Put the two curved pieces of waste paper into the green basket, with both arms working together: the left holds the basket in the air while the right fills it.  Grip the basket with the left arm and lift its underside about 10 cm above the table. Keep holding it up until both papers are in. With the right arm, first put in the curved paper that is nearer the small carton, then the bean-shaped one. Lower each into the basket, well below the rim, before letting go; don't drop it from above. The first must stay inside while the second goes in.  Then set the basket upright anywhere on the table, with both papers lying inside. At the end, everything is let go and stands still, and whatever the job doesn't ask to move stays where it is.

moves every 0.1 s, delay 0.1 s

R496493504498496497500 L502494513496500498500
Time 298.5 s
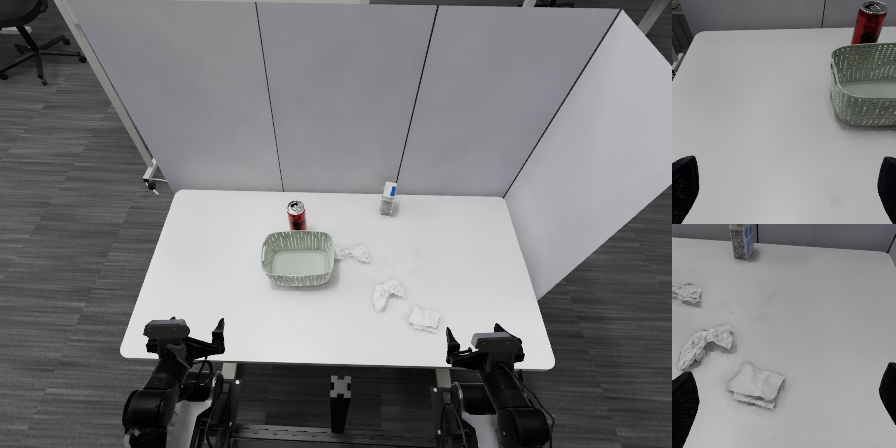C555 R580702315496546589600498505100 L427702322500553585600503497100

R492485508495492495500 L505488526491501497500
R490478512494489492500 L507482537489501495500
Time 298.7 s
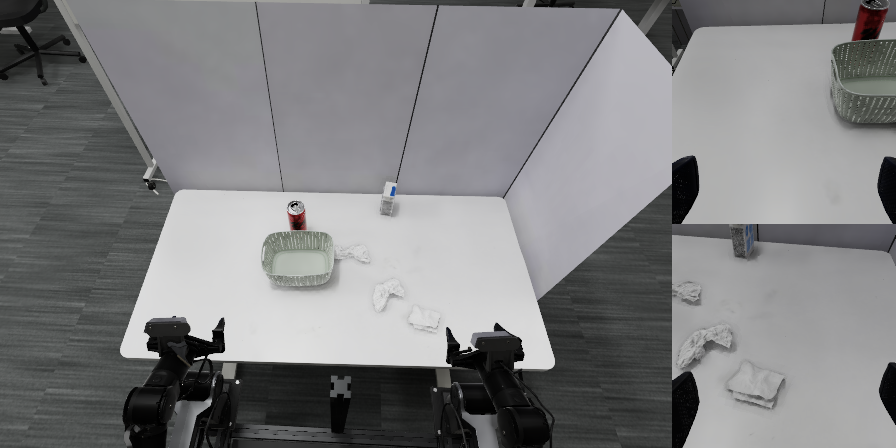C555 R580702316496548588600496507100 L427702323500556583600503498100

R487475515494487492500 L509482543490501495495
R486477517493486492500 L511486545491500494495
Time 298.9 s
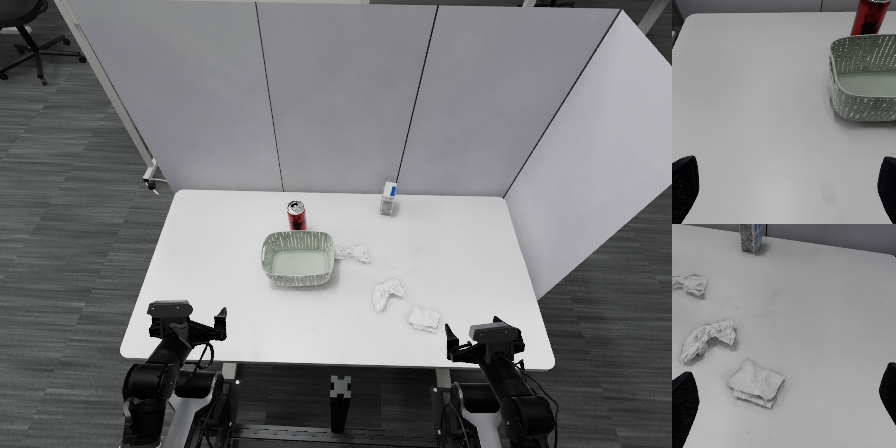C555 R579698318493551586599492513100 L429700328502563578600501497099

R486478518493486492500 L511490546491500495500
R490485513496490495500 L509493532495500496500
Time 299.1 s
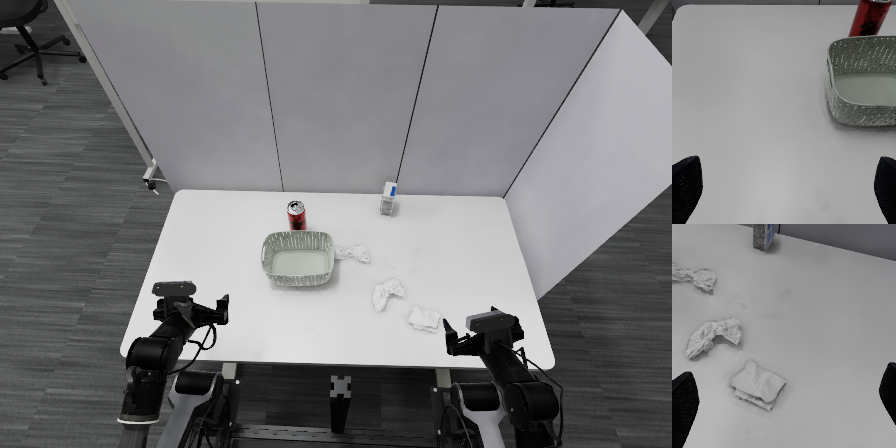C555 R577694321489555583597489521100 L430698335503568573600499497096

R489486515496490495500 L510497532496500496490
R487486519495489495500 L510501536494500497490
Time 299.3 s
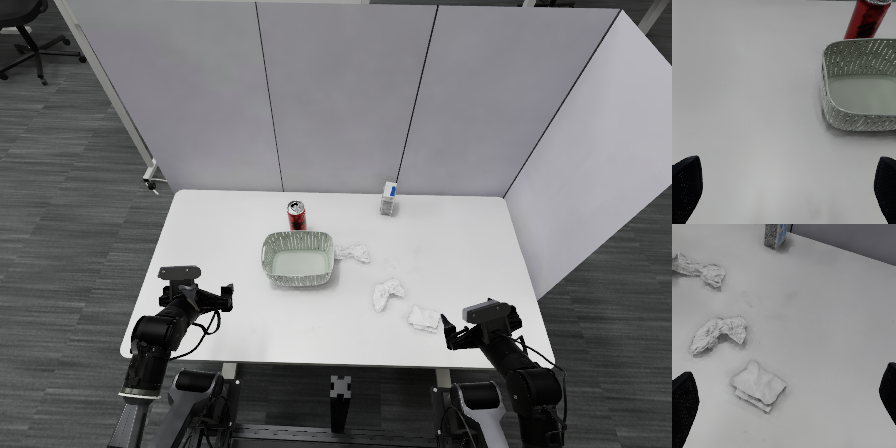C555 R576692323486558580595486527100 L432698340505571570600497497093

R486483524495487493500 L512503543493500497495
R489487517497491496500 L509501532496500497500
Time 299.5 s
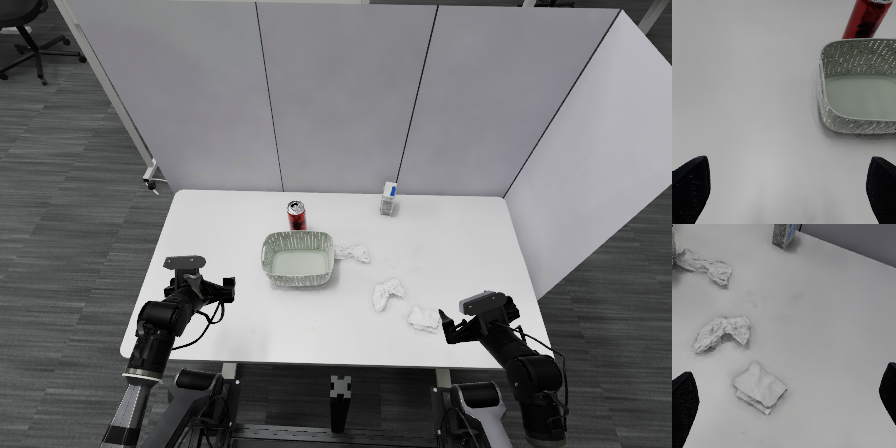C555 R574690326483561577593484533100 L433699345505574567600496497087

R488489518496490496500 L510504531496500497490
R486489523496488495500 L512508534495500498490
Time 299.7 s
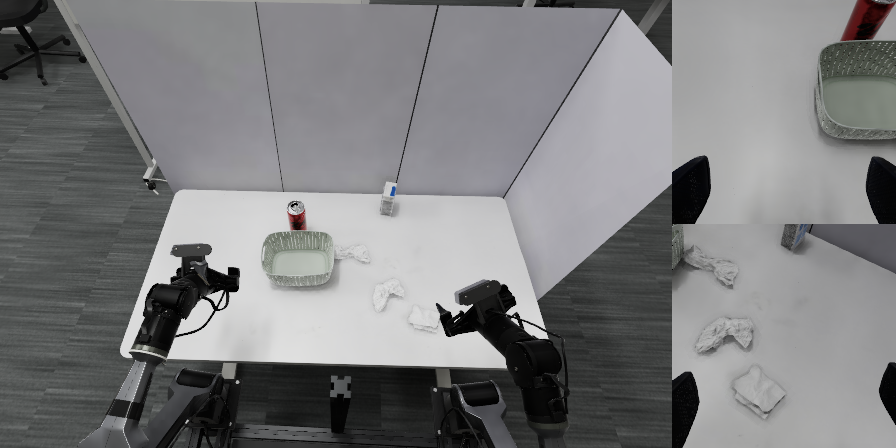C555 R573688329481564575591482538100 L434700350506577564600495497084

R483488528495486494500 L515512540493500497495
R488491520497490496500 L511508529496500497500
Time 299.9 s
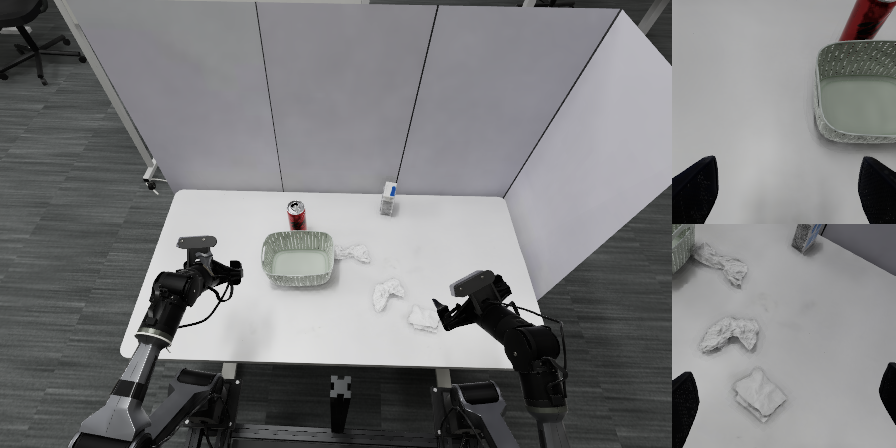C555 R570686333478566571587481545100 L436702355506580560600494497078

R487494522497490497500 L511510528497499498490
R484495526496488496500 L513515531496499498490
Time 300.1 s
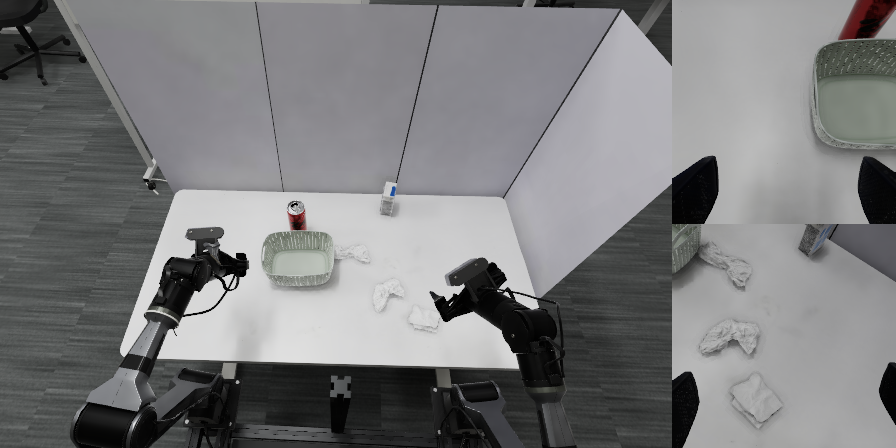C555 R569685337476569569584480550100 L438705360506582556600494498075

R480495532495486495500 L516519537495499497495
R485495522497490497500 L511513527496500498500
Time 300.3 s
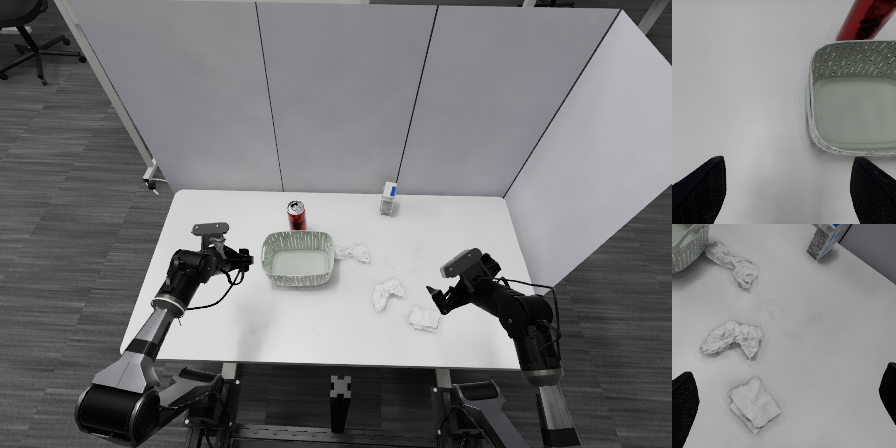C555 R566684343473572564579479557100 L441709366507585552600493499068

R484498523497489497500 L512515525497500498490
R482501527496487497500 L514519527496500498490
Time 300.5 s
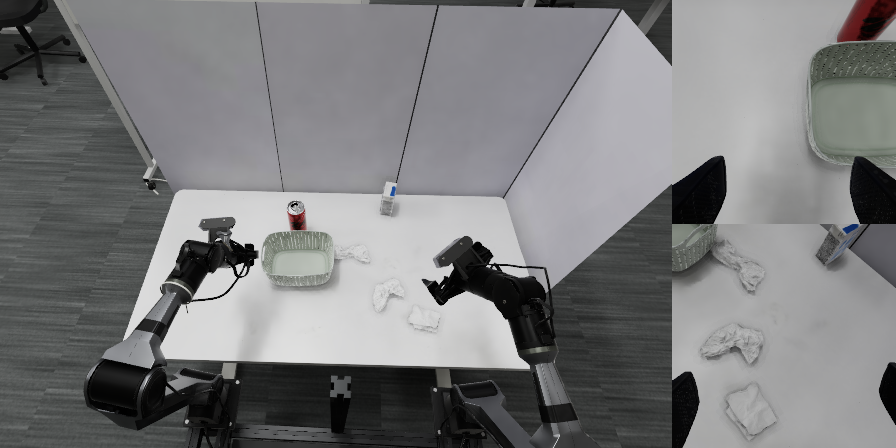C555 R565684346472573562577479560100 L441711368507586551600493499066

R479501532496486496500 L516524530495499498495
R483502524497489498500 L513517524497499498500
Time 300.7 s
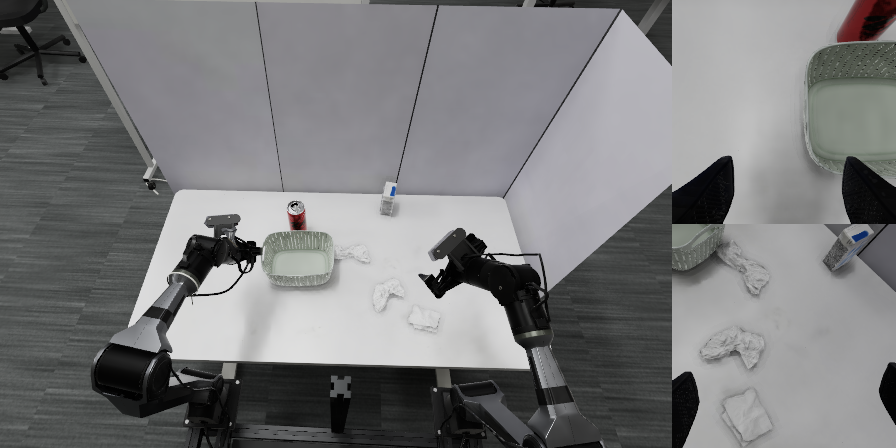C555 R563685351469575558572479566100 L443715372507588548600493499059

R485503520498491498500 L511515519498499498500
R486502517498491499500 L510513517498499499500
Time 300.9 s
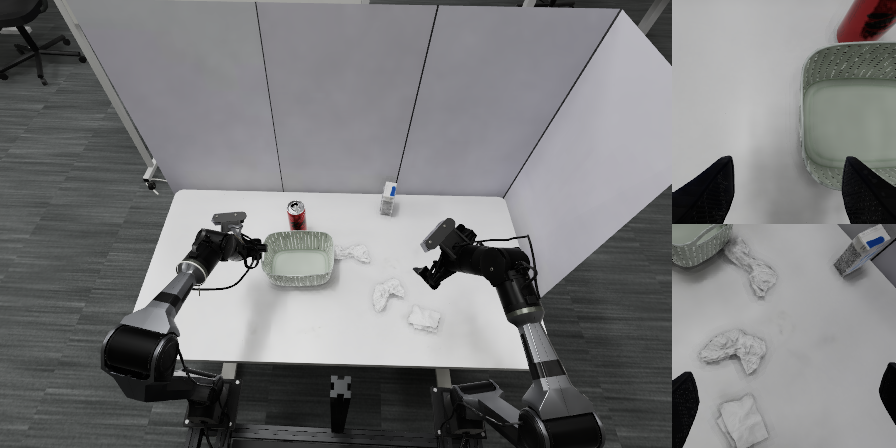C555 R560687356467578553567480571100 L445719375507589545600493500059

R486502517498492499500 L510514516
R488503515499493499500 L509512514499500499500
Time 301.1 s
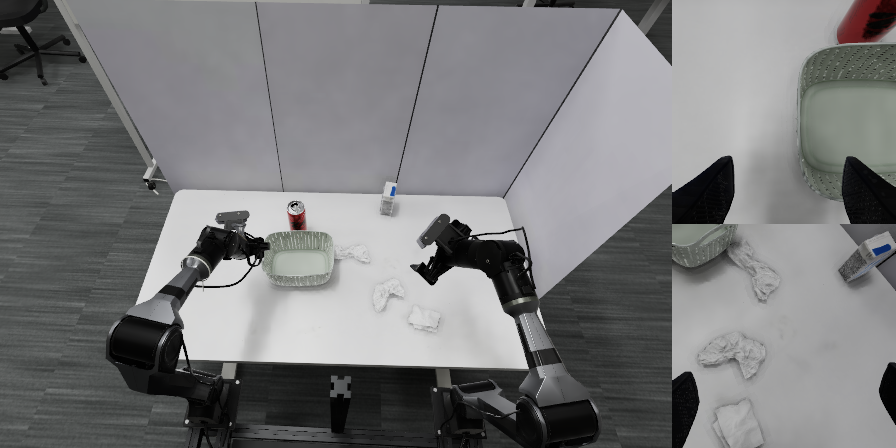C555 R559687359466579551564480574100 L446721377507590543600492500059

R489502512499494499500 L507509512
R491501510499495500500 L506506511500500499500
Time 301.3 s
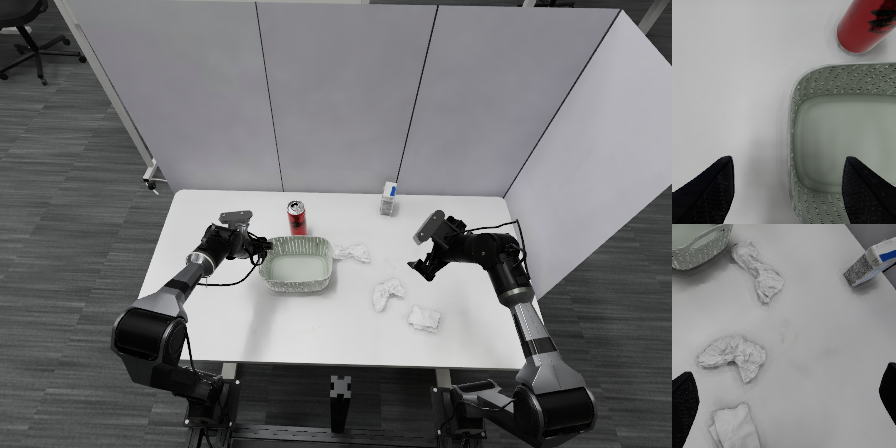C555 R557688361465580549561480577100 L447724379507591542600492501059

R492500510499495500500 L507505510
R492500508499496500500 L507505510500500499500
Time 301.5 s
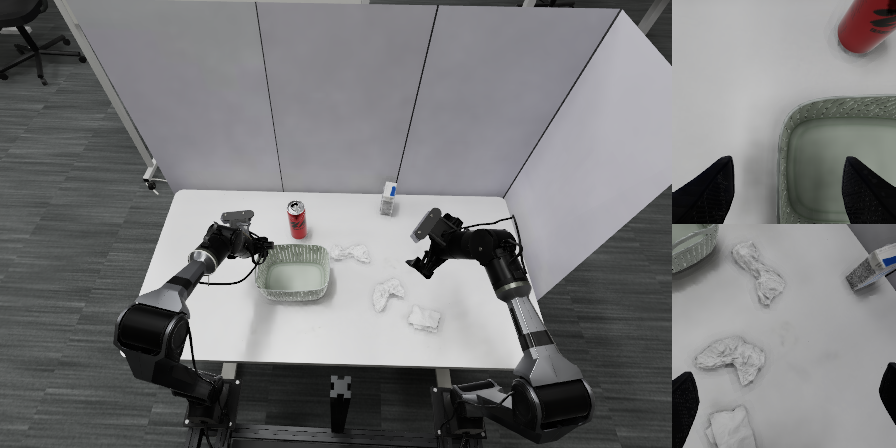C555 R557689363465580548560480578100 L448725379507591541600492501059

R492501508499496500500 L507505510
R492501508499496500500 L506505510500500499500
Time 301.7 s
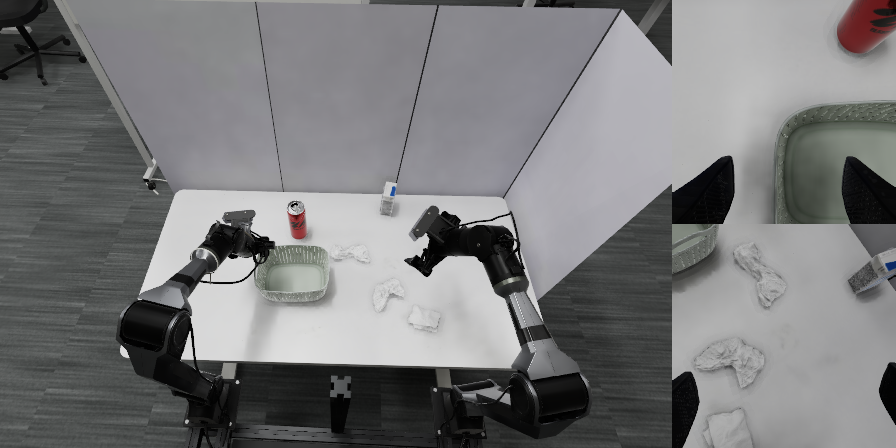C555 R556689364464581547558480579100 L448726380507591540600493501059

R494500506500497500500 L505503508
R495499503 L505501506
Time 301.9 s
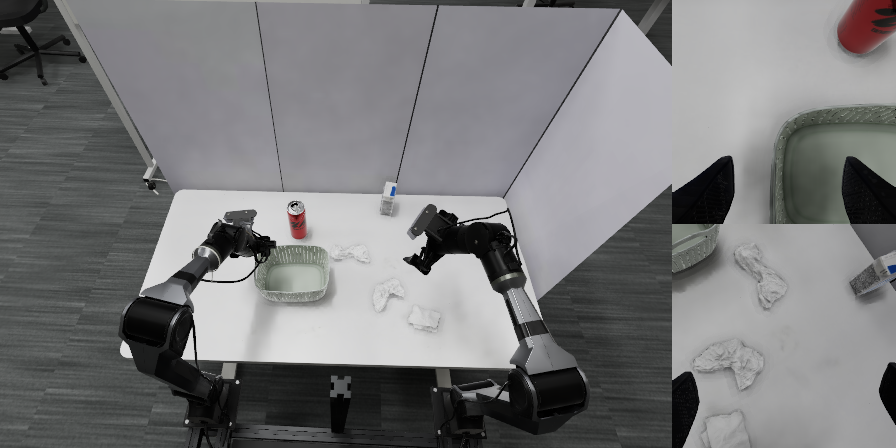C555 R555690365464581546557480580100 L449727381507592540600493501059

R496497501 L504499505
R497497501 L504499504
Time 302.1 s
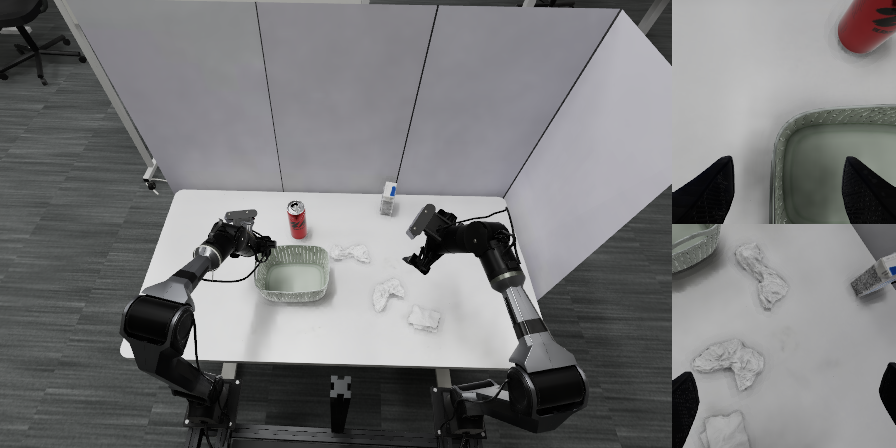C555 R555690365464581546556480580100 L449727381507592539600493501059

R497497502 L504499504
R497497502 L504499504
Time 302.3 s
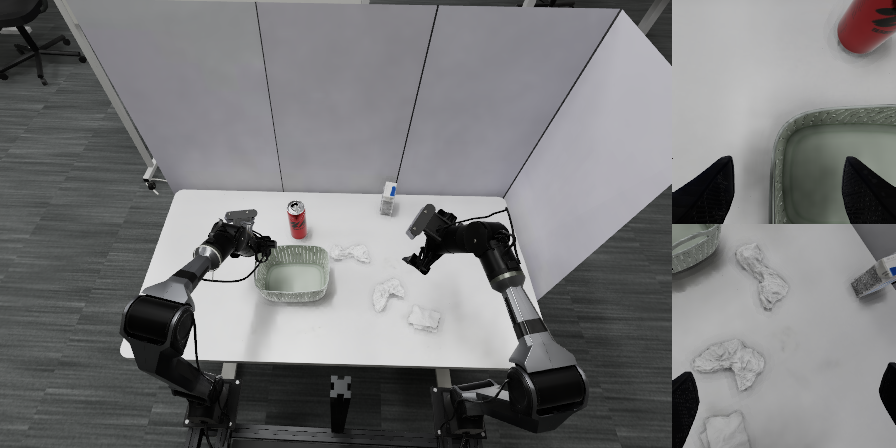C555 R555690365464581546556480580100 L449727381507592540600493500059

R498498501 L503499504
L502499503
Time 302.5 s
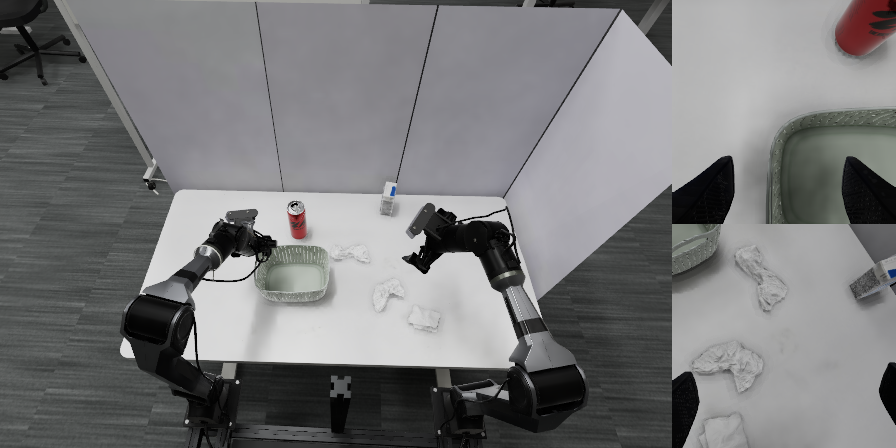C555 R555689366463581546556480580100 L449727382507591540600492500059

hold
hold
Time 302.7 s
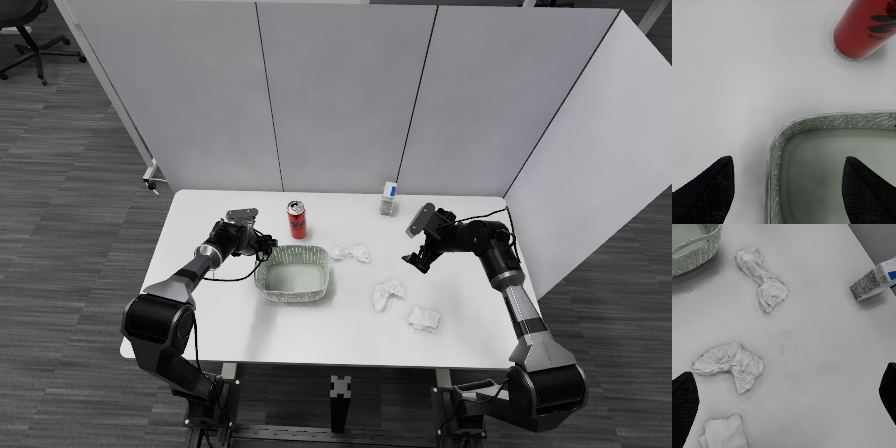C555 R554689366463581546556480580100 L450727382507591541600492500059

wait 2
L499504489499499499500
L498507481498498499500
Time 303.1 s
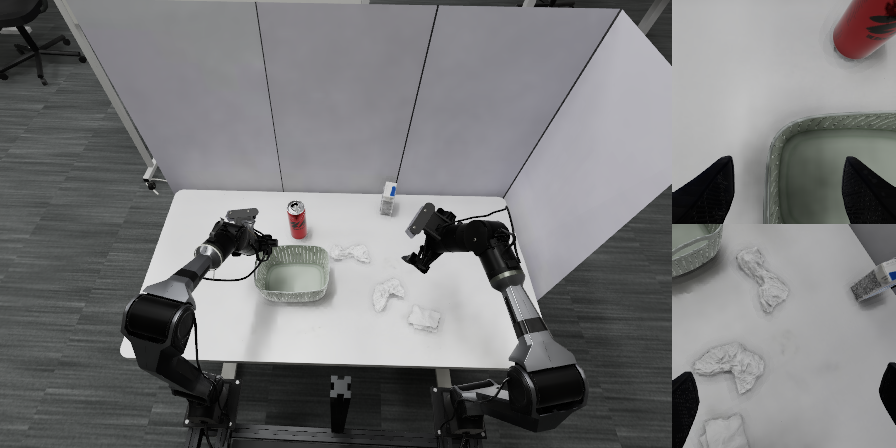C555 R554689366463581546556480581100 L450727382507591541600492500059

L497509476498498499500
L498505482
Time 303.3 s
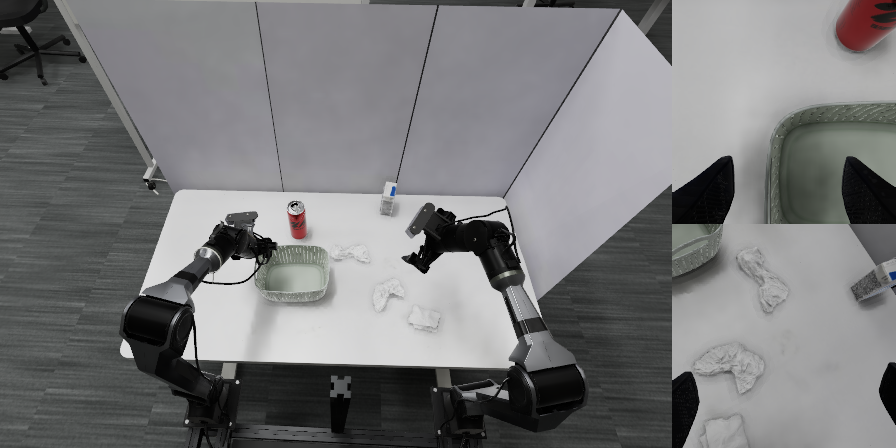C555 R554689366463581546556480581100 L449729379507592539600492502059

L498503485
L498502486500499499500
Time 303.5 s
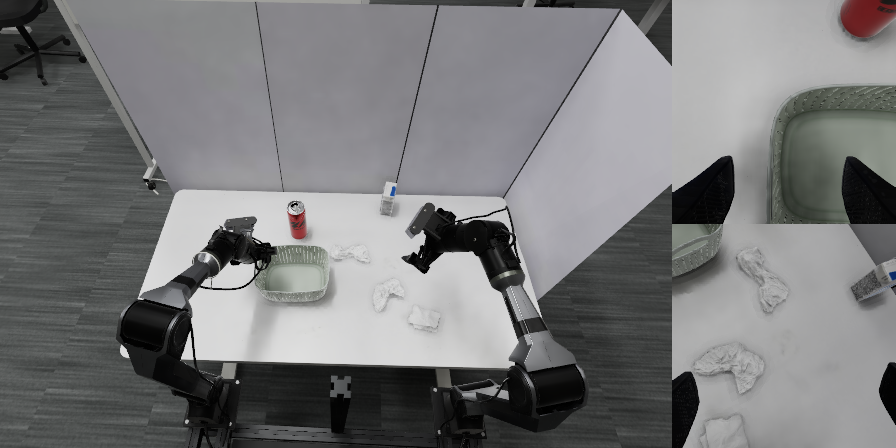C555 R554689366463581546556480581100 L449730377507592539600491502059

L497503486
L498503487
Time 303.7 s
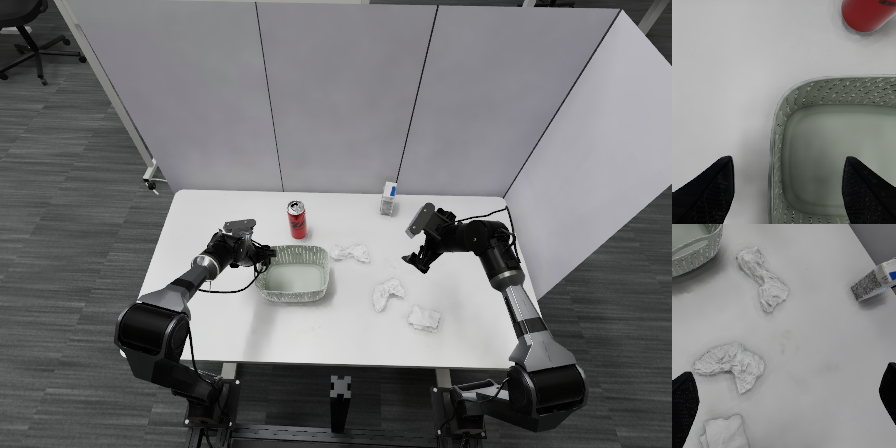C555 R554689366463581546556480581100 L449730375507592539600491503059

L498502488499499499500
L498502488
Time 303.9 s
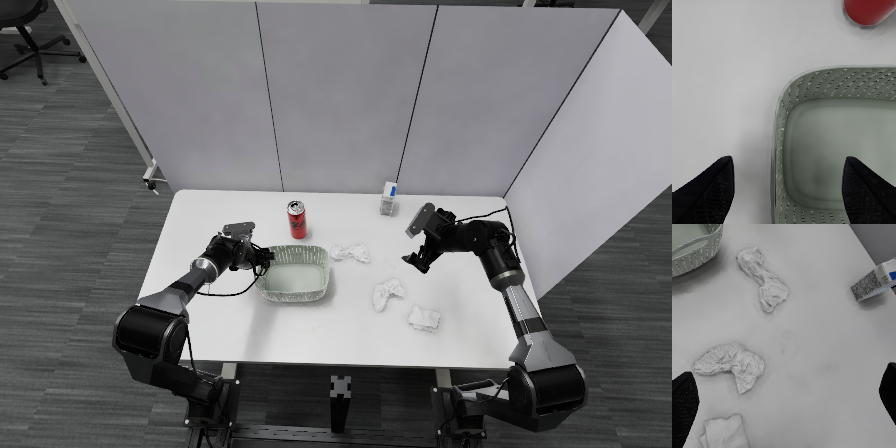C555 R554689366463581546556480581100 L448731373507592538600491503059

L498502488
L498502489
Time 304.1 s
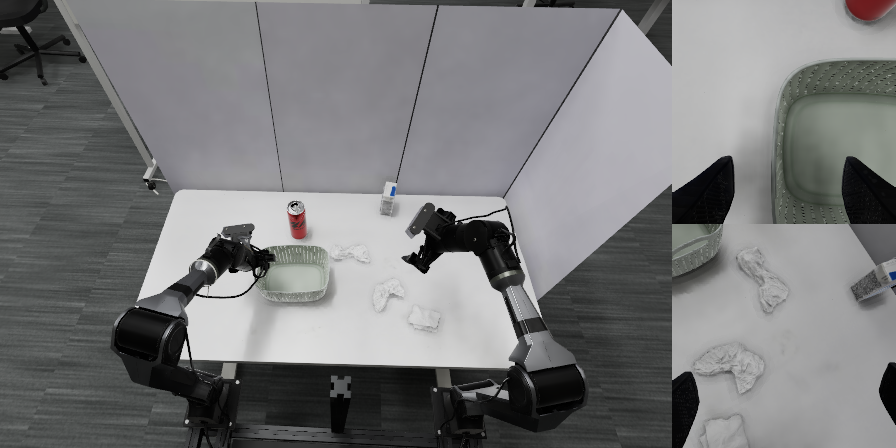C555 R554689366463581546556480581100 L448731372508592538599490503059

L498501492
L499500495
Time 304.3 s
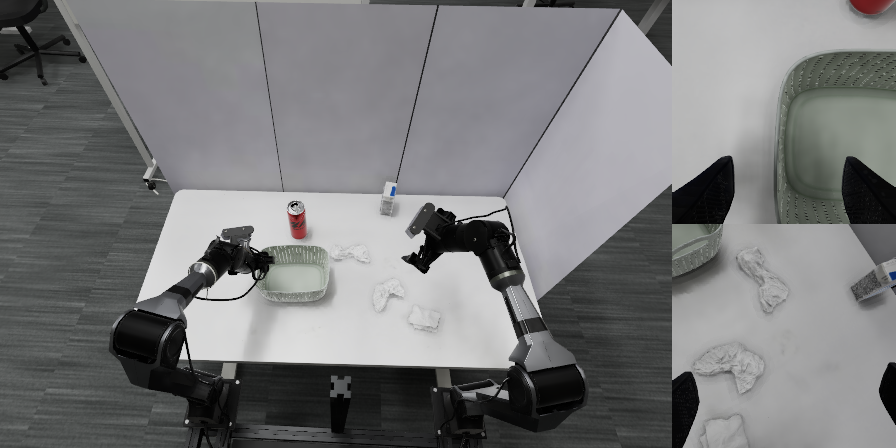C555 R554689366463581546556480581100 L448732371508592538599490504059

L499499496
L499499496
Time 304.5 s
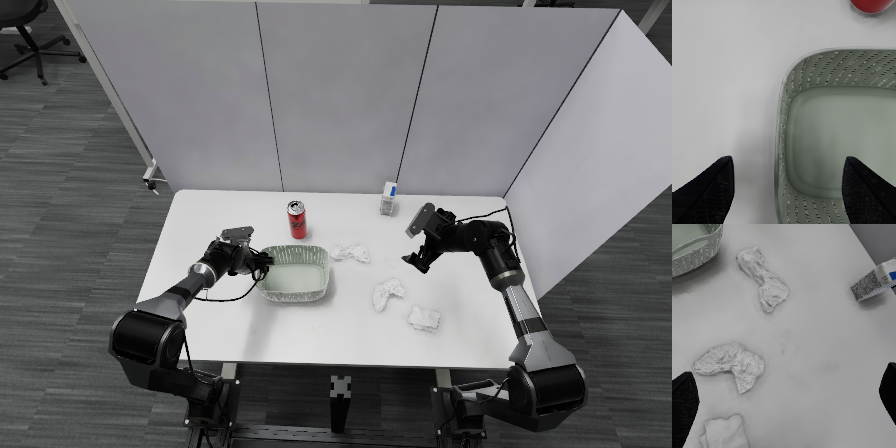C555 R554689366463581546556480581100 L448732370508592538599490504059

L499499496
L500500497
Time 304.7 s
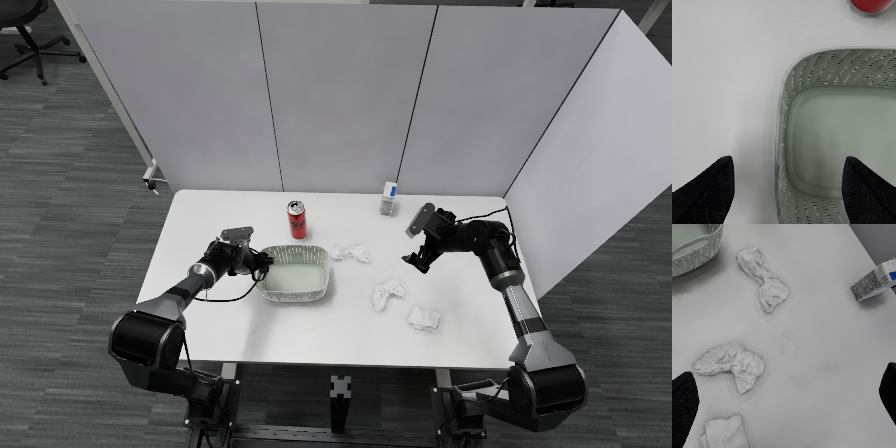C555 R554689366463581546556480581100 L448731370508592538599490504059

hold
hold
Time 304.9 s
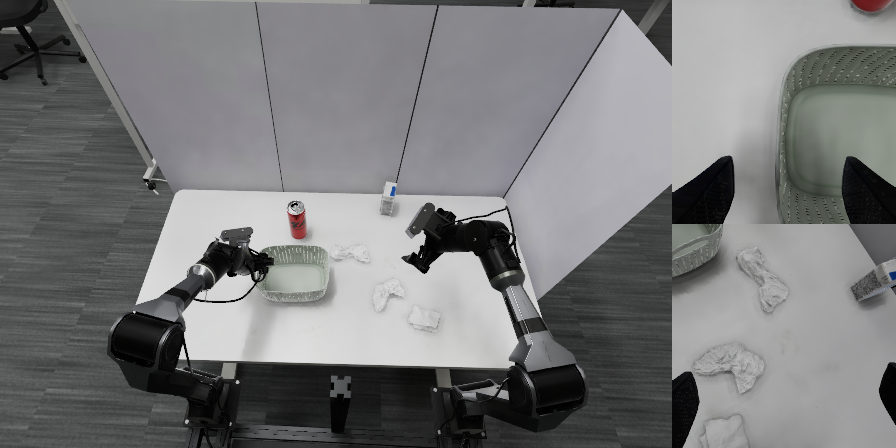C555 R554689366463581546556480581100 L448731370508592538599490504059

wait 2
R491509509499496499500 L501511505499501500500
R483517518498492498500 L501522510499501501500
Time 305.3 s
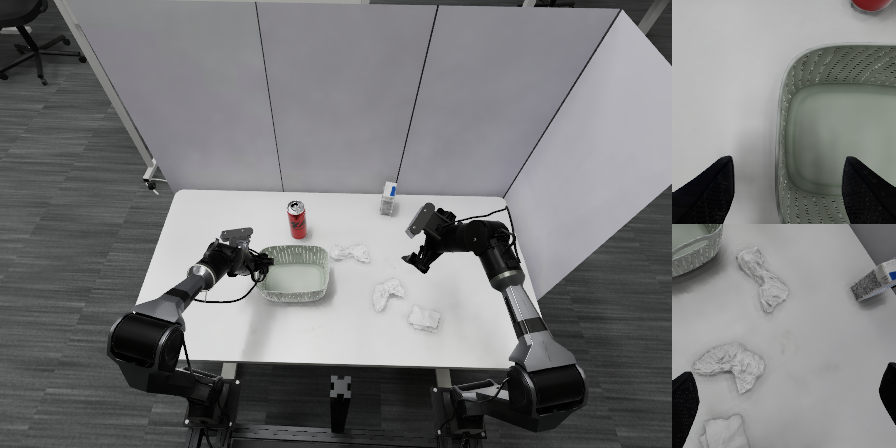C555 R554689366463581545555480581100 L448731370508592538599490504059

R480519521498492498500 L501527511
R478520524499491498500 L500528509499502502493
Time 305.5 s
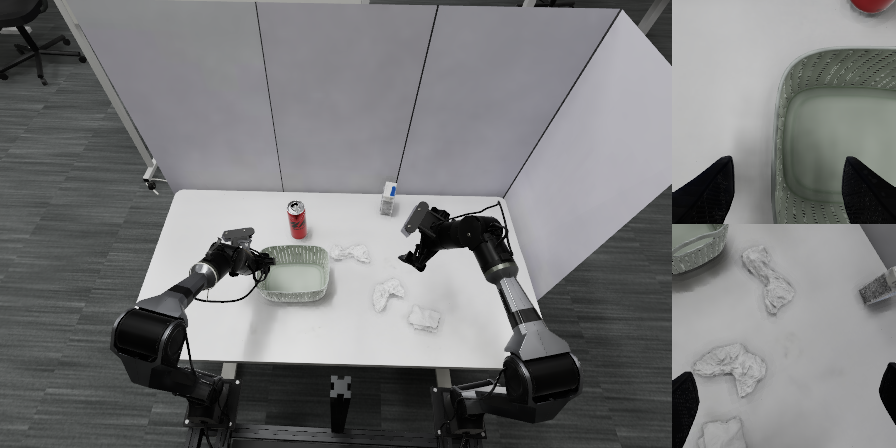C555 R552693369462583541551482584100 L449734371508592538599490504059

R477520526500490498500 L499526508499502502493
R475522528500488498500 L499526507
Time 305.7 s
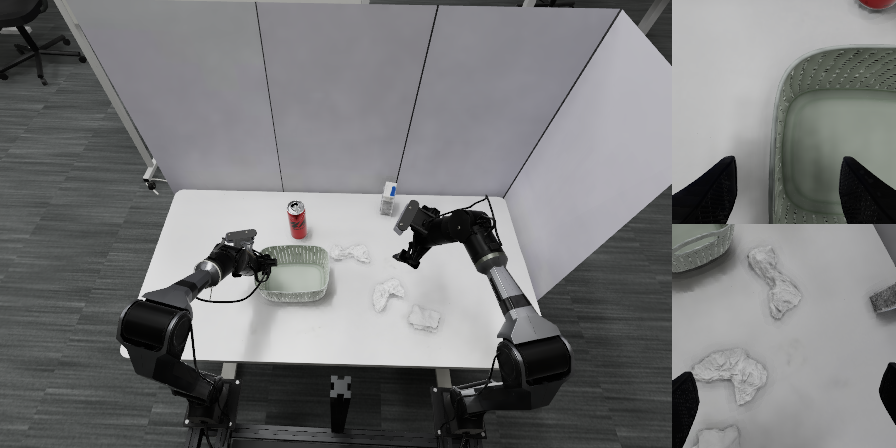C555 R548697372461584537546483587100 L449738372508592538599490504055

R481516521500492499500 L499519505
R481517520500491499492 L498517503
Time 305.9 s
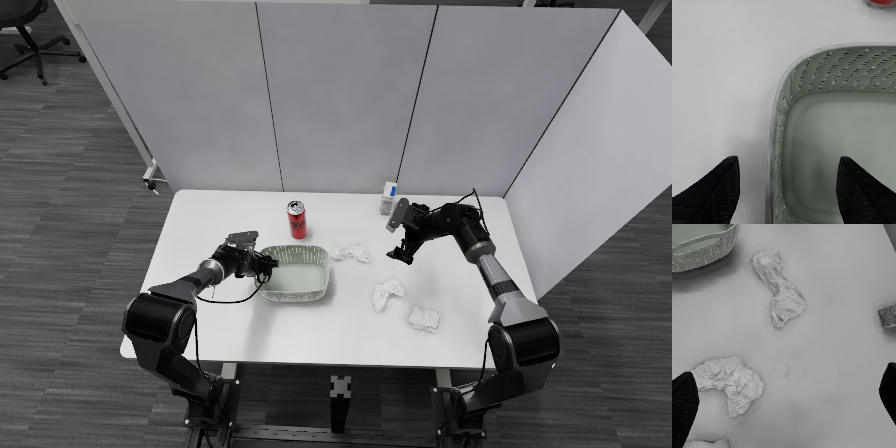C555 R545701377459585533540485590100 L449742373508592538599490504053

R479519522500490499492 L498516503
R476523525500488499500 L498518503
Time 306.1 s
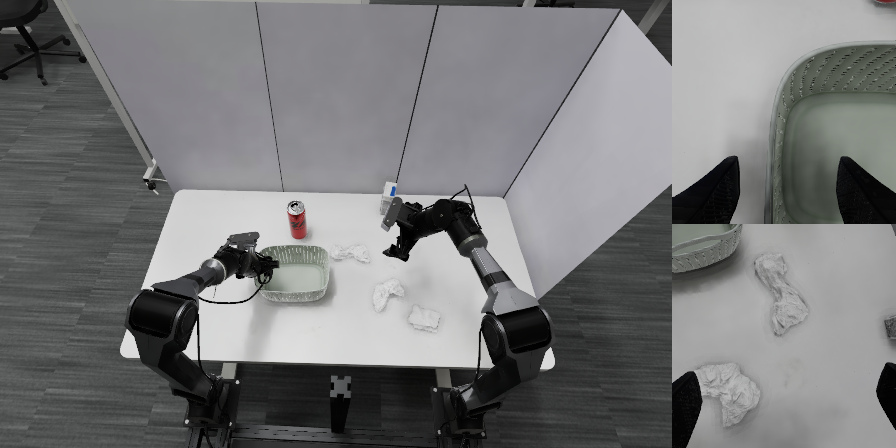C555 R542704380458586530536485592095 L449744374508592538599490503053

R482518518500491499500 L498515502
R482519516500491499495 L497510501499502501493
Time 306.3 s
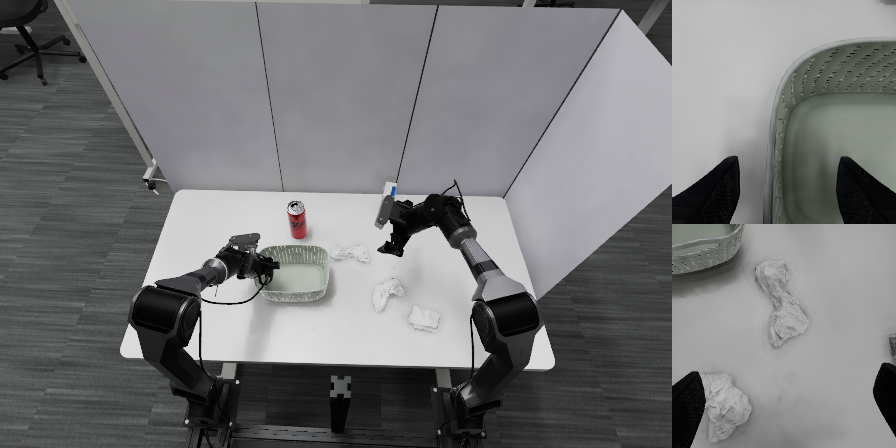C555 R539708384457586526530486594093 L450746374508592538599490503053

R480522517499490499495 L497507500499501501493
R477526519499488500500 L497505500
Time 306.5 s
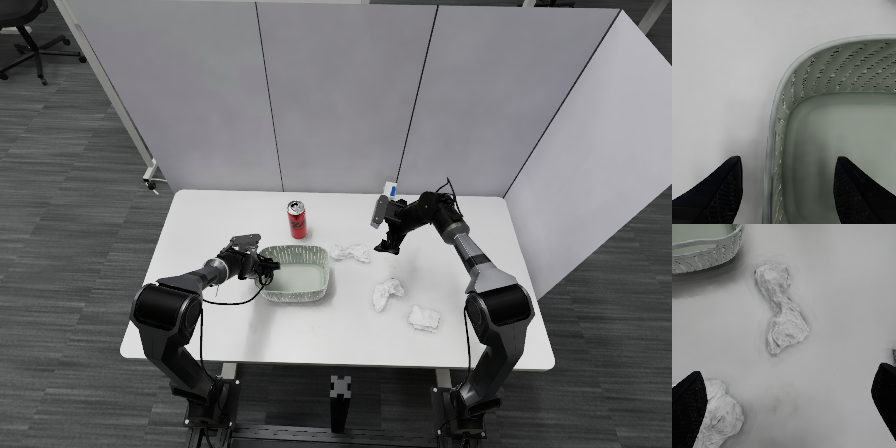C555 R536712387456587524525486596090 L450747375508592538599490502048

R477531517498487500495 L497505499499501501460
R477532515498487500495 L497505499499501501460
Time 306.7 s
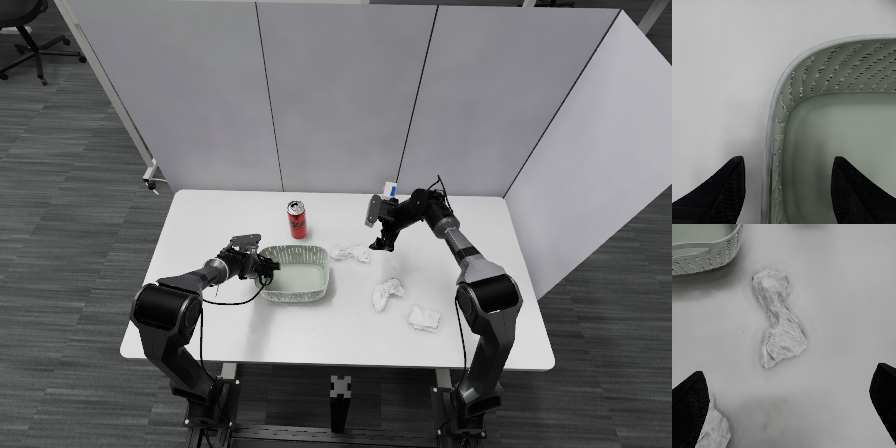C555 R533717391455587521519487597087 L450747375509592538599490502039

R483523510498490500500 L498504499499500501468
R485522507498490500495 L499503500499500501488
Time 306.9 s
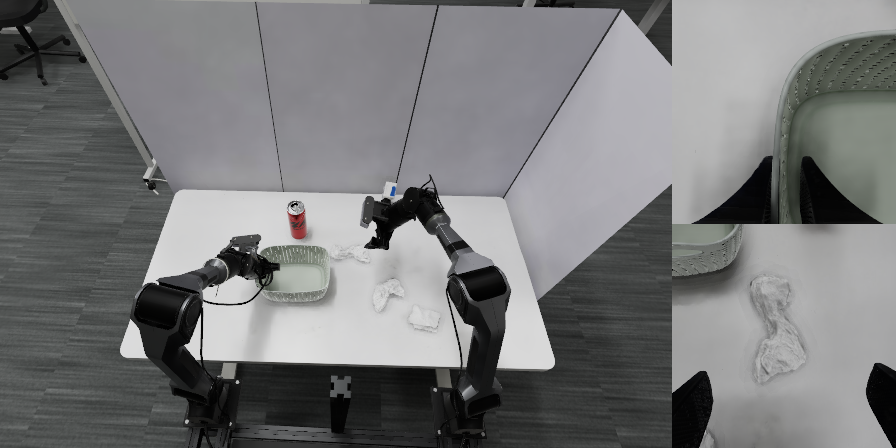C555 R529722394454587517512488598084 L449747375508592538600491501008

R485523507499490500495 L499502500
R484525507499490500493 L500493499
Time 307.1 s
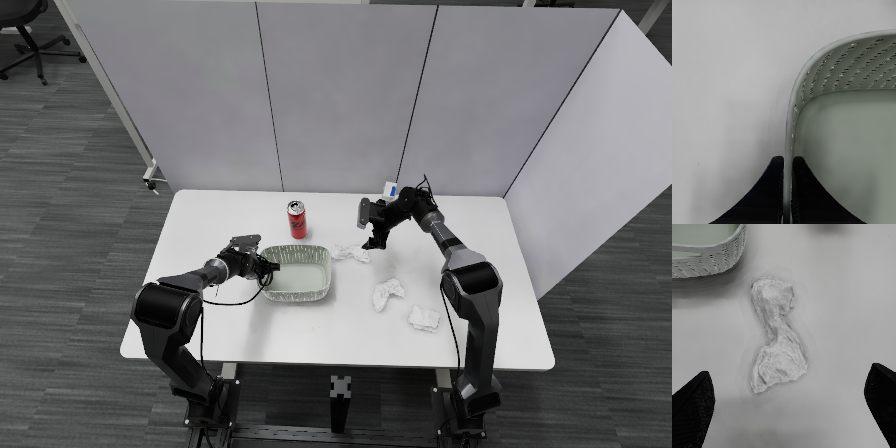C555 R527726396453587513508489599081 L449747375508592538600491502003

R485525505499491501495 L500484498
R488521503498492501494 L502471494500503501497
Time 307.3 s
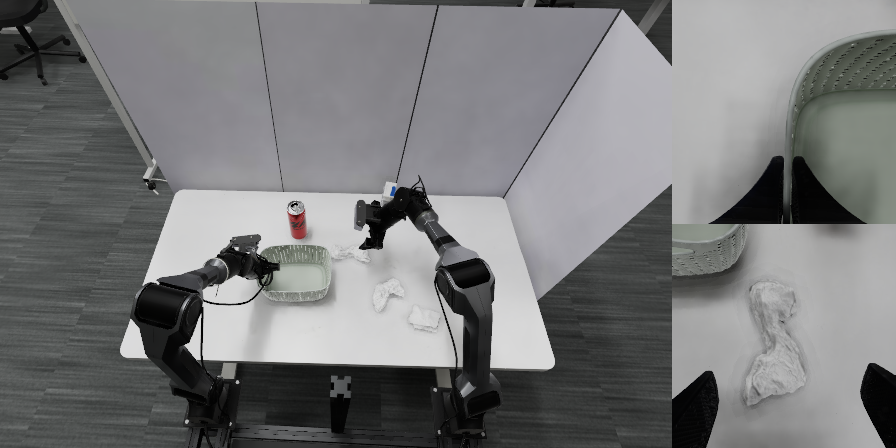C555 R525731398452587510502490599077 L449747374508593537600491502003

R490518502499492501500 L504459492501505502497
R492513500499494501500 L508451491503508502497
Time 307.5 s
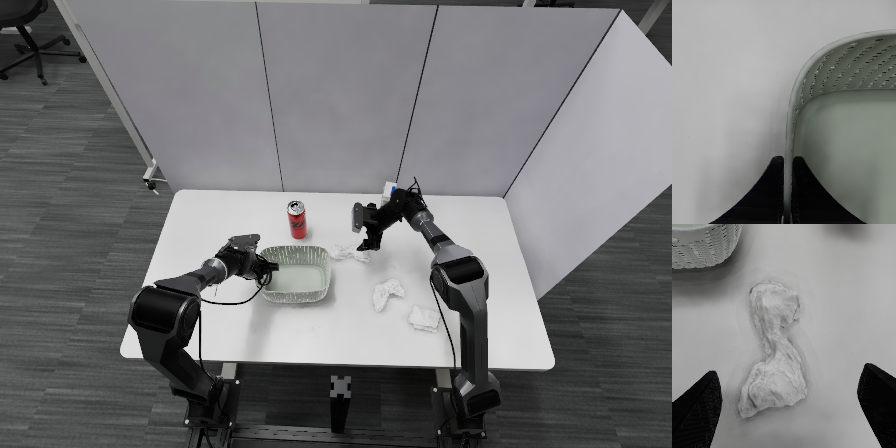C555 R523735399452587507498491600074 L449744373507593535600492501003

R493510499499495500500 L511450489504510502497
R494507499500496500500 L511454487504511503497
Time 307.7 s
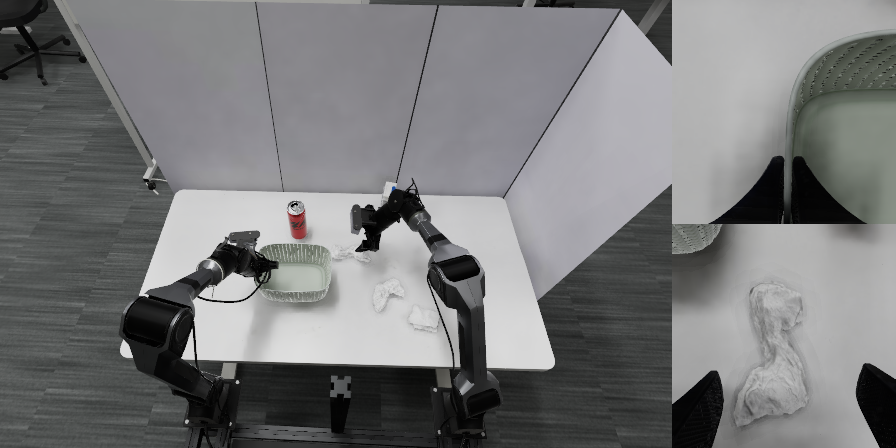C555 R522738399451587505495491599073 L450736371508593536600493496003

R495504498 L508467491503508502497
R496503498 L507472492503506502497
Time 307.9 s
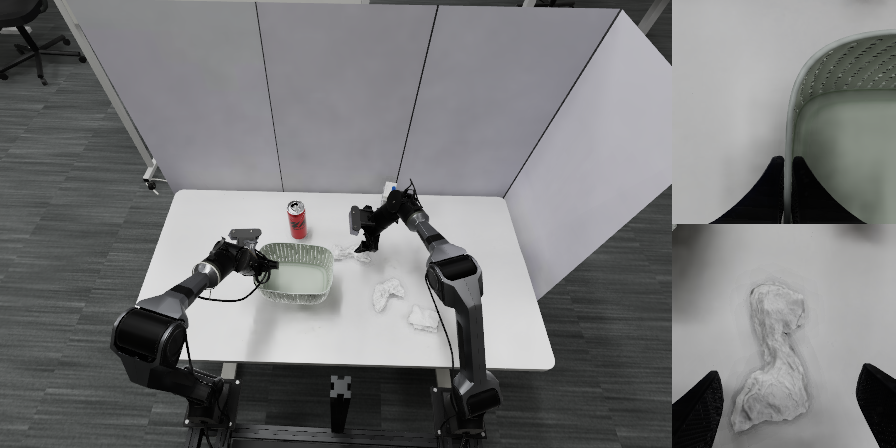C555 R522739399451587504493491599073 L451732369508593536600494492003

R497502499 L507474492503505501497
R497503499500499501500 L507473492503505501497
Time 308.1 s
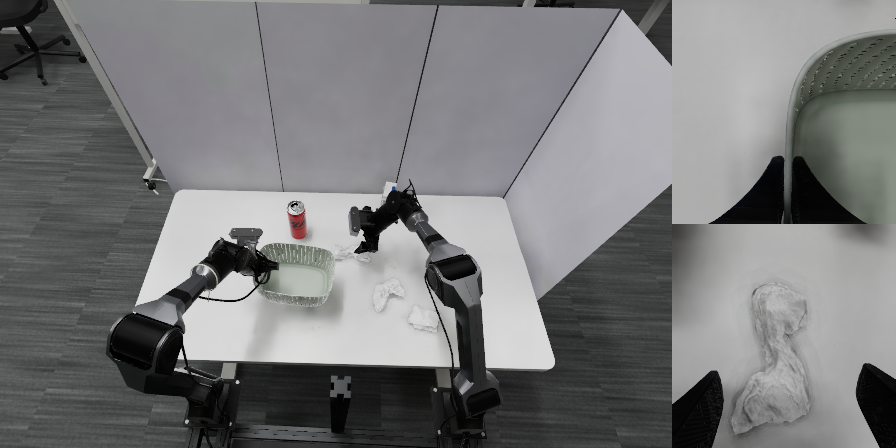C555 R521740399451587504492491599073 L451729367508593536599495489003

R497502499 L507475494503505501497
R497502499 L506478495503504501497
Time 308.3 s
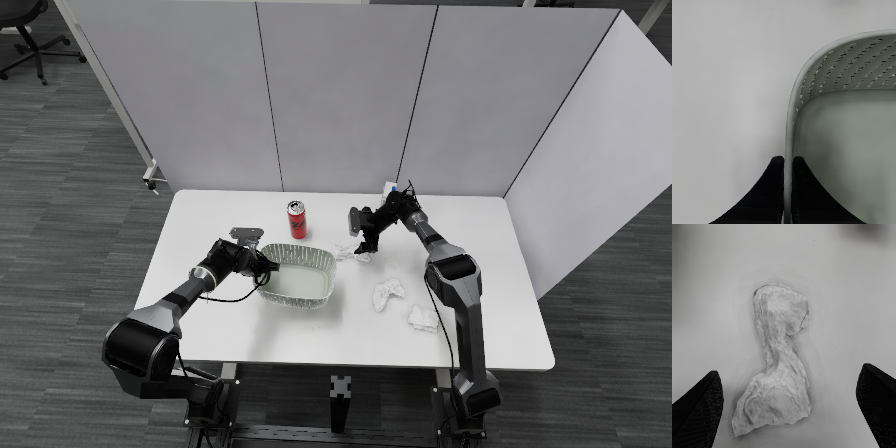C555 R521740399451587503492492599073 L452726366508593536599496487003

R498502500 L505480496503504500497
R498502499 L504481496503503500497
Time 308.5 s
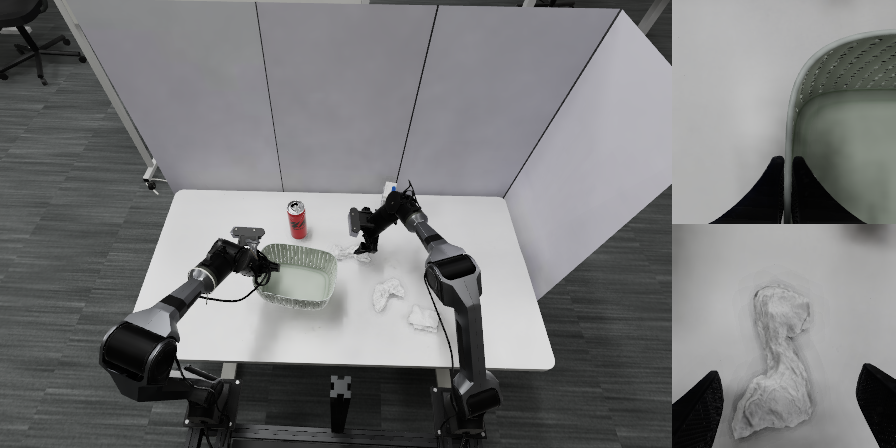C555 R521741399451587503492492599073 L453724365508593536599497485003

R498501499500499500500 L504482497503503500497
R498503499 L504485499503502500497
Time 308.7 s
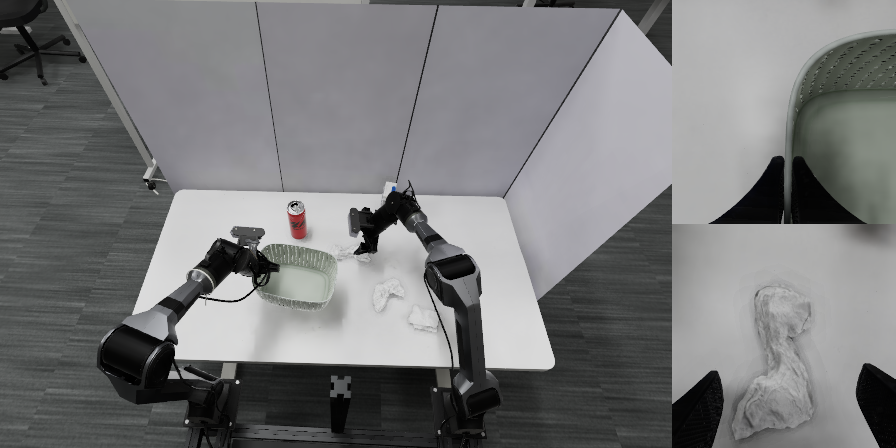C555 R521741399451587503491492599073 L453723364508593536599497483003

R497506500500498500500 L503487501503501499497
R496505500 L503489501503501499497
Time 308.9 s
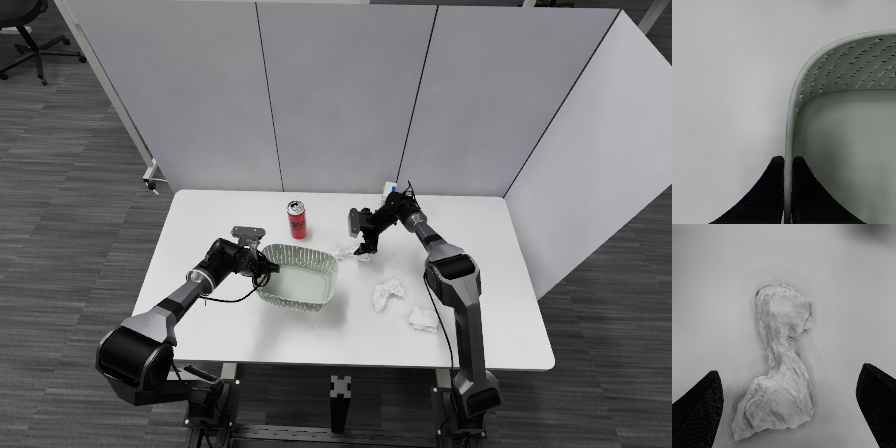C555 R521742399451587502491492599073 L453722364509593536598498483003

R497502500 L502489501503501499497
R497499500 L502489501503501499497
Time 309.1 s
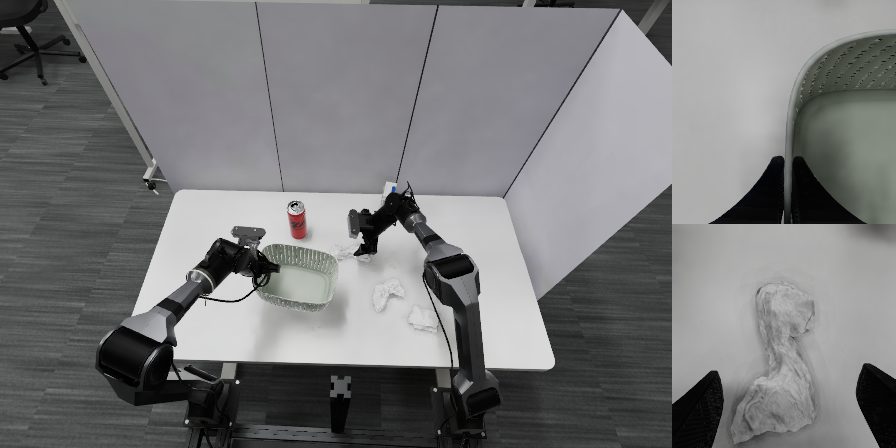C555 R521743399451587502490493599073 L453722364509593536598498482003

R497498500 L502489501503501499497
R498498501 L502491501
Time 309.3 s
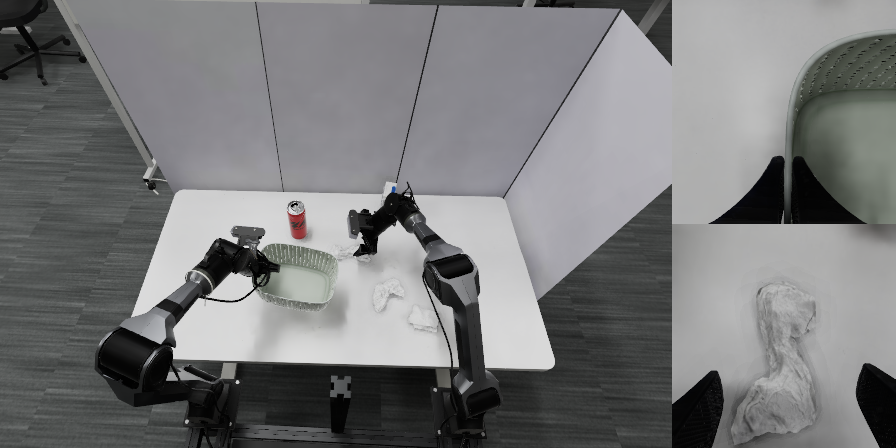C555 R521743399451587501490493599073 L453721364509593537598498482003

R498498501 L502494501
R498498500 L501497500
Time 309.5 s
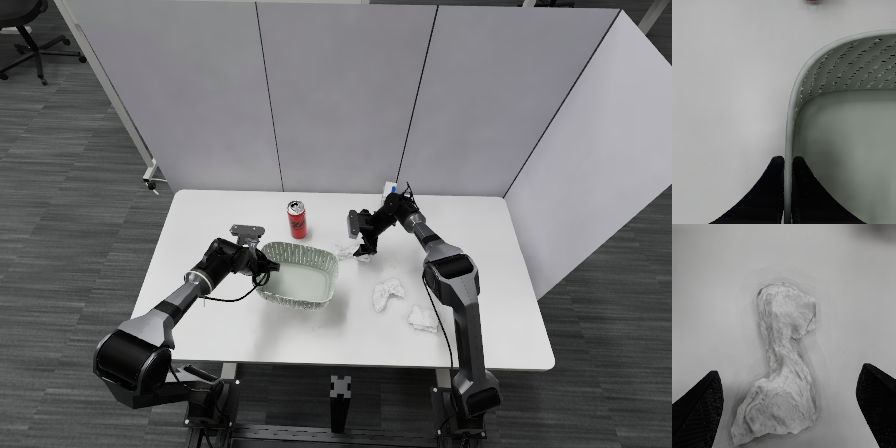C555 R520743399451587501490493599073 L454720364509592538598497482003

hold
hold
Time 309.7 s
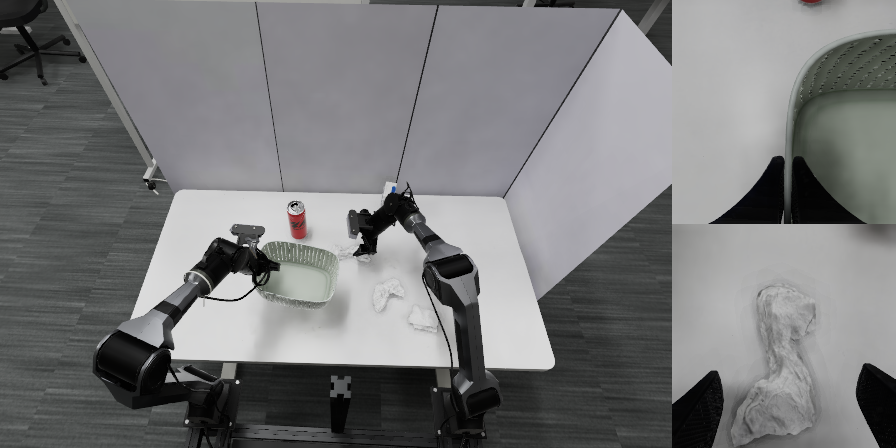C555 R520743399451587501490492599073 L454719364510592538598497482003

hold
hold
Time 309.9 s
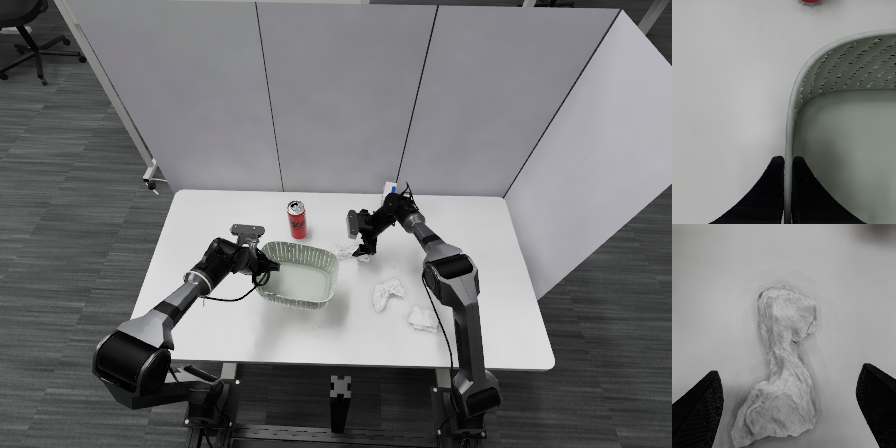C555 R520743399451587501489492599073 L454719364510592538598497482003

hold
R496514502497499500494
R491528504494498500494
R492526502494498500500
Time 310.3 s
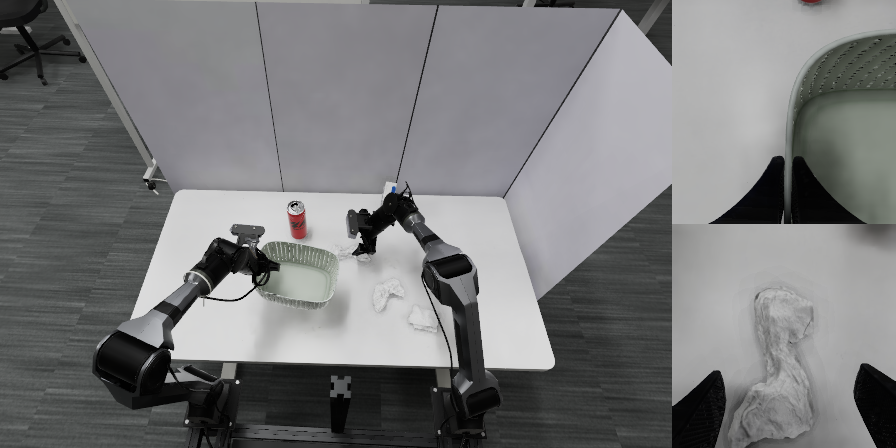C555 R519744400450587502489492599069 L454719364510592538598497482003

R493529497493498499495
R493529496493498499495
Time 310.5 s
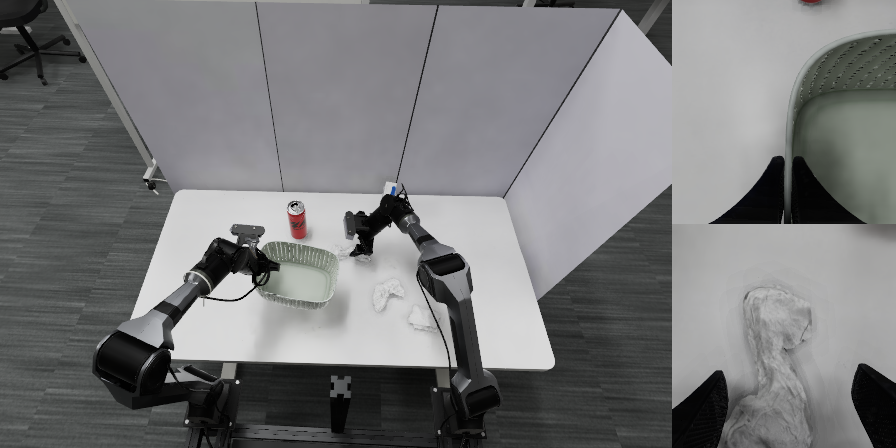C555 R518750401450587499489495599066 L454719364510592538598497482003

R492527497494499499500
R493526495494499498500
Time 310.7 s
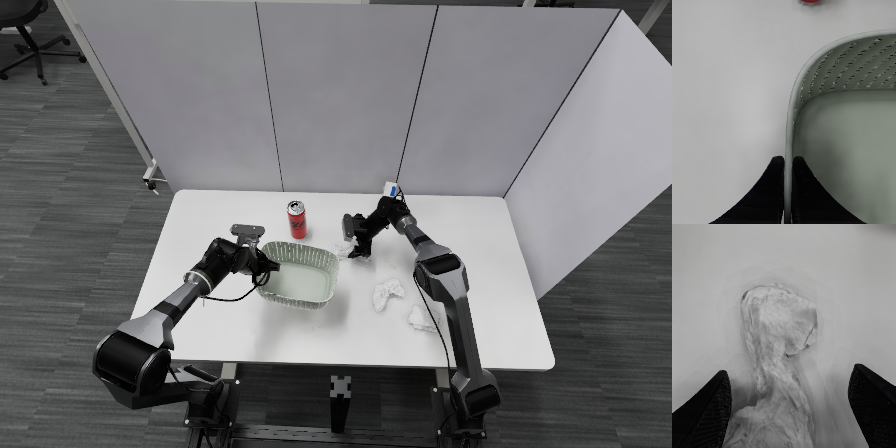C555 R517754401450587497487497599063 L454719364510592538598497482003

R496517495495500498494
R499508495497500499494
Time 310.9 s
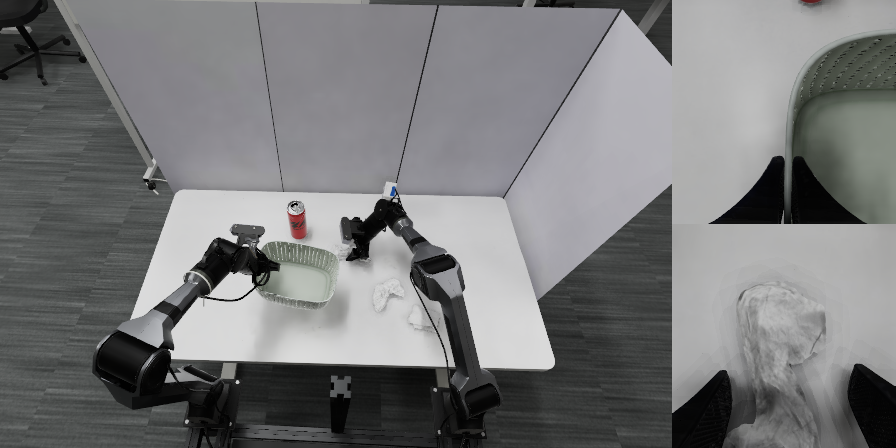C555 R515758401451587494487499599062 L454719364510592538598497482003

R501503496
R502502497
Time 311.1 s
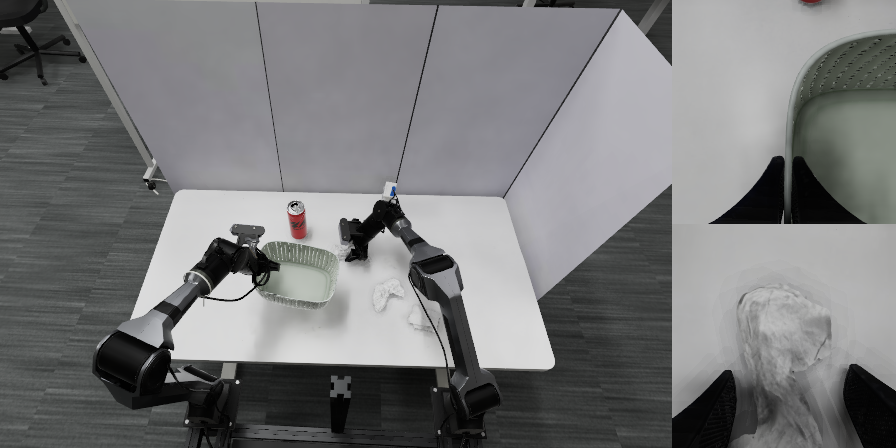C555 R515759401451587494487500599058 L454719364510592538598497482003

R502502497
R502502497
R502502497498500499460
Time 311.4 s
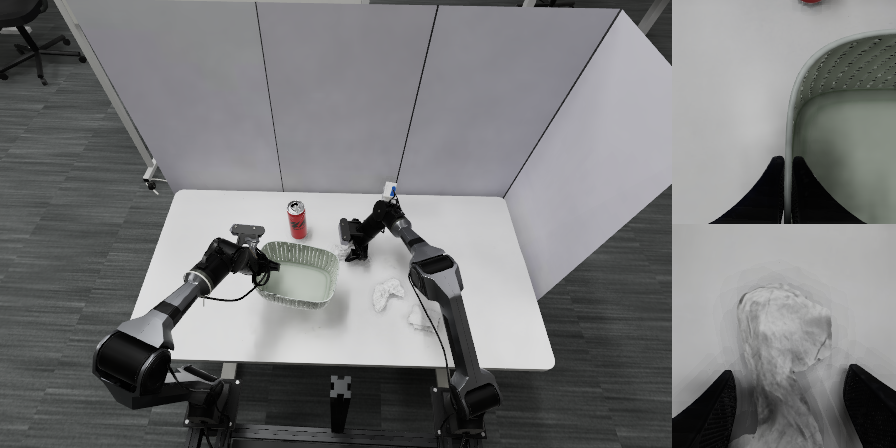C555 R515759401451587494487500599058 L454719364510592538598497482003

R502502498498500499460
R502501498498500499460
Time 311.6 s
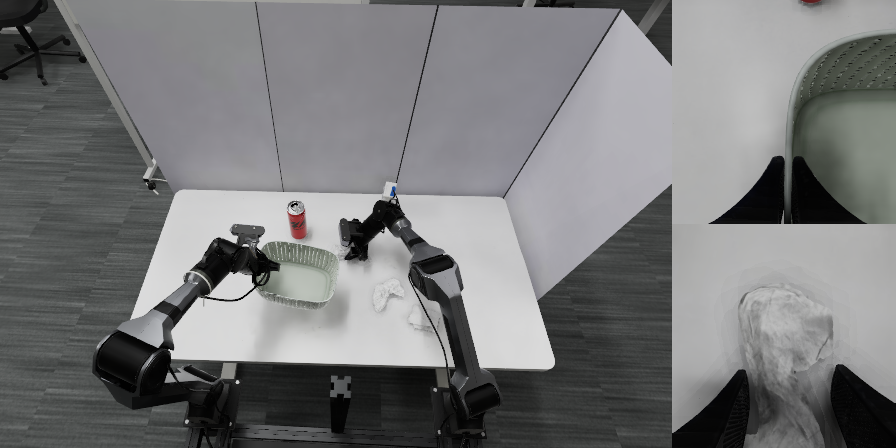C555 R515759400451587493487500599035 L454719364510592538598497482003

R501501499499500499475
R501503500500500499480
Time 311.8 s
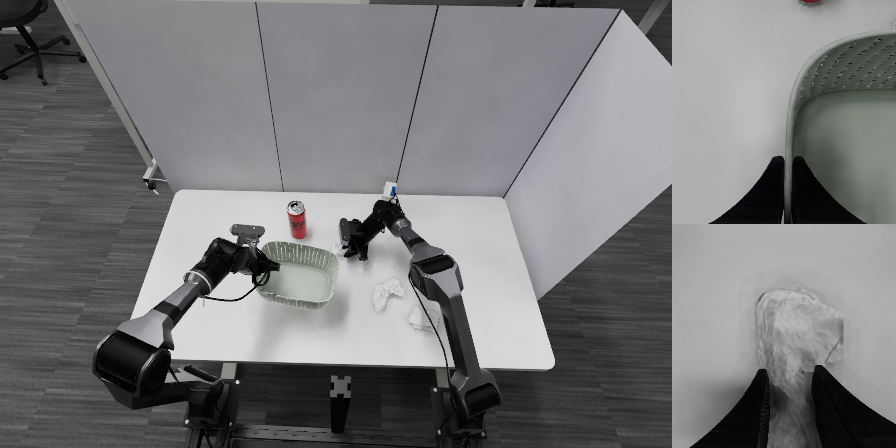C555 R515759400451587493487501599021 L454719364510592538598497482003

R501503500500500499481
R501502500500500499481
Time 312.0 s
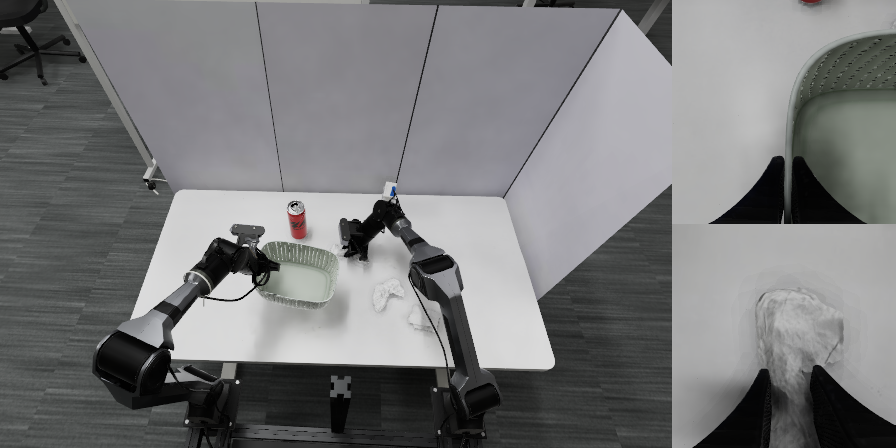C555 R515759400451587492487502599020 L454719364510592538598497482003

R501502500500500499482
R504491501502500500490
R507479501503500502490
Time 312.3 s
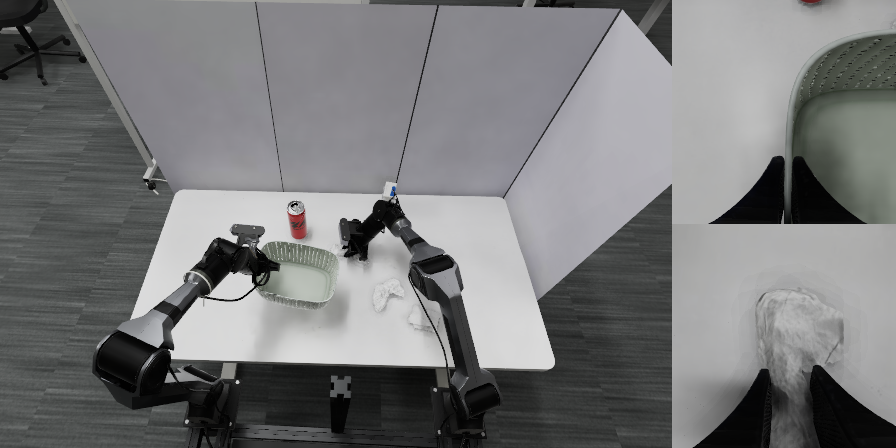C555 R515759400451587492487502599019 L454719364510592538598497482003

R511461502504504502490
R512445504505508502490
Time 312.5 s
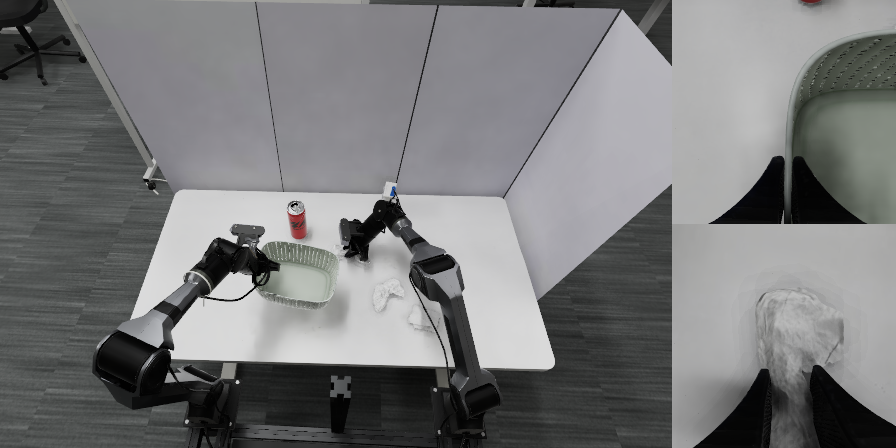C555 R516757399451587492487502599019 L454719364510592538598497482003

R512433504504516502490
R512429502502521501490
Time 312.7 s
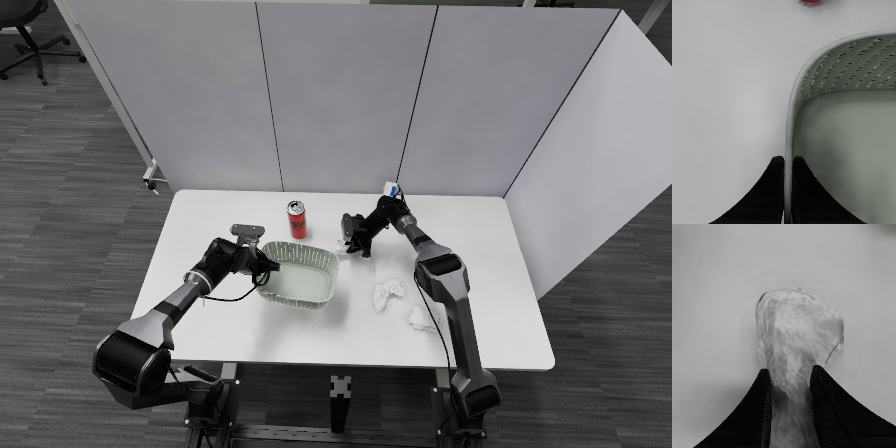C555 R517748399451587497491499600019 L454719364510592538598497482003

R507430496501524501490
R502431491500525502490
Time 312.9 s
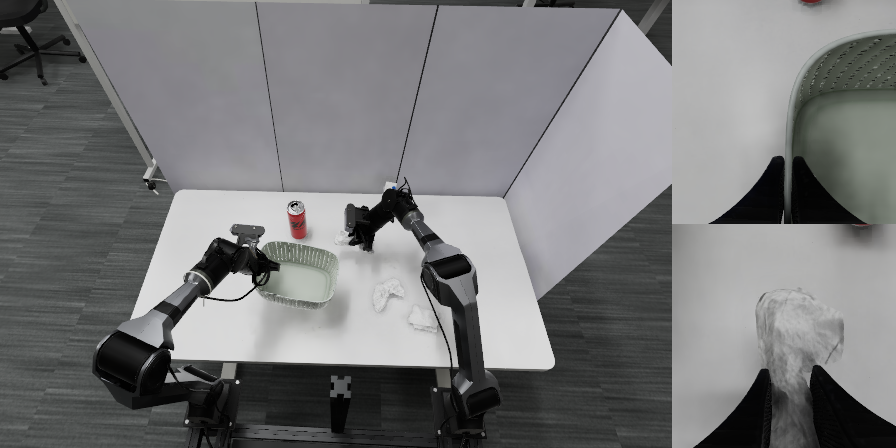C555 R519737399451587503503498600019 L454719364510592538598497482003

R492436482498525502490
R482440474497524502490
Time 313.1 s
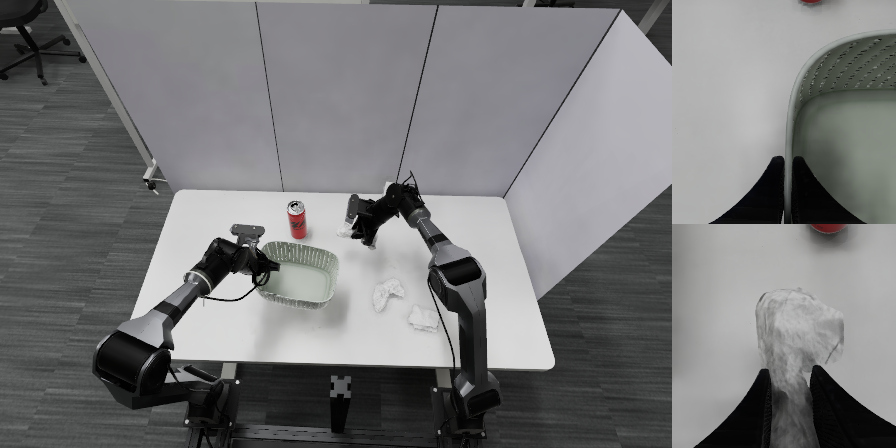C555 R520726397452587510517499598019 L454719364510592538598497482003

R472449466496524502490
R466456461496524502490
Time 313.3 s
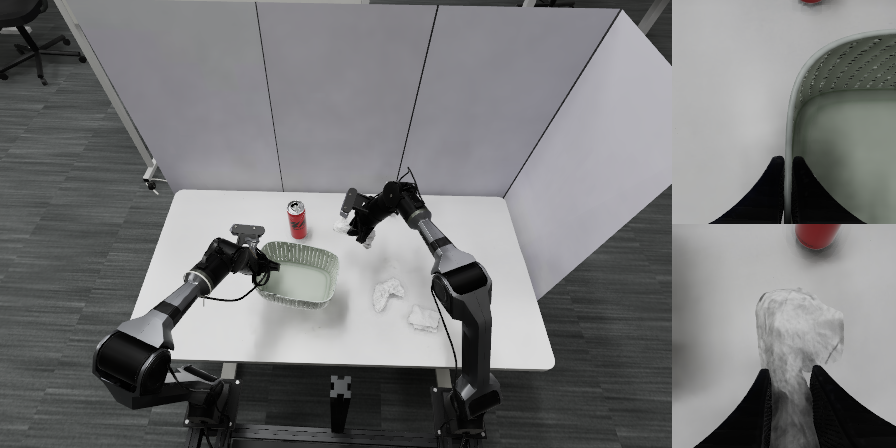C555 R516717393453587514530500595019 L454719364510592538598497482003

R466468463497522502490
R468475469498520503490
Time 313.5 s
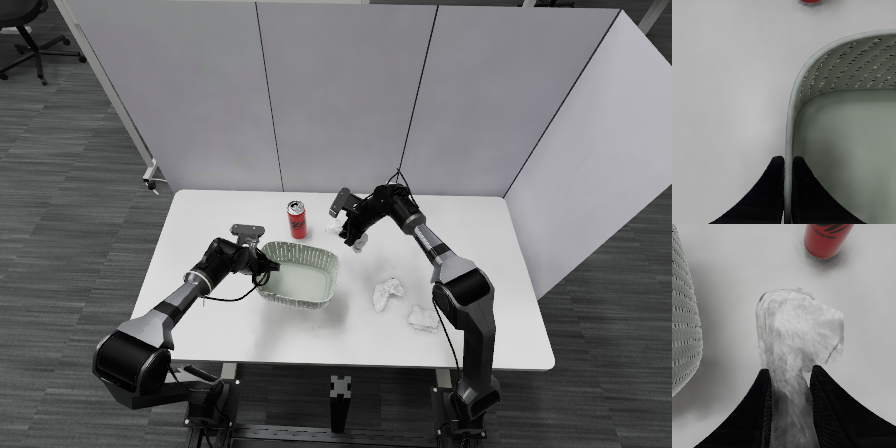C555 R510710386456588517542503591019 L454719364510592538598497482003

R471480473499519503490
R471484474500518504490
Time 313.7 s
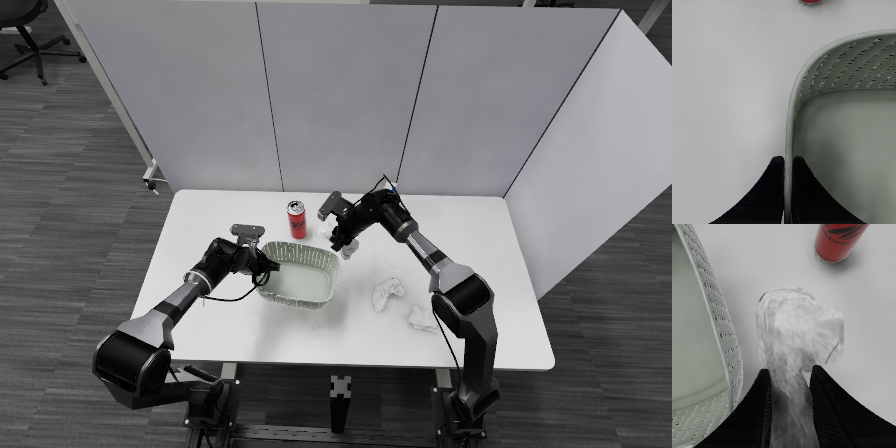C555 R505708380458589520551505586019 L454719364510592538598497482003

R470487474501517504490
R472489477501515504490
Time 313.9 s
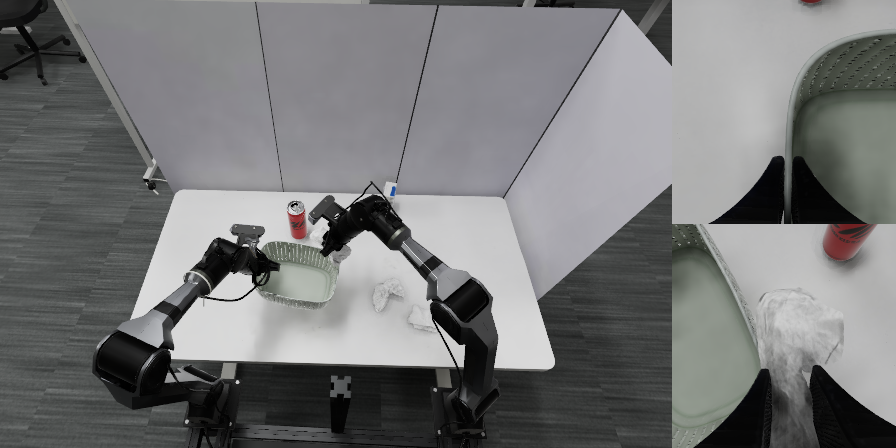C555 R500706375460589522559506581019 L454719364510592538598497482003

R479489483501512504490
R483491487502509504490
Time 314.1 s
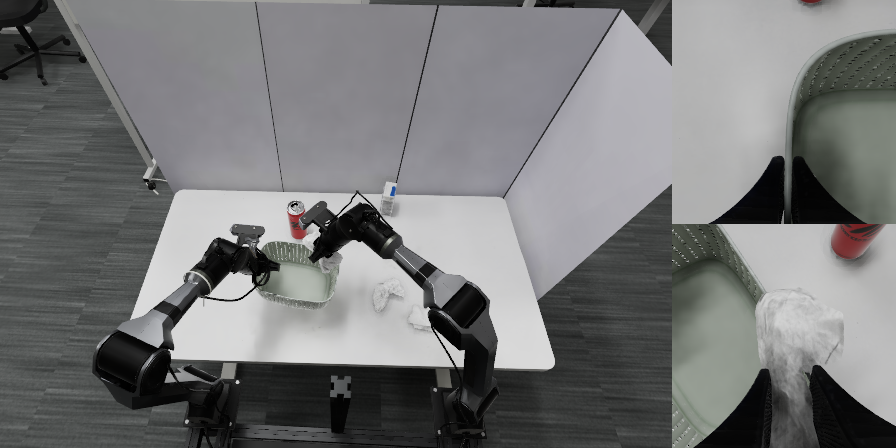C555 R495706370462589525565507576019 L454719364510592538598497482003

R486493489502507504490
R487494490502506504490
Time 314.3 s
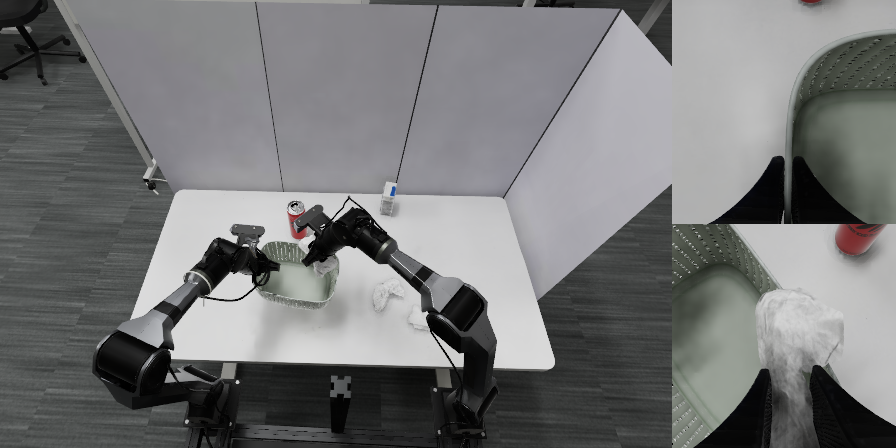C555 R492706368463589526569507572019 L454719364510592538598497482003

R488494491502505503490
R490493493503504503490
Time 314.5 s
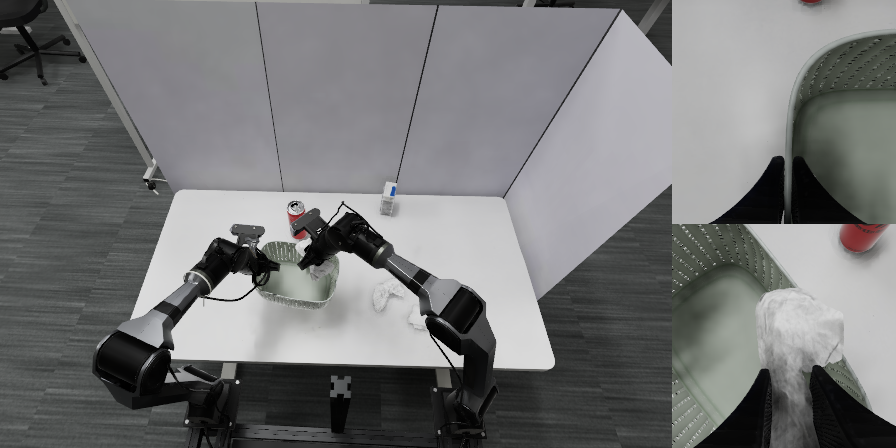C555 R491707366463589527571507570019 L454719364510592538598497482003

R491493495503503503490
R491494496502502503490
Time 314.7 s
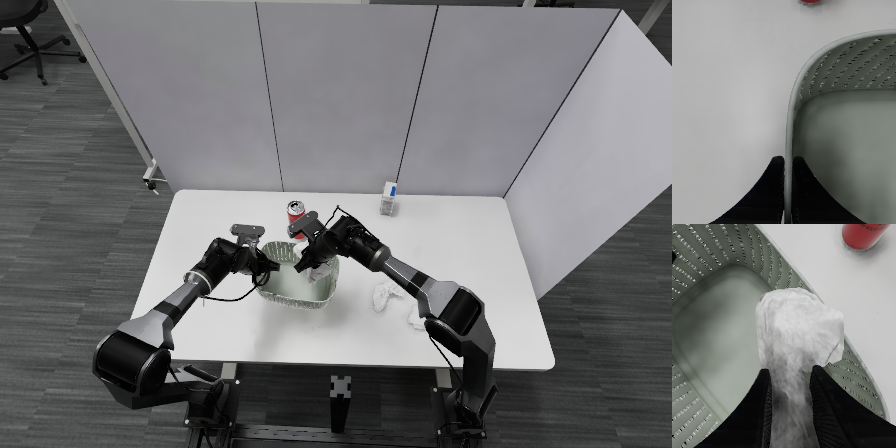C555 R489707364464589528572507569019 L454719364510592538598497482003

R491493496502502504490
R491494496502502504490
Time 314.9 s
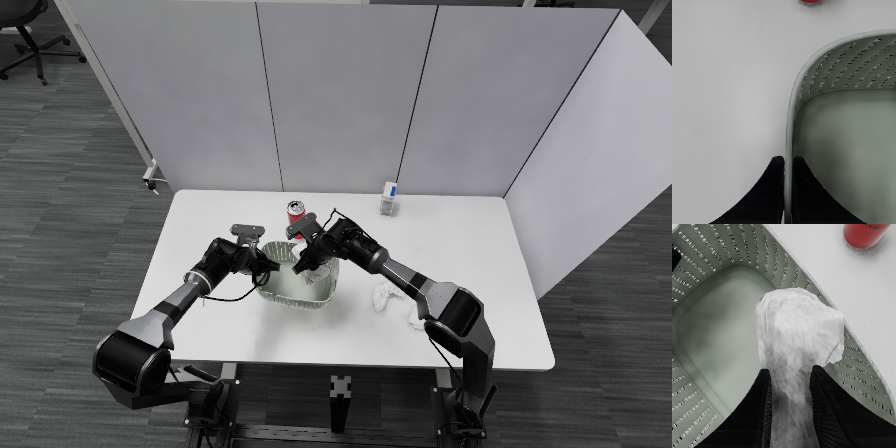C555 R488707363465589529573507568019 L454719364510592538598497482003

R492495497502502503490
R494495499502501503490
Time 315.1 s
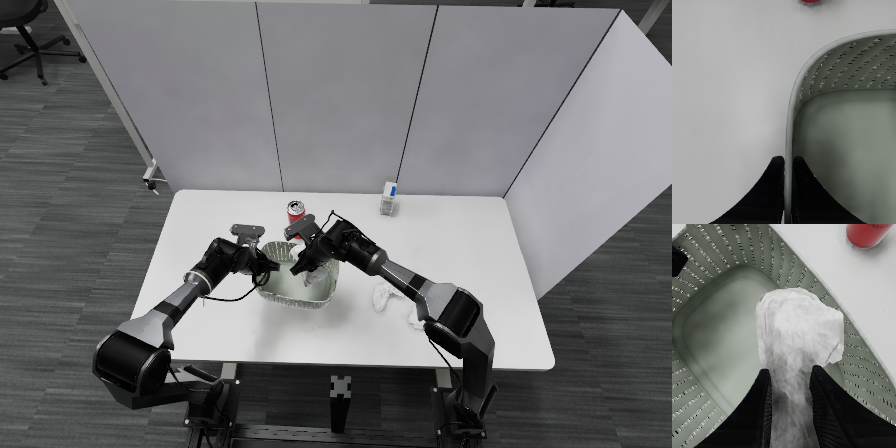C555 R487707362464589529574507567019 L454719364510592538598497482003

R496495500502500503490
R497495502502500503490
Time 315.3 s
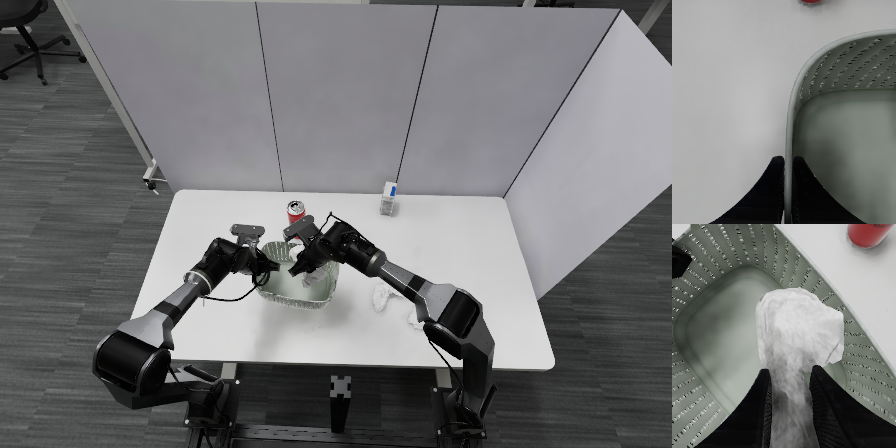C555 R487707362465589530574507567019 L454719364510592538598497482003

R497494502502500503490
R497493502502500503490
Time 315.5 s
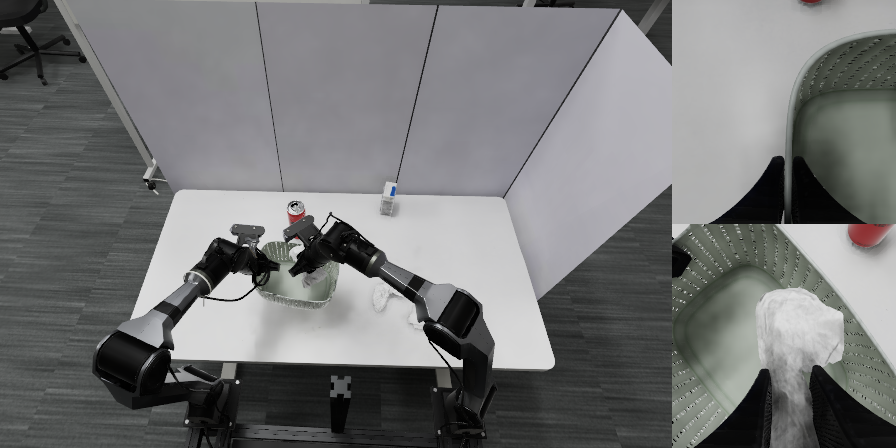C555 R487707362465589530574507567019 L454719364510592538598497482003

R497494502502500503490
R497494501502500502490
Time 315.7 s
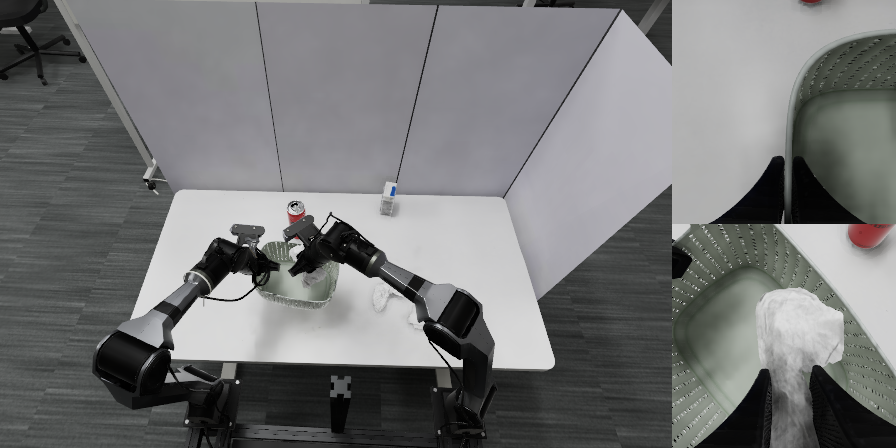C555 R487707362464588530574508567019 L454719364510592538598497482003

R498495501
R499496500
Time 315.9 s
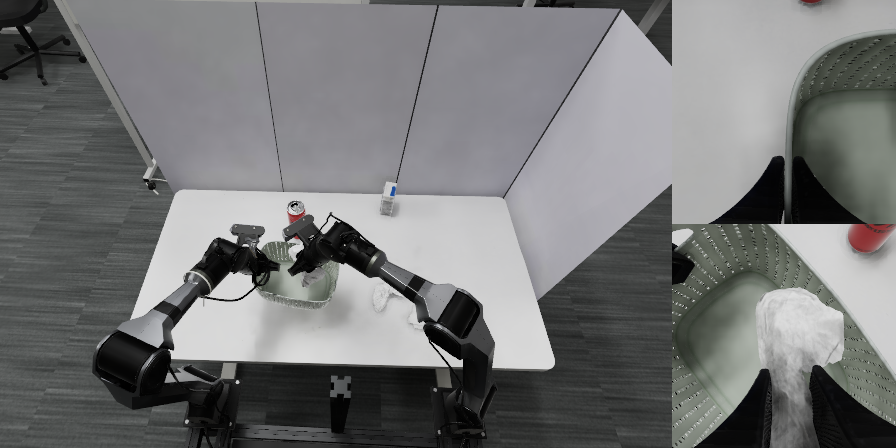C555 R486706362463588531574508567019 L454719364510592538598497482003

R499497500
R500497500
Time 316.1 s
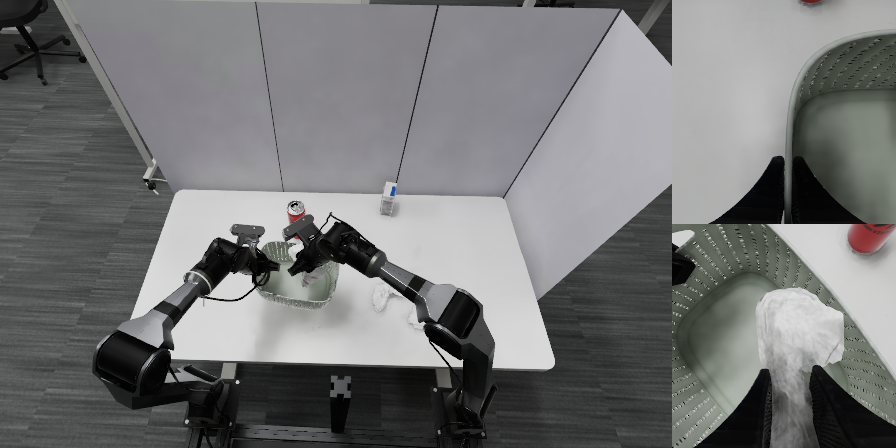C555 R486706362463588531574508567019 L454719364510592538598497482003

hold
hold
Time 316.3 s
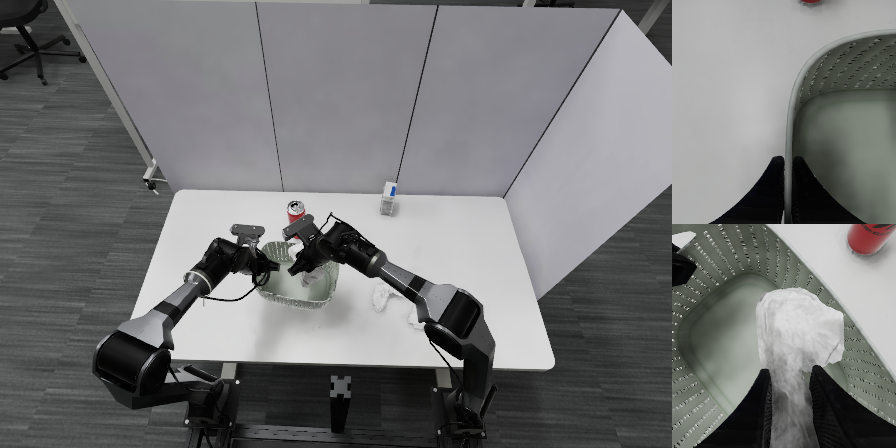C555 R486706362463588531574508567019 L454719364510592538598497482003

hold
hold
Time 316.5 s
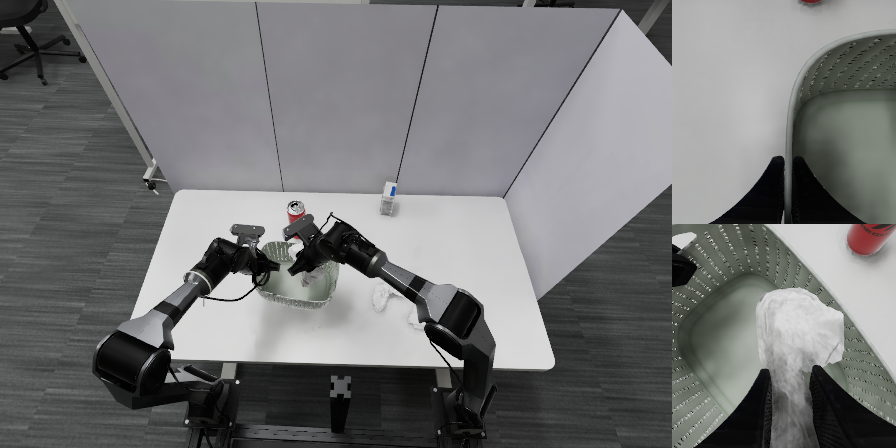C555 R486706362463587531574508567019 L454719364510592538598497482003

R498515499497502497490
R496530499495503494490
R496535499494504493490
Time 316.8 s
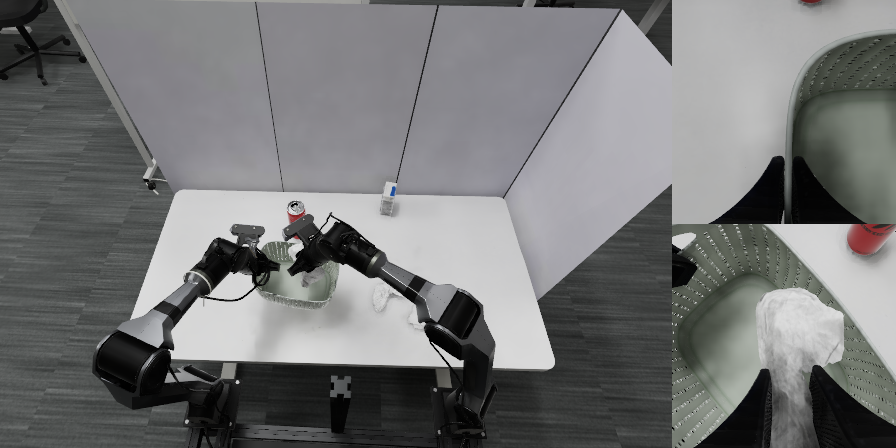C555 R486707362464588531575508566019 L454719364510592538598497482003

R497543498492504491490
R498546498491505490490
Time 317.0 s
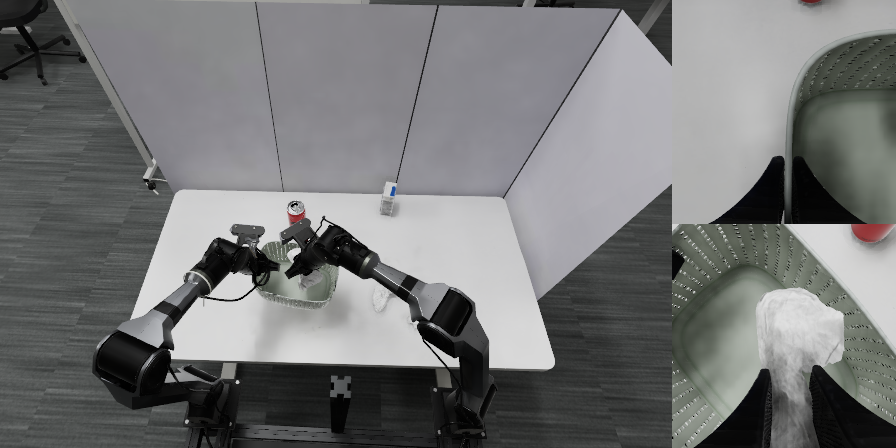C555 R485712362467590529576507564019 L454719364510592538598497482003

R500542498492505490490
R501538498493504491490
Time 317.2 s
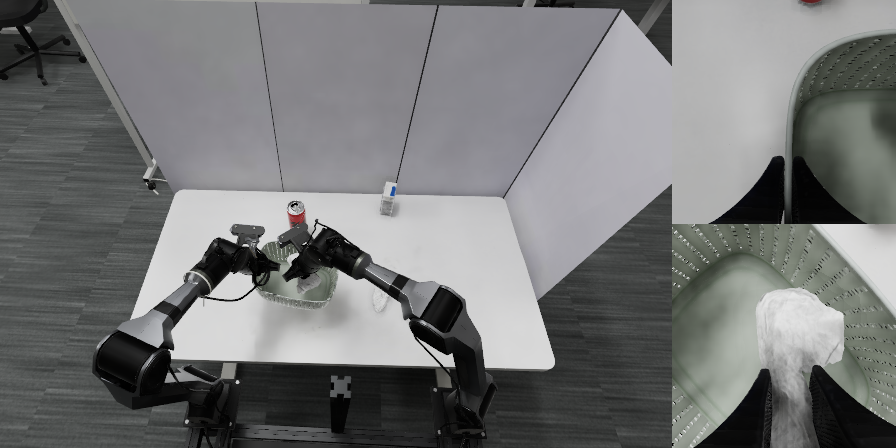C555 R484719362471592526578507562019 L454719364510592538598497482003

R503525498495502493490
R503514498497501496490
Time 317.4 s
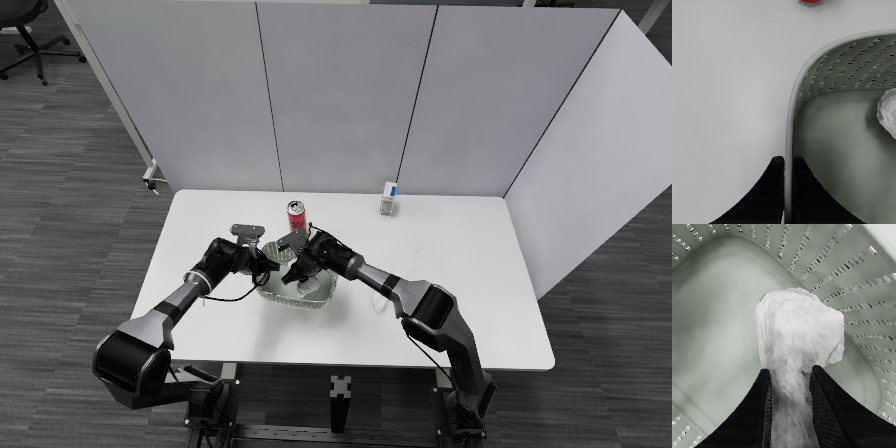C555 R483724362475594524580506560019 L454719364510592538598497482003

R503507498498501497530
R503505499498501498530
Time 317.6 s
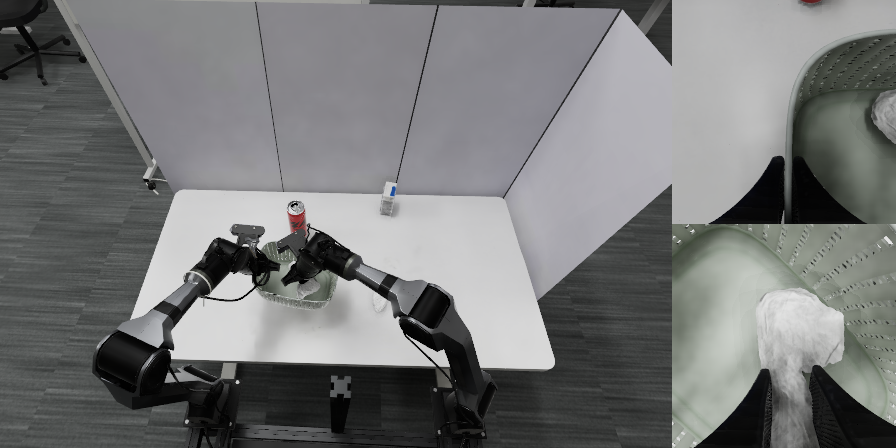C555 R483725362476594523580505560022 L454719364510592538598497482003

R503505498498500498523
R503506498498500497505
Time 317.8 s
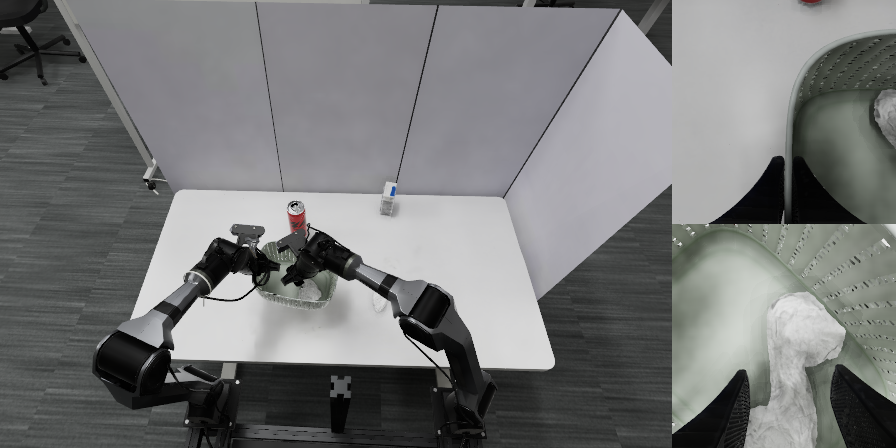C555 R483725362476594523580506559045 L454719364510592538598497482003

R503505498
R502504499
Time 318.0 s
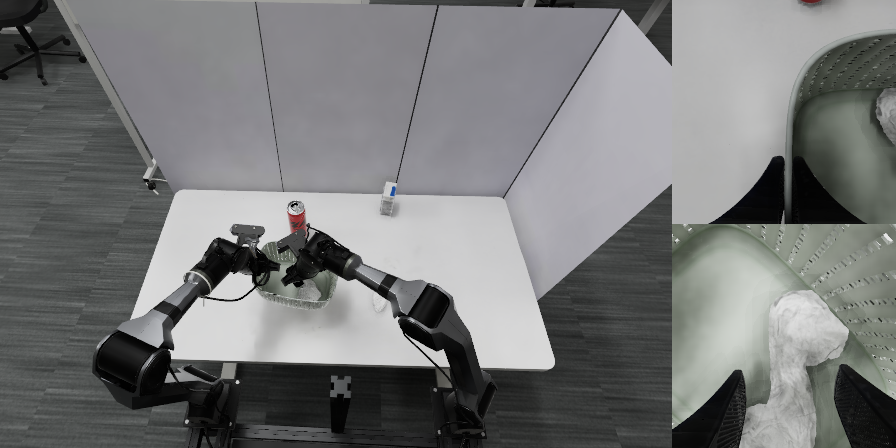C555 R484726362477595522580505559047 L454719364510592538598497482003

R501502500
R502485500502500503500
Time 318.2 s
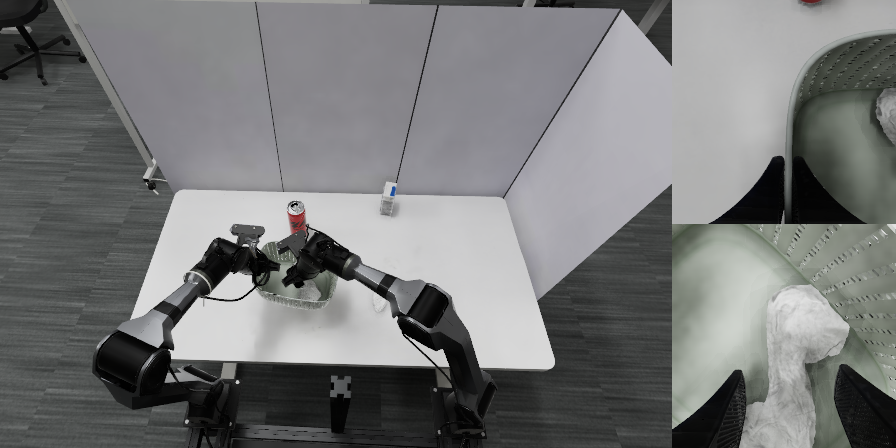C555 R484726362479595522581505559047 L454719364510592538598497482003

R503469500504501505500
R509451499504505509500
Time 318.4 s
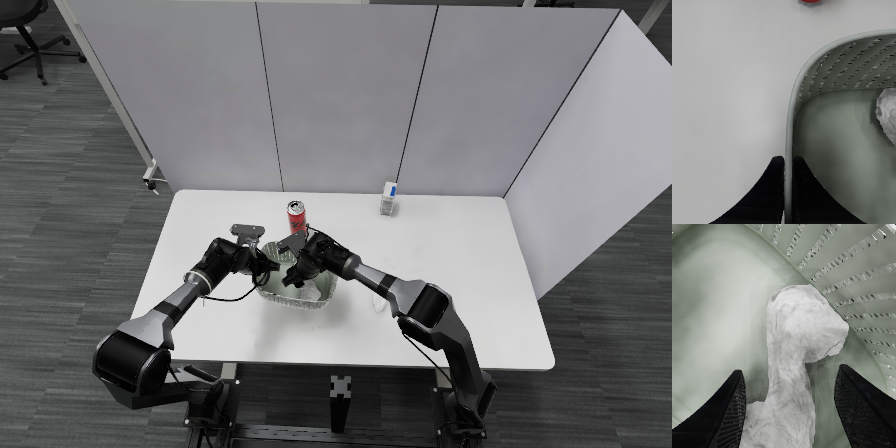C555 R484725362478595522581505559047 L454719364510592538598497482003

R515440499504510510500
R530443498502515510500
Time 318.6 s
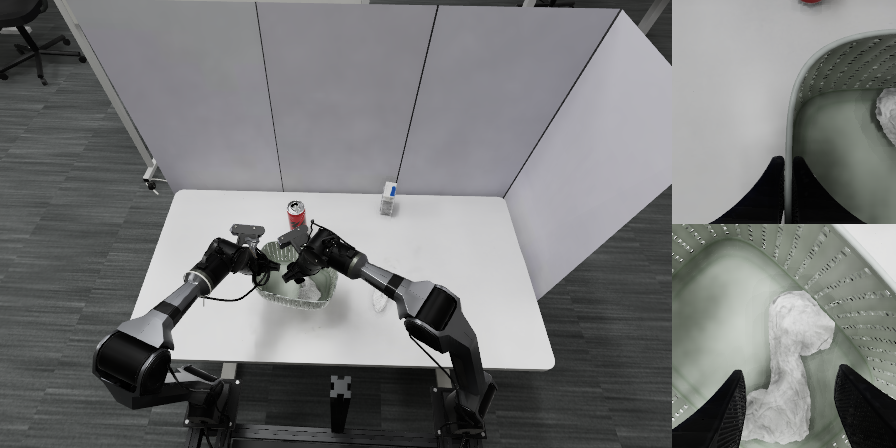C555 R485717361474593525582507557047 L454719364510592538598497482003

R543450497499518509500
R549469498497517505500
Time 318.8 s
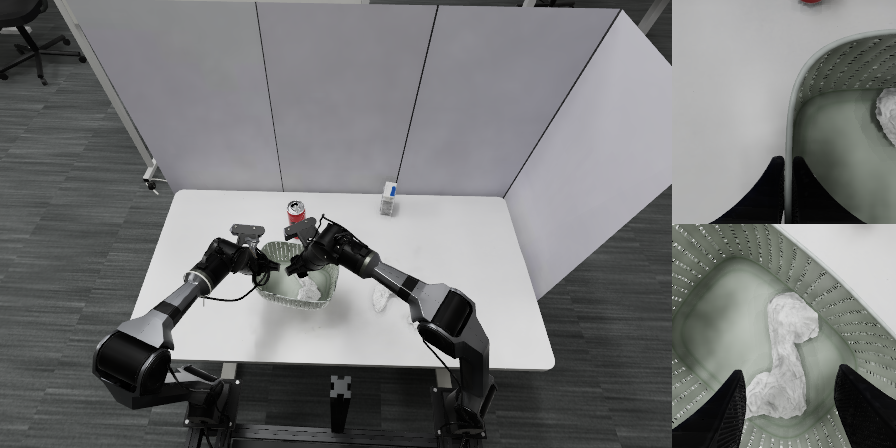C555 R490705360470591530586513549047 L454719364510592538598497482003

R550486500496516502500
R548497499495514500500
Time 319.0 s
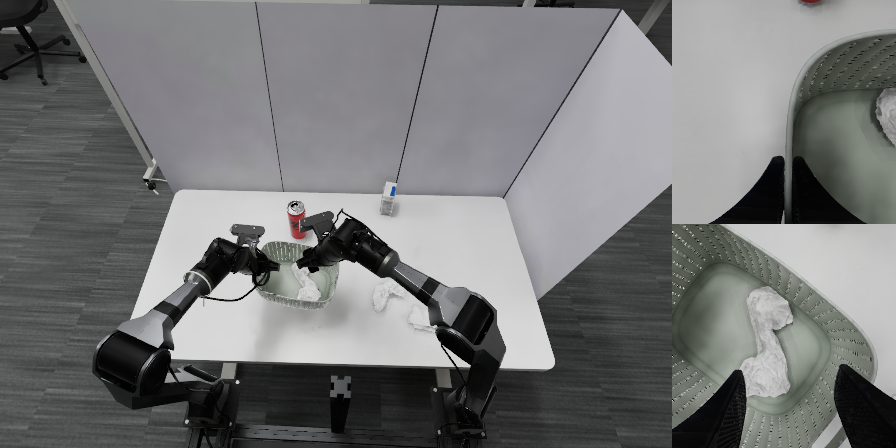C555 R498701360471590531590515541047 L454719364510592538598497482003

R546507498494514499508
R544513497493514498508
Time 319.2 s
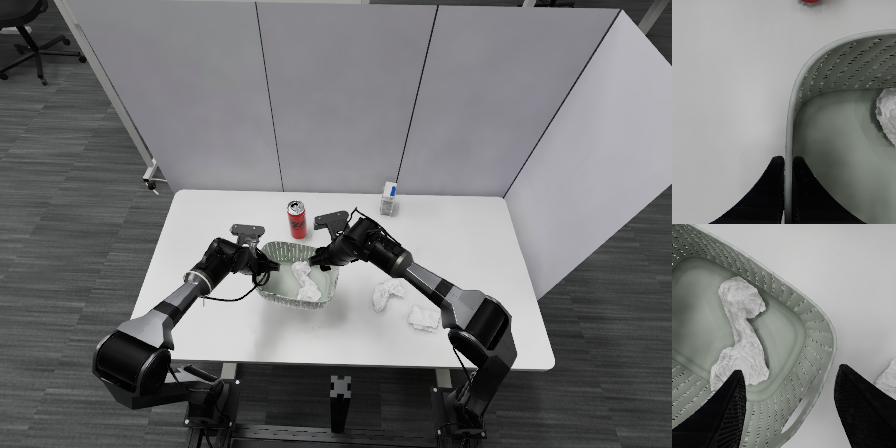C555 R504701359473591531592515535049 L454719364510592538598497482003

R542516497493514498505
R539522497493514497509
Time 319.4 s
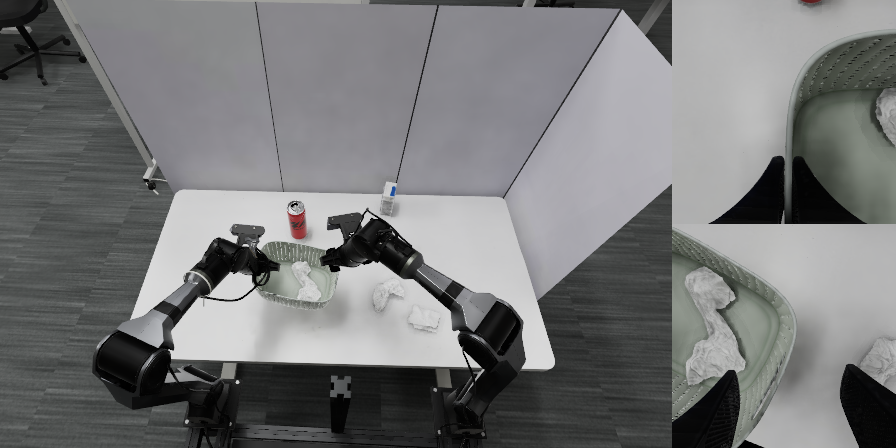C555 R511703359477593530595515528055 L454719364510592538598497482003

R537525497492514497509
R534526498492514497505
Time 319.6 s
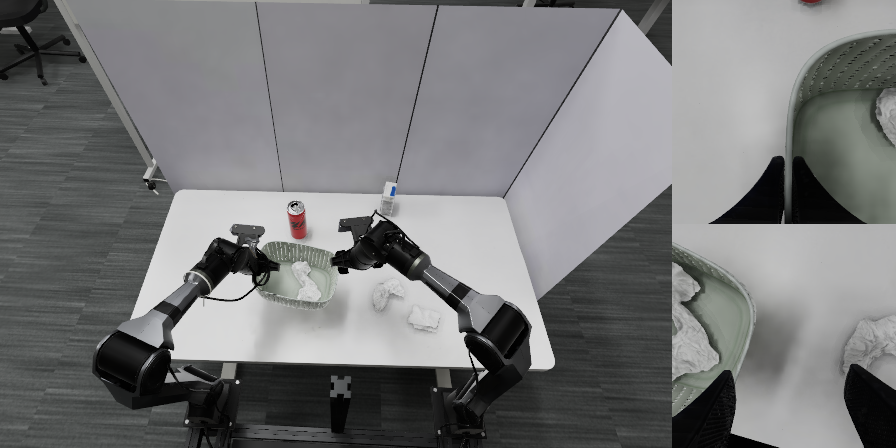C555 R518707358482595527597513520061 L454719364510592538598497482003

R531529500493514497509
R528532500494515497508
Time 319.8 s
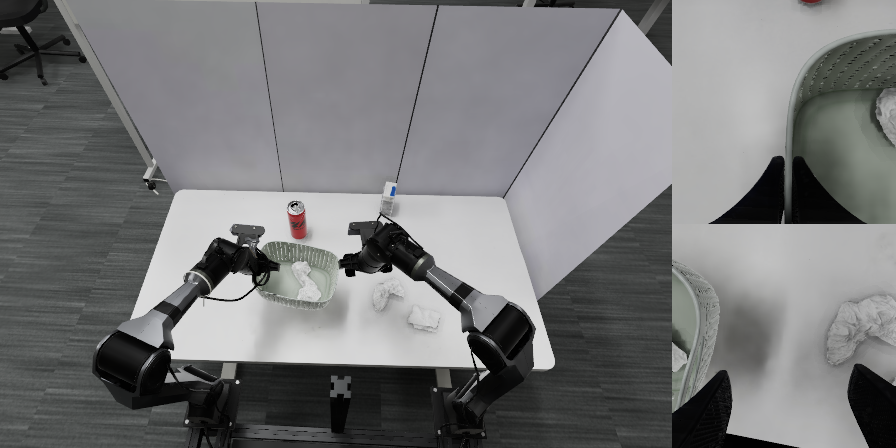C555 R523711357487596523599511512065 L454719364510592538598497482003

R525533500494514498500
R523535501494514497509
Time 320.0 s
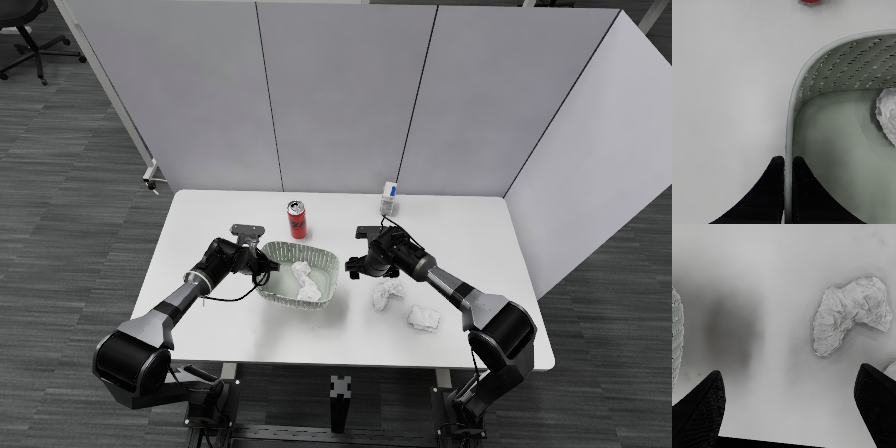C555 R528716356491598520600509504070 L454719364510592538598497482003

R520537502495514497509
R517537502495513497505
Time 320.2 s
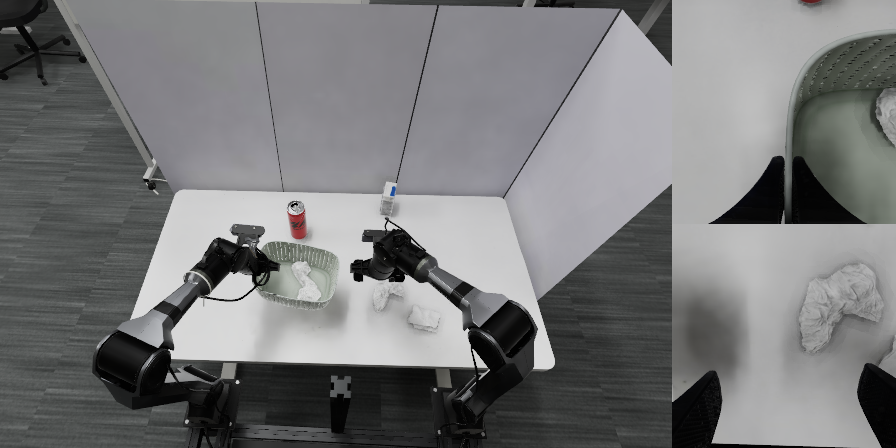C555 R531721356494598517600507496076 L454719364510592538598497482003

R512530502496510497500
R509525503497508498500
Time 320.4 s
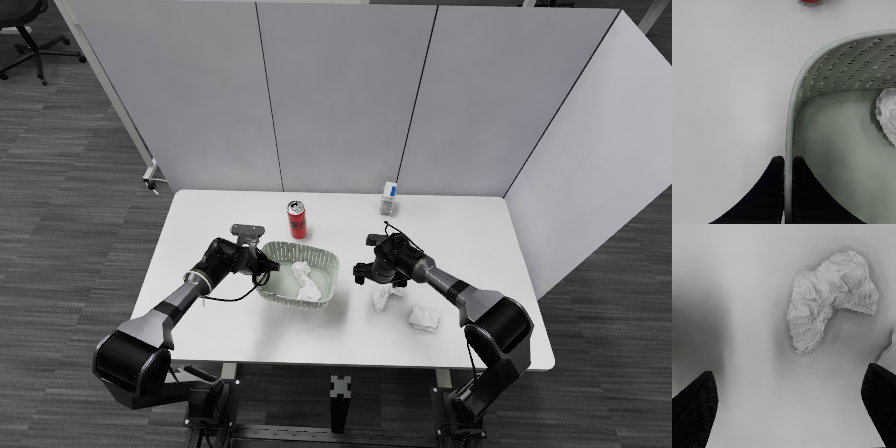C555 R533727355497599514599505489079 L454719364510592538598497482003

R506522503498507498500
R506521503498506498500
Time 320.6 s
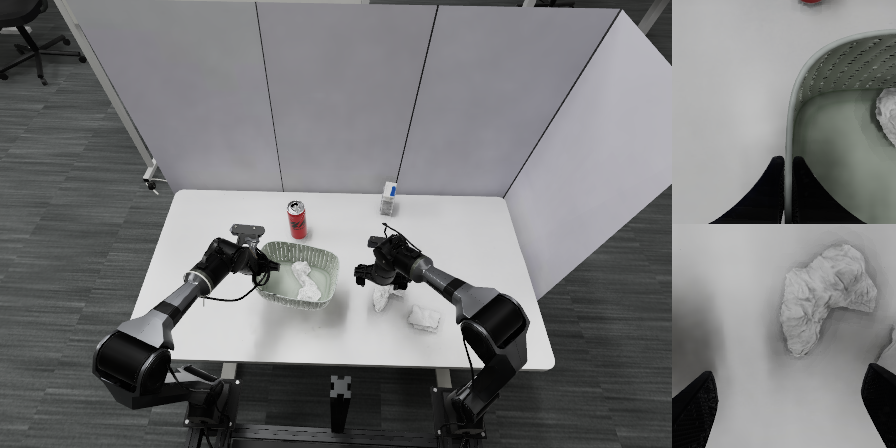C555 R534730355498599512599504485079 L454719364510592538598497482003

R505519502499505498500
R505516502499504498500
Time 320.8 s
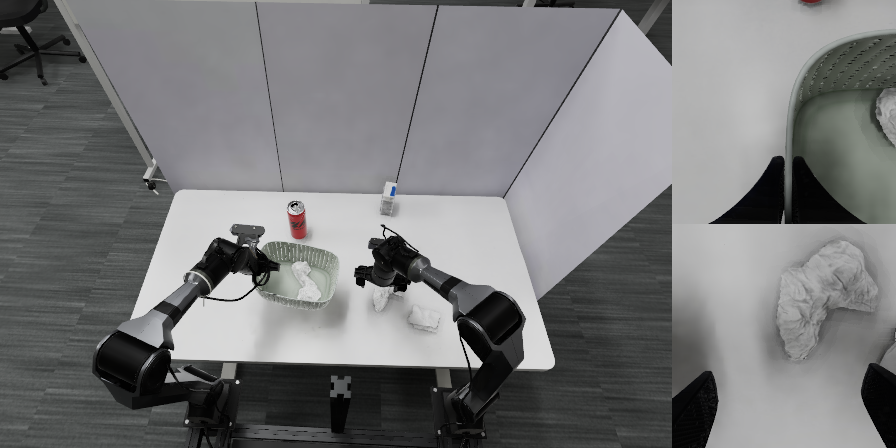C555 R535733356500599511598502482079 L454719364510592538598497482003

R504514502499504499500
R504513502499504499500
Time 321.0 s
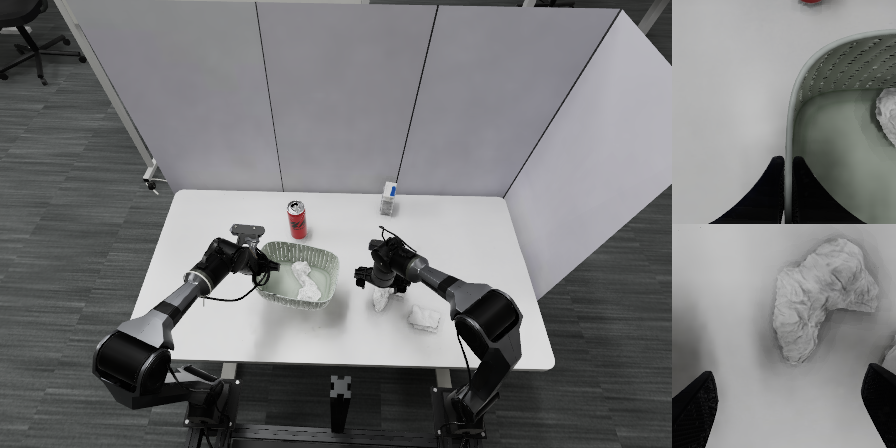C555 R535735356501599510598501480079 L454719364510592538598497482003

R504513502499503499500
R505513501499503499500
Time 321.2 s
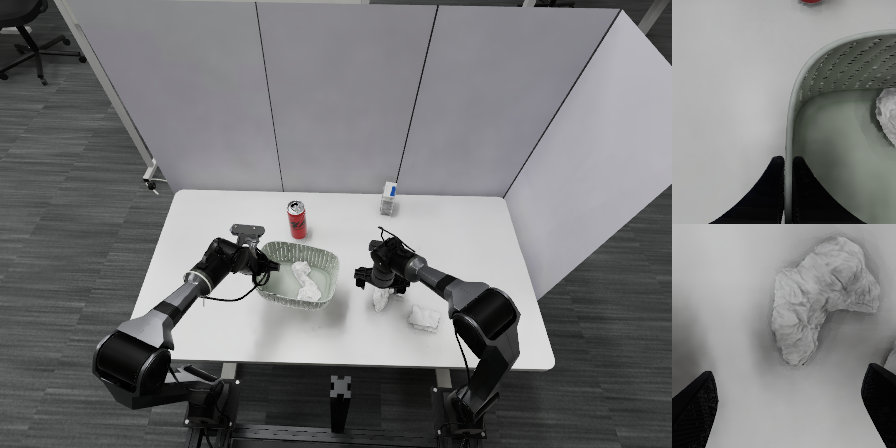C555 R535737356501600510598501479079 L454719364510592538598497482003

R505511501
R504508501
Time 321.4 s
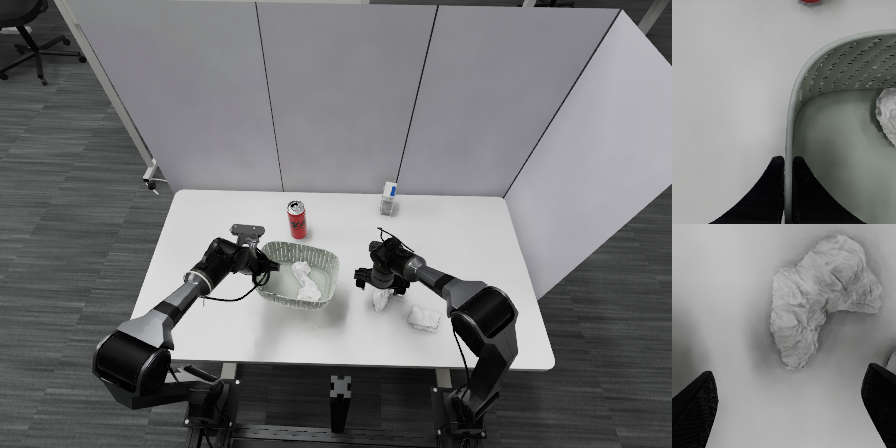C555 R536738356502600509597500478079 L454719364510592538598497482003

R503506501
R503505501
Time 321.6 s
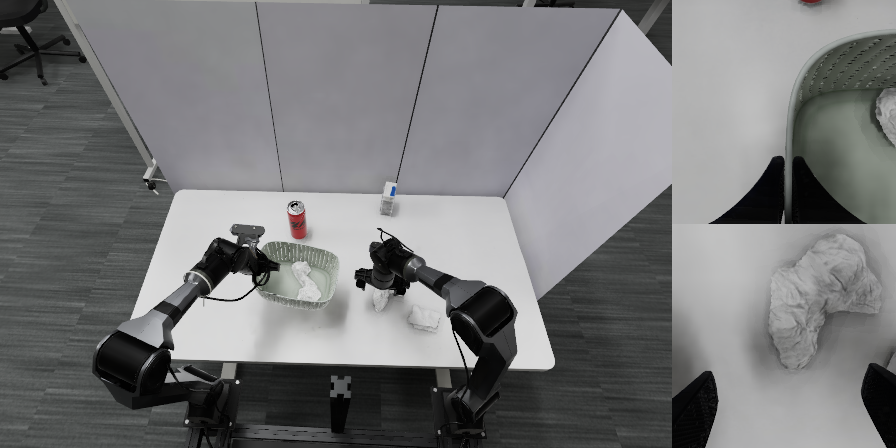C555 R536739356502600509597500477079 L454719364510592538598497482003

R503504501
R503504501
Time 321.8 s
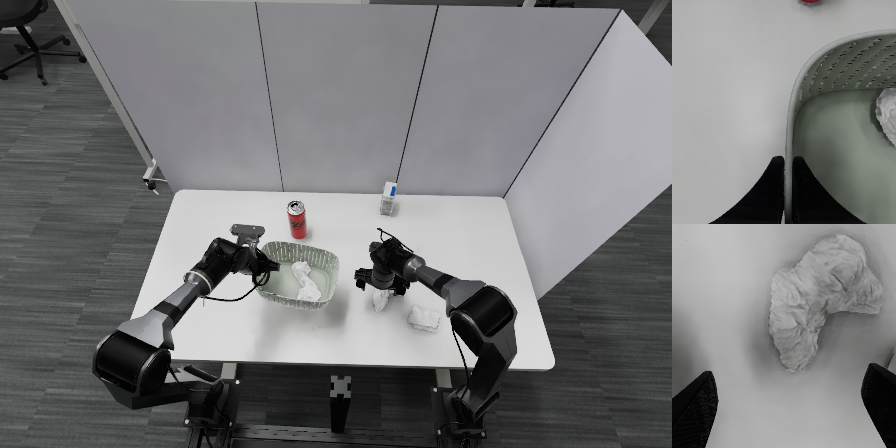C555 R536739356502600509597500477079 L454719364510592538598497482003

R503503500
R502502500
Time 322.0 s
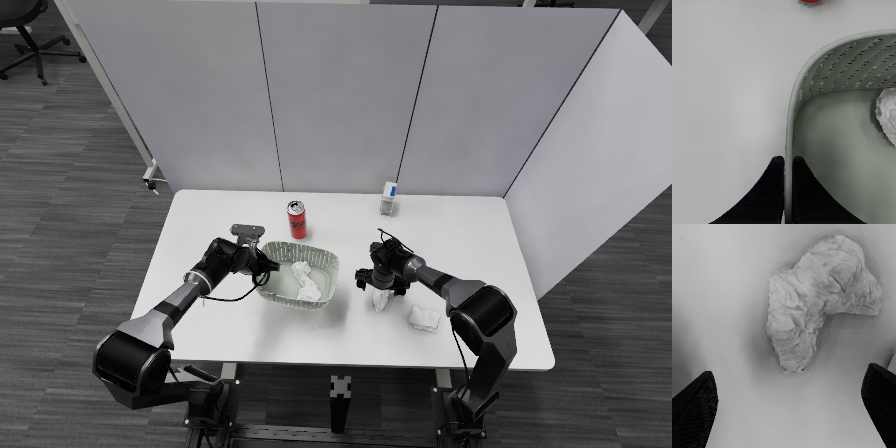C555 R536740356502600509597500477079 L454719364510592538598497482003

hold
hold
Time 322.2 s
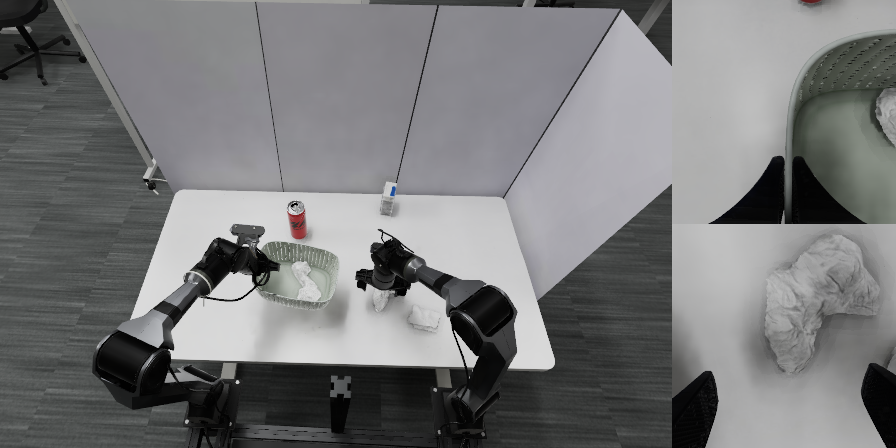C555 R536740356503600509597500477079 L454719364510592538598497482003

hold
R501515500500502500500
R503530500500503500500
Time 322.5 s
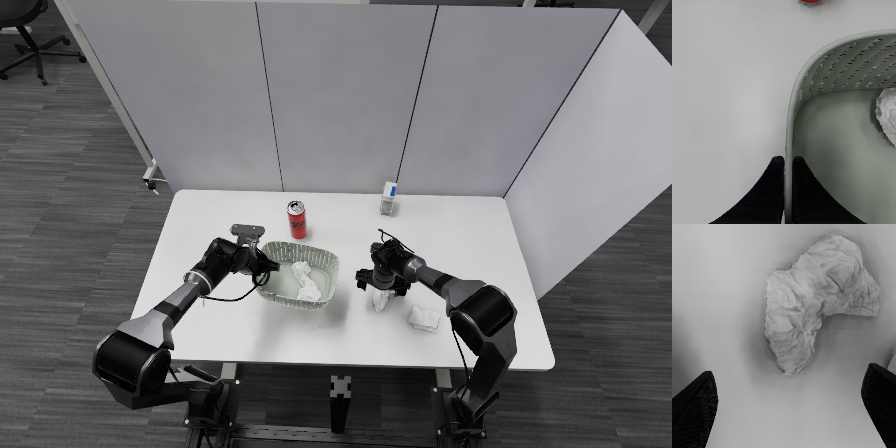C555 R536740356502600509597500476079 L454719364510592538598497482003

R503531500
R502532501500502500493
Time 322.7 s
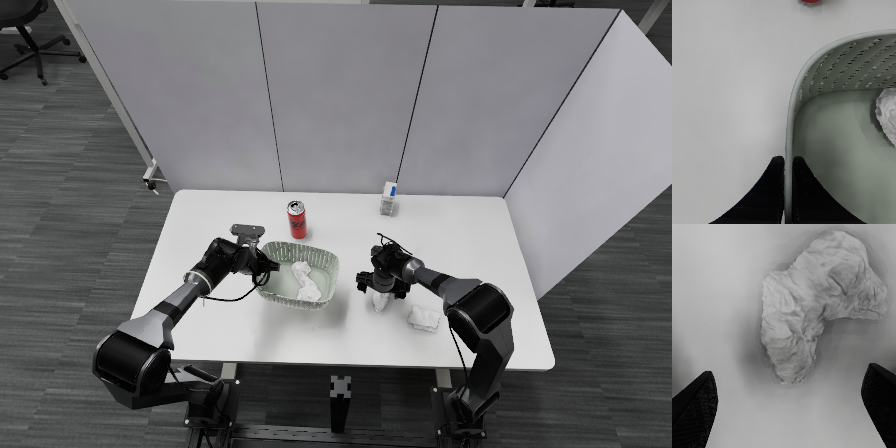C555 R537747356503600508597499474079 L454719364510592538598497482003

R501533502501502500493
R500532503
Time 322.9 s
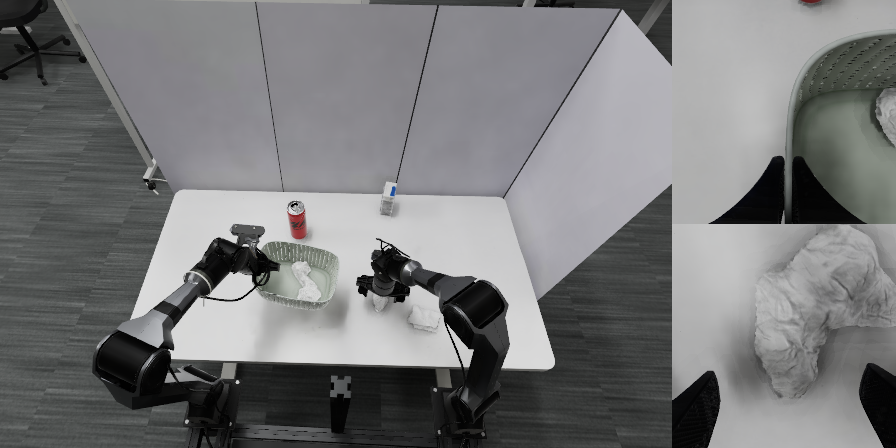C555 R538752356503600509596499473073 L454719364510592538598497482003

R500528502
R499516502500500500495
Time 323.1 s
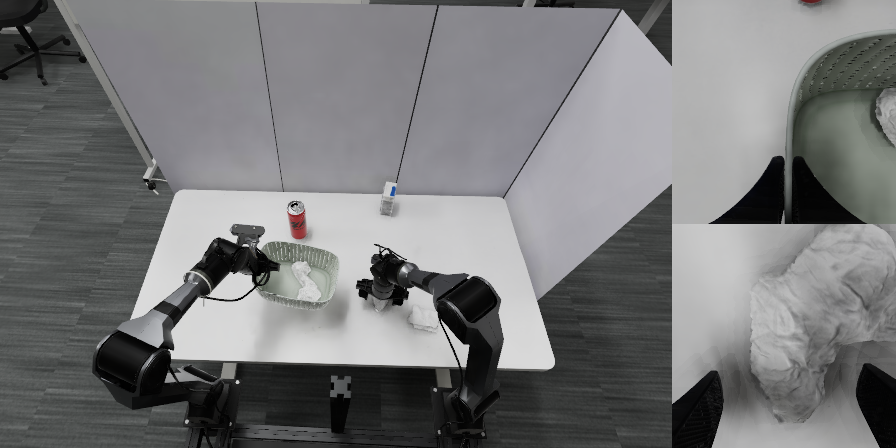C555 R538756356504600509596499473073 L454719364510592538598497482003

R499507501500500500495
hold
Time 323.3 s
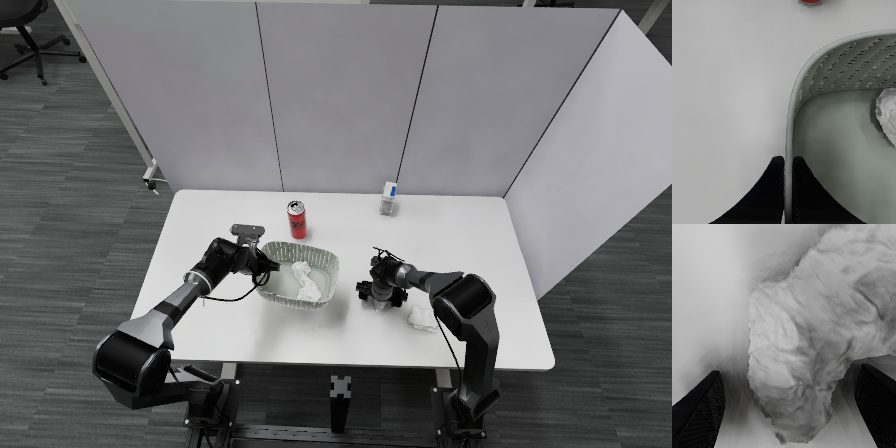C555 R538759356504600509596499473070 L454719364510592538598497482003

hold
hold
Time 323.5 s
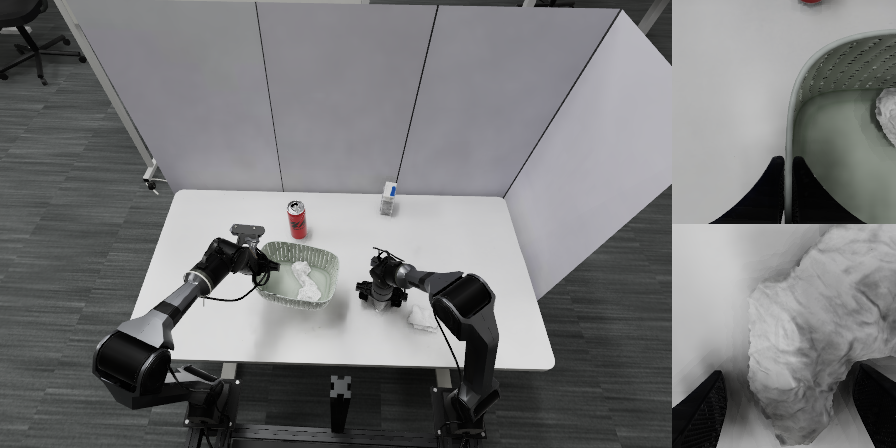C555 R538759356504600509596499473069 L454719364510592538598497482003

hold
R500500500500500500460
R500500500500500500460
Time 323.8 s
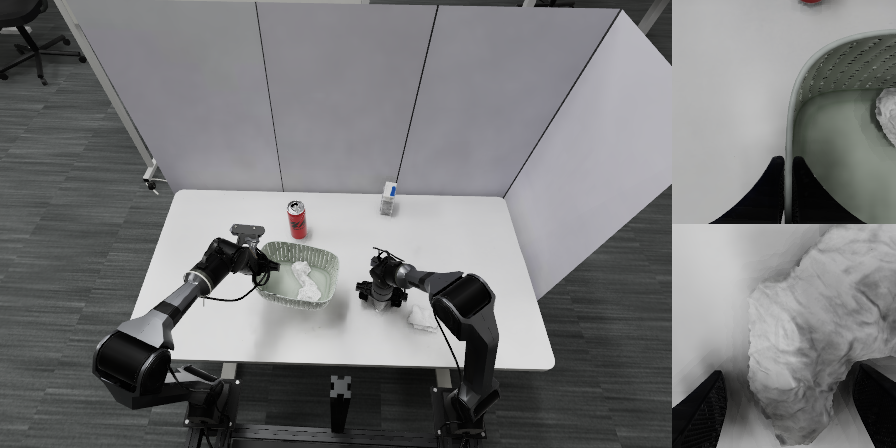C555 R538759356504600509596499473061 L454719364510592538598497482003

R500500500500500500460
R500500500500500500460
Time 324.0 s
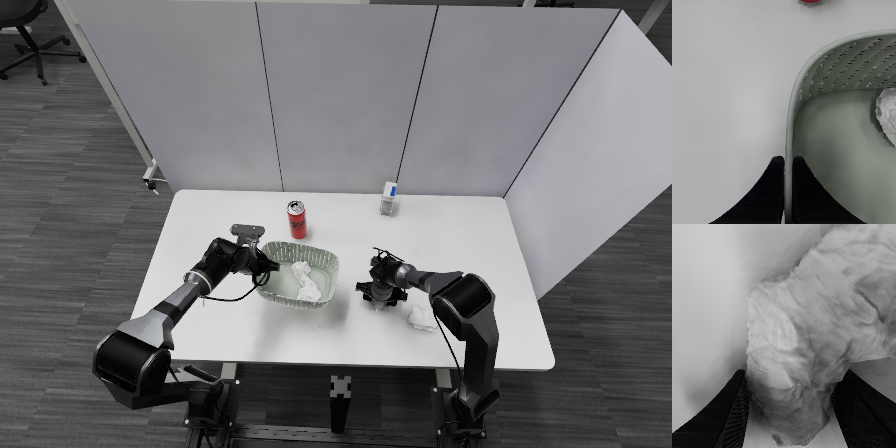C555 R538759356503600509596499473044 L454719364510592538598497482003

R500500500500500500460
R500500500500500500460
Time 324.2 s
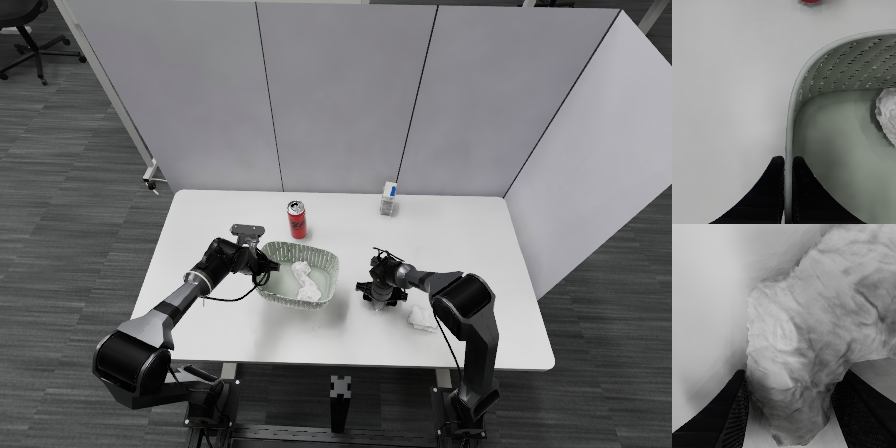C555 R538759356503600509596499473044 L454719364510592538598497482003

R500489499
R500477499
R499460498
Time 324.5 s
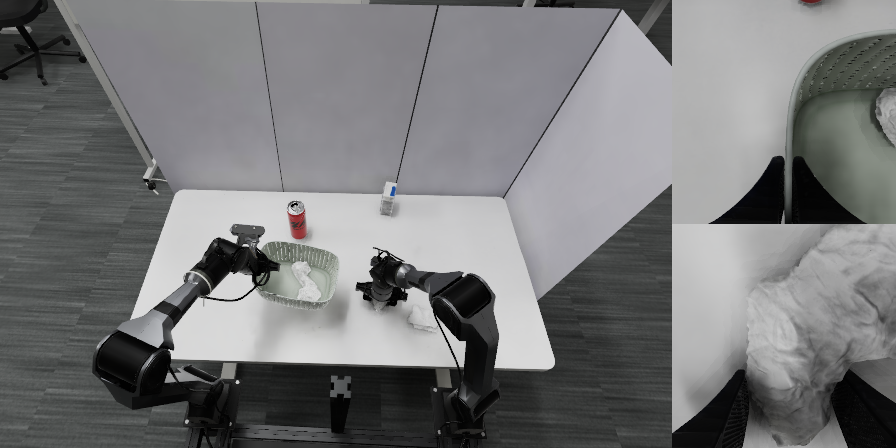C555 R538759356504600509596499473044 L454719364510592538598497482003

R498448497
R498442496
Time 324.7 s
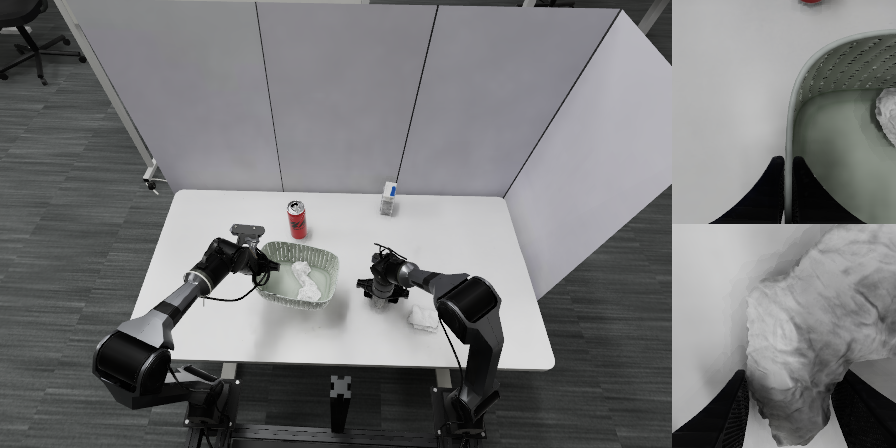C555 R538753357504599510596499472044 L454719364510592538598497482003

R497442494
R496460493
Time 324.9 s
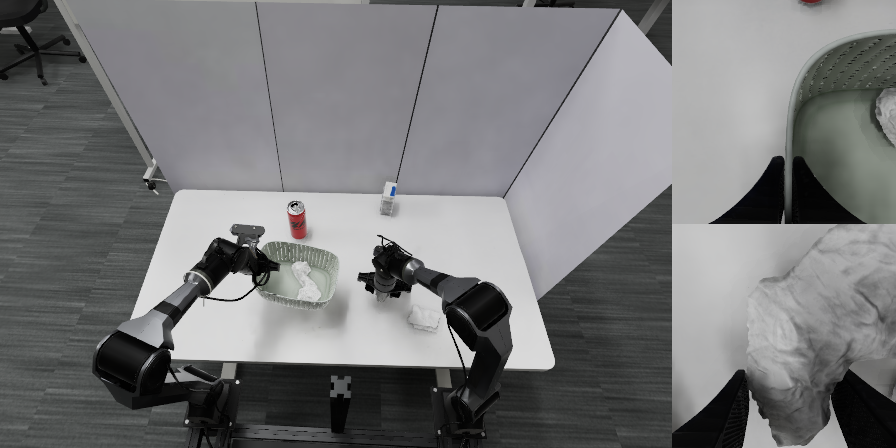C555 R538744357504599511596499471044 L454719364510592538598497482003

R497478493
R497491494
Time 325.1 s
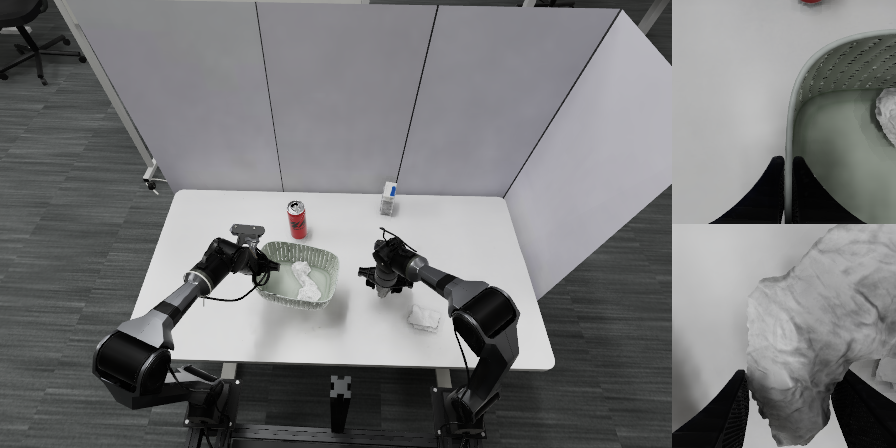C555 R538738357505599511596499471044 L454719364510592538598497482003

R497494495
R496494496
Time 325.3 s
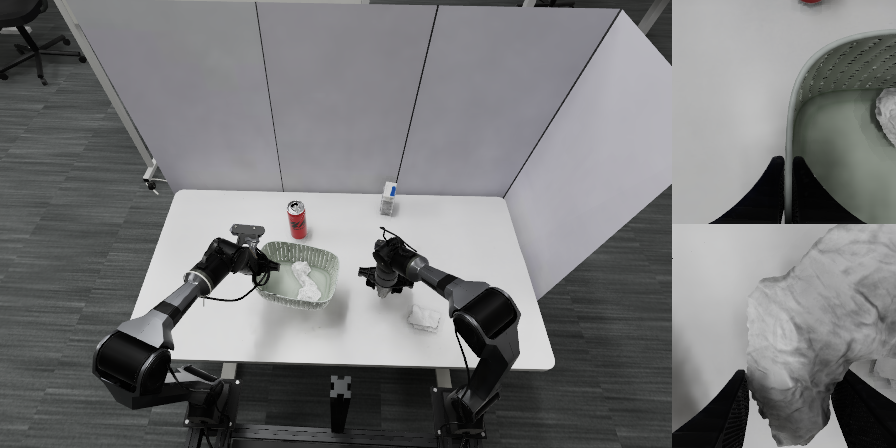C555 R538737357505599510596498471044 L454719364510592538598497482003

R496494496
R497495497
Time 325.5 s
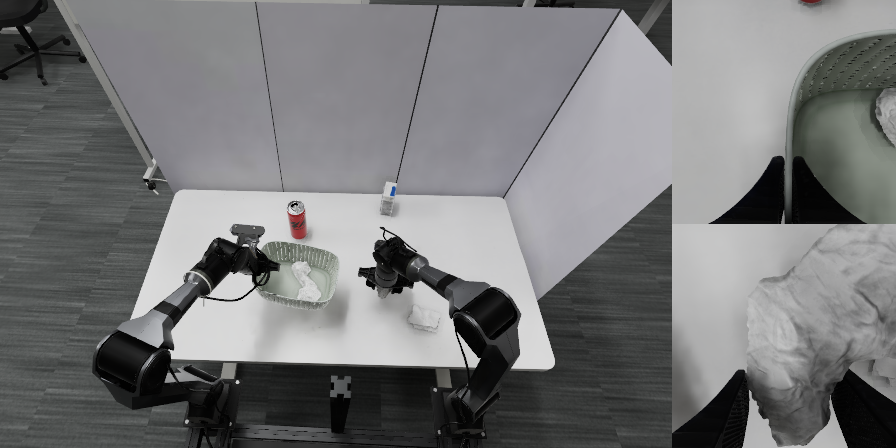C555 R538737356505599510596498472044 L454719364510592538598497482003

R498496499
R498498500
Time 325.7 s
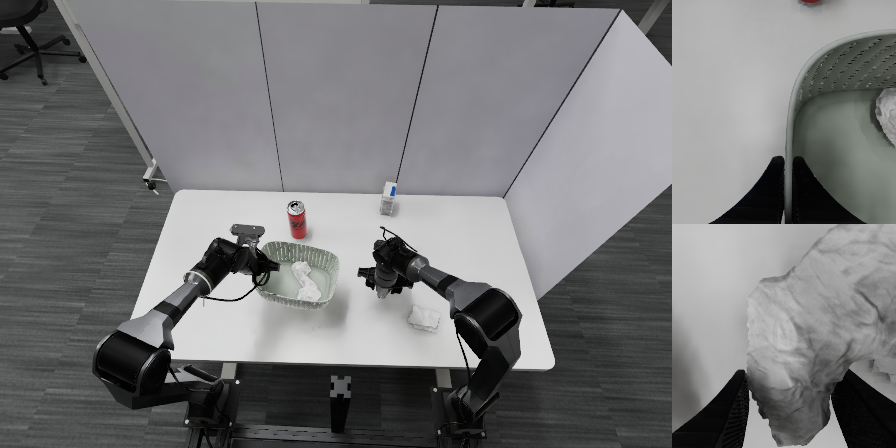C555 R538736356504599509596499472044 L454719364510592538598497482003

hold
hold
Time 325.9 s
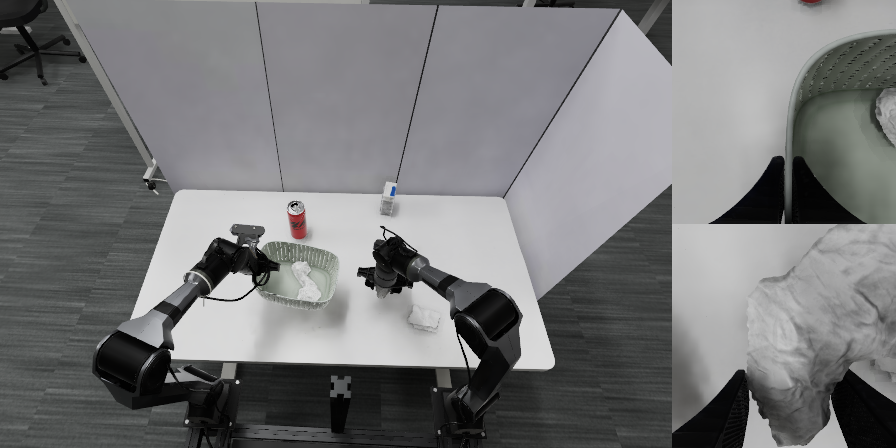C555 R537736356503599509596499472044 L454719364510592538598497482003

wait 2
R498481500502504504490
R496462501505507508490
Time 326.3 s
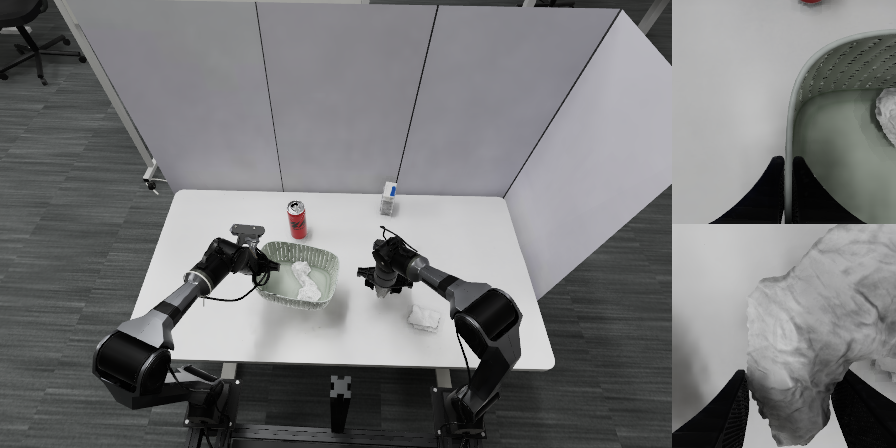C555 R537735356503599510596500472044 L454719364510592538598497482003

R488445501507511513490
R481439501508514516490
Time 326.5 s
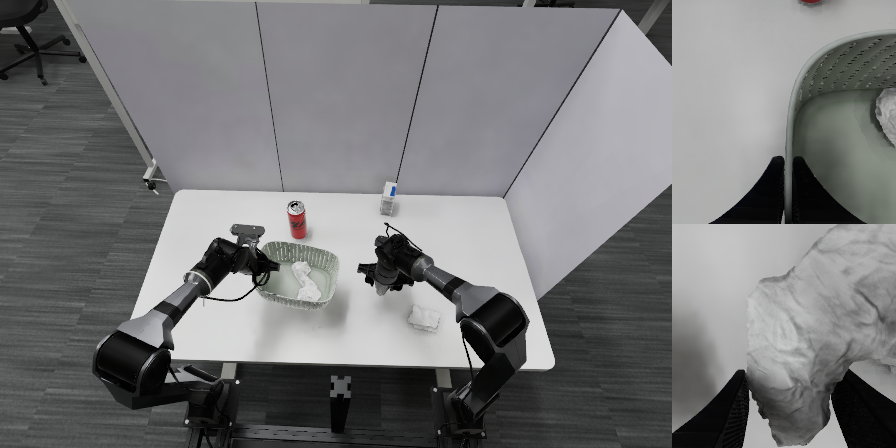C555 R536728356499599513595505469044 L454719364510592538598497482003

R471441501507515517490
R463445501505515518490
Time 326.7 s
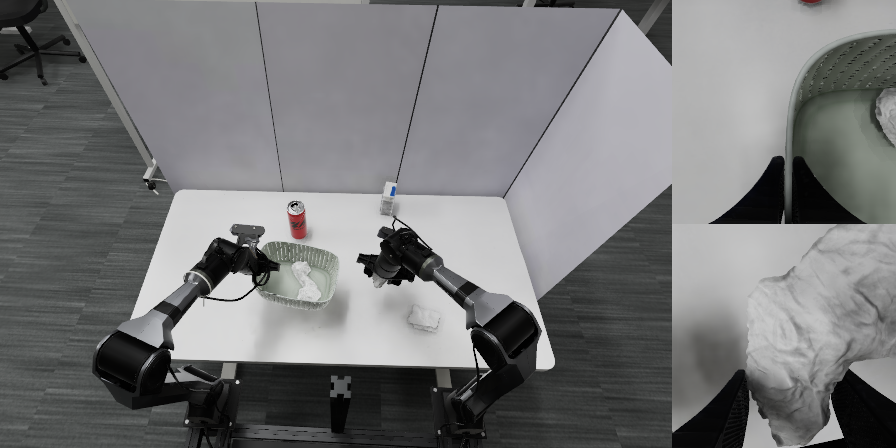C555 R532718357491598519592516463044 L454719364510592538598497482003

R455451500503515519490
R450455500502515520490
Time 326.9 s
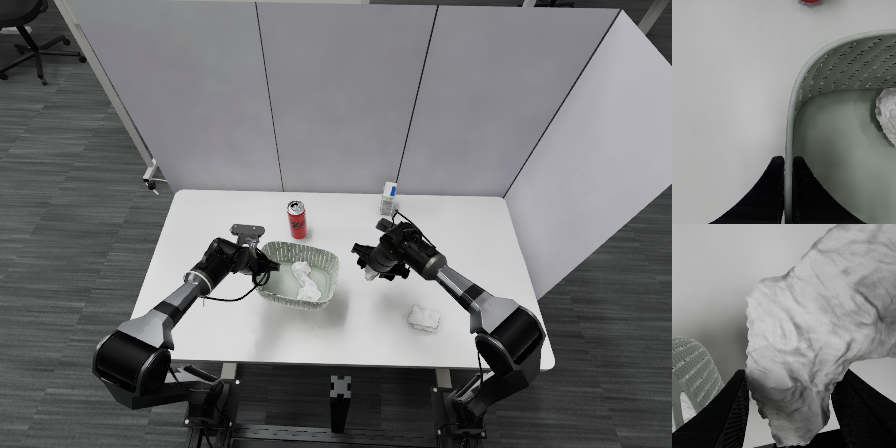C555 R526709357483596524587526457044 L454719364510592538598497482003

R452464501501513518490
R456475501499511515490
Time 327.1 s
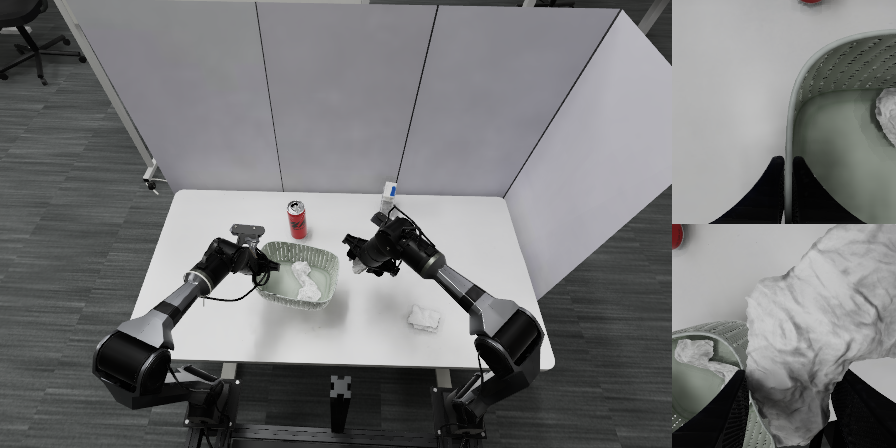C555 R518700357474593528579537451044 L454719364510592538598497482003

R459483502498510512490
R471491502498507508490
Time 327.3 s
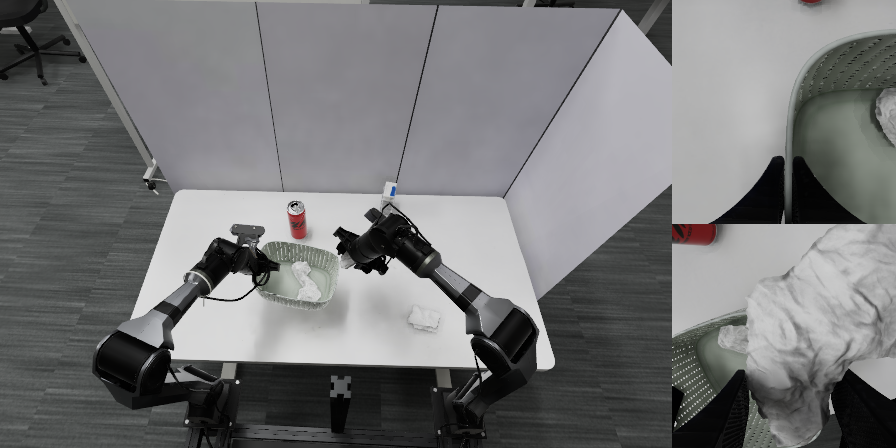C555 R510696358468590530573543447044 L454719364510592538598497482003

R469493503498507508490
R464494504498507510490
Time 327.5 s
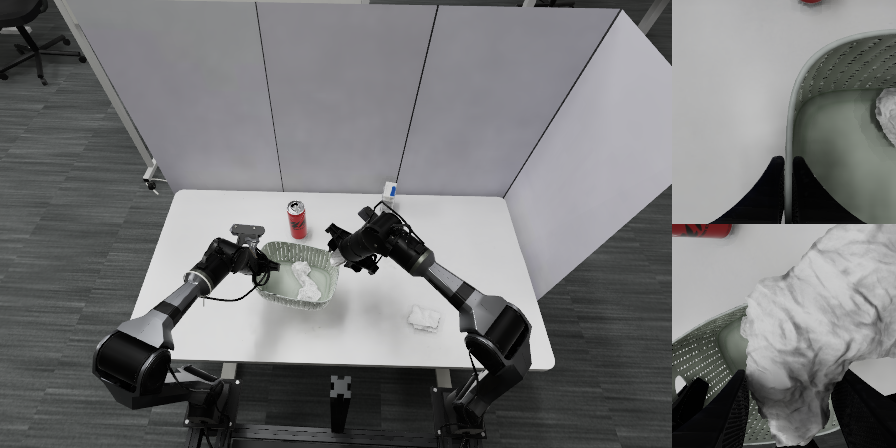C555 R505694358465589530569546444044 L454719364510592538598497482003

R457493504497508512490
R467495504498506510490
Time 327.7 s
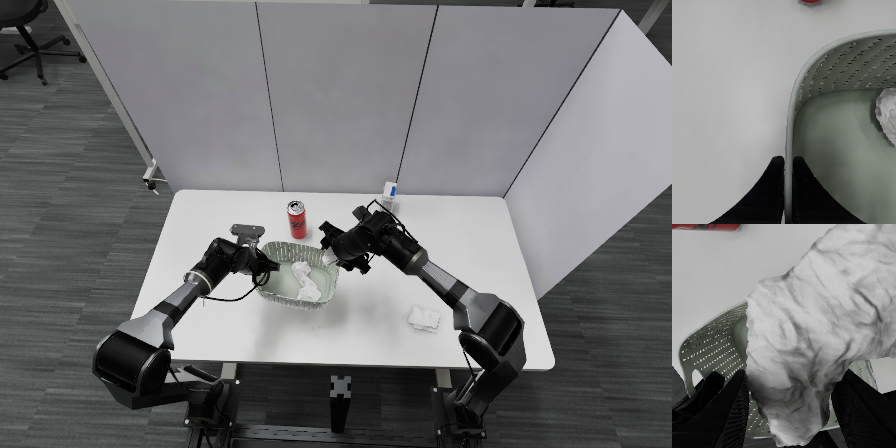C555 R500692358462588530565548441044 L454719364510592538598497482003

R466502504498506509490
R462509505497507509490
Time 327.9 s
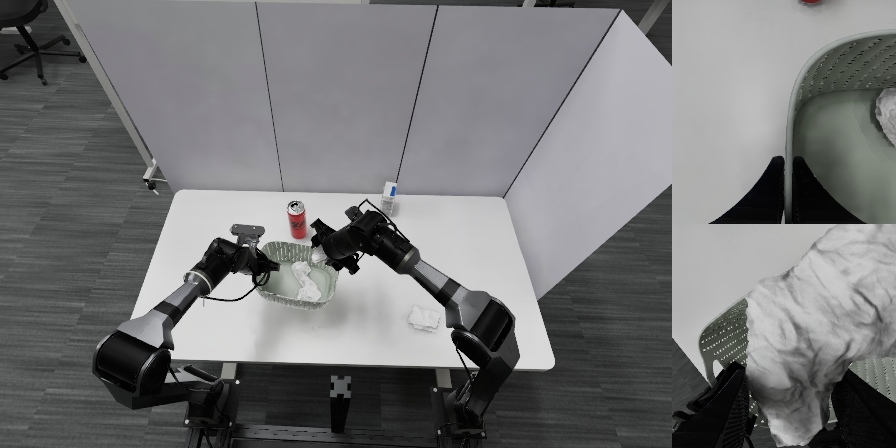C555 R495691358459586530561551439044 L454719364510592538598497482003

R456513505496508510490
R462524504494507504490
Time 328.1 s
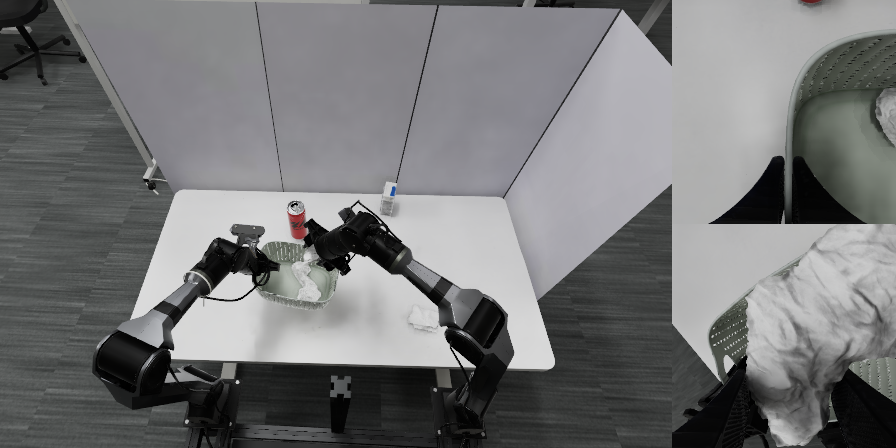C555 R489693359456585530557552436044 L454719364510592538598497482003

R471533504493505499490
R478537504493503496490
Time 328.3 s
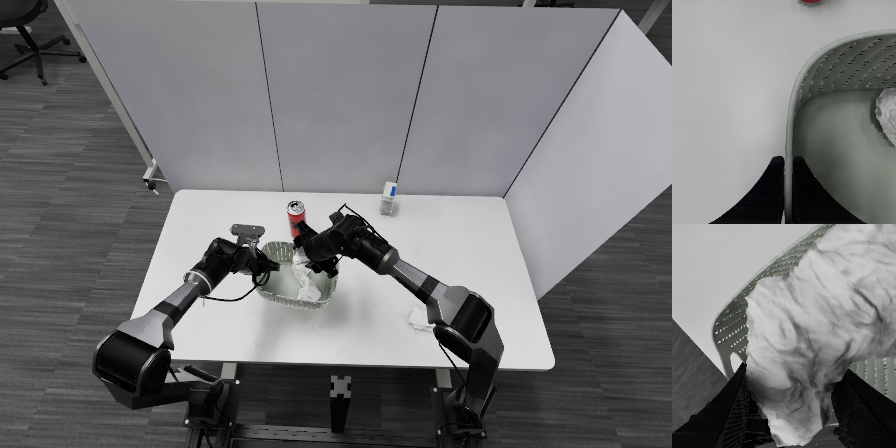C555 R483697359456585529553551433044 L454719364510592538598497482003

R487542503493502493490
R492545501492502491490
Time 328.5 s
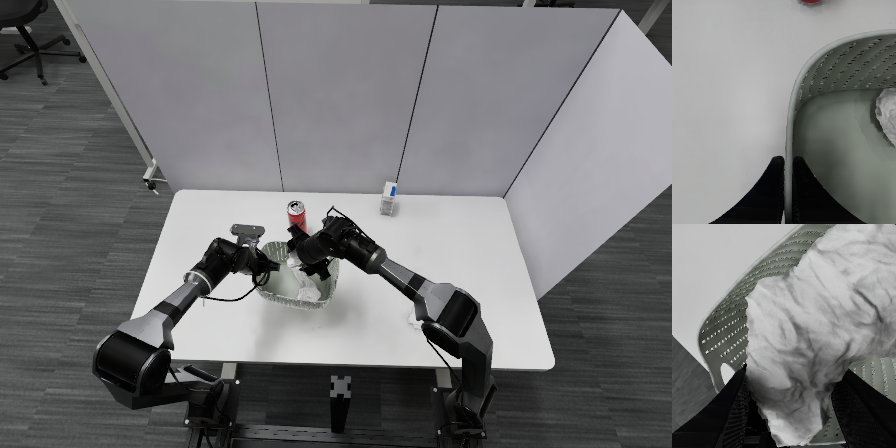C555 R479703360458587526554547430044 L454719364510592538598497482003

R496533500494501493490
R498530500495501493490
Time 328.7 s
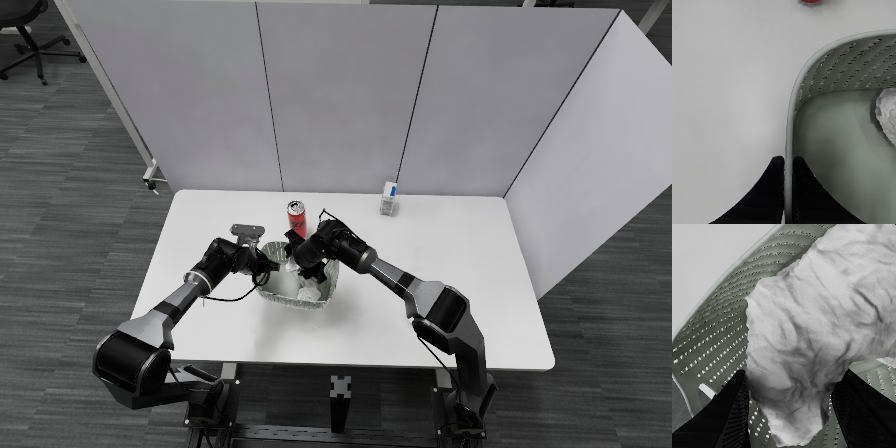C555 R478709360462590523556541428044 L454719364510592538598497482003

R499529501495501494490
R499530501495501494490
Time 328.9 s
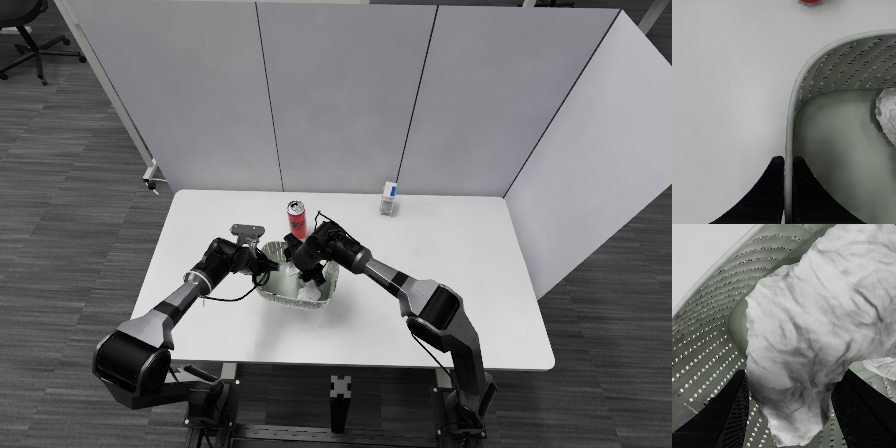C555 R478713360465592520557538427044 L454719364510592538598497482003

R499531500495501493490
R499522501497501495490
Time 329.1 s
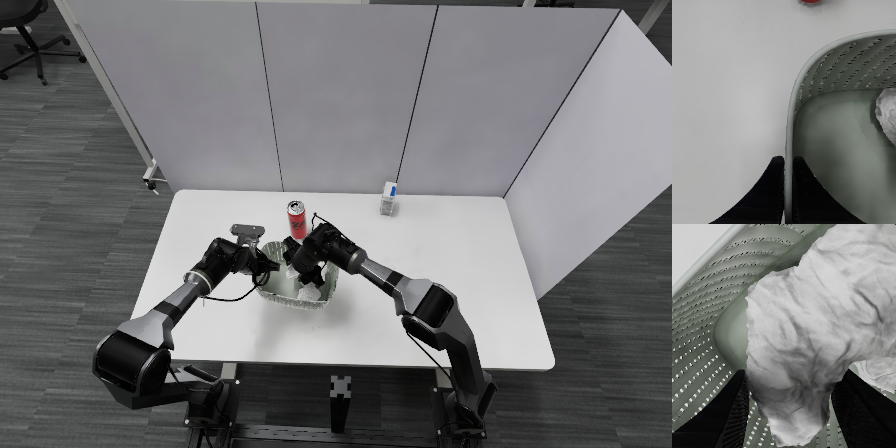C555 R478718360469593518558534426044 L454719364510592538598497482003

R500512501498501498490
R500505501499501499519
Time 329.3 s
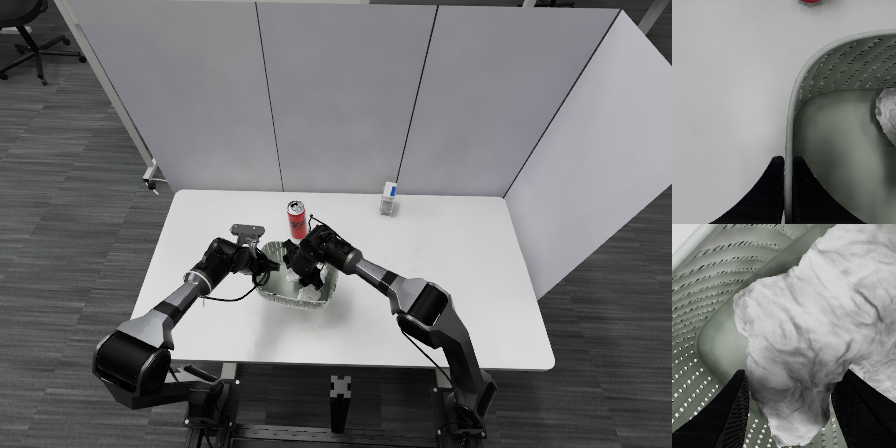C555 R478721360471594516559531426044 L454719364510592538598497482003

R500503501500501500519
R500503501500502500516
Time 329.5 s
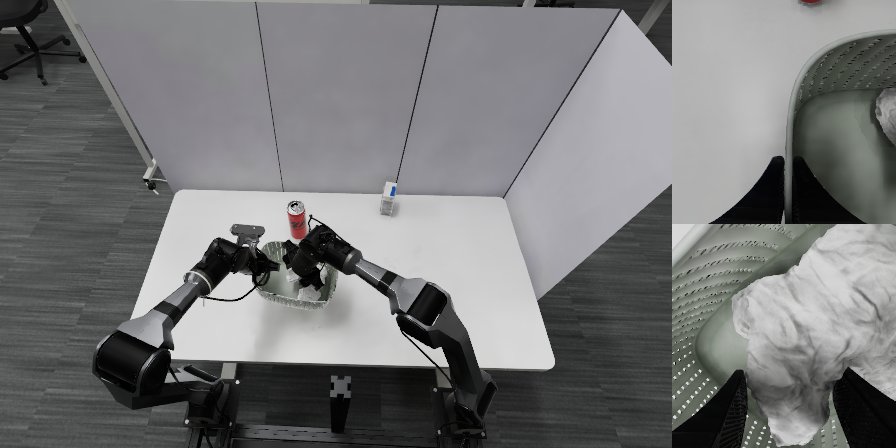C555 R478721360471594516559531426053 L454719364510592538598497482003

R500504501
R500504501
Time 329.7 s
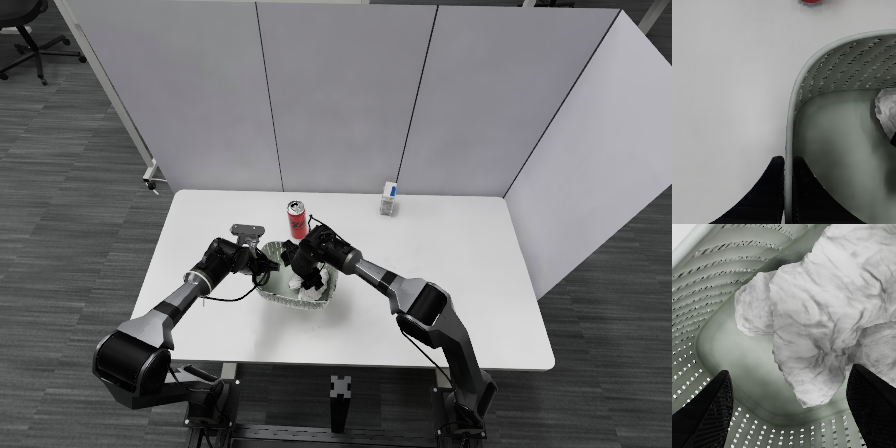C555 R478721360471594516559531425062 L454719364510592538598497482003

R500503501
R500503501
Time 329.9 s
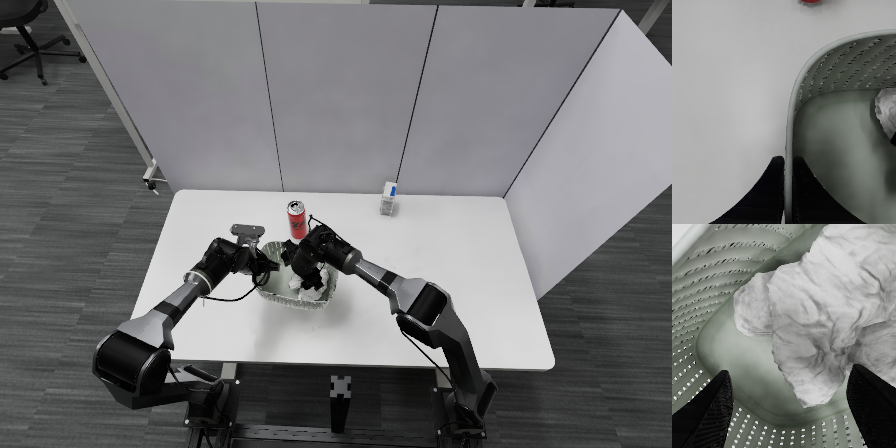C555 R478721360471594516558530425062 L454719364510592538598497482003

R501487501502500503500
R502471501504500506500
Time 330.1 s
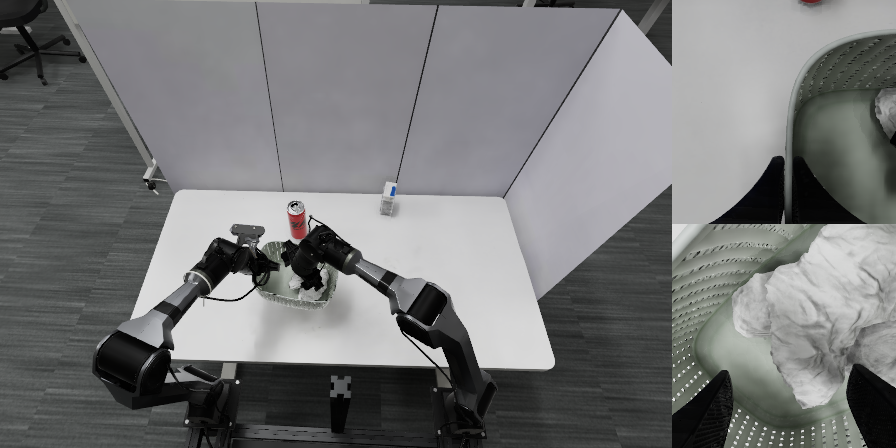C555 R478722360471594516558530424062 L454719364510592538598497482003

R503453501508500510500
R503439502510500514500
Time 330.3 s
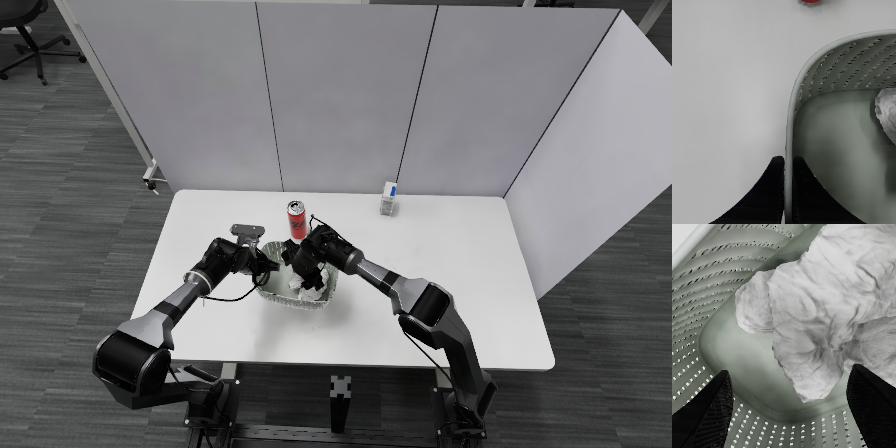C555 R478718359469593517557533425062 L454719364510592538598497482003

R501454502508500511500
R501475502505500506500
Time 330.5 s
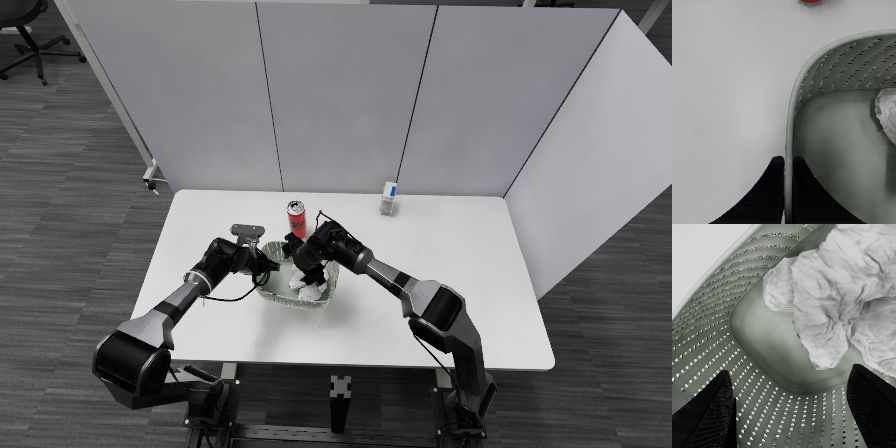C555 R478709360462590523554541427062 L454719364510592538598497482003

R501492501
R501497501
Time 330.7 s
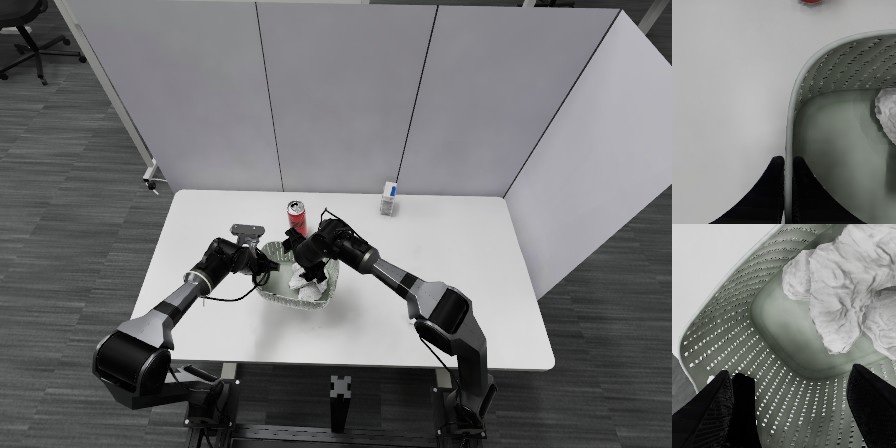C555 R478706360460588525553544428062 L454719364510592538598497482003

R501496501
R500495501
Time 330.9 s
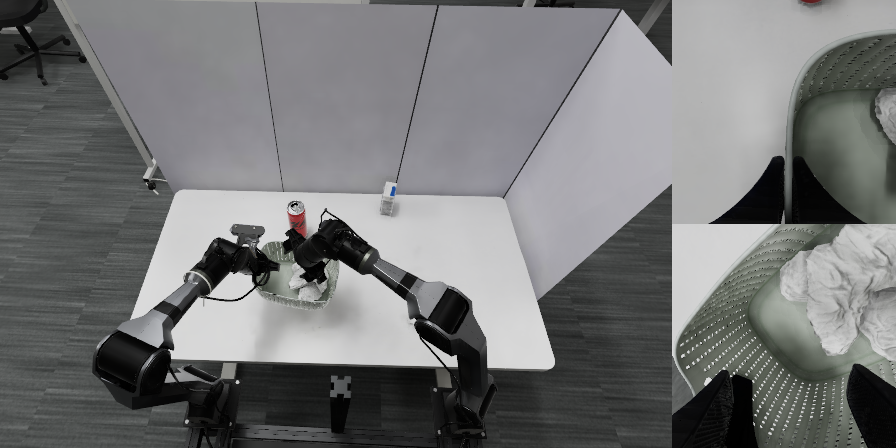C555 R479706360460588525553544428062 L454719364510592538598497482003

R500495501
R500496501
R500496501
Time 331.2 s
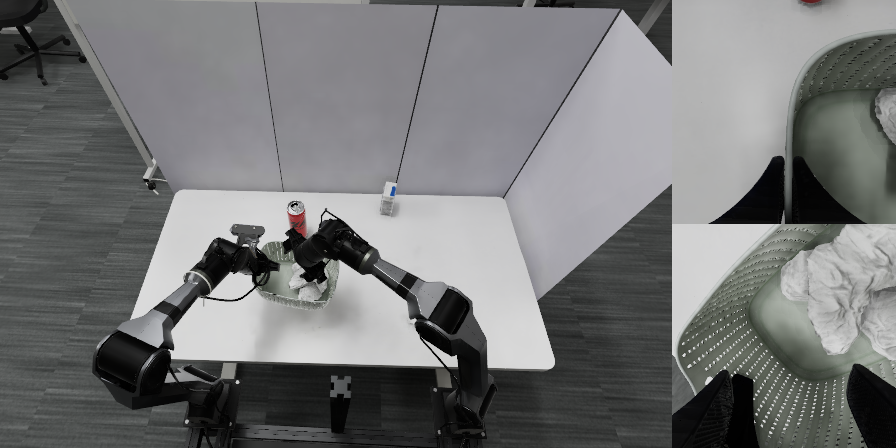C555 R479706360460588525553544428062 L454719364510592538598497482003

R500497501
hold
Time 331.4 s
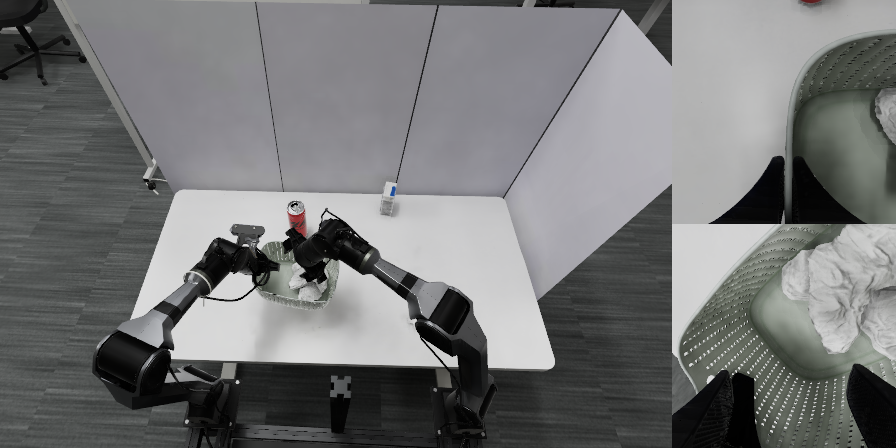C555 R479705360460588525553545428062 L454719364510592538598497482003

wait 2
R513493496502496499500 L499515501
R525488491504492498500 L498530501499500498497
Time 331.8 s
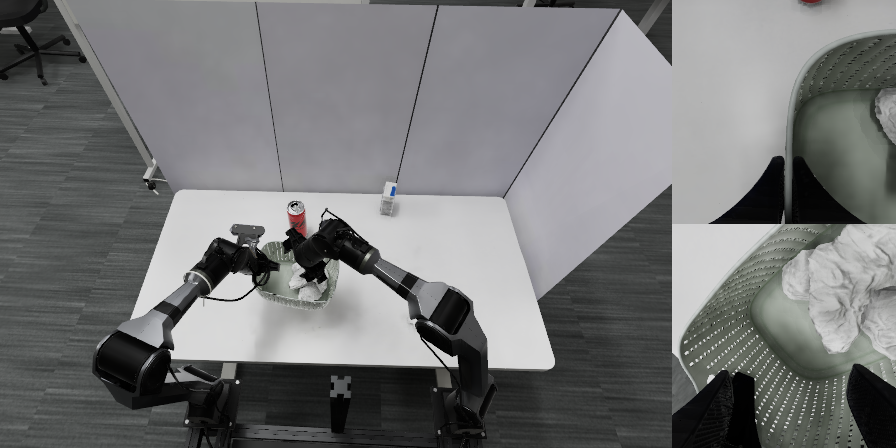C555 R479705359460588525553545428062 L454719364510592538598497482003

R536488487505490497500 L498541501498500497497
R540492486505489497500 L498545501497499497497
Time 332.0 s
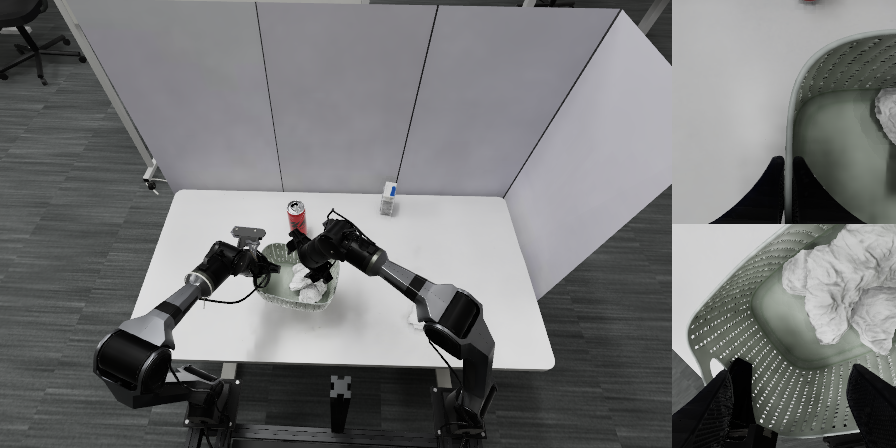C555 R485701357459588526559547434062 L454725364511592538598496480003

R539496486504490497500 L498542501497499497497
R539499485504489497500 L498536502498499497497
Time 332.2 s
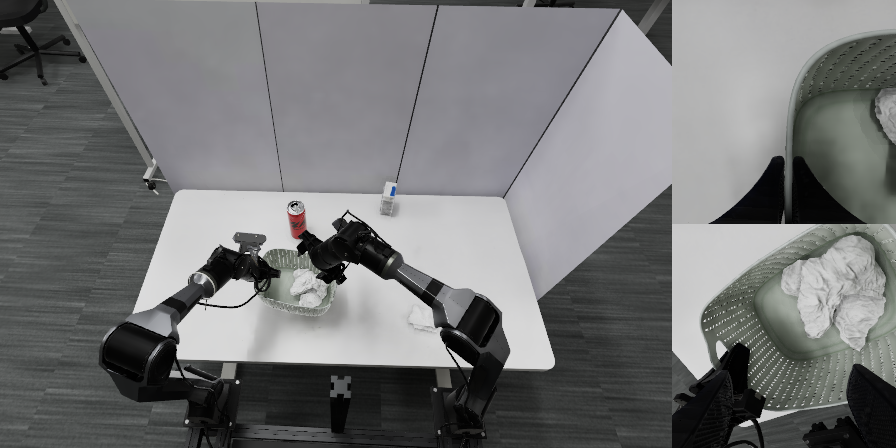C555 R490700355459587526563548438062 L454730364512592537598495480003

R539501484504489497500 L498532501498499497497
R538502484504489497500 L499529500498499497497
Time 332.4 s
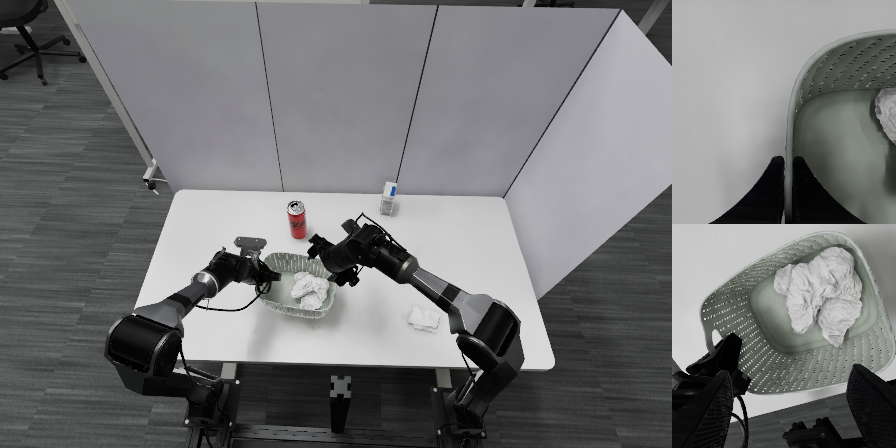C555 R497699352459587526567548444062 L454735364514592536598493480003

R538503484504489497500 L499527499
R539504484504489497500 L498525499
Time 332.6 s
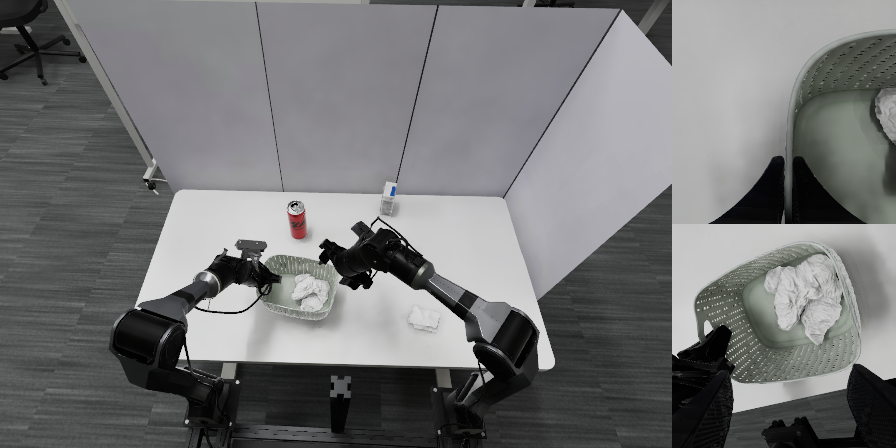C555 R503698349459587527572549450062 L454739364515592535598492480003

R534504486503491497500 L498522499
R520504491501495499500 L497520499
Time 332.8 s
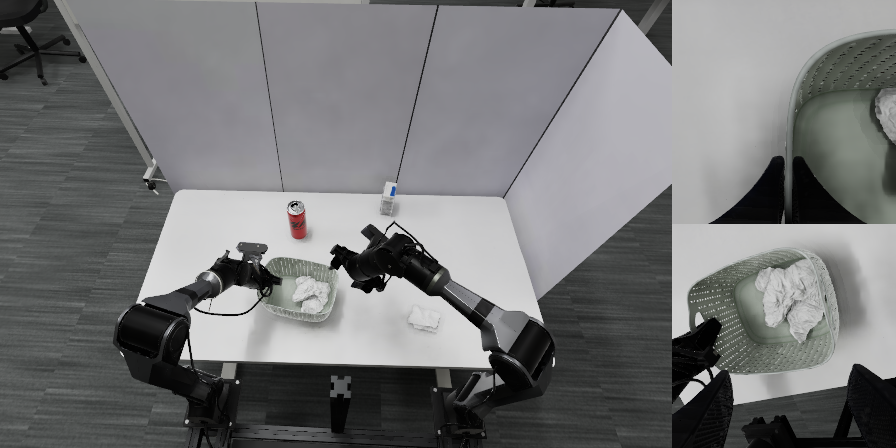C555 R510698347459587527575549456062 L454742364516592535597491480003

R508504495 L497520498
R502505497 L497515498
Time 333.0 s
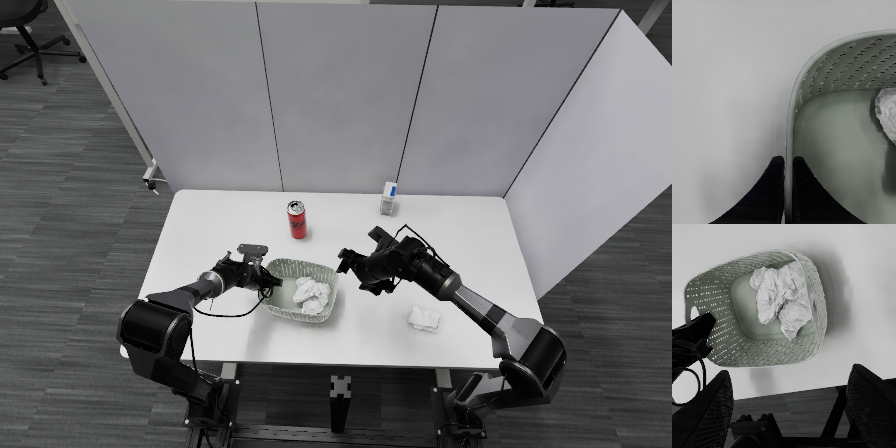C555 R513698345459587527577549460062 L454745365516592535597491480003

R501505498 L497511498
R501505499 L497507498499498500527
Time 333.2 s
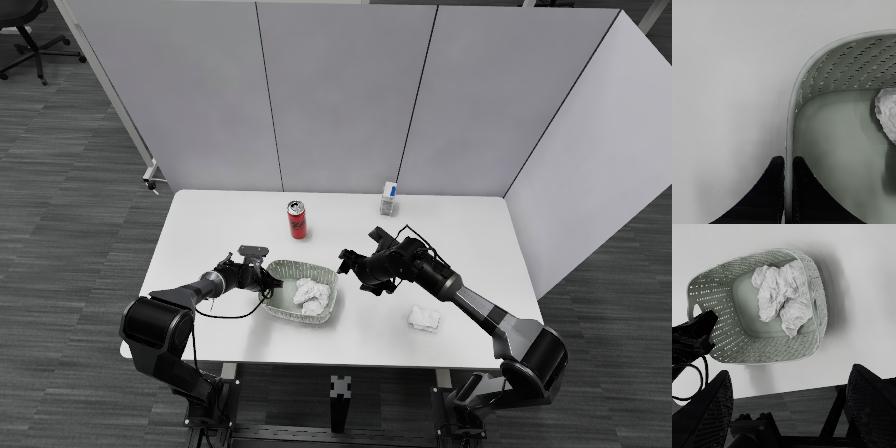C555 R513698345458587527577549460062 L454746365516592535597491480003

R500503499 L497507497499498500527
L497507496498498500519
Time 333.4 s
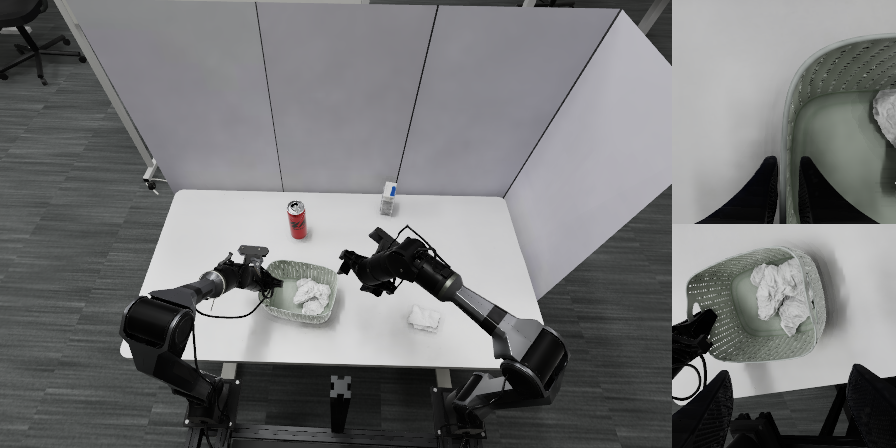C555 R514699345458587526577549459062 L454746365516592536597491480019

L497507495497498501500
L497507495497498501500
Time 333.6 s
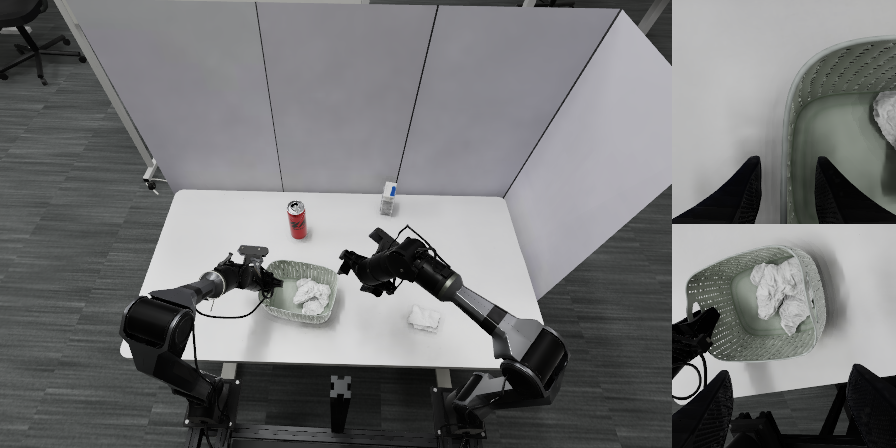C555 R514699345458587526577549459062 L454746365516592536598491480029

L498505496
L499504497
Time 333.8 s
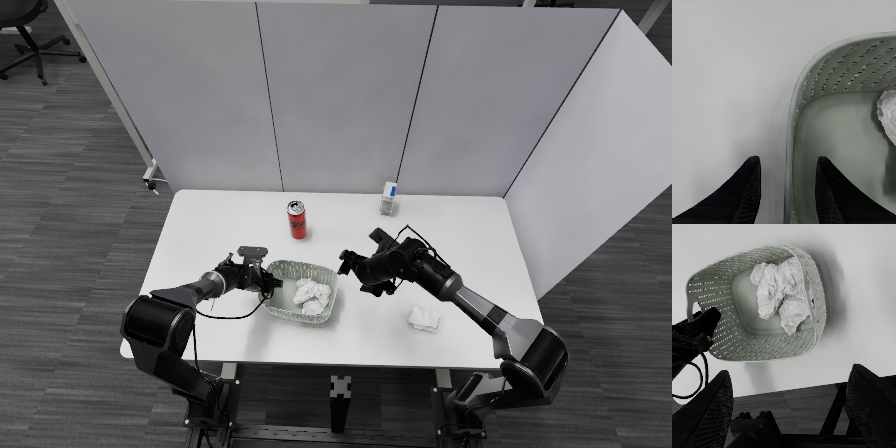C555 R514699345458587526577549459062 L454747365515592536598490482029

L499489497
L498477495
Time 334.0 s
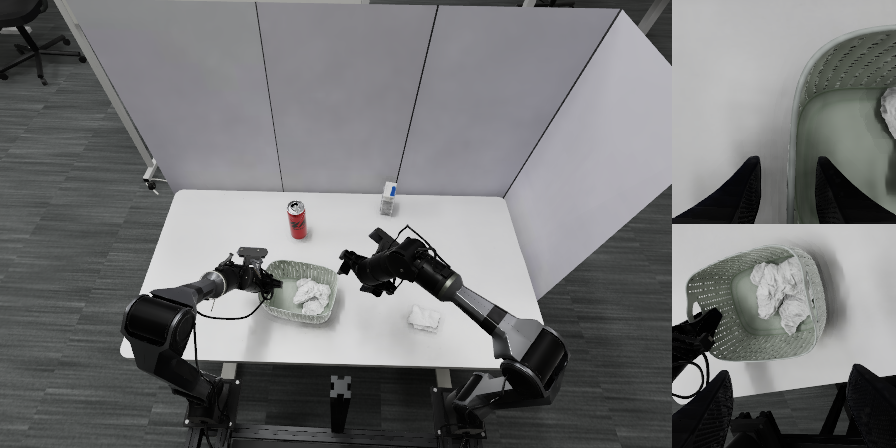C555 R514699345458587526577549459062 L453748364515593535598491482029

L497463493500501500511
L497456495502501499511
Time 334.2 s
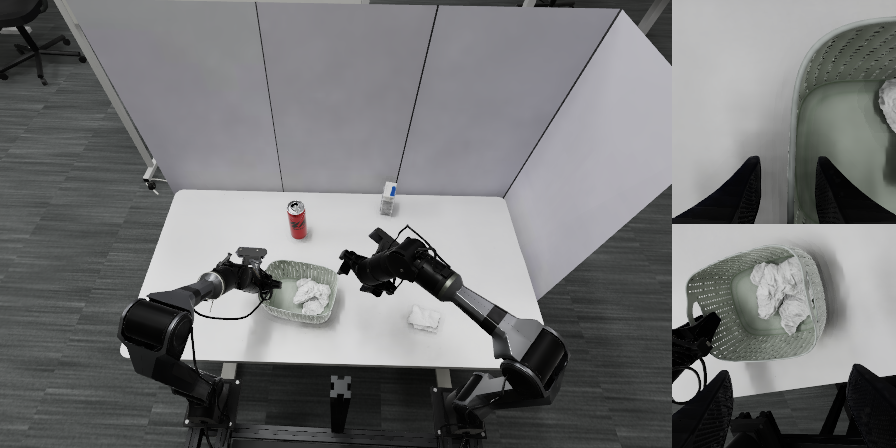C555 R514699345458587526577549459062 L453743362515593533598491482034

L497458495502500499506
L498471497
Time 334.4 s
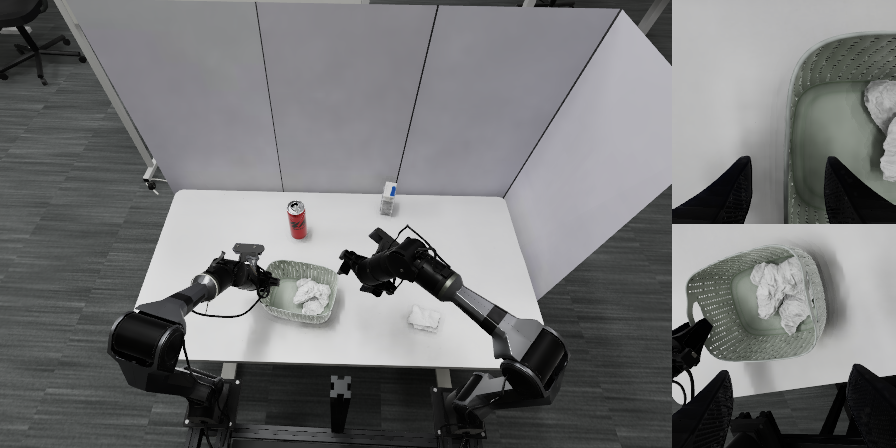C555 R514699345458587526577549459062 L452738362515593534598490482039

L499475497501500500510
L498477498501500500510
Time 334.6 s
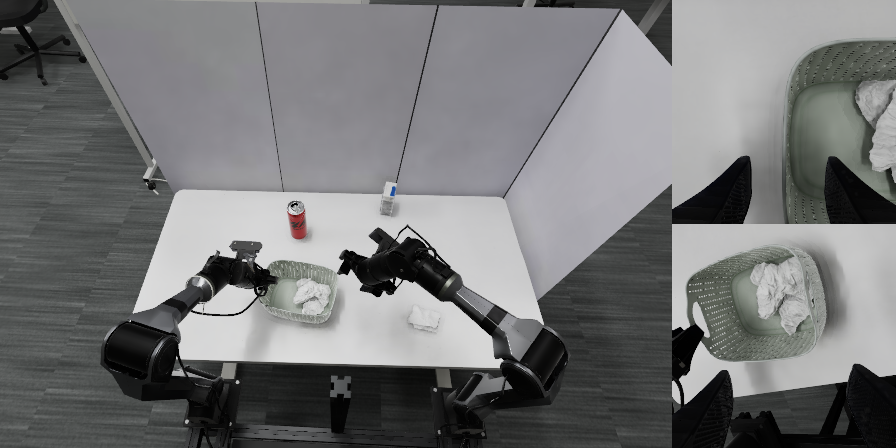C555 R514699345458587526577549459062 L452734361515593534598490482042

L498476498501500500505
L499478499
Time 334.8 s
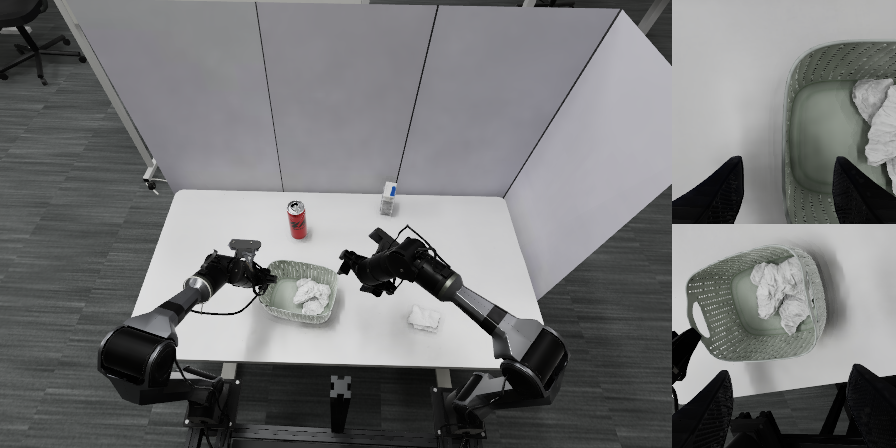C555 R514699345458587526577549459062 L452732360515593534598490482049

L499481499
L499483499
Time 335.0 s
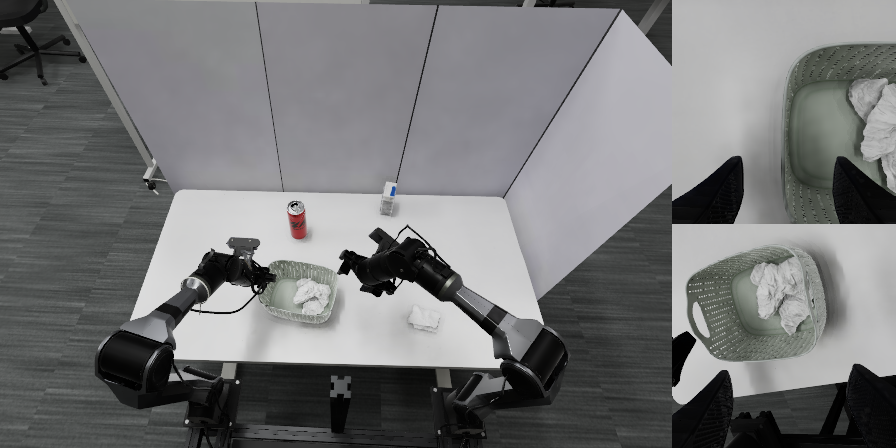C555 R514699345458587526577549459062 L452729360515593533598490482049

L499484499
L499484500
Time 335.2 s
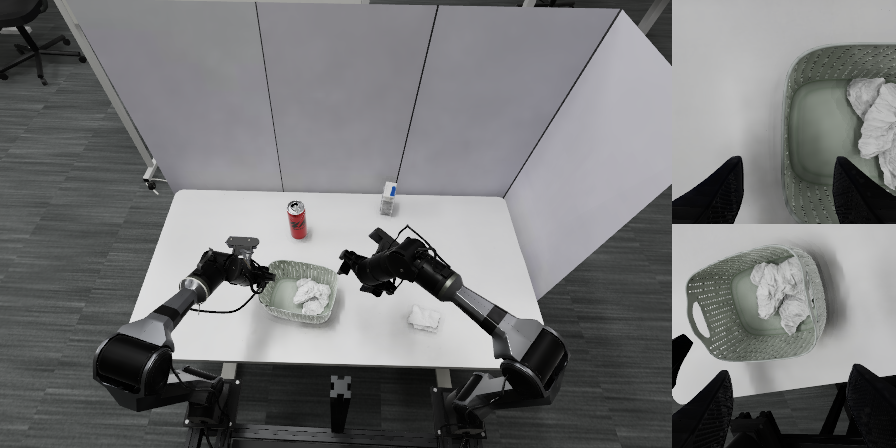C555 R514699345458587526577549459062 L451728359515593533598490482049

L499484500
L499486501
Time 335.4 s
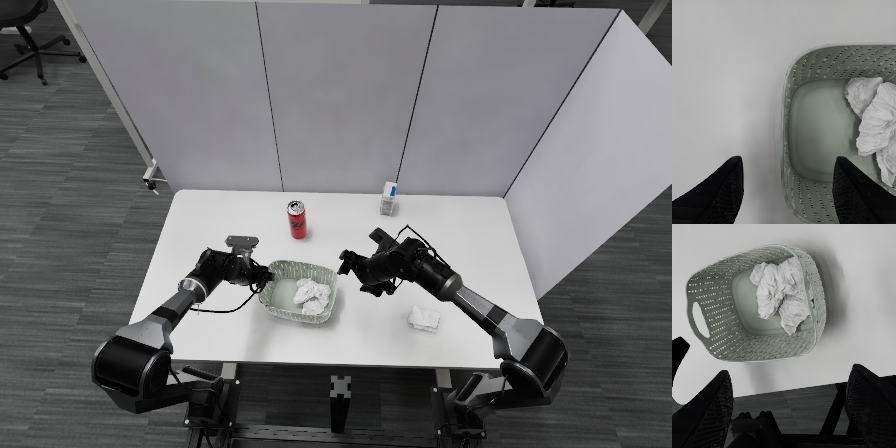C555 R514699345458587526577549459062 L451726359515593533598490482049

L499489501
L499491502
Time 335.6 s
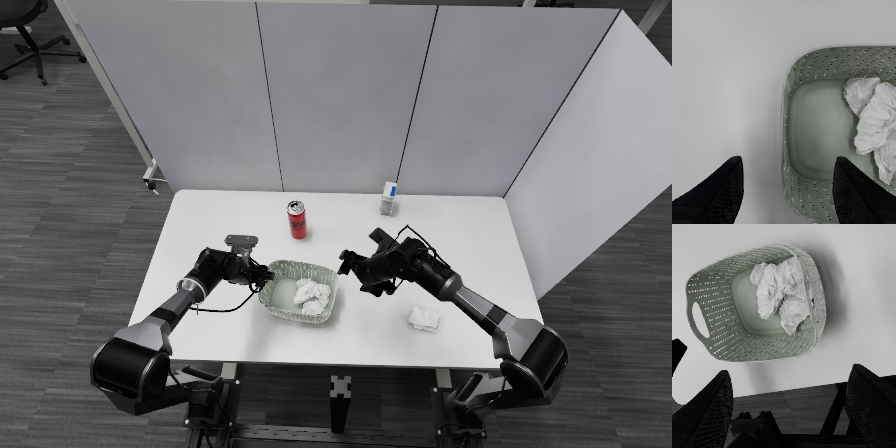C555 R514699345458587526577549459062 L451725359515593533598490482049

L499492502
L500492502
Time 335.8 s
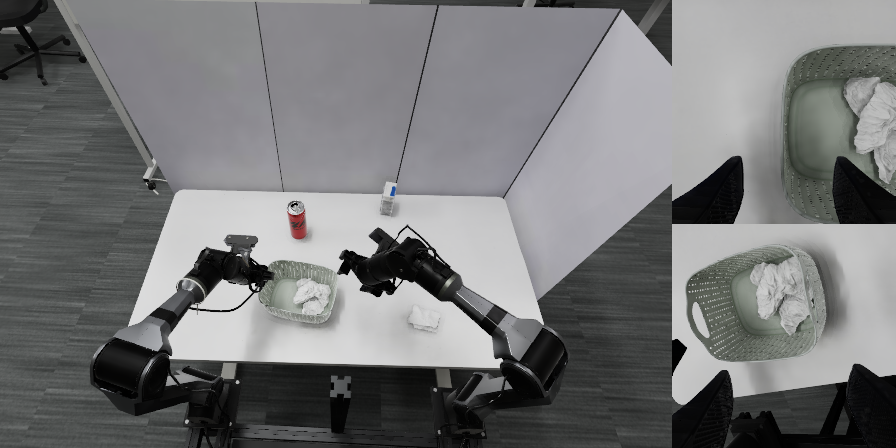C555 R514699345458587526577549459062 L451725359515593533598490482049

L500492502
L500494501
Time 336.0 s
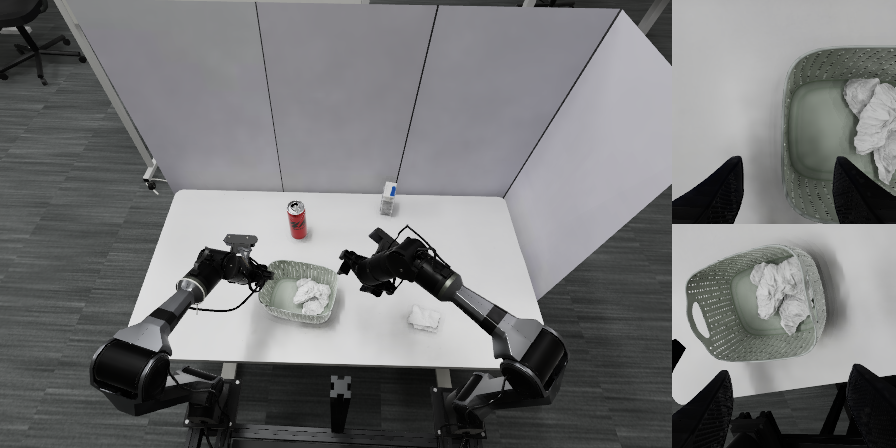C555 R514699345458587526577549459062 L451724359515593534598490482049

L500496501
hold
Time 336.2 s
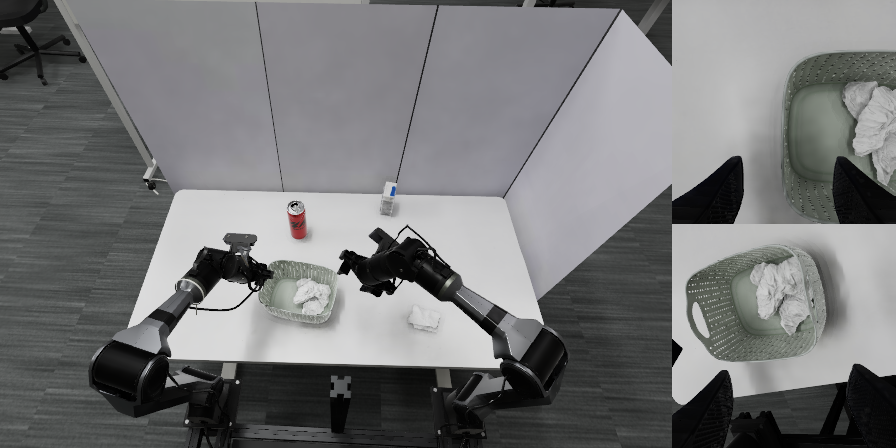C555 R514699345458587526577549459062 L451723359515593535598490482049

hold
hold
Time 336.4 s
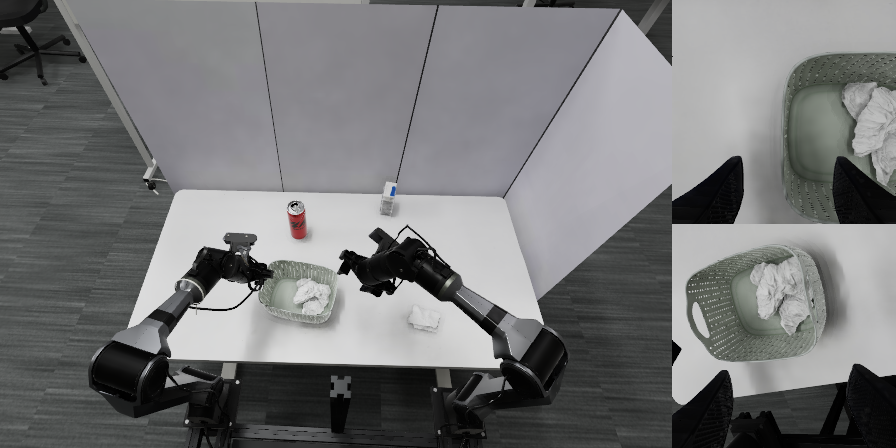C555 R514699345458587526577549459062 L451723359515593535598490482049

hold
hold
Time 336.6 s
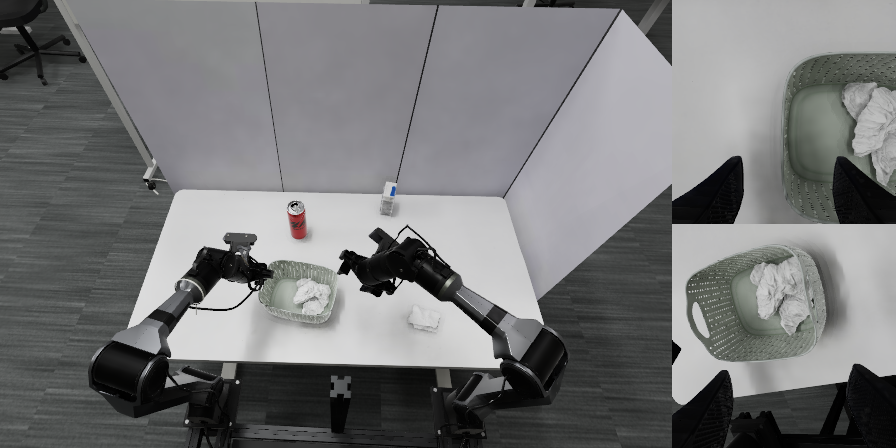C555 R514699345458587526577549459062 L451723359515592535598491482049

hold
hold
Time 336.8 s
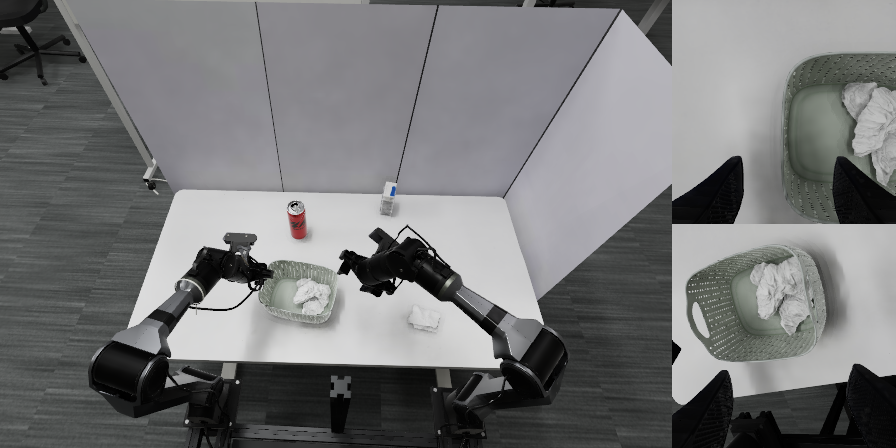C555 R514699345458587526577549459062 L451723359515592535598491482049

hold
hold
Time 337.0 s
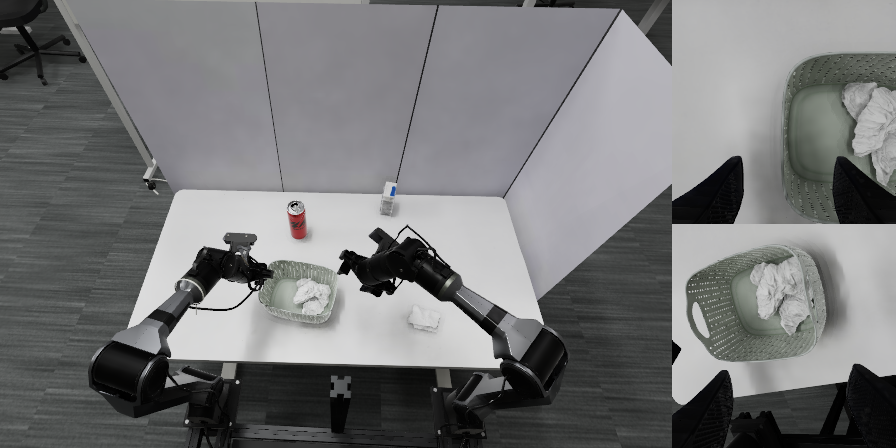C555 R514699345458587526577549459062 L451723359515592535598491482049

hold
hold
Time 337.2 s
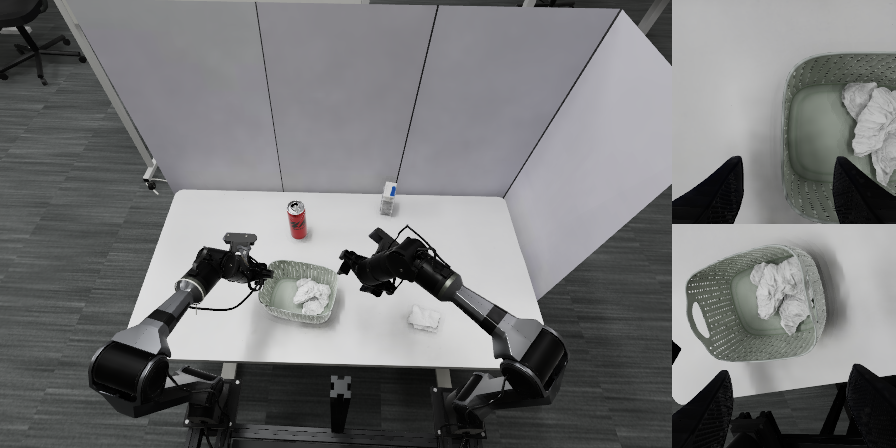C555 R514699345458587525577549459062 L451723359515592535598491482049

hold
hold
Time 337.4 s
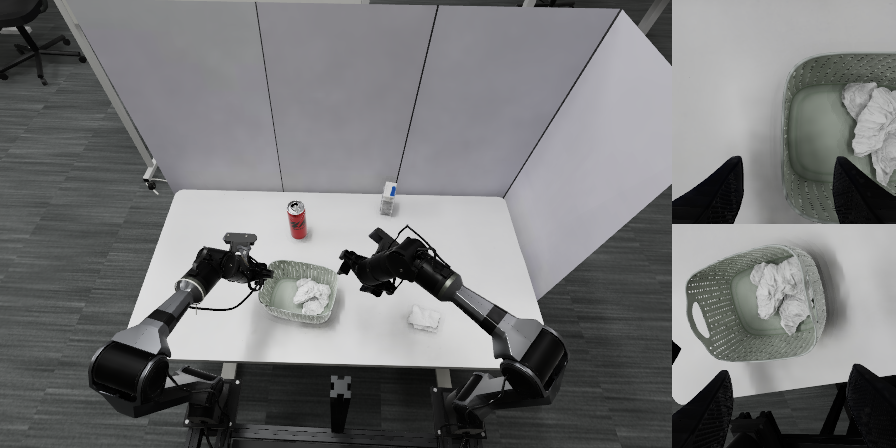C555 R514699345458587525577549459062 L451723359515592535598491482049

hold
hold
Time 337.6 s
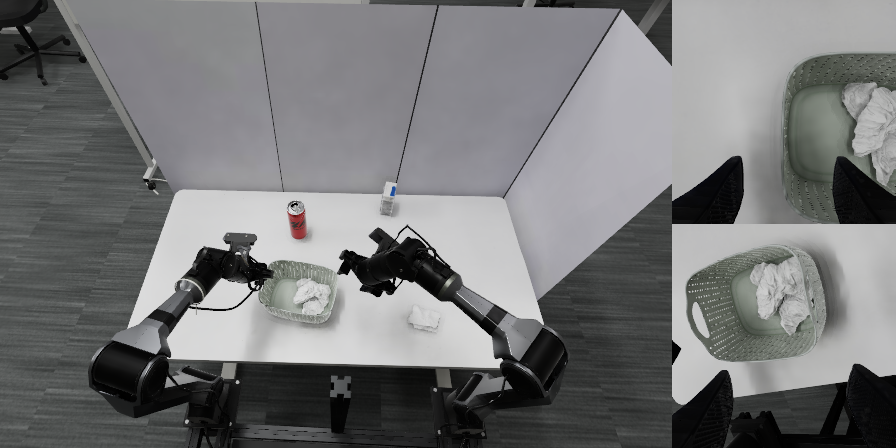C555 R514699345458587525577549459062 L451723359515592535598491482049

done
